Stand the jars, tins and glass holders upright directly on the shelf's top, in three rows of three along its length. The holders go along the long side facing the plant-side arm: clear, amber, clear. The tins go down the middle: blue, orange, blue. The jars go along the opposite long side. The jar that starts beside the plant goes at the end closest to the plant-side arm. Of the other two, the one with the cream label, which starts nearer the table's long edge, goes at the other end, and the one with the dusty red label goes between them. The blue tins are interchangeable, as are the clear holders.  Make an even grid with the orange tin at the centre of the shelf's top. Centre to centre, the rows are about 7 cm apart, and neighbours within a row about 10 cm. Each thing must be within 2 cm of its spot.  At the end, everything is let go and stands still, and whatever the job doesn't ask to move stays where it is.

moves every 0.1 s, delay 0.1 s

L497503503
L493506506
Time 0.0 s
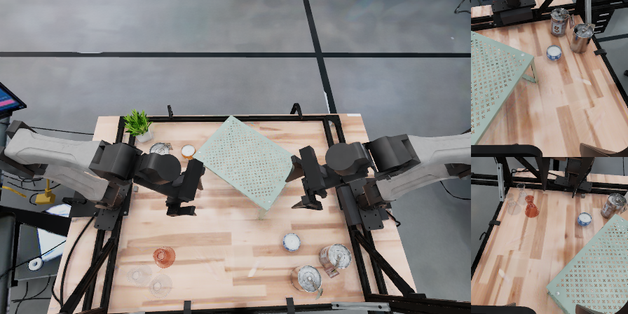C564 R546660305424564491491503600073 L483671302571569487481501402074

L486513512500498501500
L479524518501496504500
L473536520501494507500
L471541521501493509500
L471543521501492509500
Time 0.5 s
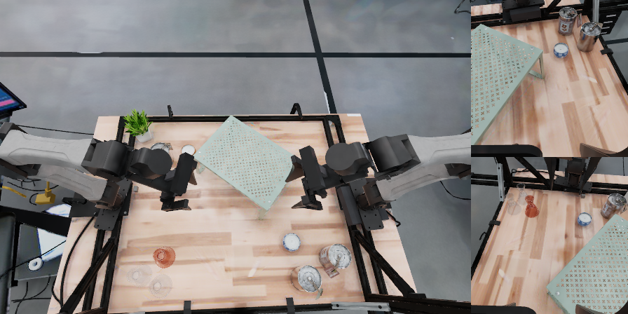C564 R546660305424564491491503600073 L478674307573568491486502401074

L471541522501491509500
L472541521501491509500
L472541522501491508500
L472542522501491508500
L471542523500491508500
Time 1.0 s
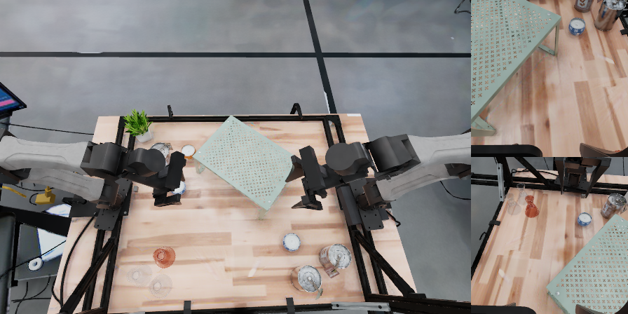C564 R546660305424564491491503600073 L467686314568573498495501400074

L472541522500491508500
L472541521500491508500
L473542519500492508500
L473543519500493508500
L474543518500494508500
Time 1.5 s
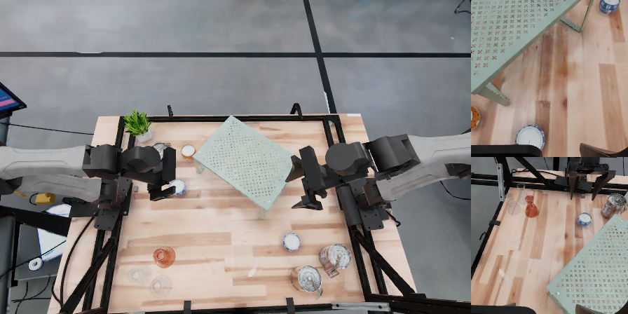C564 R546660305424564491491503600073 L457698323563577507510502400074

L477540514499495508500
L483531508499498506500
L487527505498499505500
L489525504498499504500
L488525504498499504500
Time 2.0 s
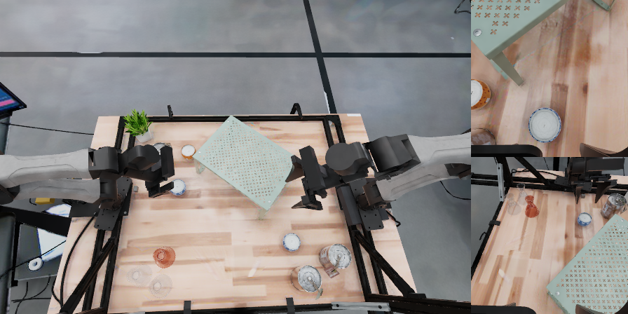C564 R546660305423564491491503600073 L451707330557581513519503402074

L489522501498500504500
L490520500498501504500
L492519500498501504500
L491521500498501504500
L490522500498501504500
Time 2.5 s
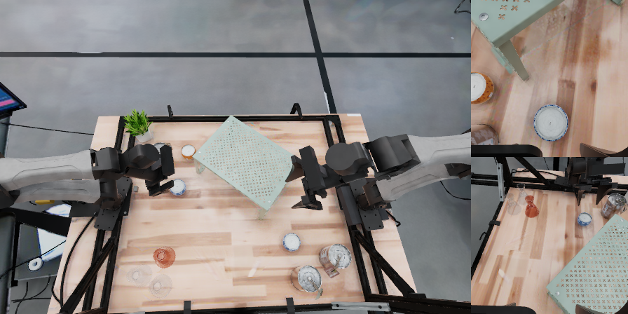C564 R546659305423564491491503600073 L449711332556581515521503402074

L490523499498501504500
L491522499498502504500
L492519498498502504500
L493516497498502504500
L493515496498502504500
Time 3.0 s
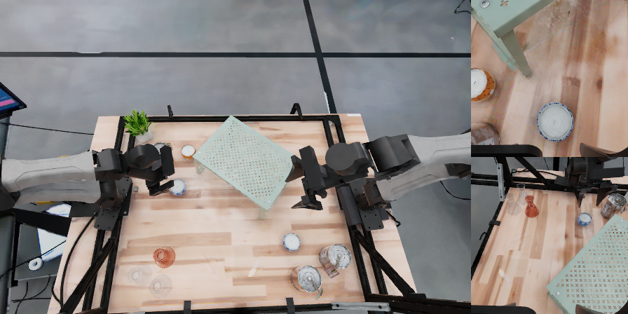C564 R546659305423564491491503600073 L449714333556581516522503403074

L492516495497502504500
L491516495497502505500
L491516495497502505500
L492513496498501505500
L494509497498501503500
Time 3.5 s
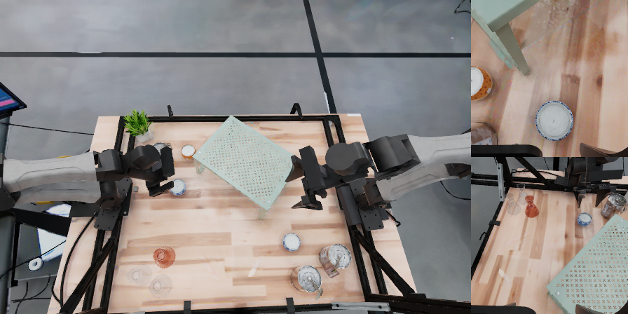C564 R546659305423564491491503600073 L448716332555582514521503402074

L497504498
L498502499
hold
hold
R502504498 L504503500
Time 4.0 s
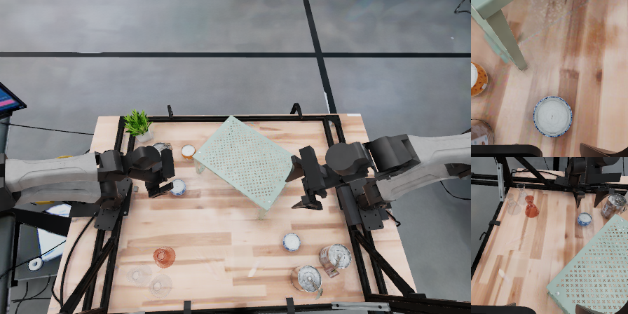C564 R546659305423564491491503600073 L447717332554583512520502402074

R504508497 L508505500
R509517493500498499500 L516513500
R514529490501496497500 L523519501
R518542489502494493500 L524523501
R519547489502493491500 L525521504502498496500
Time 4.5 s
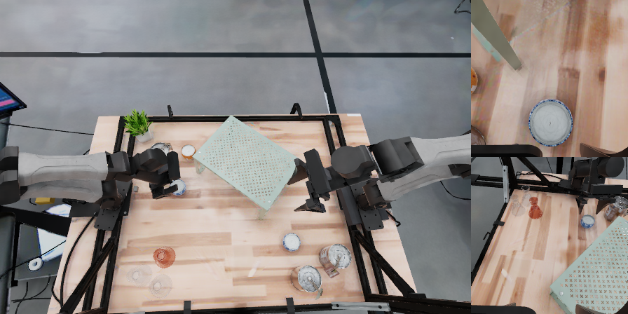C564 R548661302423562489488503599073 L449724331550586510518500402074

R518547489502492491500 L525513506503497494500
R518545488502490492500 L523508506504497493500
R518544487502489493500 L518501505504497494500
R518544486502489494500 L513498505504497495500
R518544486502489494500 L509496505503497496500
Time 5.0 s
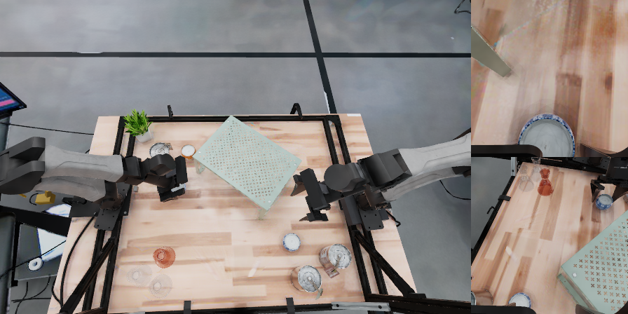C564 R554676299430570484480502598073 L454730331551585509518500402074

R518544486502489494500 L506497504503497498500
R518543486501489494500 L504498503502497499500
R518543487501489495500 L503499503502497499500
R518544487502489495500 L503499503502498499500
R518544487502489495500 L502499502
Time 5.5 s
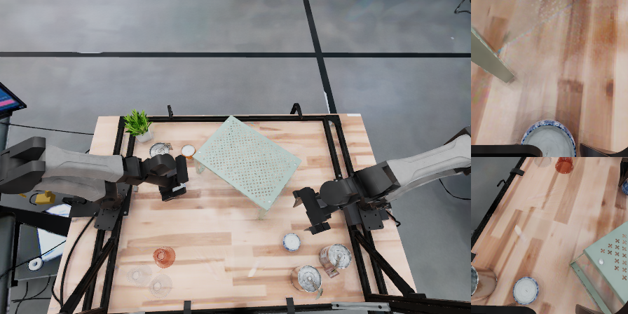C564 R560691295437575478469501595073 L455730332553584511519501402074

R518546486502488494500 L501500501501499500469
R518549486503488493500 L500500500500499500469
R517548488503489493500 L500500500500500500482
R516543490503490493500 L500492499499500500485
R513536493502492494500 L500483499499501500485
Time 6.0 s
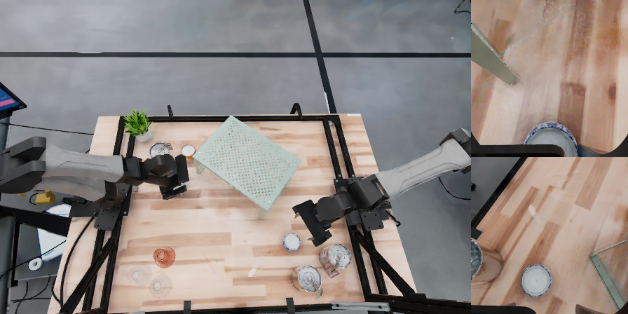C564 R566705290444579473457501590073 L456729333554583513521502402059

R510530494502493496500 L504468500500501500485
R510528495502494496500 L508454501
R512526496502495495500 L512450502
R512524498501496495500 L510453501
R512523499501497495500 L502462498
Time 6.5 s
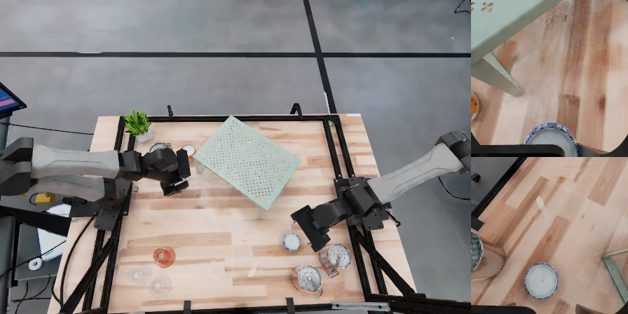C564 R566711287447579471452500588073 L460718333555582513520502402059

R512522500502497495500 L498468497498500504490
R513521500502497495500 L498471498499500503490
R513520501502497495500 L499474499
R513519502502498495500 L498481498
R513519502502498494500 L498483498
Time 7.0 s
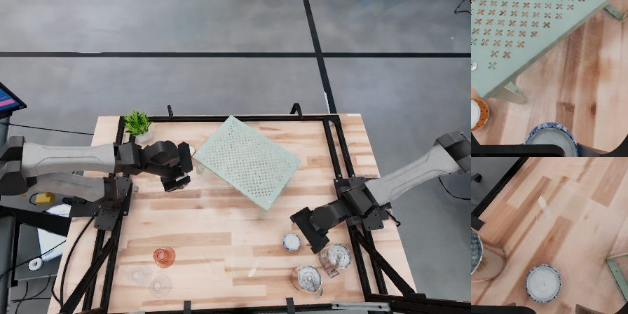C564 R566712287446579470451500587073 L462709333555583513520502402059

R514519502502498494500 L498483498
R514520502502498494500 L500481499
R514520502502498494500 L502480500
R514520502502498494500 L502481500
R515520503502498494500 L501482500
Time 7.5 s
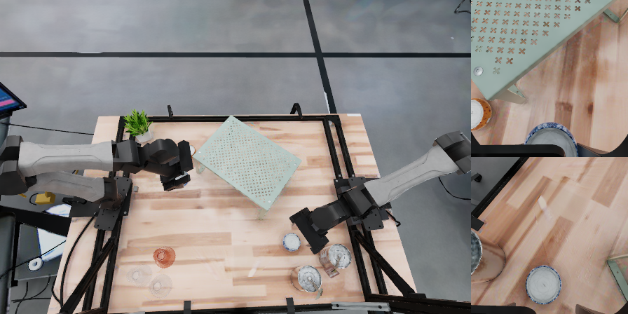C564 R565713286446579470451500587073 L462706333554583513520502402059

R515519503502498494500 L500486499
R515518503502498494500 L499489499
R514518503502498494500 L498491499
R514518503502498494500 L499492499
R513515502502498495500 L500491500
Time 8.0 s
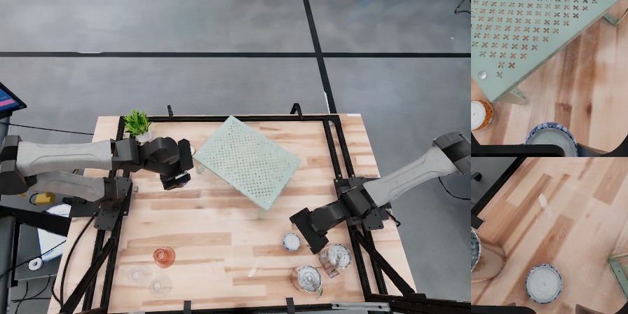C564 R566715287448580470451500587073 L462704333554583513520502402059

R508509501501498497500 L500491500
R503502499 L500492500
L500495500
L498499499
hold
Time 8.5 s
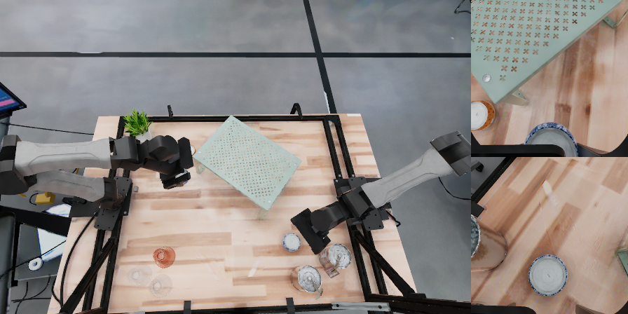C564 R569718287451582470449501586073 L462702333554583513520502402059

hold
hold
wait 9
R496502498 L503492500
R492504496 L505484500
R486511492 L510471502
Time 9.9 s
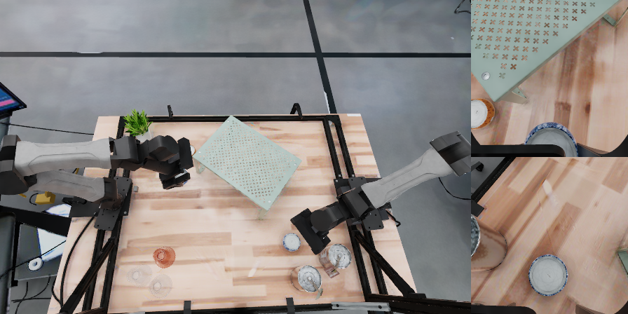C564 R569718287452583471449501586073 L462701333553584513520502402059

R479514489 L514462504
R477509488499501504500 L510471504
R474507488498502506500 L510477506498500505490
R470506486497502507500 L509482507498500507490
R472503489497502507500 L506488507498500507490
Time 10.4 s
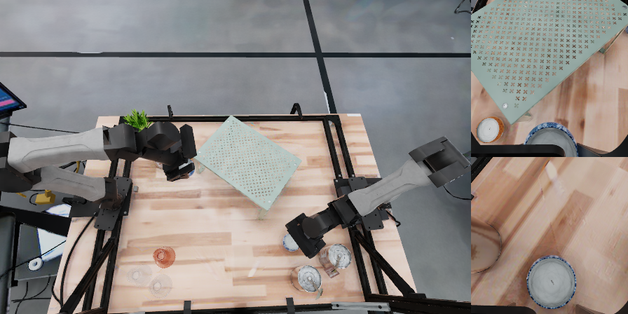C564 R568728285457586472448502585073 L470686335558580514520502402059

R475501490497503507500 L510489511498500505490
R476498491497503507500 L512492516498500506490
R479496492497503506500 L518495523498500506490
R483495494498503505500 L523496525498501505490
R500500500500500500500 L500500500500500500490
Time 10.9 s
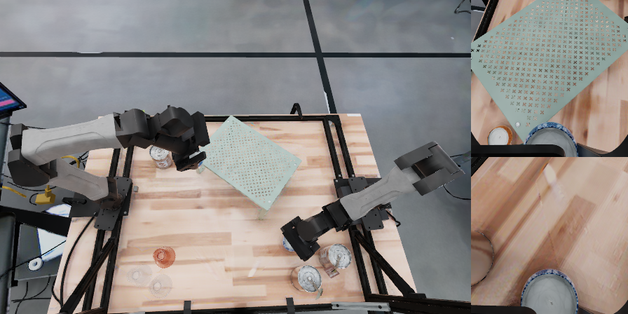C564 R565731284455585471448501585073 L477678341556582515522503403059

R500500500 L500500500
L496502498
L501501502
L501502502
L501502502
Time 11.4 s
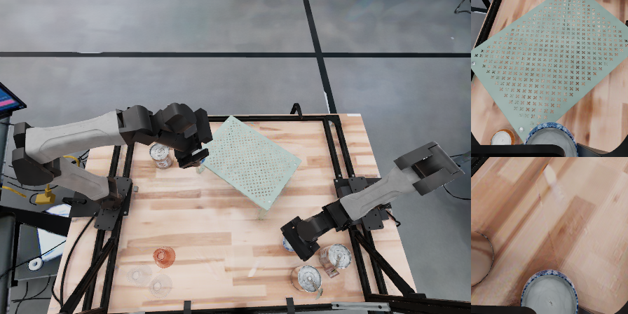C564 R565731284455584471448501585073 L478677341556581515522503402059

R495496498499501501500 L504502506
R489491496498502503500 L507503509
R487492495498503503500 L515503515
R485492495498503504500 L522503522499500501490
R485492495498503504500 L527505527
R486493495498503503500 L528506528
R486493495498503503500 L528508527499502501490
R486493495498503503500 L530508527499503500490
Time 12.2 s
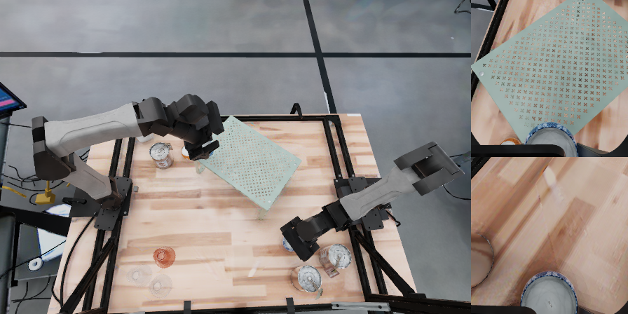C564 R565731283455584471448501585073 L485678349554583516524504403059

R487493496498503503500 L530509527499503500490
R488493496498503503500 L529511526499503500490
R490494497499502503469 L529517527499503500490
R493496499499502502469 L529522528498503500490
R496489501500502501481 L524523524498503499490
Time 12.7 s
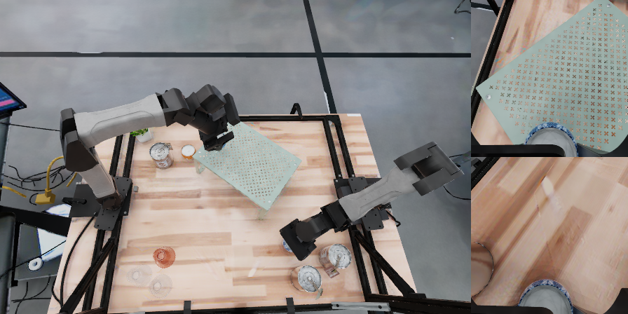C564 R562730282453583470449502586060 L495682359552584516523503403059

R497480502500502501484 L520520519499503498490
R497467507500503501484 L515514513500503498490
R499457514501505501484 L514510510500503497490
R502456518501506500490 L513510509500502497490
R505461523502507497490 L511511509499502497490
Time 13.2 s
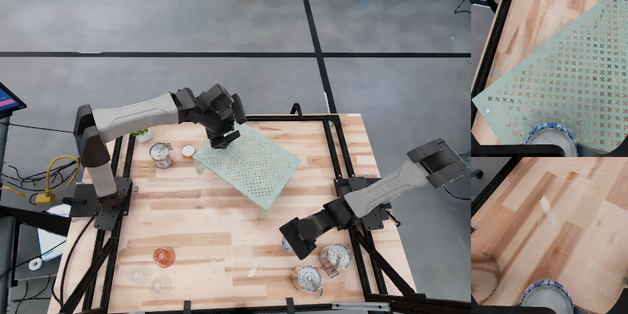C564 R559720282448580469451502587059 L499688363551585514522503403059

R510471524503507495490 L510511508499502498490
R513478523504507493490 L508511507
R514482521504506494490 L507513507
R513484518503505495490 L507512507
R511488515503503496490 L506511507
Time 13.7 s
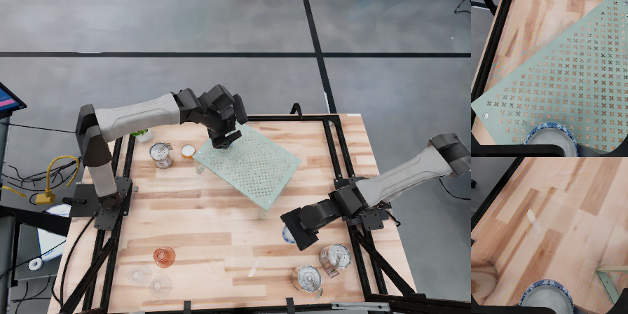C564 R558709287447580473458502591059 L500689364551585514522503402059

R509488513502503497490 L506511506
R508489512502503498490 L505511506
R507487512502503498490 L505512506
R506486511502502499490 L505513506
R504486511 L503513505
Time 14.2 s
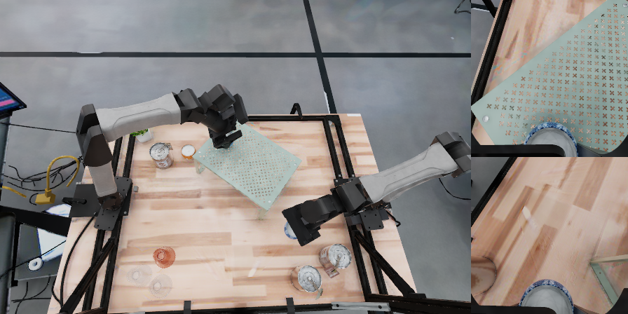C564 R559706289448582475460502592059 L501689364552584514522503402059

R505486511502502500490 L502511503
R506489510 L501511502
R507491509 L501511502
R506493508 L500511502
R506494508 L499511502
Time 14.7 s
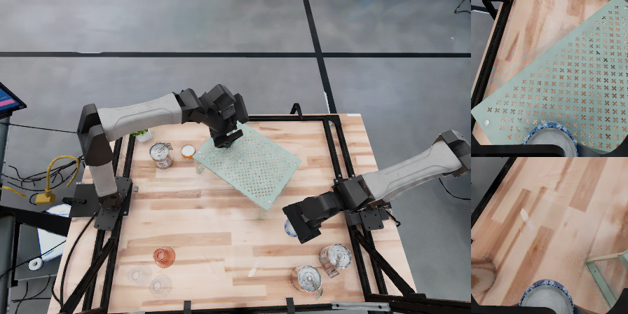C564 R559703291448582476462502592059 L502690365553583514521502402059

R505494507 L498509501
R504494507 L499505500
R503494506 L500503499
R502496504 L499502499
R502499502 L499502499
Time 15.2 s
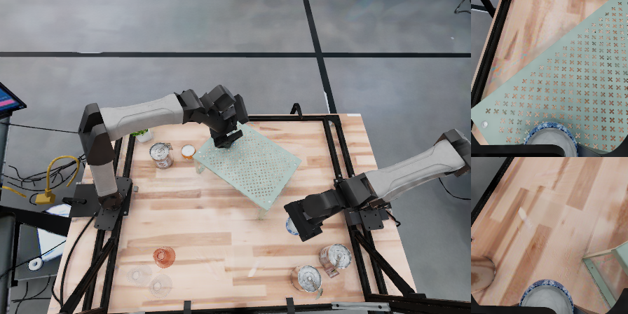C564 R560702292447582477463502593059 L502691366553584513521502402059

L499502499
L499502499
L499502499
L499502499
L499502499
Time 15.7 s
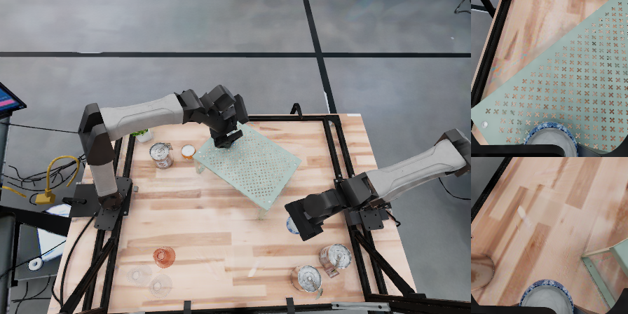C564 R560702293448582478462501593059 L502691366553584513521502402059

L499502499
L499502499
L499502499
L499502499
L499502499
L499502499
L499502499
L499502499
L499502499
L499502499
L499502499
L499502499
R499496502 L499499499
R499492505 L499497499
R498480512499502500490 L499497499500500500517
R497468520499504499490 L499497499500500500517
R497465520499504500490 L499497500500500500515
R499468518499503499490 L496486499
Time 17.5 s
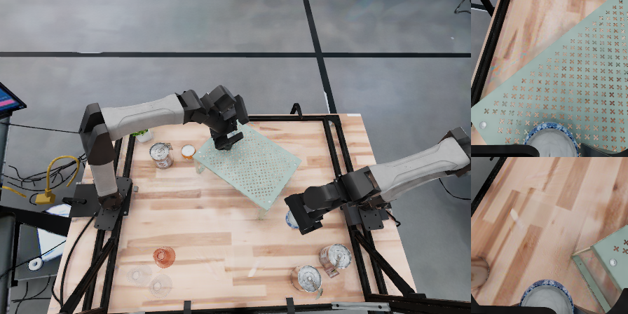C564 R558696297445581481467499594059 L502693365552584512521501402076

R505475516499502496490 L493475498
R507481516499502494490 L487461497501497498500
R506482516499502495490 L481448496502495497500
R506489510498501496490 L484447498503495495500
R504490511498501496490 L476446496504490492500
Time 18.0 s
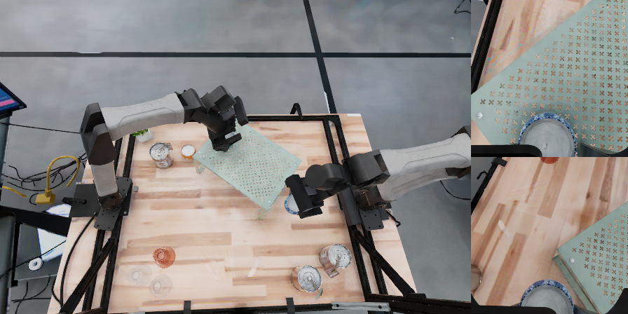C564 R556685305443581485473498596059 L499692364548587510521500402074

R502490513498501496490 L467448495506484490500
R497487517498502497490 L457456493506479490500
R494488519498502497490 L453465493507476490500
R493494519498501496490 L457475495508474490500
R492500518497501495490 L461481497509473489500
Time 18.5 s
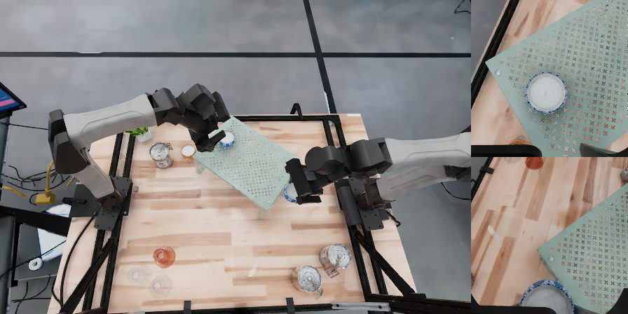C564 R554679313441580489479498598059 L484683358549585518536500407074

R492504518497501495490 L465485499509473488500
R490505518497501496490 L468487499510474487500
R489506518497501496490 L470490499511475486500
R487508518497501497490 L471493499512475486500
R487510517497500497490 L471495500512475486500
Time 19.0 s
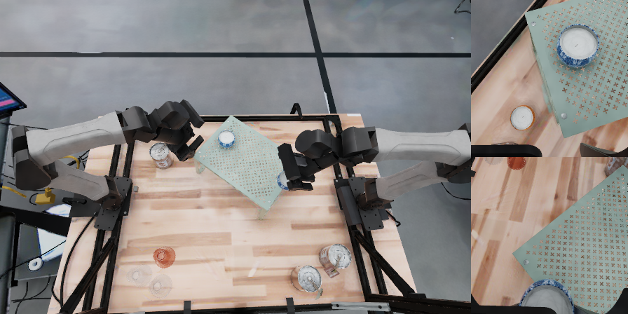C564 R550679323442581492485499599059 L466688353543583535560503420074

R487511516497500498490 L472495501512474486500
R485511514497500499490 L472496503512474486500
R483510513498501501490 L471498503512473487500
R482510511 L471501504512473487500
R481510511498500503490 L470503505512472488500
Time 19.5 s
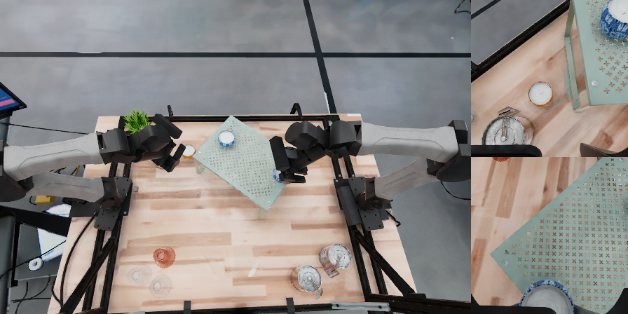C564 R548684329446584494489500599059 L452695349535578552578507438074

R482511510498500503490 L469506507511472488500
R484512508498500502490 L471505508511473489500
R486510505 L477500508509479491500
R488510503 L480499508508482492500
R489511503498500501490 L483498508508484492500
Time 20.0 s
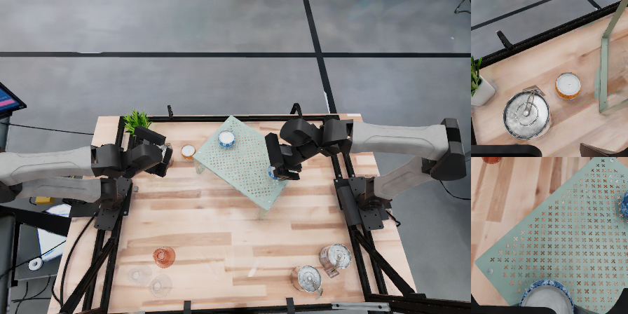C564 R545686333445583495491500600059 L441703348524571566591507460074

R490512503 L483500507507486493500
R492512501 L488497505506490494500
R494512501 L490495506506491494500
R495513501 L492494506506493494500
R496514501 L491495506505494495500
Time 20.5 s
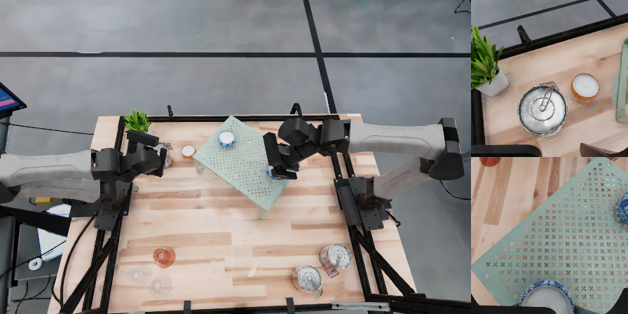C564 R543686334443582496491499600059 L436706349517568571596506471074

R496516501497500499490 L492495506505494495500
R497516500497499499490 L494493505505495495500
R498517499497499499490 L494494506505495495500
R499518498497499498490 L494494507504495495500
R499517498497499498490 L495494507504496495500
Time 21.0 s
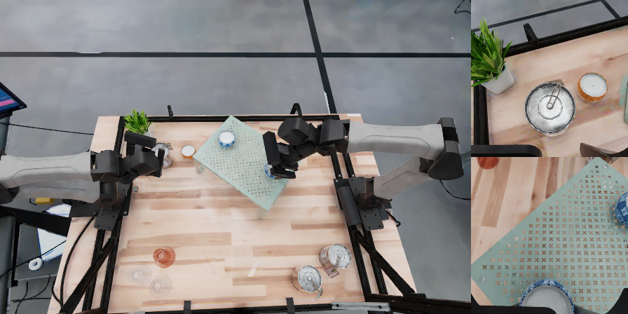C564 R543687334442582496491499600059 L433708350515567573596507474074

R498516498497499498490 L497492507504496494500
R498515498497499498490 L500490506504497494500
R499516498497499498490 L501489506504497494500
R499515498497499498490 L502489506504498494500
R499515498497499498490 L502489506504498494500
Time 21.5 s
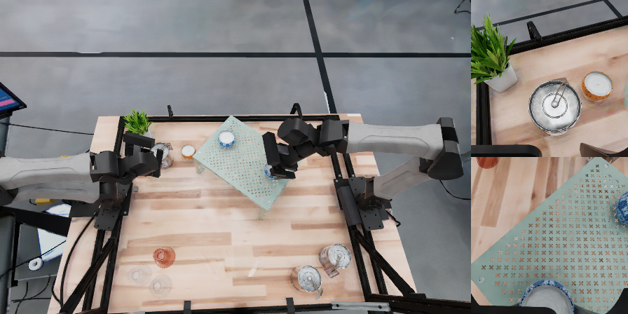C564 R542688334442582496491499600059 L432709350514567573597507476074

R500513498497499498490 L502490505504498495500
R500507499 L502493504503499497500
L502495503
R498499500 L503496502
L503497501
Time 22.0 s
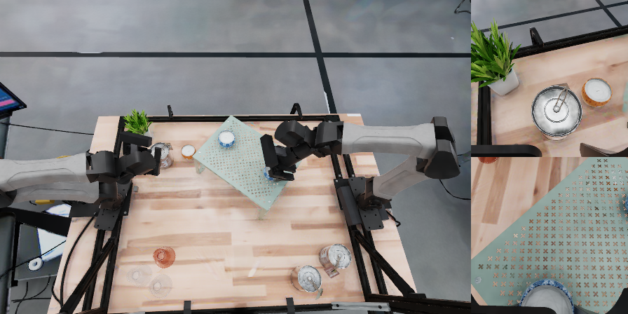C564 R543691334444583493491502600059 L432707351515565575597504477074

L503497501
L502498501
L502498500
hold
hold
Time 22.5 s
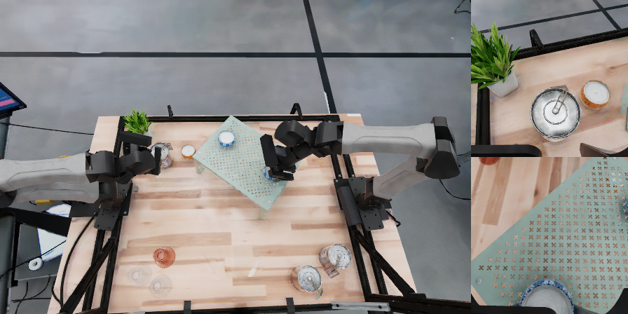C564 R542691334444582493490502600059 L432707351515564575597503478074

hold
R501501500 L502503497
R501503500 L502508495
R501503500500500500516 L504519498
R501503500500500500516 L506531500
R503494501500500500515 L505537506
R507486501 L506535511
R513473499500498500500 L508524513
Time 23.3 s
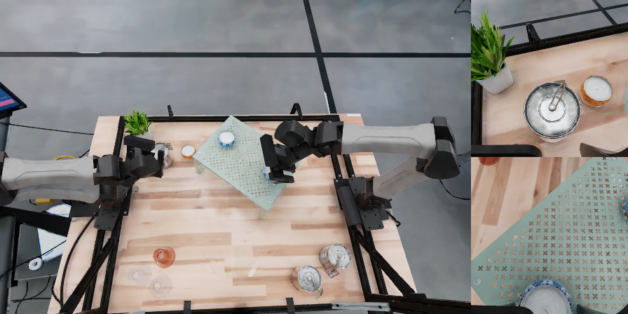C564 R542691334443582493490501600075 L433714352514563576598504478074

R520460495500495500500 L510517510
R518459494500495501500 L511512504499504498500
R525460487499489503500 L508510499498504499500
R533468480499484503500 L503511496497503500500
R543477473498478502500 L500512494496503501500
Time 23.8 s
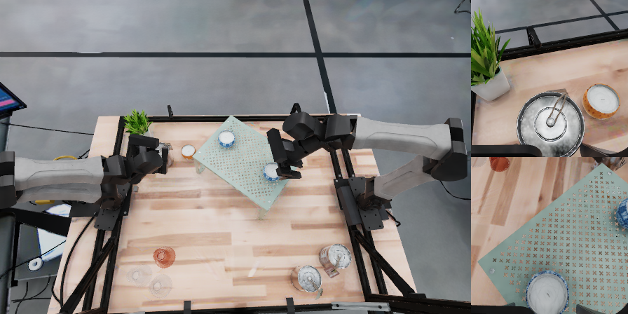C564 R545682334441580490484501599075 L436717357515561578598502480074

R547483468497475502500 L498513494496503502500
R550496465496473500500 L497513493495503503500
R550506463496472498500 L497511494496502503500
R548513462496471498500 L500512503497501502500
R546515461496472499500 L501514511
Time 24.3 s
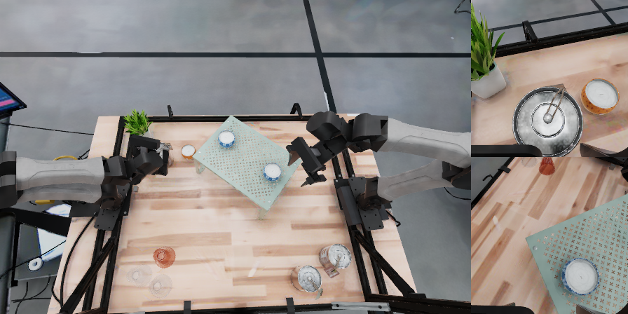C564 R558677324441576471456500590075 L436719356516563576597503478074

R544518461496472500500 L503513515
R541519462496473501500 L507508515
R539521462495473501500 L508501510502502497500
R537521462495473501500 L507498507502502497500
R537521463495473501500 L505497503502501498500
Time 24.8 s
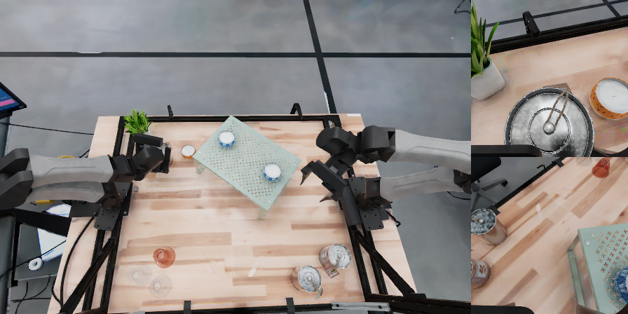C564 R570685313452573451431502572075 L436724360514565575598504478074

R537521463495472502500 L503497502
R536520464494472502500 L502498501
R536520464494472501500 L502498501
R535520465494472501500 L502498501501500499481
R535520465494472501500 L502498501501500499481
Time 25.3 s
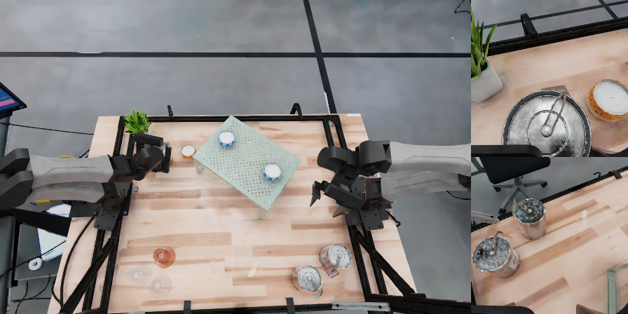C564 R580694300469568434411503545075 L436724360515565575597503478073

R534519467494473501500 L502489502501500499485
R532518468494474500500 L502480502501500499486
R526515473495479500500 L504466504501501499486
R521513478496483500500 L507452507501502499486
R514509483497487501500 L511444511502502498490
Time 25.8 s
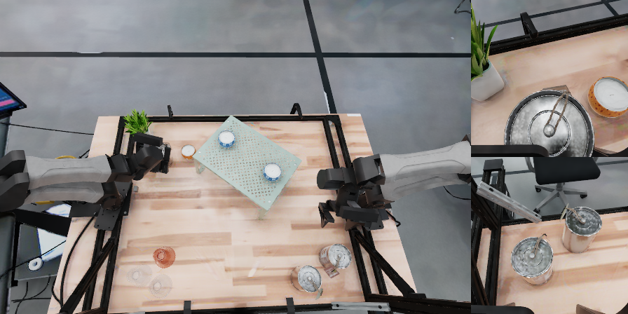C564 R591702288493563423401505514075 L436722360515566574597504476070

R509507486497490501500 L513446513503502498490
R507505489498493501500 L510456511
R506505491498495501500 L507465509501502501490
R506504493499496501500 L506471508
R505503494499497500500 L505474508
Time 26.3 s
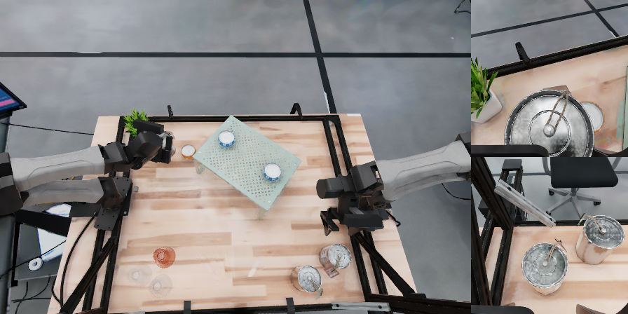C564 R594705284501562421400504503075 L441707363519564574596502473070

R505502494 L505476507501501500490
R505502495 L506477507
R506502495 L506477507
R506502495 L508477508
R506502495499500499500 L508476508502500498490
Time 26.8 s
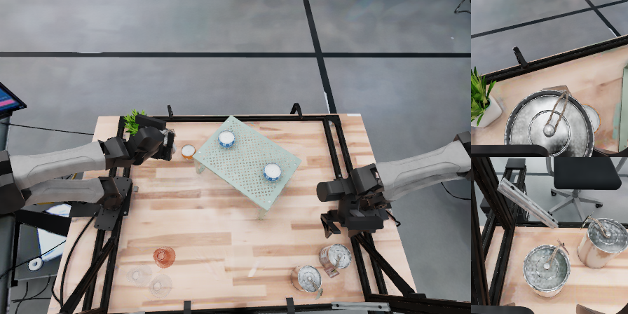C564 R594706282502561421400503500075 L442704364519565573596504471070

R505501495 L508476509
R505500496 L506479508
R504499497 L504481507
R504498498 L503483506
R504499498 L503483506
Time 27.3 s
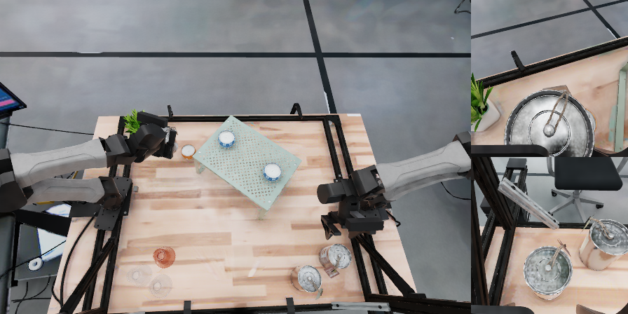C564 R594706281502561421400503499075 L444702365520566573595504470070

R504499498 L503483506
R504499498 L503483506
R503499499 L503484505
L501490503
L498496501
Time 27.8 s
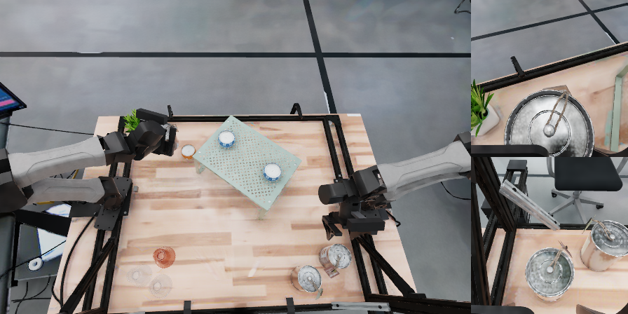C564 R595706281502561420400503500075 L445698366521564574596502471070

L497500500
L497500501
L498499501
L499499501
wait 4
L504495503
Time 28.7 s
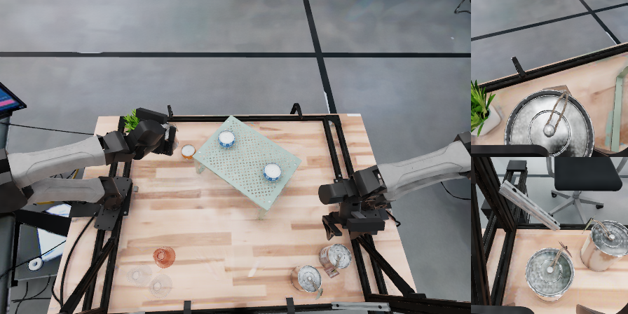C564 R595706281502560420400503500075 L445698366520564574596503471070

L509490505500501500490
L519483510500502500490
L528478515500503500490
L534478517500505500490
L535480517499506501490
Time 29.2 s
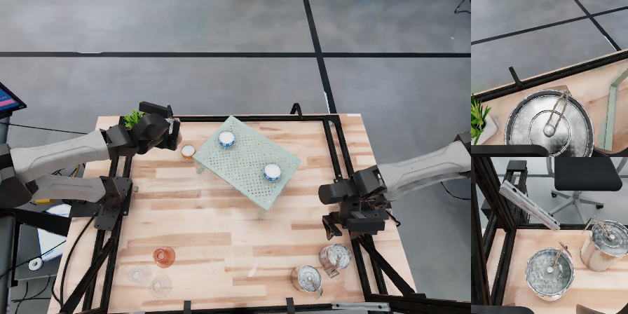C564 R595706281502560420400503500075 L450692370521563575595503470070

L536481516498507501490
L538482515498508501490
L538483514497508500490
L538485513496508501490
L539488512496508501490
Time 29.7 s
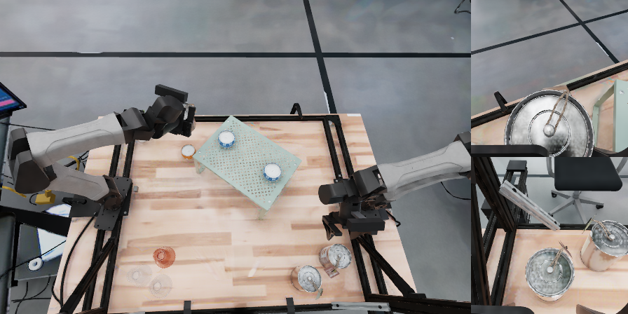C564 R595706281502560420400503500075 L464682378525561575594503466070

L540489512496509501490
L541492510496509501490
L543494509496509502490
L545497507496509501490
L547500505496510501490
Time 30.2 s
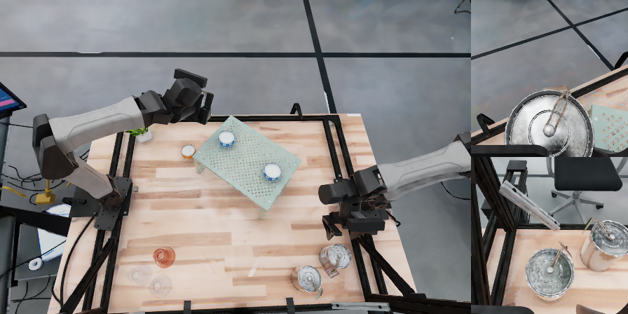C564 R595706281502560420400503500075 L478674386529561574592504461070

L549504499495511501490
L552508494495513502490
L552514485496514502490
L551519479496515501490
L545523475496514501490
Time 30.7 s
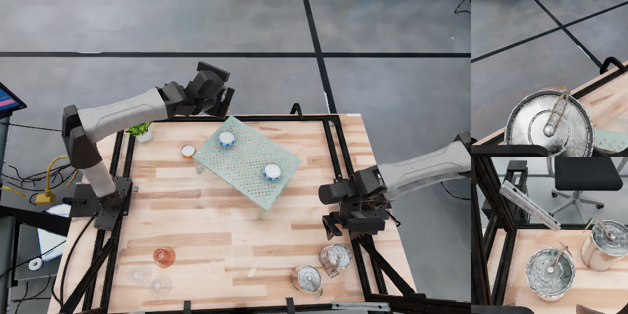C564 R595706281502560420400504500075 L494673388534562571588504454070

L541522476496513500490
L533515482497510498490
L530512485498509497490
L528509487499508495490
L528510487499508495490
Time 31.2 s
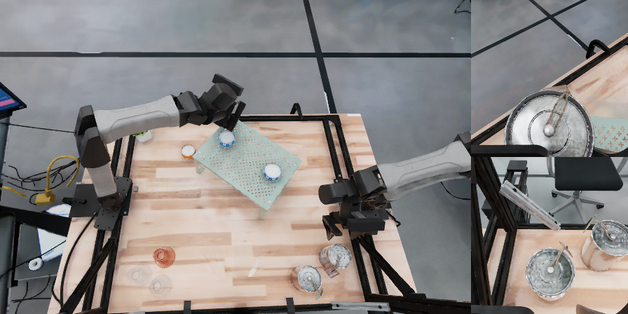C564 R595706281502560420400504500075 L501680382537566566584507446070

L526510488499507495490
L523515487498507497490
L521518488498507498490
L520521487498507498490
L519523487497506499490
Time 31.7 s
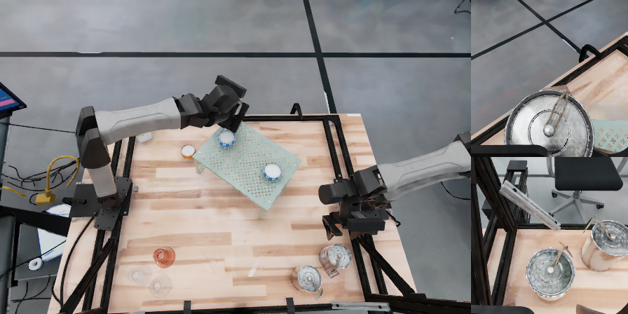C564 R595706281502560420400504500075 L505679381541563566582505443070

L516525486497506499490
L515525486497506499490
L514523488497505499490
L513518489497505499490
L514514490497505498490
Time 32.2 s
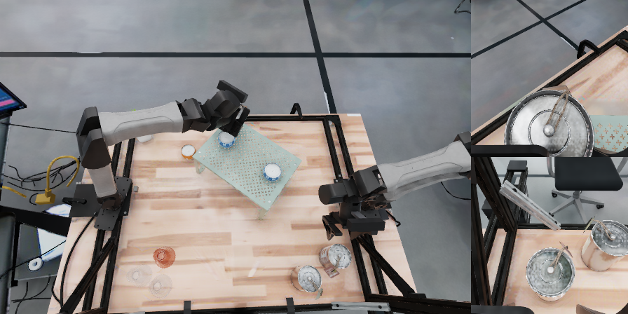C564 R595706281502560420400504500075 L506682379541564565581506442070

L514514490498505498490
L514514490497505498490
L514514490497505498490
L512513491497504499490
L508511494498503499490
L504507497
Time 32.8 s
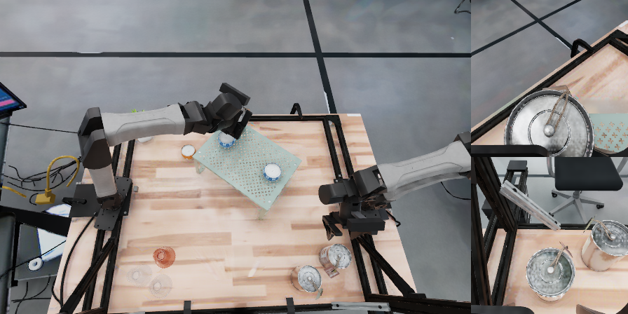C564 R595706281502560420400504500075 L509684377545564563579504439070

L501502499
hold
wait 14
L499501501
L499503501
L499503501500500501514
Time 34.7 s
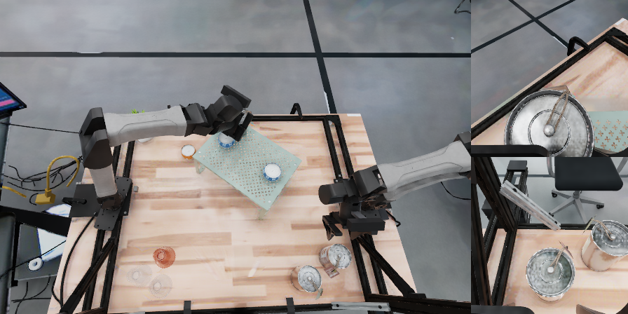C564 R595706281502560420400504500075 L510686377546564561579503438070

L498503501500500501506
L498503500500500501505
L497503500
L496505499
L495505499
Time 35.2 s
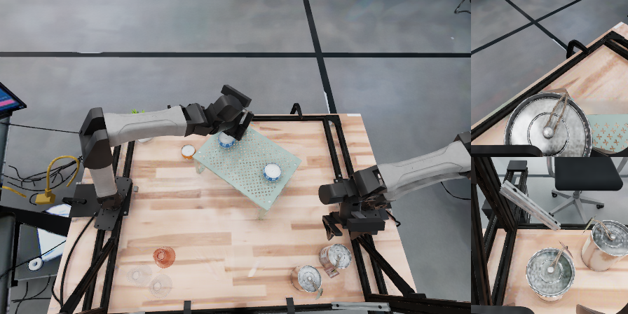C564 R595706281502560420400504500075 L511685377547563562579502438074

L495505499
L495505499
L494502496
L493498493
L491493489
L488487484
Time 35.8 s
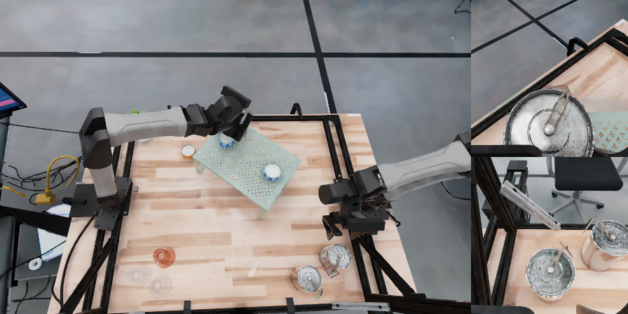C564 R595706281502560420400504500075 L510687377546564562579503438074

L484479477
L481473473
L474468473499501501500
L467468475499503502500
L457477482498509504500
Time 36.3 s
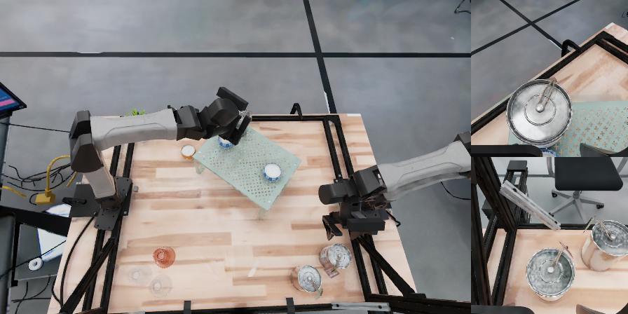C564 R595706281502560420400504500075 L507678369549562561577501436074

L450487486497514506500
L448500489496521507500
L448507494496524508500
L451514497497526507500
L457516497497528506500
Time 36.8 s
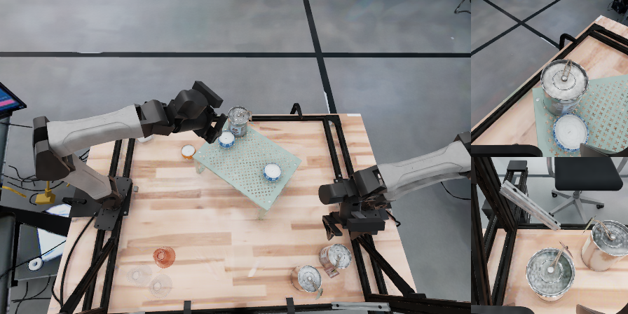C564 R595706281502560420400504500075 L489674367556564553568502426074

L463519497497529504500
L468520499498529502500
L472522499498530501500
L475522499499530500500
L478522499500530499500
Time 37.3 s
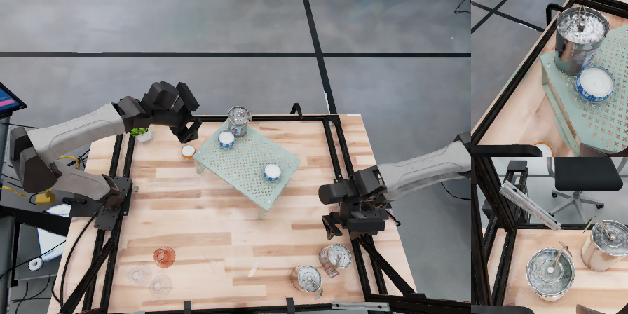C564 R595706281502560420400504500075 L471684371561571534547502412074

L479522498501530498500
L481524497501530498500
L482526497501530497500
L483530495500530498500
L485535493499528500500
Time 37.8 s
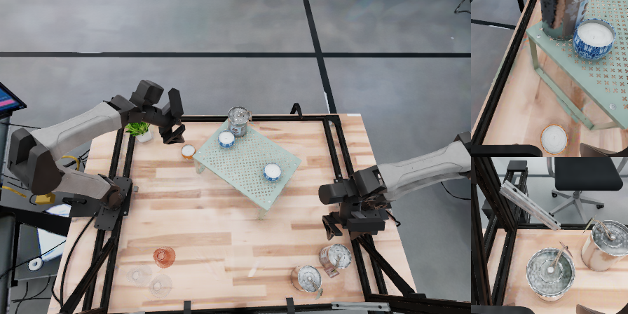C564 R595706281502560420400504500075 L461694373568572517520503402074

L489530491497523501500
L491526489497520501500
L492522490497516500500
L491522491496514500500
L492518490495510501500
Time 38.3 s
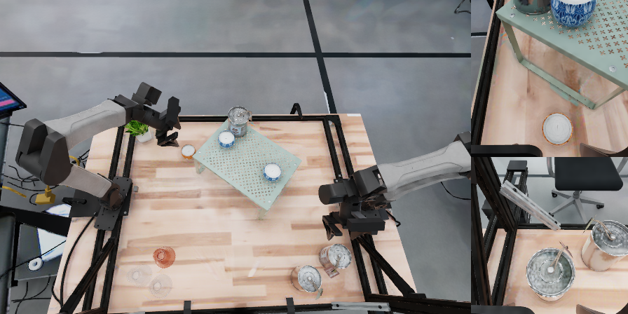C564 R595706281502560420400504500075 L457704374569572503498506400074

L493516490495508501500
L494513490495507500500
L494514491494506500500
L493515491494505501500
L494513491494504501500
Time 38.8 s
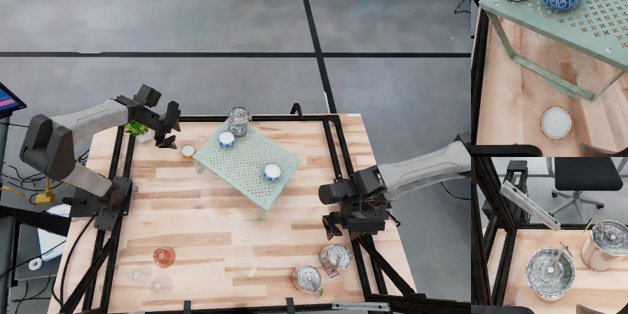C564 R596706281502560420400504500075 L455708374569573498490507401074

L495512490494504501500
L495513491494503500500
L495512491494502500500
L495510492494502500500
L498506494495502500500
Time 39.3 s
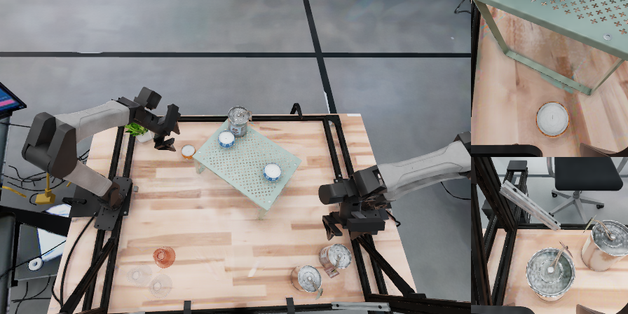C564 R596706281502560420400504500075 L454711373568574495487505401074

L499504495495502499500
L499503495495501499500
L499503495495501499500
L499502495496501500500
L499501496
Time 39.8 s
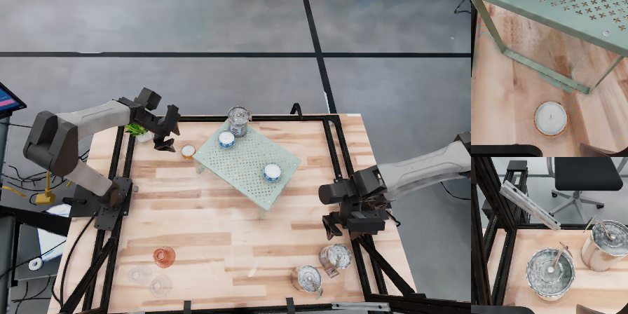C564 R596706281502560420400504500075 L454713373568573493486503401074

L500499498
hold
L501498502
L501498503
L501497504
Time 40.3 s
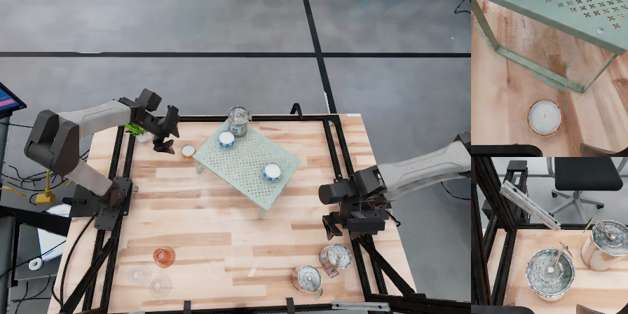C564 R596706281502560420400504500075 L453713371567573490486500401074

L501497504
L501498503
L501499502
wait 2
L503503501
L506507501
L512516501
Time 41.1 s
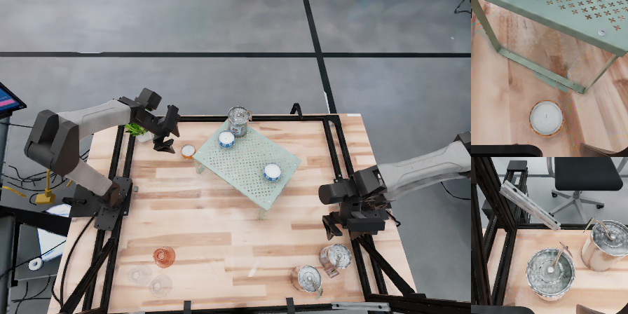C564 R596706281502560420400504500075 L453713371568573491486500401074

L517523502
L521530501
L521535498
L518535499
L516532501502497500500
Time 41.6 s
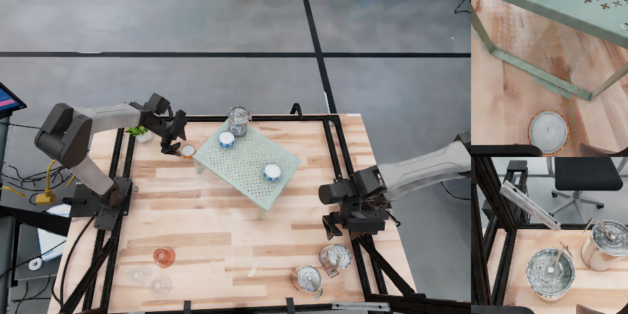C564 R596706281502560420400504500075 L459721371568572488484499401074

L513524503503497500500
L510519503504497500500
L506513502504498501500
L503510500503498501500
L500509498502498502500
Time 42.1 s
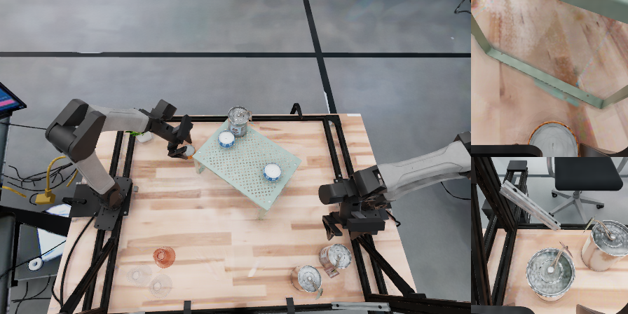C564 R596706281502560420400504500075 L464727372569571490485501401074

L499509497501498503500
L498510496501498503500
L498509496501498503500
L498508496
L498504498
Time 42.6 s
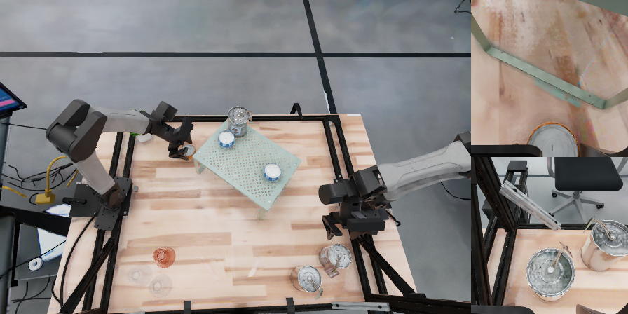C564 R596706281502560420400504500075 L464729372569572491486501401074

L500501501500500500468
L500500501500500500468
L500491500500500500481
L500483500500500500485
L499464500500499500485
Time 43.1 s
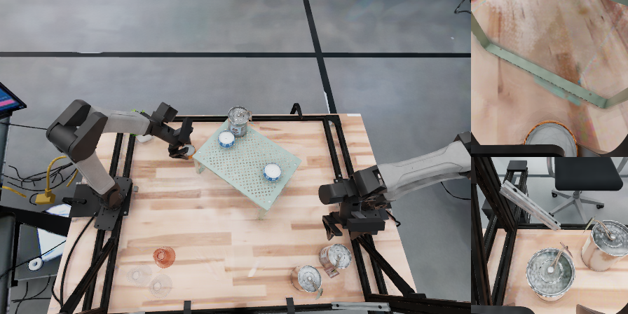C564 R596706281502560420400504500075 L464729372568573492487502401059

L498445501500498500485
L501427503
L503420504501497498490
L500433499500497499490
L496450491497497501490
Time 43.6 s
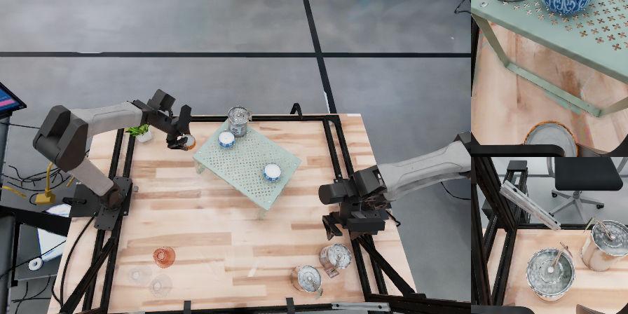C564 R596706281502560420400504500075 L465711375569572496489505401059

L493471487495498502490
L494481488496499502490
L495484491
L498483495
L499482497
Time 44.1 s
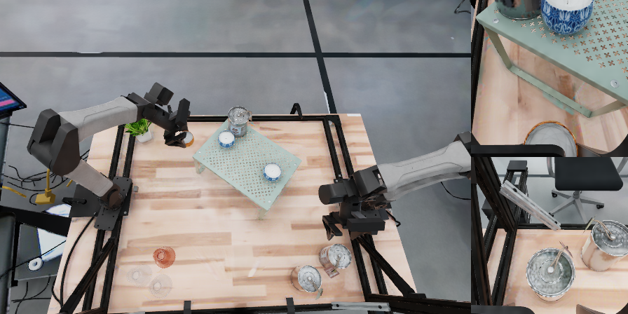C564 R596706281502560420400504500075 L464706373567574495492501400059

L500481497
L501482499
L502487500
L501495499
L500501498
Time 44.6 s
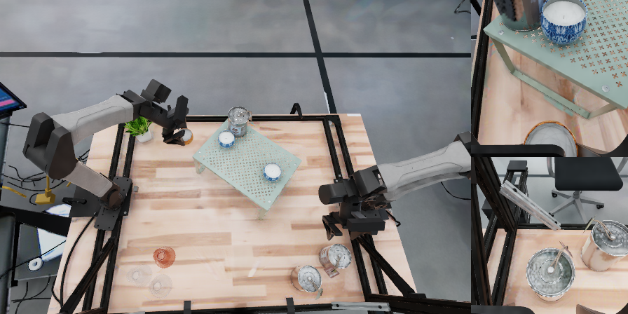C564 R596706281502560420400504500075 L464701373568573497492503400059

L500502498
L501502499
L501502499
hold
hold
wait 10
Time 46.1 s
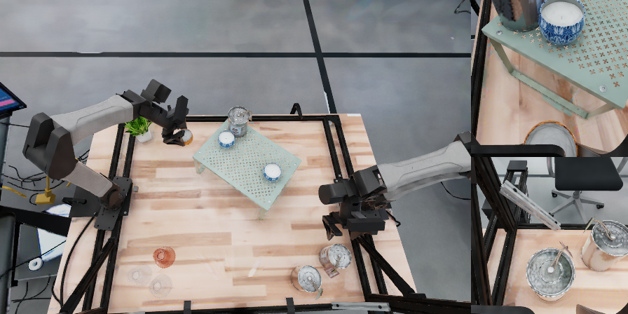C564 R596706281502560420400504500075 L464701372568573496492502400059

R499505501 L501494500
R498510503 L502486499
R497520500500499500500 L506472497500499500490
R495527496 L510458495500498500490
R492525494 L509457496500497500490
R488520490499500505500 L510457492500495501490
R487518486499501505500 L508459488499493503490
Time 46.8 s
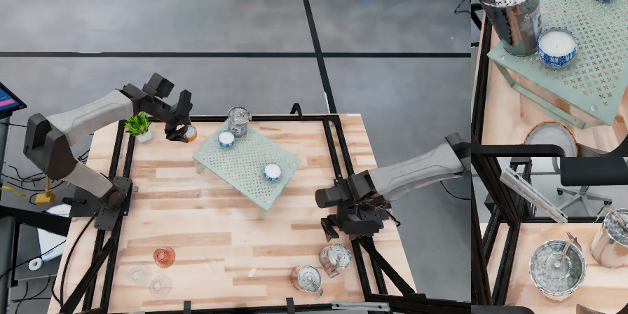C564 R598714281506561421400508498075 L469692371570571495490503401059

R487514487500502504500 L506465488499493503490
R488512488500503503500 L508466488500493503490
R487509490500504503500 L509469489500491503490
R488507494501503503500 L515471486501491504490
R491506497501503502500 L519472485501491503490
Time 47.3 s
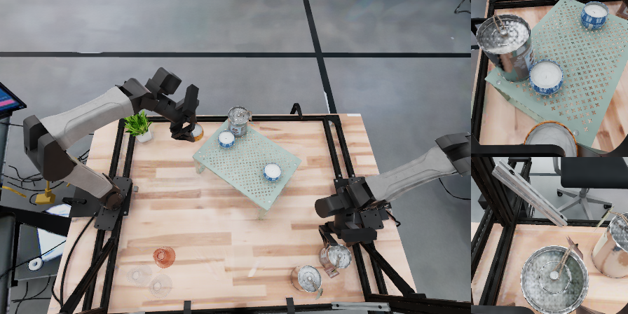C564 R596718276506560420400505496075 L476681365570571495492501400059

R492504500501503501500 L521477485501491503490
R494504501501503501500 L522482487501490504490
R496504501502503500500 L524488489500489504490
R496504501 L527492491500489504490
R497508494 L528496492500489504490
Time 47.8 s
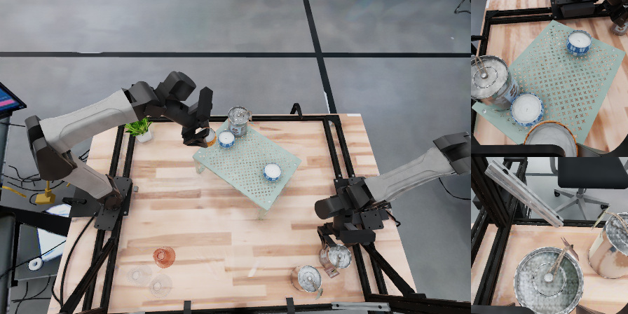C564 R595719275504560420400504498075 L488672355571571496494501400059

R498512487 L531496494502489503490
R499512485 L533496496503489502490
R496509486 L536497497503489501490
R495504491 L538500501503489500490
R495501494 L540503503504489499490
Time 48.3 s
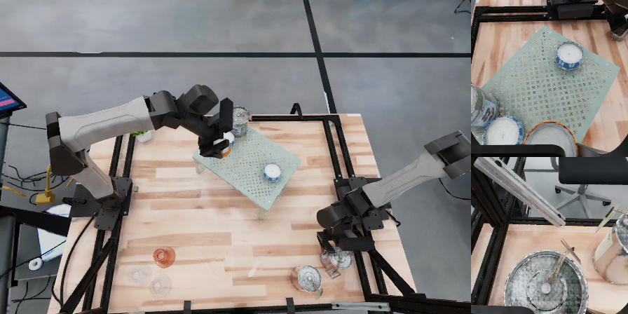C564 R596723271505562421400505498075 L500673346567574497497498400059

R496499497 L539508507504489498490
R497499499 L539511510504489497490
R498500499 L536514514504489497490
R498500499 L534515518504490496490
R498500499499500501480 L532518520505491496490
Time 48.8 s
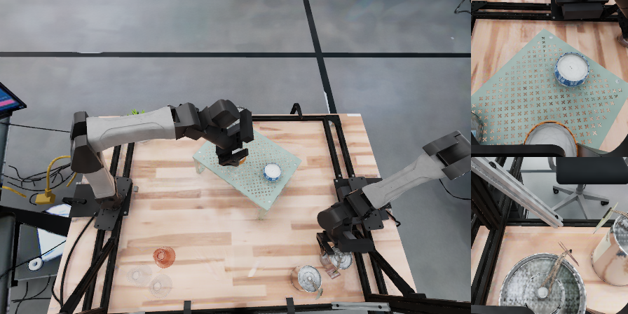C564 R595723270503561421400505500075 L512682343565576501503498400059

R498499499499499501480 L531520521505491495490
R497493500499500501484 L525517519505493496490
R497486501500500501485 L518514516504494497490
R496479505500502501485 L511511513503494498490
R495475508499503501490 L507509511503495499490
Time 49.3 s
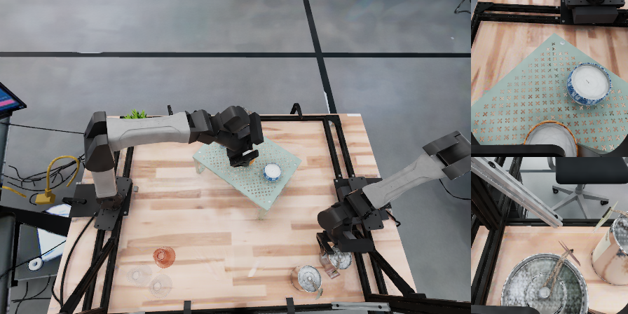C564 R595723271503562422400505500071 L520688347567574504507499400059

R492472508498503501490 L505510511503495500490
R492474506498502501490 L503512510503495501490
R494476503498501501490 L502513510503495501490
R497479501 L501513510502495501490
R496480501497500501490 L501512509502496502490
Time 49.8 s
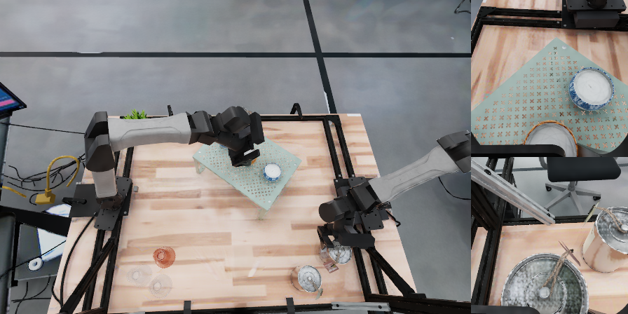C564 R594718275498563423400505507071 L521689347569572505508500400059

R494480501497500502490 L502510509502496501490
R492478501496500502490 L502510509503496501490
R491477501496500503490 L502510510503496501490
R492478500496500503490 L501511509502496501490
R495480497496499503490 L501510509502496502490
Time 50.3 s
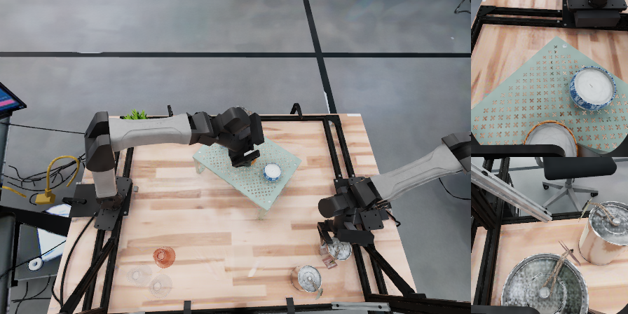C564 R593717277496564424401506511071 L521689347569572505508500400059

R496481495496498503490 L501510509502496502490
R496483495496498503490 L501509509502496502490
R495483495496498503490 L501508509502496502490
R495483495496498503490 L501507508502496501490
R495485495496498503490 L501503507502497500490
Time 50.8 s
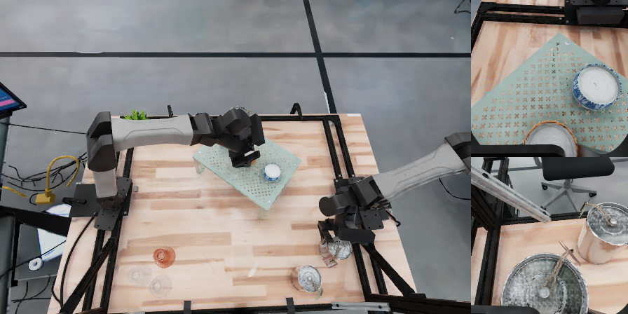C564 R593715278495564423401506511071 L521691348568573507510500400059

R497489495496498501490 L500503505
R501495496497498500490 L499503503
R503498498 L498503502
R502500499 L498503501
L498503500
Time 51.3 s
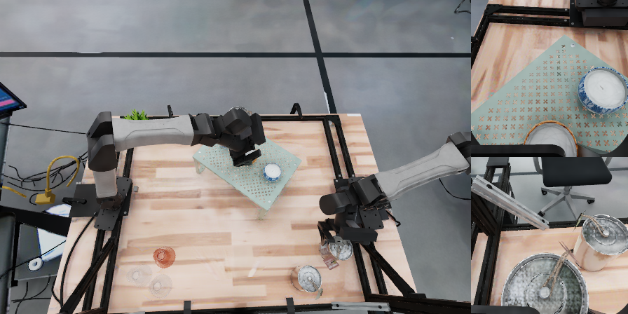C564 R592712277495562421400504509071 L522691349568572510512502401059

L498503499
L498503499
L498503499
L497502499
L497502499
L497503499
L498502498
L498502499
R498497504 L498500499
R496493508500502500490 L497498499
R493485518500505500490 L498498499499500501517
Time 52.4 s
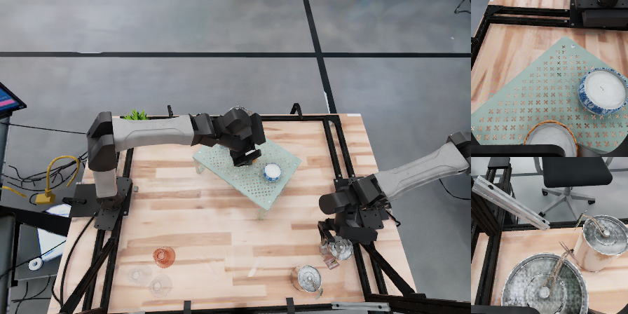C564 R592712277495561421401504509071 L522691349569572510512502401059

R492478526500508499490 L498498499499500501517
R494476528500508499490 L498498499500500501515
R498476527500508499490 L494490498
R502477525499508498490 L490481498
R503478526499509497490 L483469495500502501500
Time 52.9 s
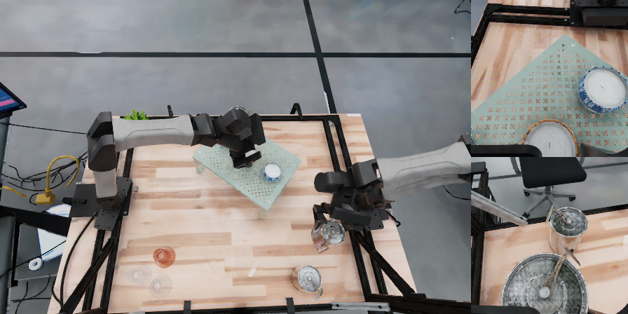C564 R585704288482561423403502524071 L521692349568573509512502401074

R502477526499509498490 L478455491500504499500
R505483516499505498490 L483451492501504497500
R505484514499505498490 L478448486502508495500
R504483516498507497490 L475449480502512493500
R500479522498511496490 L468455472501516493500
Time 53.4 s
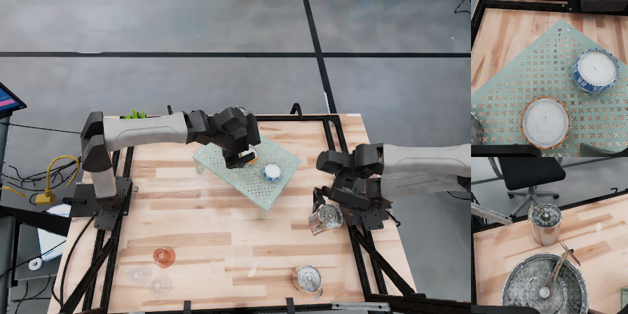C564 R582696299471561427407501537071 L514688347563577508510502401074

R496476525498512497490 L462463467500518495500
R497476524498511497490 L461473463499520497500
R499478523498511496490 L463479461499521497500
R499479522497511496490 L463484458499522497500
R498479522497511496490 L463485458499522497500
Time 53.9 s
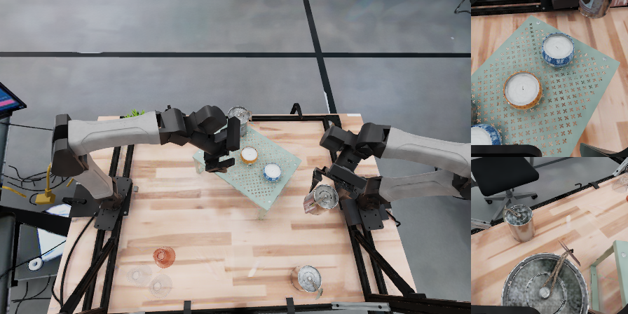C564 R577687312457561434416500555071 L501682338564577497493502400074

R498480523497511496490 L464486458500522496500
R497480523497511497490 L466487459500522496500
R497481524497512497490 L466491459500522496500
R497483525497512497490 L466493460499521496500
R496485526496512497490 L466496460499521496500
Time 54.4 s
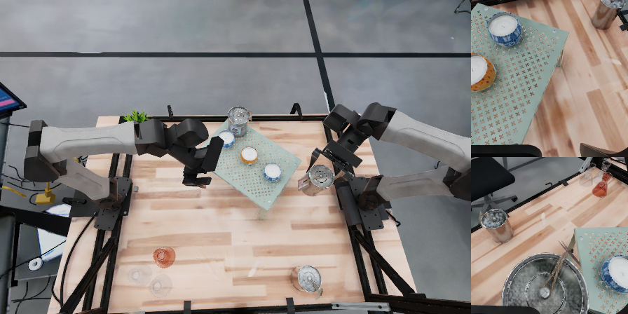C564 R573679325446561442427500568071 L487683325560578483472501404074

R496486527496512497490 L467497460499521496500
R494488527496512497490 L468497460499521496500
R493488526495512497490 L468497461499520496500
R491490526495513496490 L467497462499520496500
R489492528495514497490 L467497463499519496500
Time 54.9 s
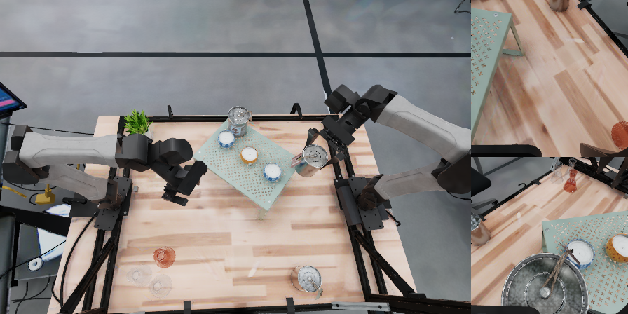C564 R569673339437561452438499579071 L474688311554579470451500413074

R485495528496515497490 L467497463498519496500
R481497531497516498490 L466497464498519496500
R475500532499516499490 L466498464498519496500
R471502534500517500490 L465498464498519496500
R468505534501517499490 L465498464498519497500
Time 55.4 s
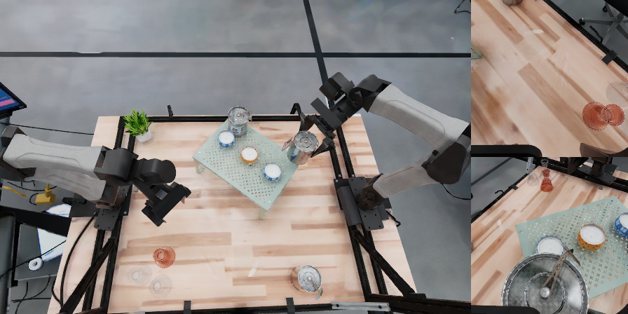C564 R564672348431560459452505588071 L462692298546579459433500425074

R465507533502517499490 L466498465498518497500
R462508531503517500490 L466499467498517498500
R460509527503517500490 L466501468499516498500
R460510524503517501490 L468502469499514498500
R461512523503517500490 L469503470499513498500
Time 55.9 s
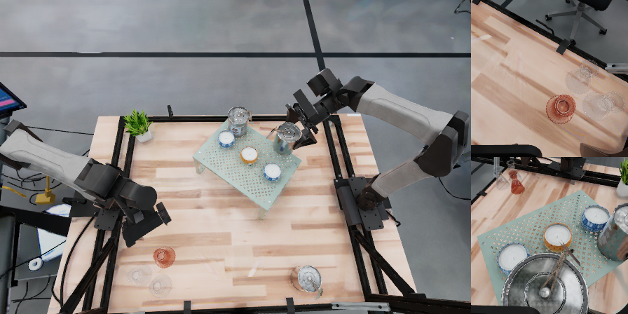C564 R552676358426561471468506595071 L447696284533579448416500446074

R465514521503516500490 L473503471499512497500
R469515518503515500490 L479501472498510495500
R478512514503512500490 L491496478496506494500
R481512512502510500490 L496494480495504493500
R484513509502509500490 L498492480494503493500
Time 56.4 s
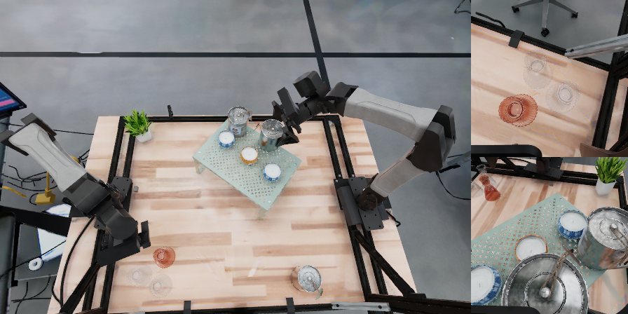C564 R542680363423561482480505598071 L434702274518582446407497463074

R485515508501508499490 L496493478494505493500
R489513505502507499490 L500490482494503493500
R491512504502506499490 L503490484494501494500
R492511504502506499490 L504490485494500494500
R492512504502506499490 L502492484494501494500
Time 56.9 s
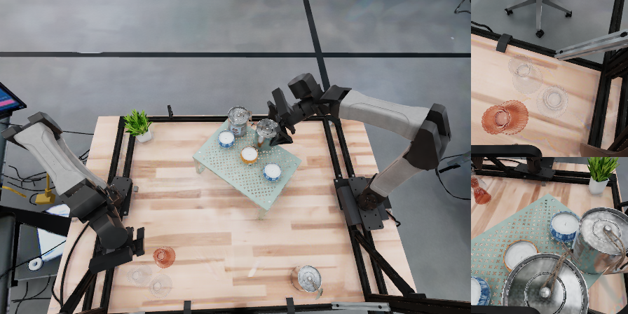C564 R538682364422561485485505599071 L430704270516582445405498469074

R492513504501505499490 L501493485494501495500
R494512503501505499490 L503492486494501495500
R494513503501505499490 L504491486494500495500
R494512502502504500490 L504492486495500495500
R494513501502504500490 L503493485495501496500
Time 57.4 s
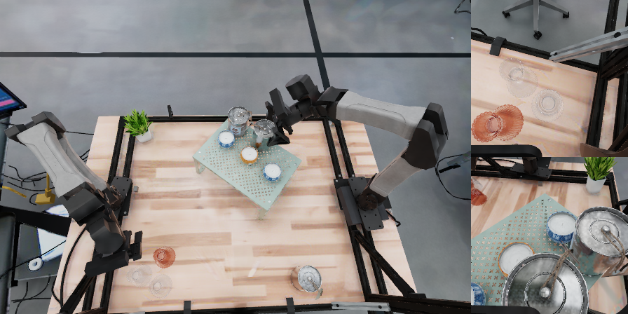C564 R536683364422561487487505599071 L429705268516582444404499471074

R495512501502504499490 L504493488495500496500
R496511502502504499490 L505492490495499496500
R496509503502504499490 L505490491495499496500
R497508503502504500490 L505489490495500496500
R497508502502504499490 L506489490495500496500
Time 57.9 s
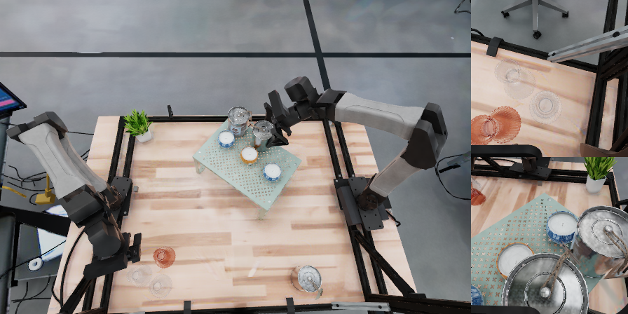C564 R536684364422561487488505599071 L428706267516582445404499471074

R498508502502503499490 L506489490494500496500
R498506502 L505489491495500496500
R498504502 L504491494496500497500
R500503502 L503492496497500498500
R501503501 L502493497
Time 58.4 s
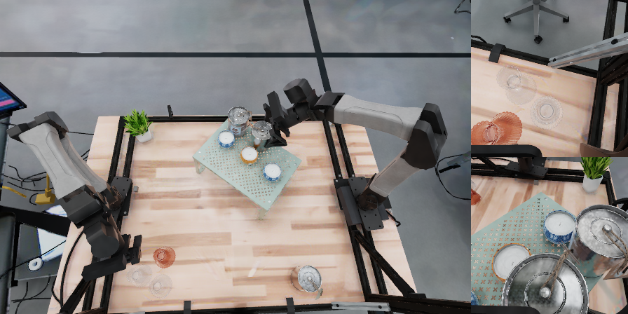C564 R535685365422562490490503599071 L429705265517580442404500472074

R502503500 L502494498
R502504500 L502495499
R502503500 L501496499
R502503500 L501496499
R502503500 L501496499
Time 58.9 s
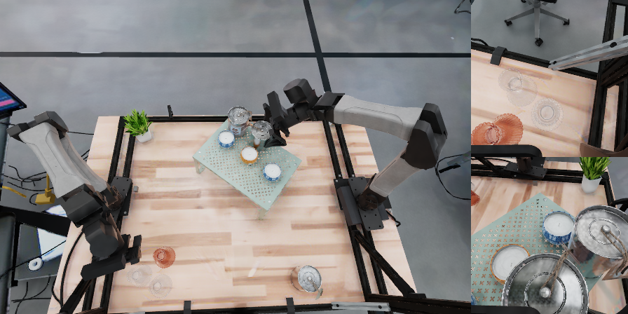C564 R535685365422561491490503599071 L429704265518579441404501471074

R502503500 L501497499
R502503500
R502503500
R502503499 L499502501
R502503499 L499502501
R502503499 L499502501
R501503499 L499502501
R501503499 L499502501
R501502499 L499502501
R501503499 L499502501
R501502499499500499514 L501505496
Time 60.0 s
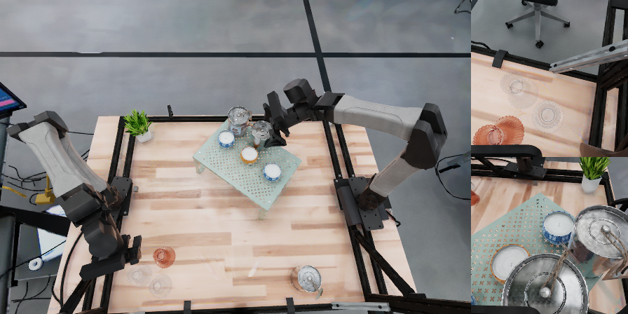C564 R535685365422561491490503599070 L430703264519578440404501471074

R501502499499500500505 L503508491
R501502499 L506518482
R501501499 L509526475
R503495500 L510531473
R506491501 L509535476
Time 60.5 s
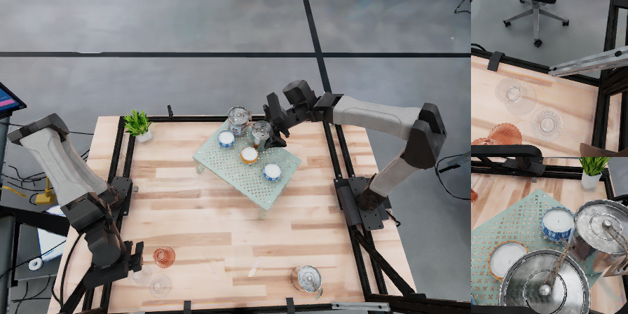C564 R535687365422562491491503600073 L431707259517579441404500472074

R512487502 L507531482
R517483502 L505525486
R524475504 L504515491
R529467504 L502510495
R532458495500497503500 L500509498
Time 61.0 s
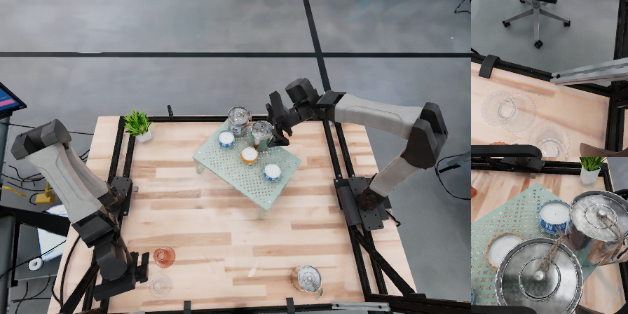C564 R539687367424564491492504600073 L434715253518578440404501471074

R531451486500495504500 L498511501
R529455473500493504500 L497512503
R528462463500492504500 L496511504
R527472456499492504500 L497507503502500501460
R528484450498491502500 L499502501501500500460
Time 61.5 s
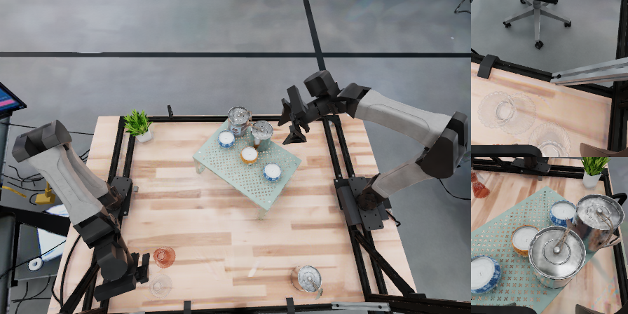C564 R550677363423563490488502599073 L434717253518578441404501471067

R529494448497491500500 L500500500500500500460
R521495458497492500500 L500500500500500500481
R519495460497493501500 L500496500500500500484
R518495460497493502500 L500491500500500500484
R519499453497492502500 L497482502500498500484
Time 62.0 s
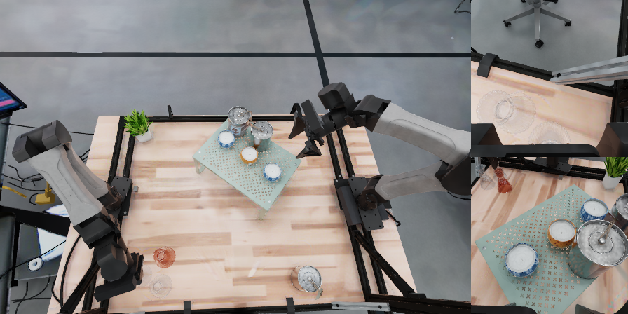C564 R558676349424563484480502598073 L434717253519579441404501471037

R518501451497492502500 L493473505500496500490
R516503451497492501500 L490463509500493500490
R514505454497493501500 L489456511499491499490
R512507457498495501500 L492457513499490499490
R510509461499496502500 L492464516500490500490
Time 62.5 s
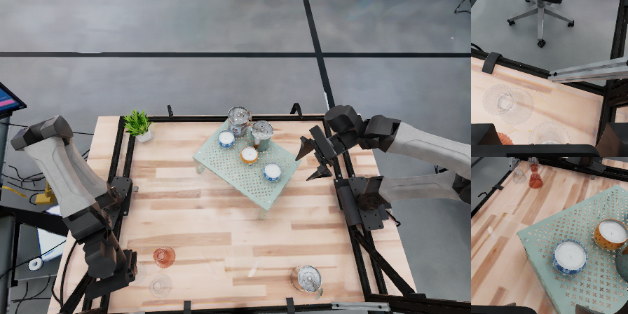C564 R564681330428563472467504594073 L430710255522578442406502466037

R506508464499497503500 L494472518501490501490
R503507467500498504500 L495477518501491501490
R502505467500499504500 L496479515501493501490
R502505467500499505500 L498479511500494500490
R502503467499500505500 L499480507499496499490
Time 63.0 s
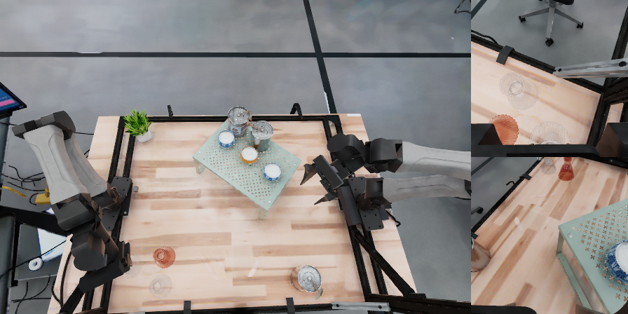C564 R569689312433565463455505589073 L428704260527580446410501457037

R502503467499501505500 L499481505498498499490
R502503467499501505500 L500482503
R501502467498501505500 L500483501
R501502468498502505500 L501483500
R500502467497502505500 L501483500497499499490
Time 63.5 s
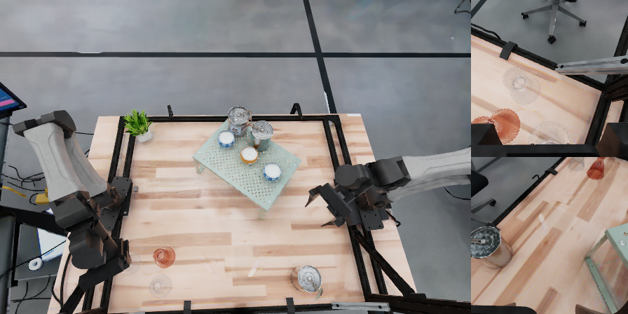C564 R573695296438566458446503584073 L428704262528580447411501455037

R500502466497502505500 L501483500497499499490
R499502465496502505500 L501485499497499499490
R497502464496501505500 L501491500
R496504464495501504500 L500498502
R496505464495501504500 L500502503
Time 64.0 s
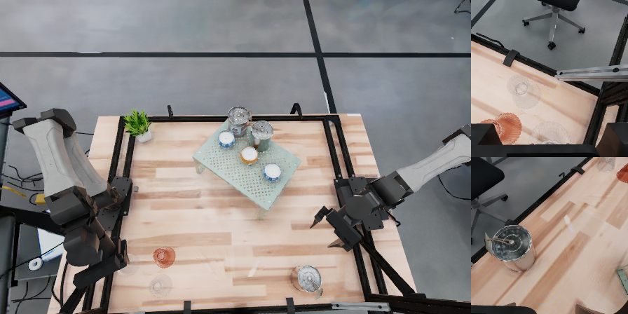C564 R577701281442566453438502579073 L428699261529578445411501455037

R494503465495502505500
R492497474494503505500
R491495477493503505500
R491494479493503505500
R493496479494502504500
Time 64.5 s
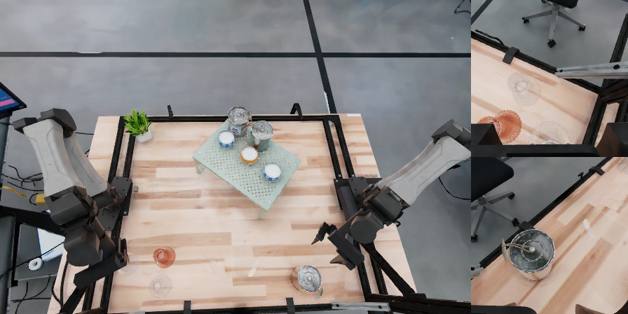C564 R578706271443566451435501576073 L428699262529579446411501455037

R495495484495502503500
R494494486494503503500
R494493487494503502500
R495495486495502502500
R496495487495501502500
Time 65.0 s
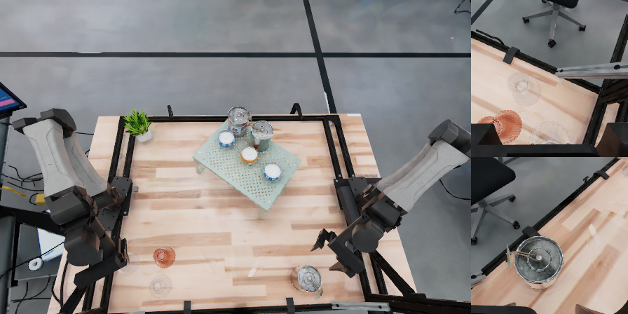C564 R578708266443565450434500575073 L428699262529579446411501455037

R495493489495502502500
R495493489495502502500
R495494488495502502500
R495494488495502501500
R495491490495502502500
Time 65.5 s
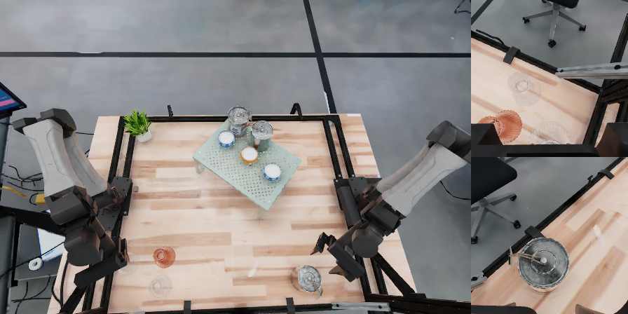C564 R578710264443565450433500575073 L428699262529579446411501454037

R495489492494502502500
R495488493494502502500
R495489493494502502500
R495489494495502501500
R496490495495502501500
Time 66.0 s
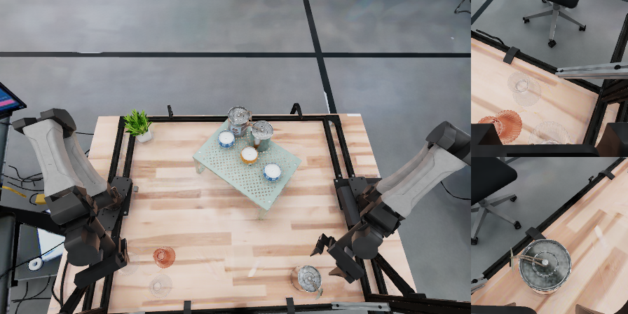C564 R577710263443565449434500575073 L428699262529579446411501454037

R497491496496501501500
R497491495497501502500
R497492496
R497494497
R498496498
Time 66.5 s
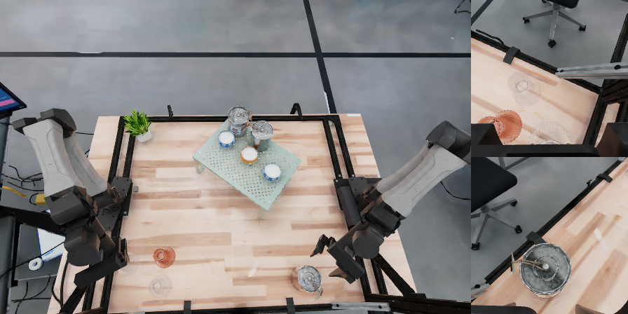C564 R577709262442563448435502576073 L428699262529579446411501454037

R498496498
R498496499
R498497498
R499498499
hold
hold
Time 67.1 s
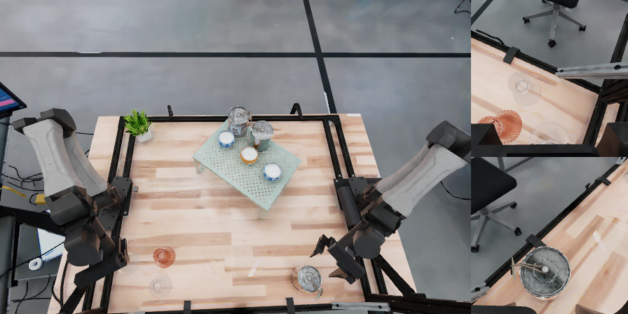C564 R576708262441562448435502576073 L428699262529579446411501454037

hold
R500505499 L500496504
R499510498 L500492510
R497519495 L503484521500497499490
R495530494 L504478532501496500490
R494538492502499498500 L505475539502495501490
R492540491 L504476542503496502490
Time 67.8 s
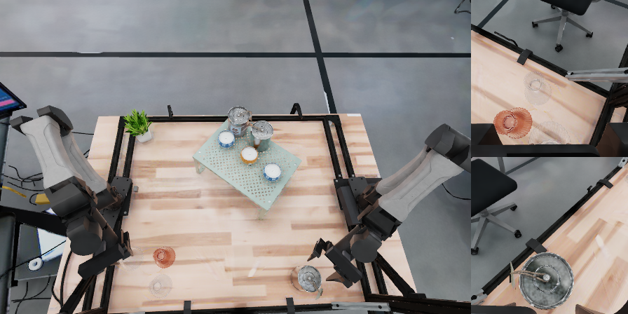C564 R574711258440561447435502576073 L432694267535576446415502448037

R491536491 L504481543504497503490
R491530491 L503485543505498504490
R492520492 L504487541505498505490
R492513492 L505487538504499505490
R494507494 L507487534502500505490
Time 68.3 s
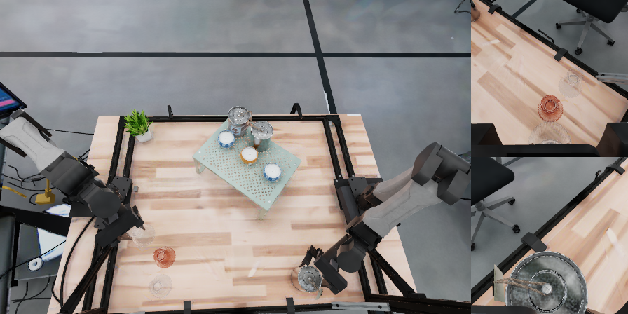C564 R571723255442563449435502576073 L441685284545576453425504434037

R496504495 L509489531502501505490
R498503497 L511490527501502506490
R499504498 L513491525501502506490
R499504499 L515490523500502505490
R499504499 L517489522499501504490
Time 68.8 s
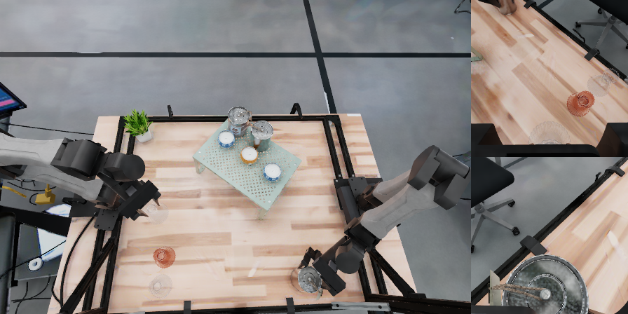C564 R570723254441562448435502576073 L451680299549578461434504425037

R500504499 L517486521499500503490
R501503500 L519485521498499503490
R502503501501499499481 L519485522498498503490
R503503502501499499481 L519485523498497503490
R502503502501499499483 L518486523498497504490
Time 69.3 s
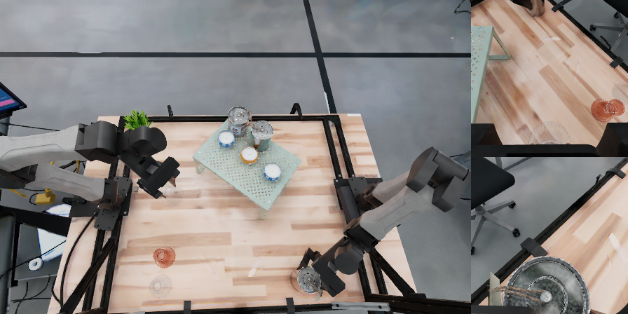C564 R569723253441561448435502576072 L463674312553578466442505419037

R502503502501500499484 L510490514498499504490
R502499502501500499484 L509492513497499504490
R502495502501500499484 L509493513497498504490
R502488506 L514492519497496504490
R503480510501501499490 L518493522497496504490
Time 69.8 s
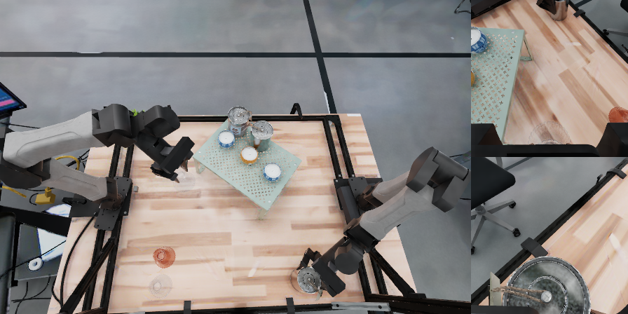C564 R569723253441561448435502576071 L471669322556577471449505414037

R503476514501502499490 L518498523497495504490
R500472515499503501490 L517501523497495504490
R498474513498503502490 L517506522497495504490
R499478513499503502490 L519507523497495503490
R500483511 L520509523498495502490
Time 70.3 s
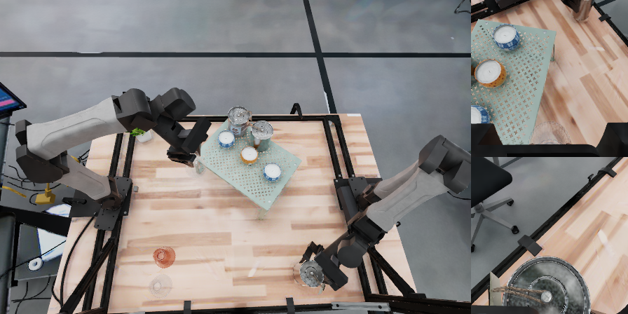C564 R570717258441563450437502577071 L480669334557579477458503409037

R500485510 L522510524498495501490
R499487508 L522510522499495499490
R499487506 L521509520499496499490
R499488503498501503490 L516506513499497498490
R499488501498501503490 L514506510499497499490
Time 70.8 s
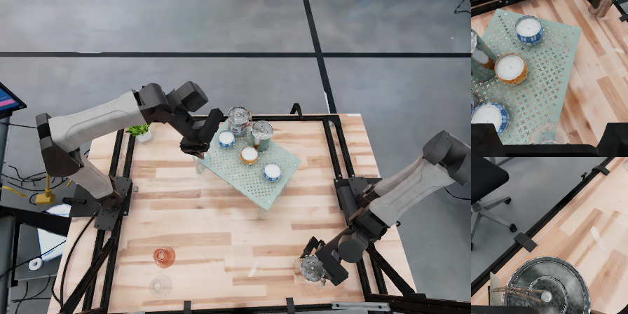C564 R571715261441565452438502578071 L486674343557580480464502407037

R498489500498501503490 L513505508
R498489500498501503490 L512507508
R497489500497501503490 L509507507
R497488499497501504490 L508505506499498500490
R496489499497501503490 L508504505
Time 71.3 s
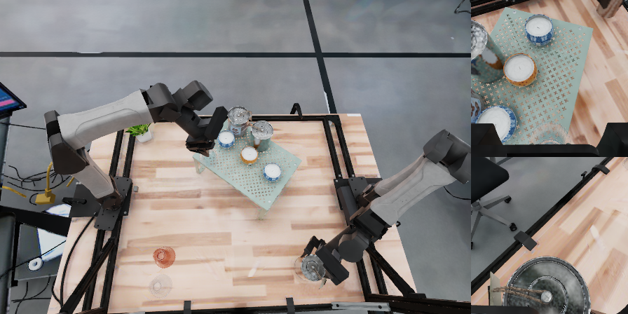C564 R571715262441565452438502578071 L489676346558579481466502406037

R498494500 L508505505
L507506504
L506508504
L505509503498498501490
L504508502
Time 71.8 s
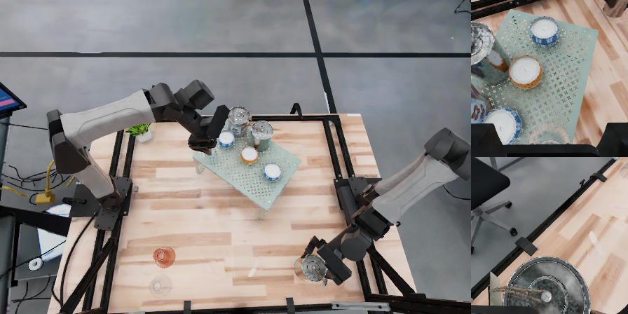C564 R571712261440563450438502578071 L491677348559578482467503406037

L503507501
L501508500498499502490
L500509499498500503490
L500509499498500503490
L500509499498500503490
L499508499498500503490
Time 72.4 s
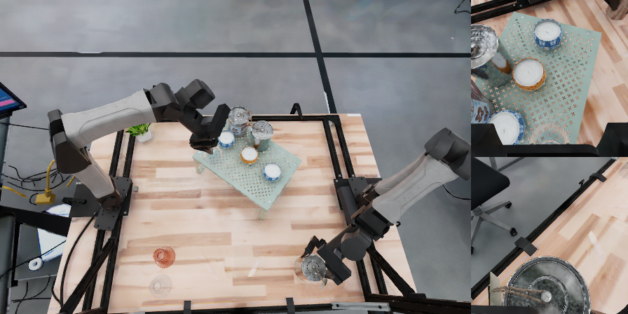C564 R570712261440563450438502578071 L492677349560578483468504405036

L499506499
L498503498
L498501498
L498501498
L498501498
L498501498
L498501498
L498501498
L498501498
L498501499
L498501498
L498501499
L498501499
hold
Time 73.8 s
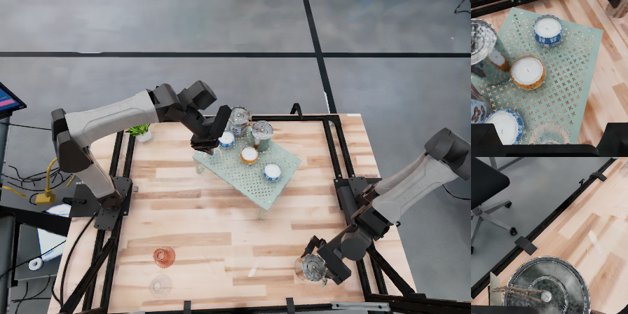C564 R571713261440563451438502578071 L492679349559579482468502405036

hold
hold
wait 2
R500496504 L500501500
R500493509 L500503500
R501485521500502500490 L500503500500500500535
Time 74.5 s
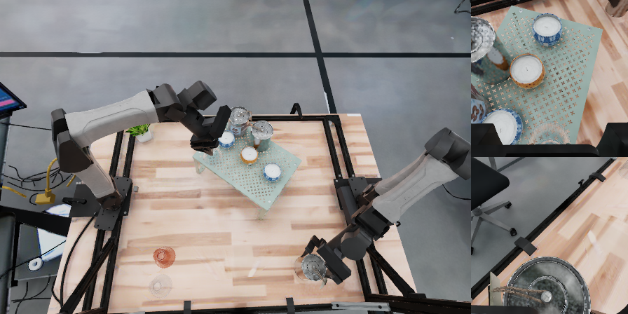C564 R570712262439562451439502579071 L492679349558579482468502405036

R505482531502503499490 L501501500500500499535
R509485535504502498490 L501501500500500499529
R512491536505501496490 L499491502501500499507
R514497536507501494490 L496482504
R515500534507500492490 L491468504
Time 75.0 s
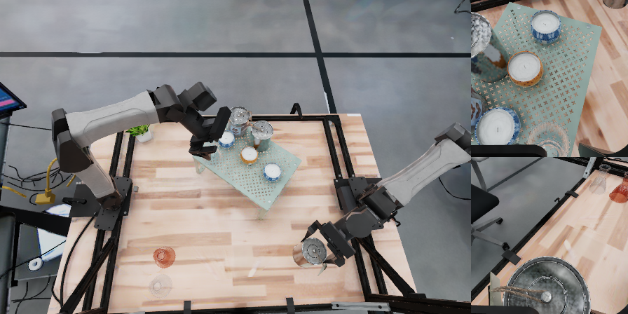C564 R568700272431555453446504584071 L491680348557580481468500405071

R515498531507500493490 L488455504
R513498522506498494490 L489457502501501497500
R510492522504499495490 L482465491501502498500
R507486524503499496490 L475473480500503500500
R504479529503501498490 L469475470500504500500
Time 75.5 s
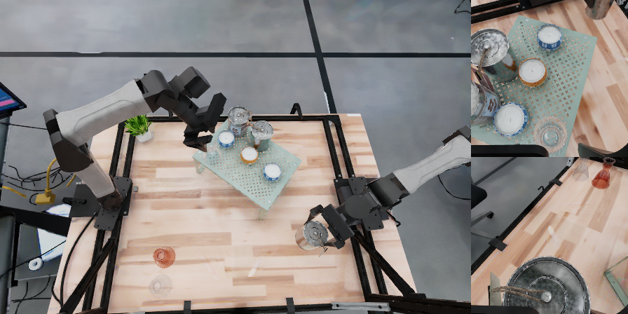C564 R571699285431560460452503588071 L488669350559579482470500405070

R502474529502501499490 L467472464501505497500
R503473527502500499490 L467479459501505496500
R505476527502499498490 L468489456500505498500
R507478526502498498490 L471500457500504499500
R508478526502498497490 L474506460
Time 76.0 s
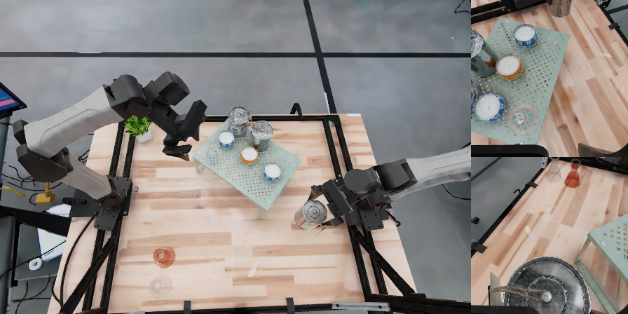C564 R570691299427560469463503593071 L476663337560577479466501406070

R508477525501497498490 L477511464501501498500
R508476524501496498490 L482511469502500496500
R508476523501496499490 L488511474504499494500
R509477522501496498490 L491512476504499493500
R508479521500495498490 L493513477505499493500
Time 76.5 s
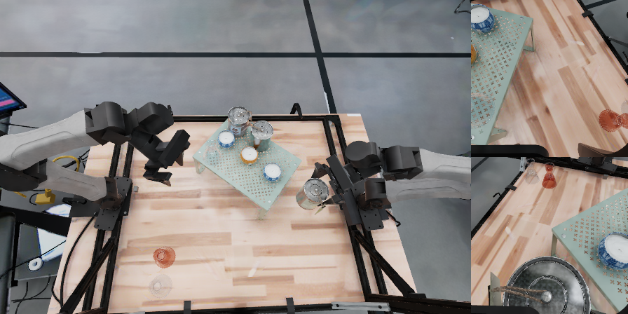C564 R571684314424560476472502596071 L464671320555579472460495408070

R507481522499496497490 L494514477504498492500
R505482522499496497490 L494513477504498492500
R504482522499496498490 L494513477504497492500
R500484522499496499490 L495511477504496492500
R497486523498496499490 L495511476503496492500
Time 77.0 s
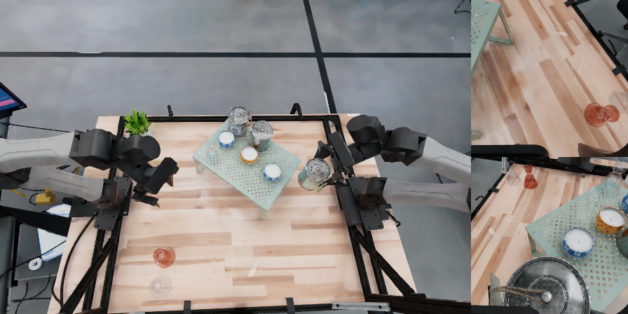C564 R573677328423561483479502598071 L456680307554579470455496411070

R491490523498497499490 L495511476502495492500
R487492523498498499490 L495512477502495491500
R481497522498498500490 L496512476501495491500
R476499522499499501490 L497512476500494491500
R472500522500500503490 L498512475500494491500
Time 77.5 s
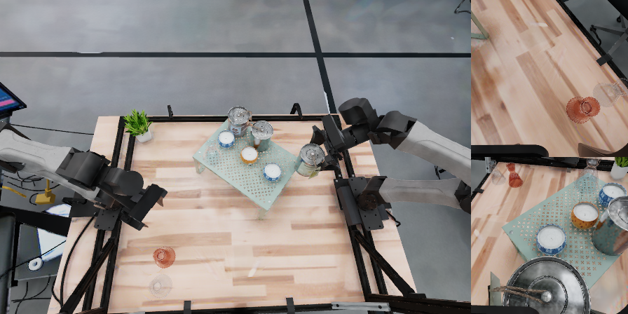C564 R570678339425564485485505599071 L448689294553579468450498413070

R469499522502501505490 L499512474499493491500
R468498521503502505490 L500512474498493490500
R470499519502502505490 L502510476497492490500
R476499515502502503490 L507503483497492490500
R479500512501501503490 L509499484496492490500
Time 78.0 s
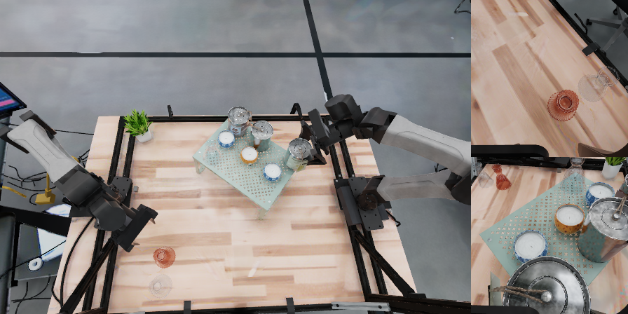C564 R562682346423563488488505599071 L441699284553579469448501415070

R481501509501501502490 L510499485496493491500
R482502507 L507502484497495492500
R485502504 L508501489498495494500
R487502503 L508500490497496494500
R488503502 L509498491497496494500
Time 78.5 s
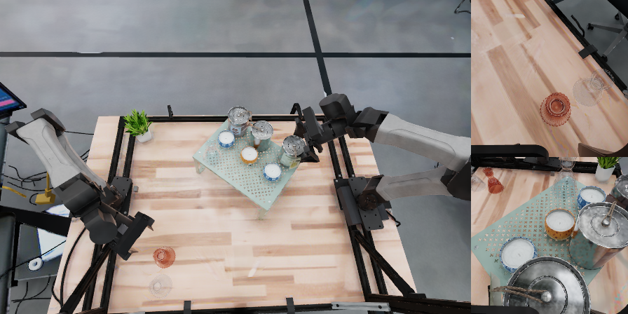C564 R558683349422562490490504599071 L441702280556577469450502413070

R489505502 L507500489497497494500
R489506501500500500490 L506501489498498494500
R491505501 L506499491498498494500
R492507499 L507499492498498495500
R493510498 L507499491498497495500
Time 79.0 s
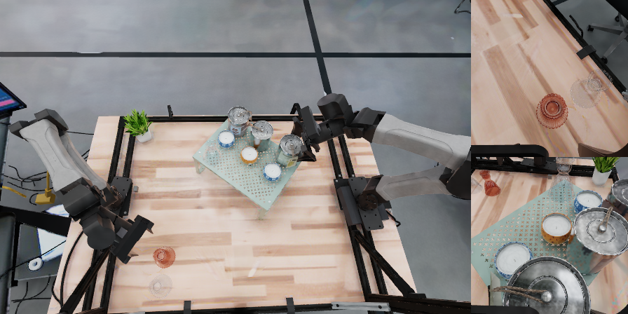C564 R556683350421560492491502600071 L440704277557576469451502413070

R494511497 L507499491498498495500
R495511497498499497490 L507498493498498495500
R496509498498499498490 L508496495498498495500
R496508498 L508495495498498495500
R496507498 L507495496498498495500
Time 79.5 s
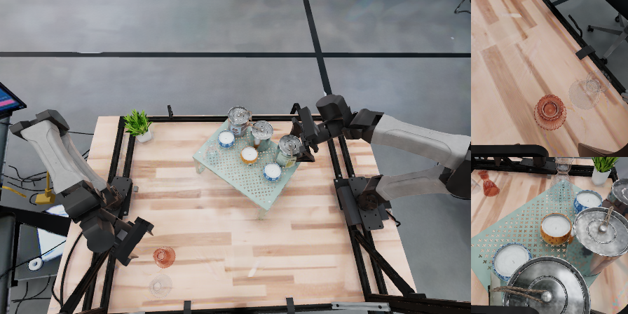C564 R555683350421560492492502600071 L440705276557576469451502413070

R497508498 L507495496498498495500
R498507498 L506496497498498496500
R499505498 L504497498499499497500
R499502498 L502498499
hold
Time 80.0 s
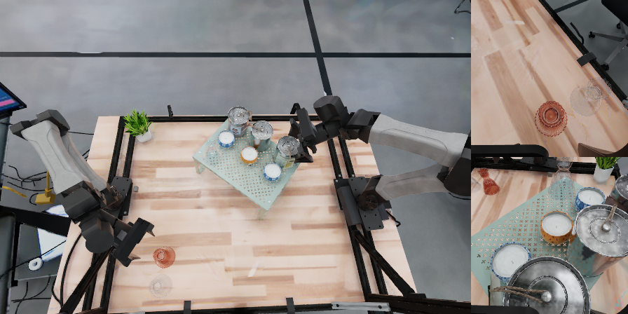C564 R555685350422561491491503600071 L442704275561573469453502412070

hold
hold
hold
R501502500 L504503497
R501503500 L508506494
R501503500500500499514 L517515489
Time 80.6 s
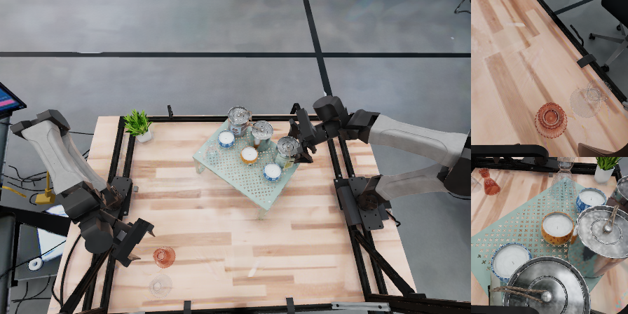C564 R554685349421561491491503600071 L443704275561573469453503412070

R501503500 L523523486
R502503499 L525527485
R502503499 L524526482497503499500
R505501500 L519517482496504498500
R508499501 L517511483495504498500
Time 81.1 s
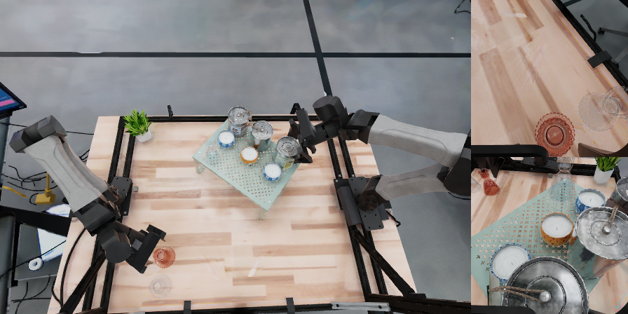C564 R554685350421561491491503600074 L449715272561575474456506411070

R513495502 L512503486495504498500
R517492502 L508500490496503499500
R523487503 L504499494497503500500
R528482503 L502500496499503501500
R531472502 L500502498500503501500
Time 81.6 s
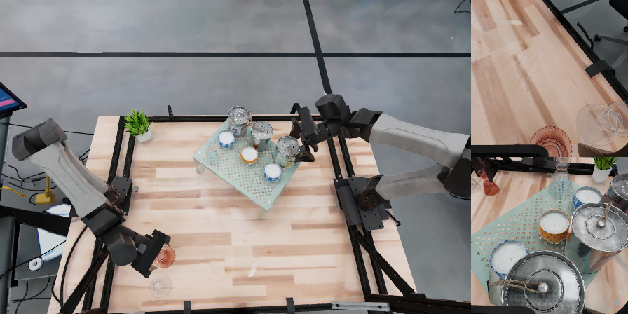C564 R557685351421561491492504600074 L453716269563572471455503411070

R533463501 L500502499500503502500
R536461491500503498500 L500502499500502501460
R539463480498507498500 L500501499500502501460
R540470472497509497500 L499500499500501501463
R536477475495511495500 L500492500500501501483
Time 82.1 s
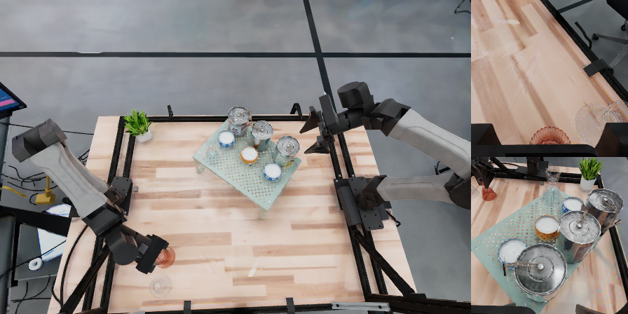C564 R566671352418558497495499600074 L453717269562573470453503412037

R532484481494512494500 L502485502500500500484
R526491487494511493500 L505479505500499500484
R522495489495509493500 L508474507500498500484
R519496491496507494500 L510471507
R517496492497505495500 L510470504
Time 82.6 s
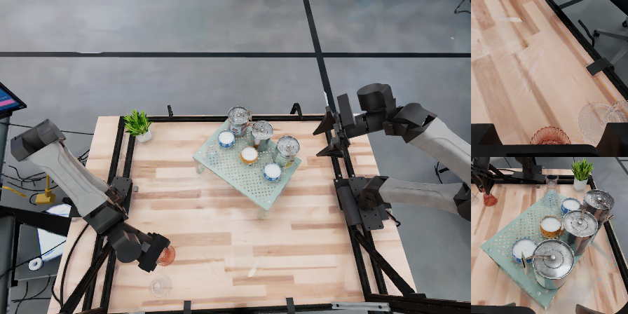C564 R572665347418558503504501600074 L454715271560574471454503411037

R516496493498505495500 L507474503
R515495493498504496500 L505478502
R514495494498504496500 L505479502
R514495494498503496500 L506478502499499498490
R514494494498503496500 L507476502498499497490
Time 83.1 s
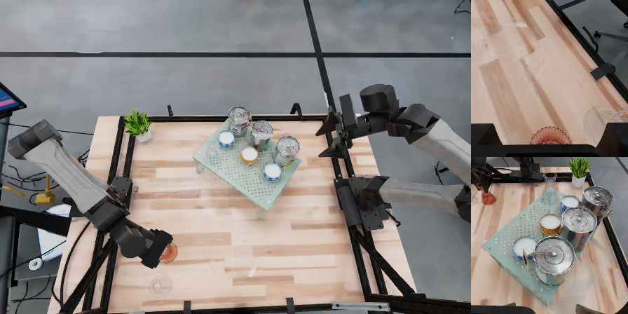C564 R574665347419559504506502600074 L456712272560575472454503411037

R514495494498503496500 L508475502498499497490
R514495494499503496500 L506478501498499497490
R513496494499503496500 L505480500498499497490
R513496495499503496500 L503482498498499497490
R512497495499503496500 L503482498498499497490
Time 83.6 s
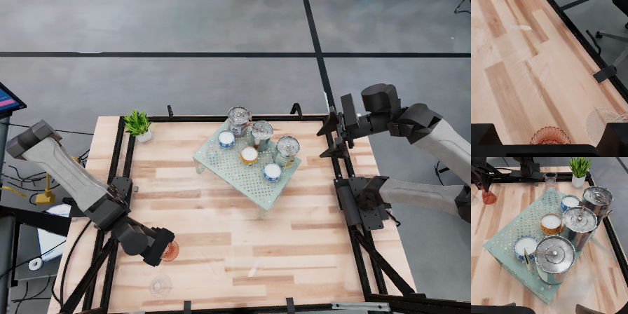C564 R574664346419559504507502600074 L457710273560575472455503411037

R512497495498502496500 L503482498498499497490
R511498495498502497500 L503482498498499497490
R509501496498501497500 L503484498498499497490
R506504497498501497500 L502490499
R503503498 L500497500
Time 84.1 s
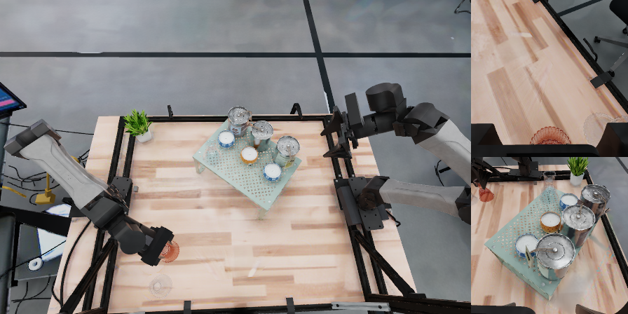C564 R577663345421560505509502600074 L458706273562573470455502411037

L499502501
L499502501
hold
hold
hold
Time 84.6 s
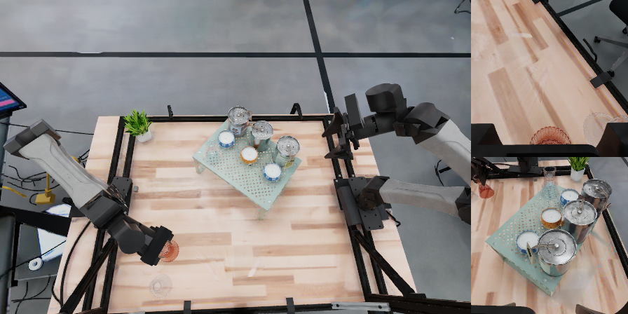C564 R578663345422562505509503600074 L458706273561573471455502411037

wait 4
L505496503
L508492507
L515484513500499500490
L520479519500499500490
L522476522500500501490
L521477522501501502490
L519481522501502503490
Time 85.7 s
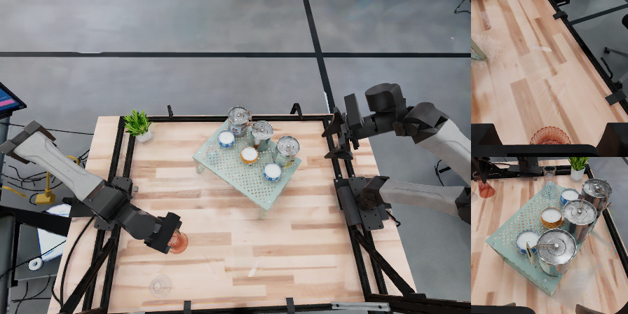C564 R578663345422562505509504600074 L467697280566571475463502407037

L517484522502502504490
L516486522502503505490
L516485522502503505490
L518484522501503504490
L518484522501502504490
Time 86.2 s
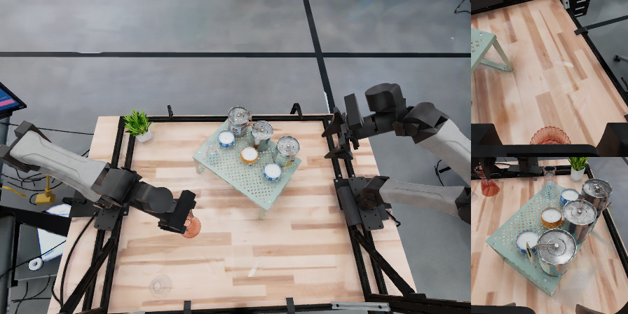C564 R578663345422562505509504600074 L477686291568571480470503405037

L518485522500502504490
L518486521500502504490
L519486521500502504490
L520486521500502504490
L522487521500502504490
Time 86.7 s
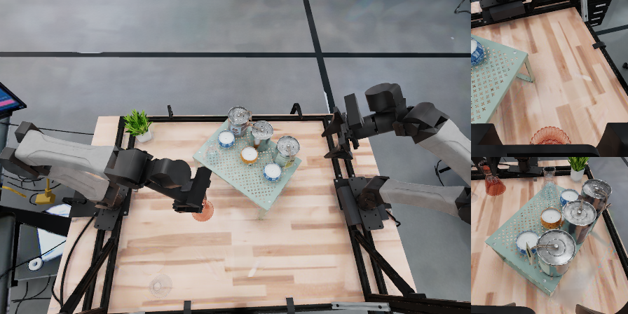C564 R578663345422562505509503600074 L487676302569571485476503403037

L522488521500501504490
L522491522500501504490
L522492523499501504490
L522497526499501504490
L523500528499501504490
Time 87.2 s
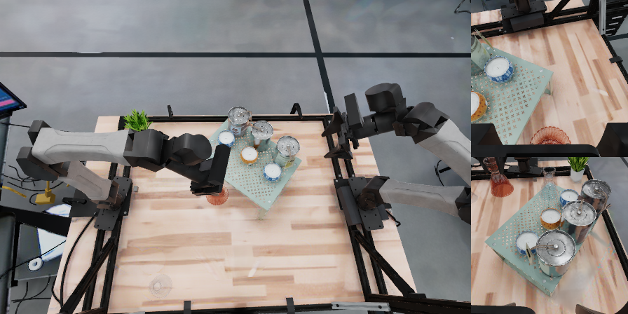C564 R577663345422562505509503600074 L499668313570571489481503402037

L521508529499501504490
L520513529499501504490
L516519526499501504490
L514521522499502503490
L510517514498503502490
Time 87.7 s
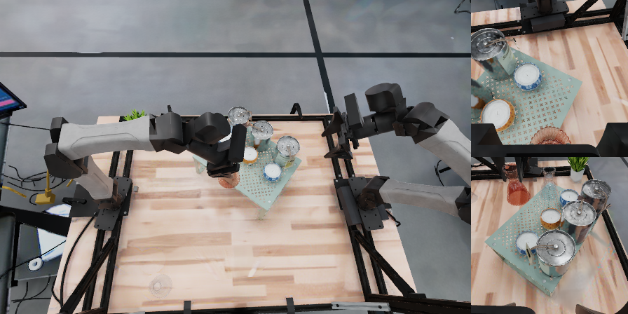C564 R577663345422562505509503600074 L507670326568573494488503401037

L510514510499504500490
L511512509499504498490
L512511509499504498490
L512511507499503498490
L512513506499503498490
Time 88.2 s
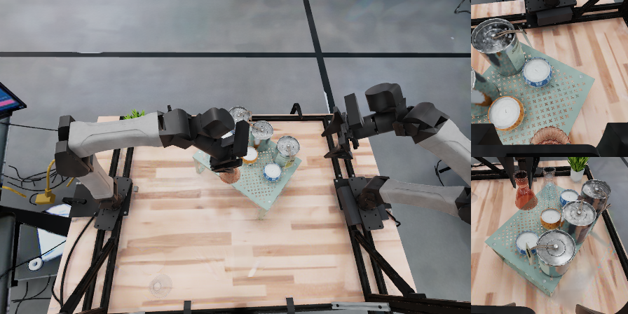C564 R577663345422562505509503600074 L508673331567574494489502401037

L511513504499504498490
L511513505499504498490
L510516505499503499490
L509519505499503499490
L509520504499504500490
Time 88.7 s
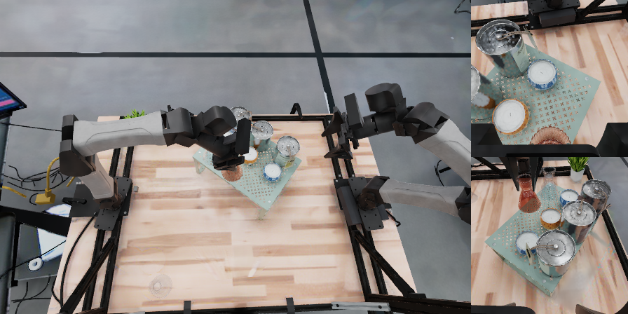C564 R577663345422562505509503600074 L510674333568573494489502401037

L507518503499504500490
L506517502499504500490
L505515500499504500490
L505514499499504500490
L504515499499503500490
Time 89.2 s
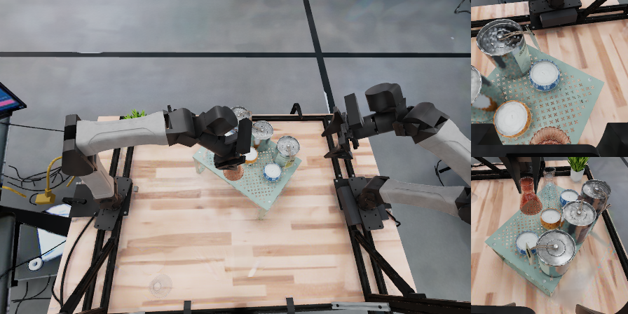C564 R577663345422562505509503600074 L511675334568573495489503401037

L504515499499503500490
L503513500499503501490
L503507500
L503502501
hold
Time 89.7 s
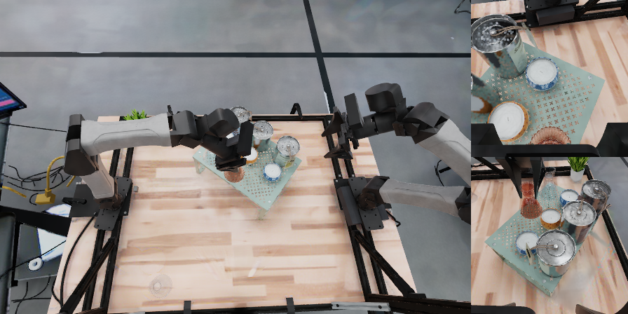C564 R577663345422562505509503600074 L512679334568573492486502401037

hold
hold
hold
L499501500500499500535
L499501500500499500535
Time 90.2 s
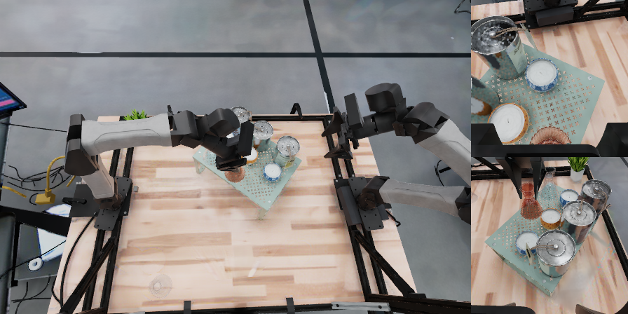C564 R577663345422562505509503600074 L512679334568573492486502401039

L499501500500499500529
L497501500499499501508
L497502499
L497502499
L497501500
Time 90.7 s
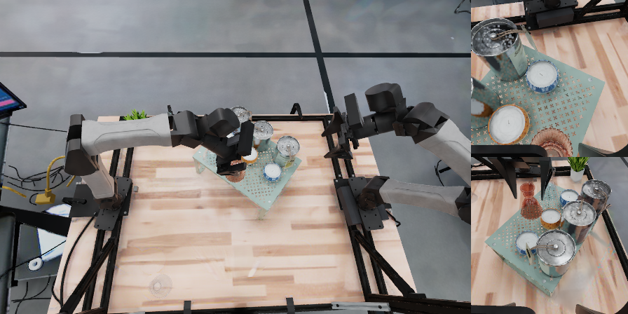C564 R577663345422562505509503600074 L513679334569572492486502401071

L498501500
L494491501
L490482502
L482467500
L476451497500501500500
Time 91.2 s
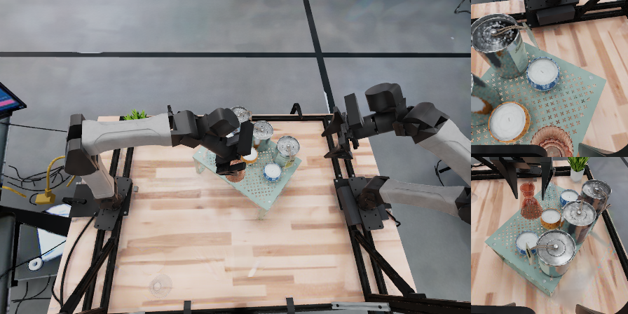C564 R577663345422562505509503600074 L512679335567574492486501401071

L469448488500503497500
L461452479500504496500
L454464470500506497500
L453477465500507499500
L455492460499508501500
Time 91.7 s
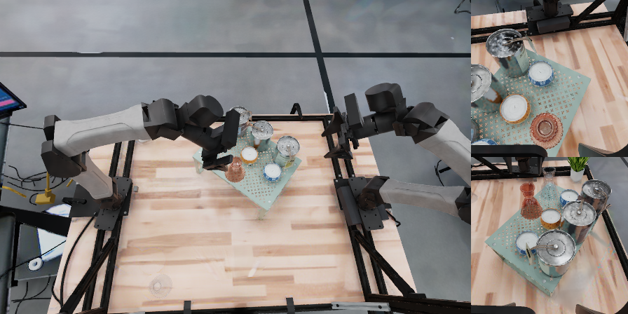C564 R577663345422562505509503600074 L502665332571570492486503401071

L457500459499508501500
L459504460499508501500
L461503461499507499500
L466503463499507497500
L469506464500506496500
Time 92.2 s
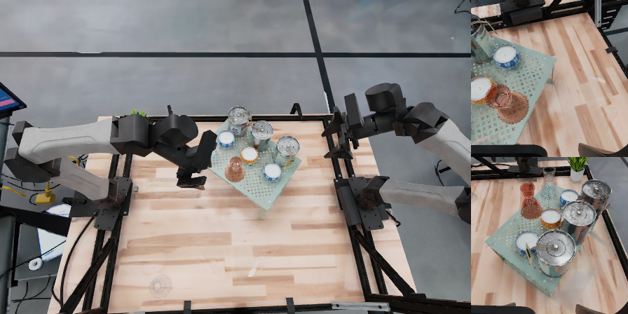C564 R577663345422562505509503600074 L487668317568572483475501403071

L475507467500505494500
L479508468501505493500
L481508470501504492500
L483507470501504492500
L484507471500503492500
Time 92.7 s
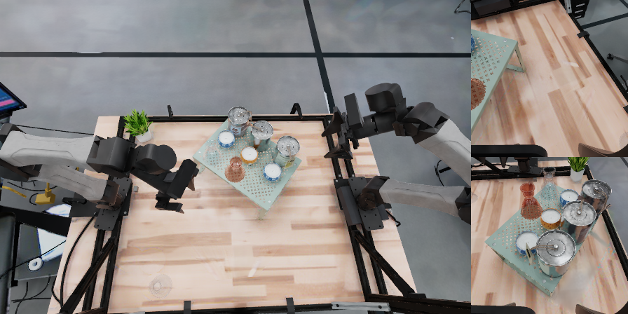C564 R577663345422562505509503600074 L474676302565572474464499407071

L484507471500503491500
L483507472500503491500
L483506471499502491500
L483505471499502491500
L484505471499501492500
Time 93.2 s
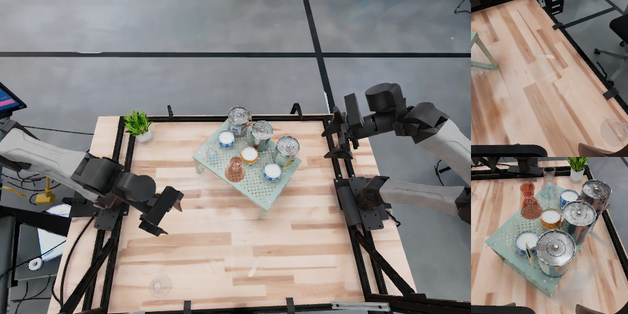C564 R577663345422562505509503600074 L464684289564569467454500411071

L483505471498501492500
L484505472498501492500
L484506472497500492500
L485506472497500492500
L485507471496500492500
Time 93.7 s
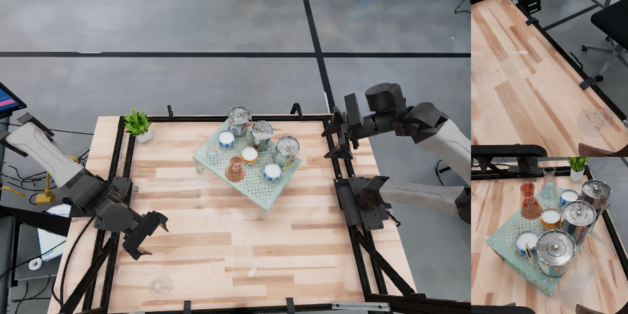C564 R577663345422562505509503600074 L454692275562568460445501416071

L486507470496500492500
L488506470495500492500
L491505471495499492500
L497502479495497494500
L499502481496497495500
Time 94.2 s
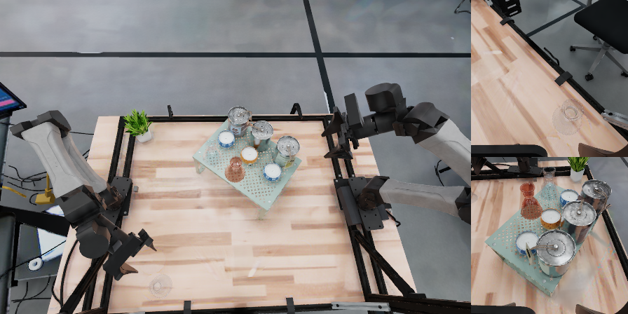C564 R577663345422562505509503600074 L445699264561565454439502421071

L499501483496497495500
L497502482496499495500
L499501488497499496500
L501499490497498496500
L501498490497498496500
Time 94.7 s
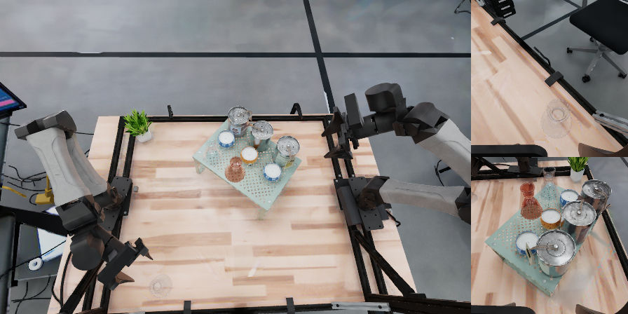C564 R577663345422562505509503600074 L443702259562563453438502421071

L499500489498499496500
L499501490498499497500
L500499493498499497500
L501499493498499497500
L500500492498499497500
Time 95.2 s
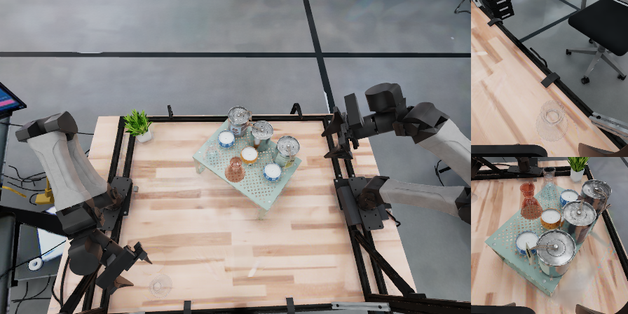C564 R577663345422562505509503600074 L442704256562562452438502422071

L500500492498499497500
L500499494499499497500
L502496496498499497500
L502495496498499497500
L502495497499499497500
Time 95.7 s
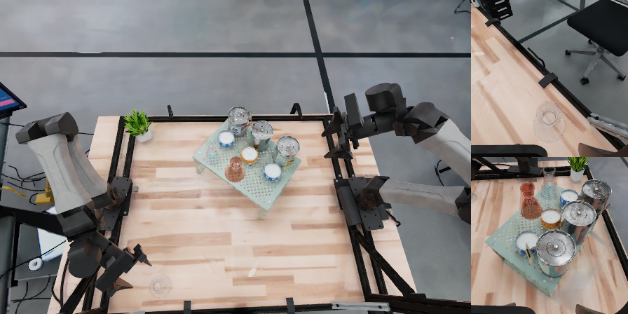C564 R577663345422562505509503600074 L441705254562562452438502422071

L501496498
L501497498
L501497499
L501498499
hold
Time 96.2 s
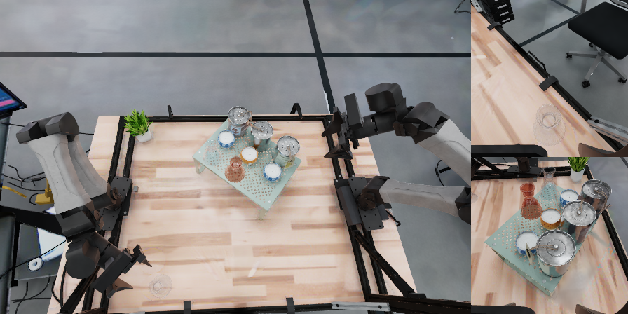C564 R577663345422562505509503600074 L442704254564560452438503421071

hold
hold
L503501496
L507503494
L514508489
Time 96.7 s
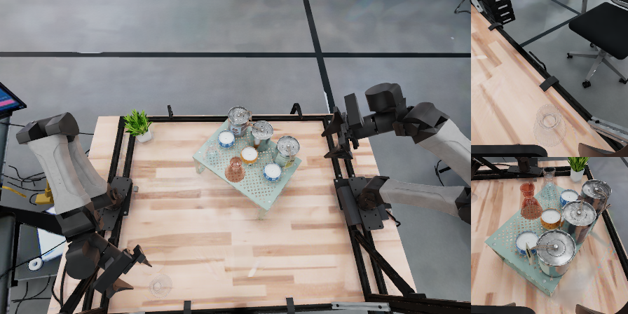C564 R577663345422562505509503600074 L442705254564560453439503421071

L520510485
L524514482
L525515479497503500500
L522513477496504499500
L519511478495504499500
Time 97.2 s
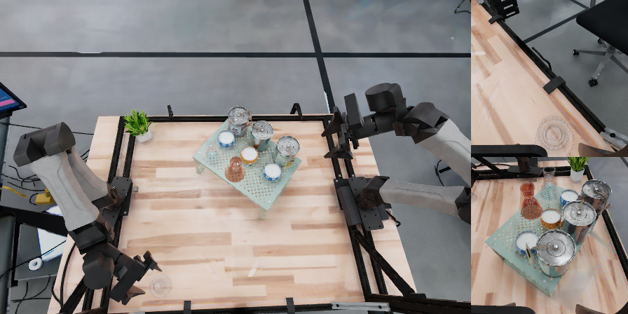C564 R577663345422562505509503600074 L449713250566562457442505419071

L514506480495505499500
L512503484495504499500
L508498488496504499500
L506496491497504499500
L504496494498504499500
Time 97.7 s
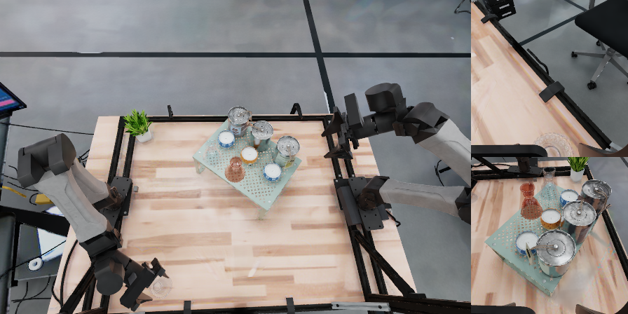C564 R577663345422562505509503600074 L453717246566561455441504419071

L503497496499503500500
L502498497499503500500
L502499498500503501500
L502499498500503501460
L501499498500502501460
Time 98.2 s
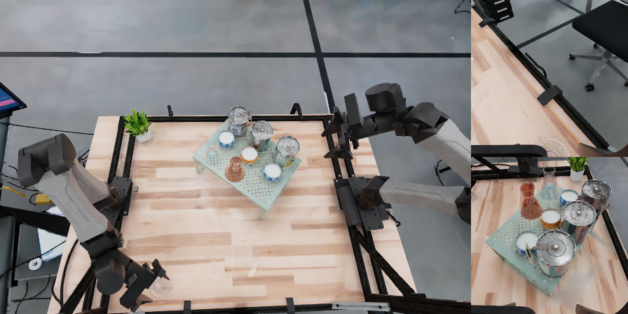C564 R577663345422562505509503600074 L454717245565560453440503420064

L502490499500501500463
L504480500499500500483
L512470507499499500484
L519461513499497499484
L520461515498497498484
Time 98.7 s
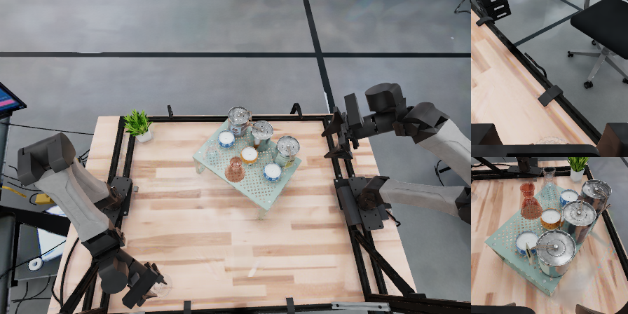C564 R577663345422562505509503600074 L456715246563561453439502421036

L515468514
L505481509
L499490506
L497491503
L499489501
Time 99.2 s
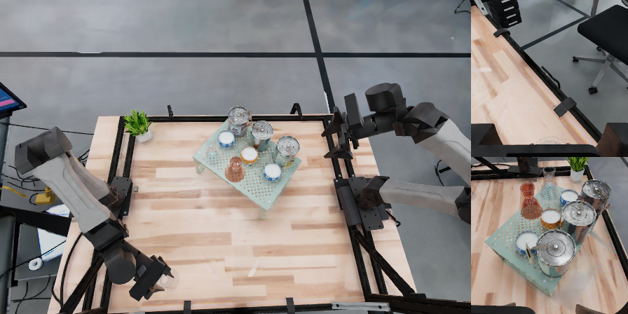C564 R577663345422562505509503600074 L461708250565560454441503419036

L500487500
L501487500
L501487500
L501490500
L501495500
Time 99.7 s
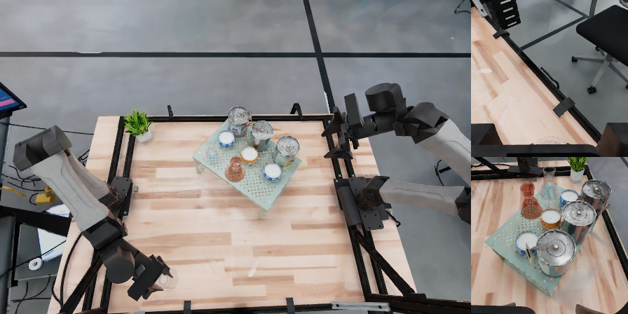C564 R577663345422562505509503600074 L461706250565560453440502420036

hold
L500502501
L500502501
hold
hold
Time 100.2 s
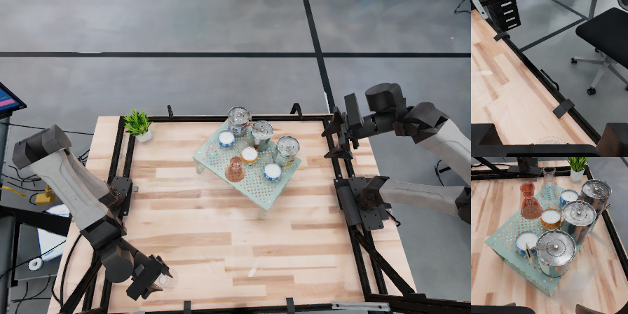C564 R577663345422562505509503600074 L461705250565560453440502420036

L504498503500499501490
L508494507
L517487514500498500490
L523481518500498500490
L526477521500498500490
L526476522500499500490
L525479522501500500490
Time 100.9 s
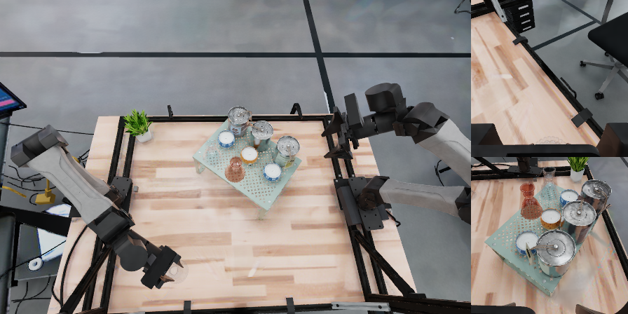C564 R577663345422562505509503600074 L470699257569560458447502415036

L523482523501500501490
L522483523501500501490
L523483523501500501490
L523485522502500502490
L524487522502499503490
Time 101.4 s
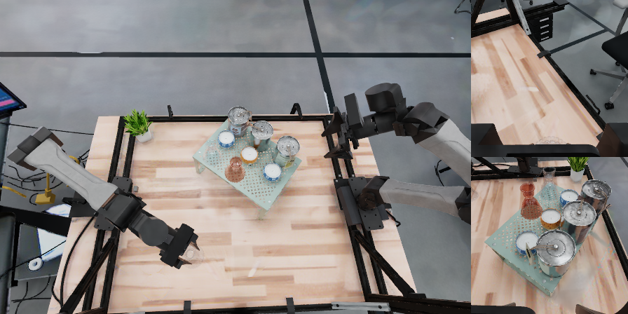C564 R577663345422562505509503600074 L483689268572558462453502412036

L524491521502499504490
L524495522502499504490
L523496523502499505490
L524495522502499505490
L526493521502499504490
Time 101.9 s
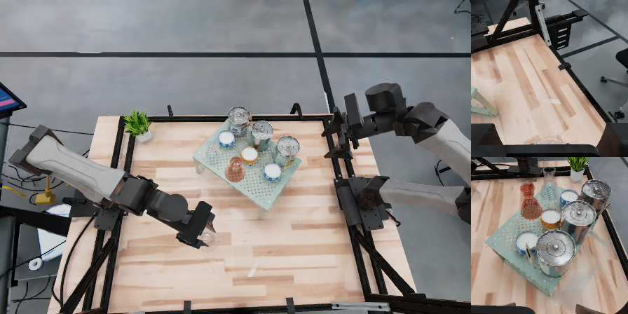C564 R577663345422562505509503600074 L494680279575557467459502409036

L527492520501499504490
L527493520501499504490
L527494520501498505490
L527496521501498505490
L528497521501498505490
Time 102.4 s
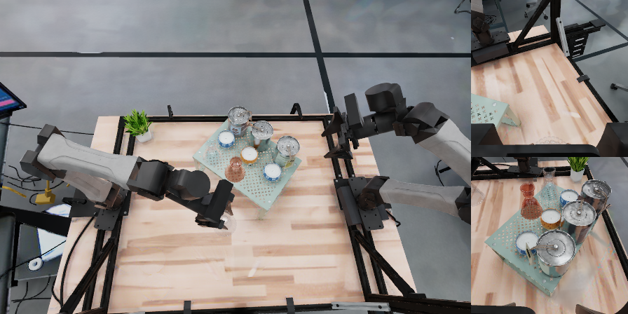C564 R577663345422562505509503600074 L507671289578557472465502406036

L528500523501498505490
L529503524501498505490
L529508526501497505490
L529512527501497505490
L527519528500497505490
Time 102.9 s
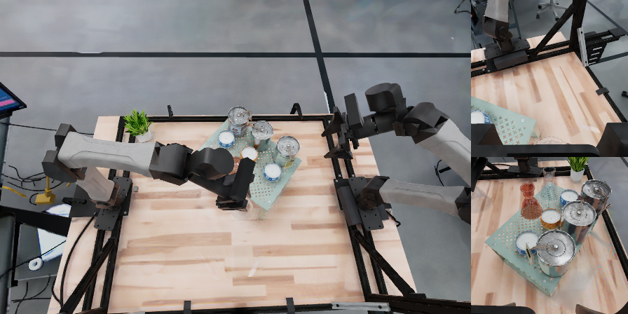C564 R577663345422562505509503600074 L519665301579557478472503404036

L526523528500498505490
L523527526500499504490
L520527522500499504490
L515523513
L515518509
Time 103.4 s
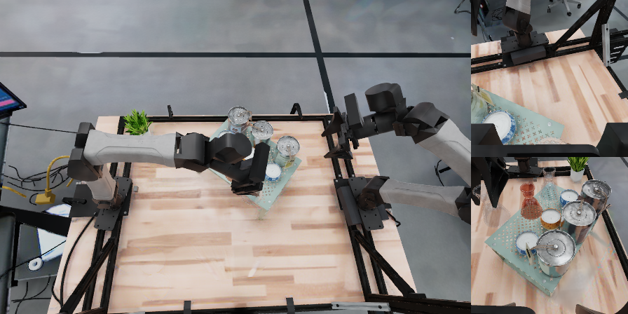C564 R577663345422562505509503600074 L527671313578560484478502402036

L514515507500501500490
L515515508
L514513506
L514513505
L515511504
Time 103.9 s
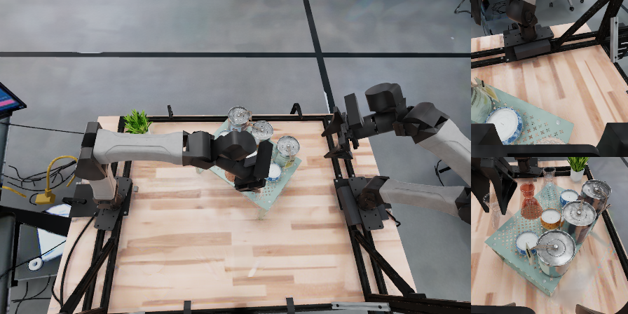C564 R577663345422562505509503600074 L529675316576563485479501402036

L515511504500501497490
L516512505500501497490
L515514505500501497490
L514516504
L512516503
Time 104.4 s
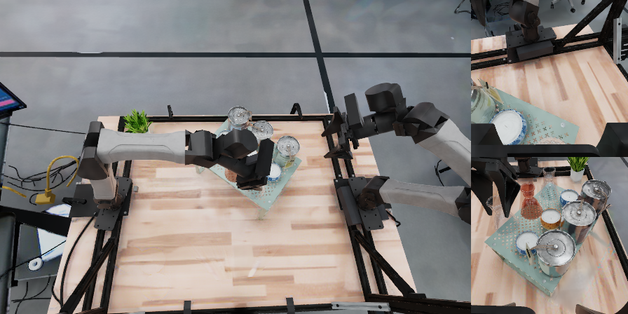C564 R577663345422562505509503600074 L530675318578561485479502402036

L511517501
L509518500
L508518499
L508518499
L508518499
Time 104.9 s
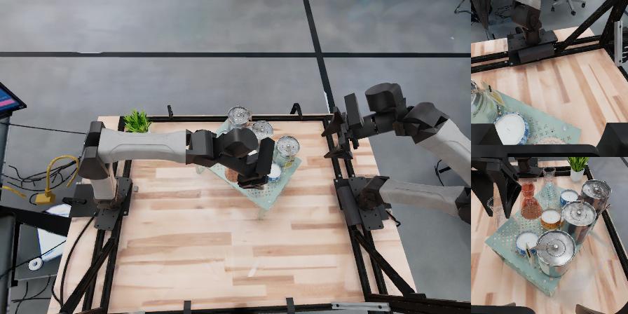C564 R577663345422562505509503600074 L532675319579560485479502402036

L506517500
L502514500
L500507500
hold
hold
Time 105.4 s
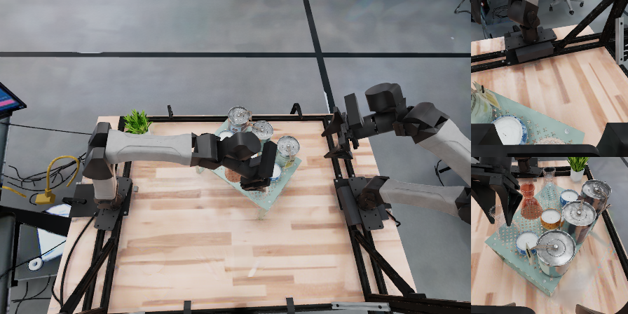C564 R577663345422562505509503600074 L534679318578560484478502402036

hold
hold
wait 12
L499501500500500501535
L499501500500500501535
L494493502500500501530
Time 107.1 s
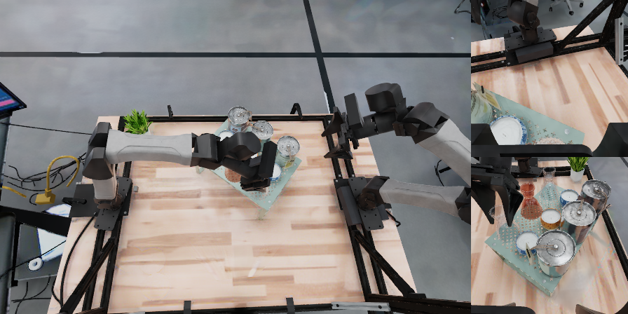C564 R577663345422562505509503600074 L534679318578560484478502402052

L490485502500500501508
L483469503
L477451504
L470442501500499497500
L465435499500498493500
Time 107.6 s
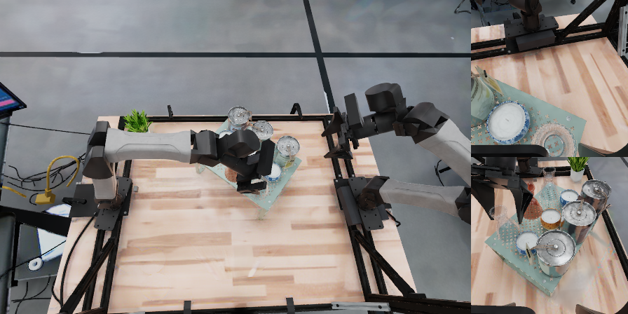C564 R577663345422562505509503600074 L529680321574565484479500402070

L460446495500497493500
L461464495500497495500
L466485496500496499500
L473497497500496502500
L478499498499496502500
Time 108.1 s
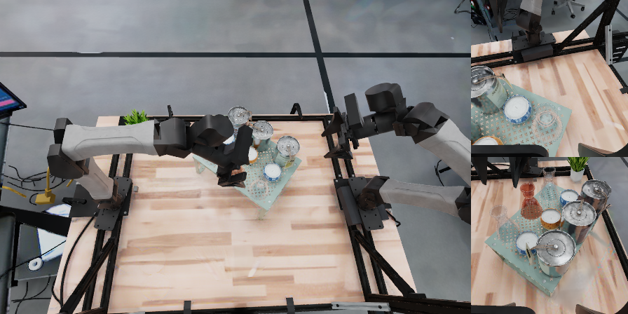C564 R577663345422562505509503600074 L517665320579559485480502402070

L480495498500496501500
L482490498500496499500
L484486499501496498500
L488486499501496497500
L489487499501496498500
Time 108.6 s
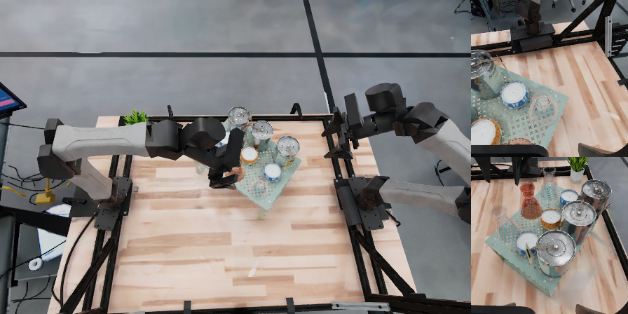C564 R577663345422562505509503600074 L511667319577562486482501402070

L489488499500496498500
L488488499500497498500
L489487499500497498500
L492487499500497498500
L494488499500497498500
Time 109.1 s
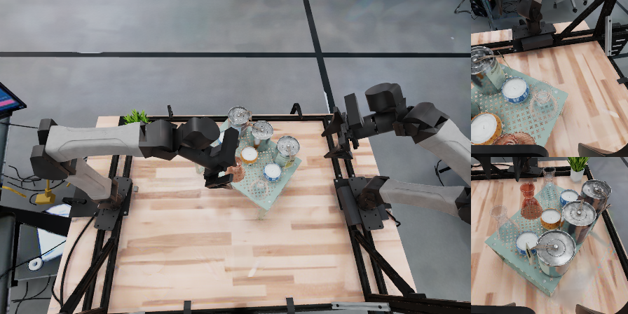C564 R577663345422562505509503600074 L508666319578561487483501402070

L495490499
L495490499
L495489499
L496490499
L497493500
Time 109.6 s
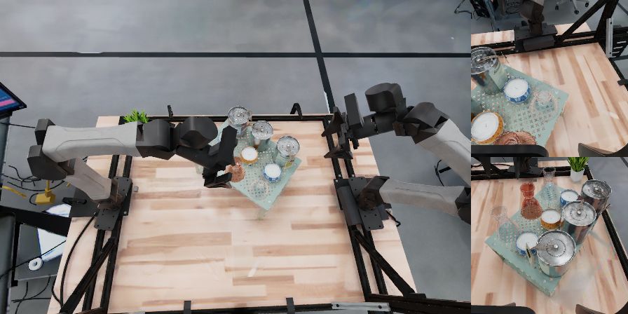C564 R577663345422562505509503600074 L507665320579561488484501401070

L499497499
L500499498
L501499497
L501499498
L502498498
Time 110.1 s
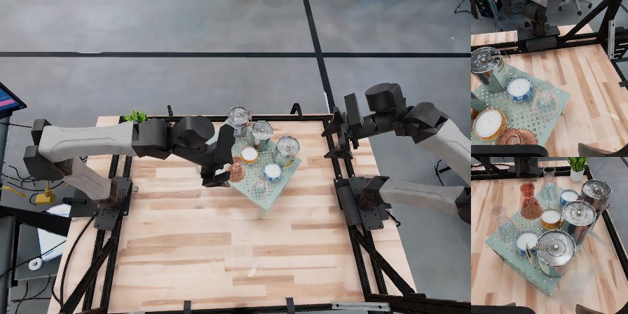C564 R577663345422562505509503600074 L506664320579561490486501401070

L502498499
L502498500
L502498500
L502498500
L502498500
L502498500
L502498500
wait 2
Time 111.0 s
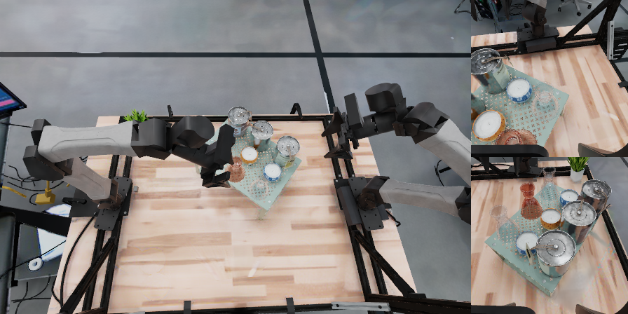C564 R577663345422562505509503600074 L506663320579560490486501401070

hold
hold
hold
hold
hold
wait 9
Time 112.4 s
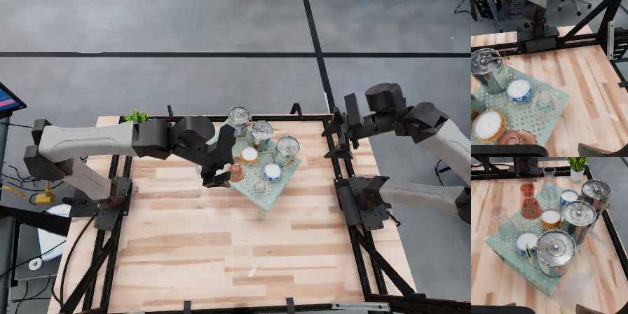C564 R577663345422562505509503600074 L506663320579560490486501401070

done
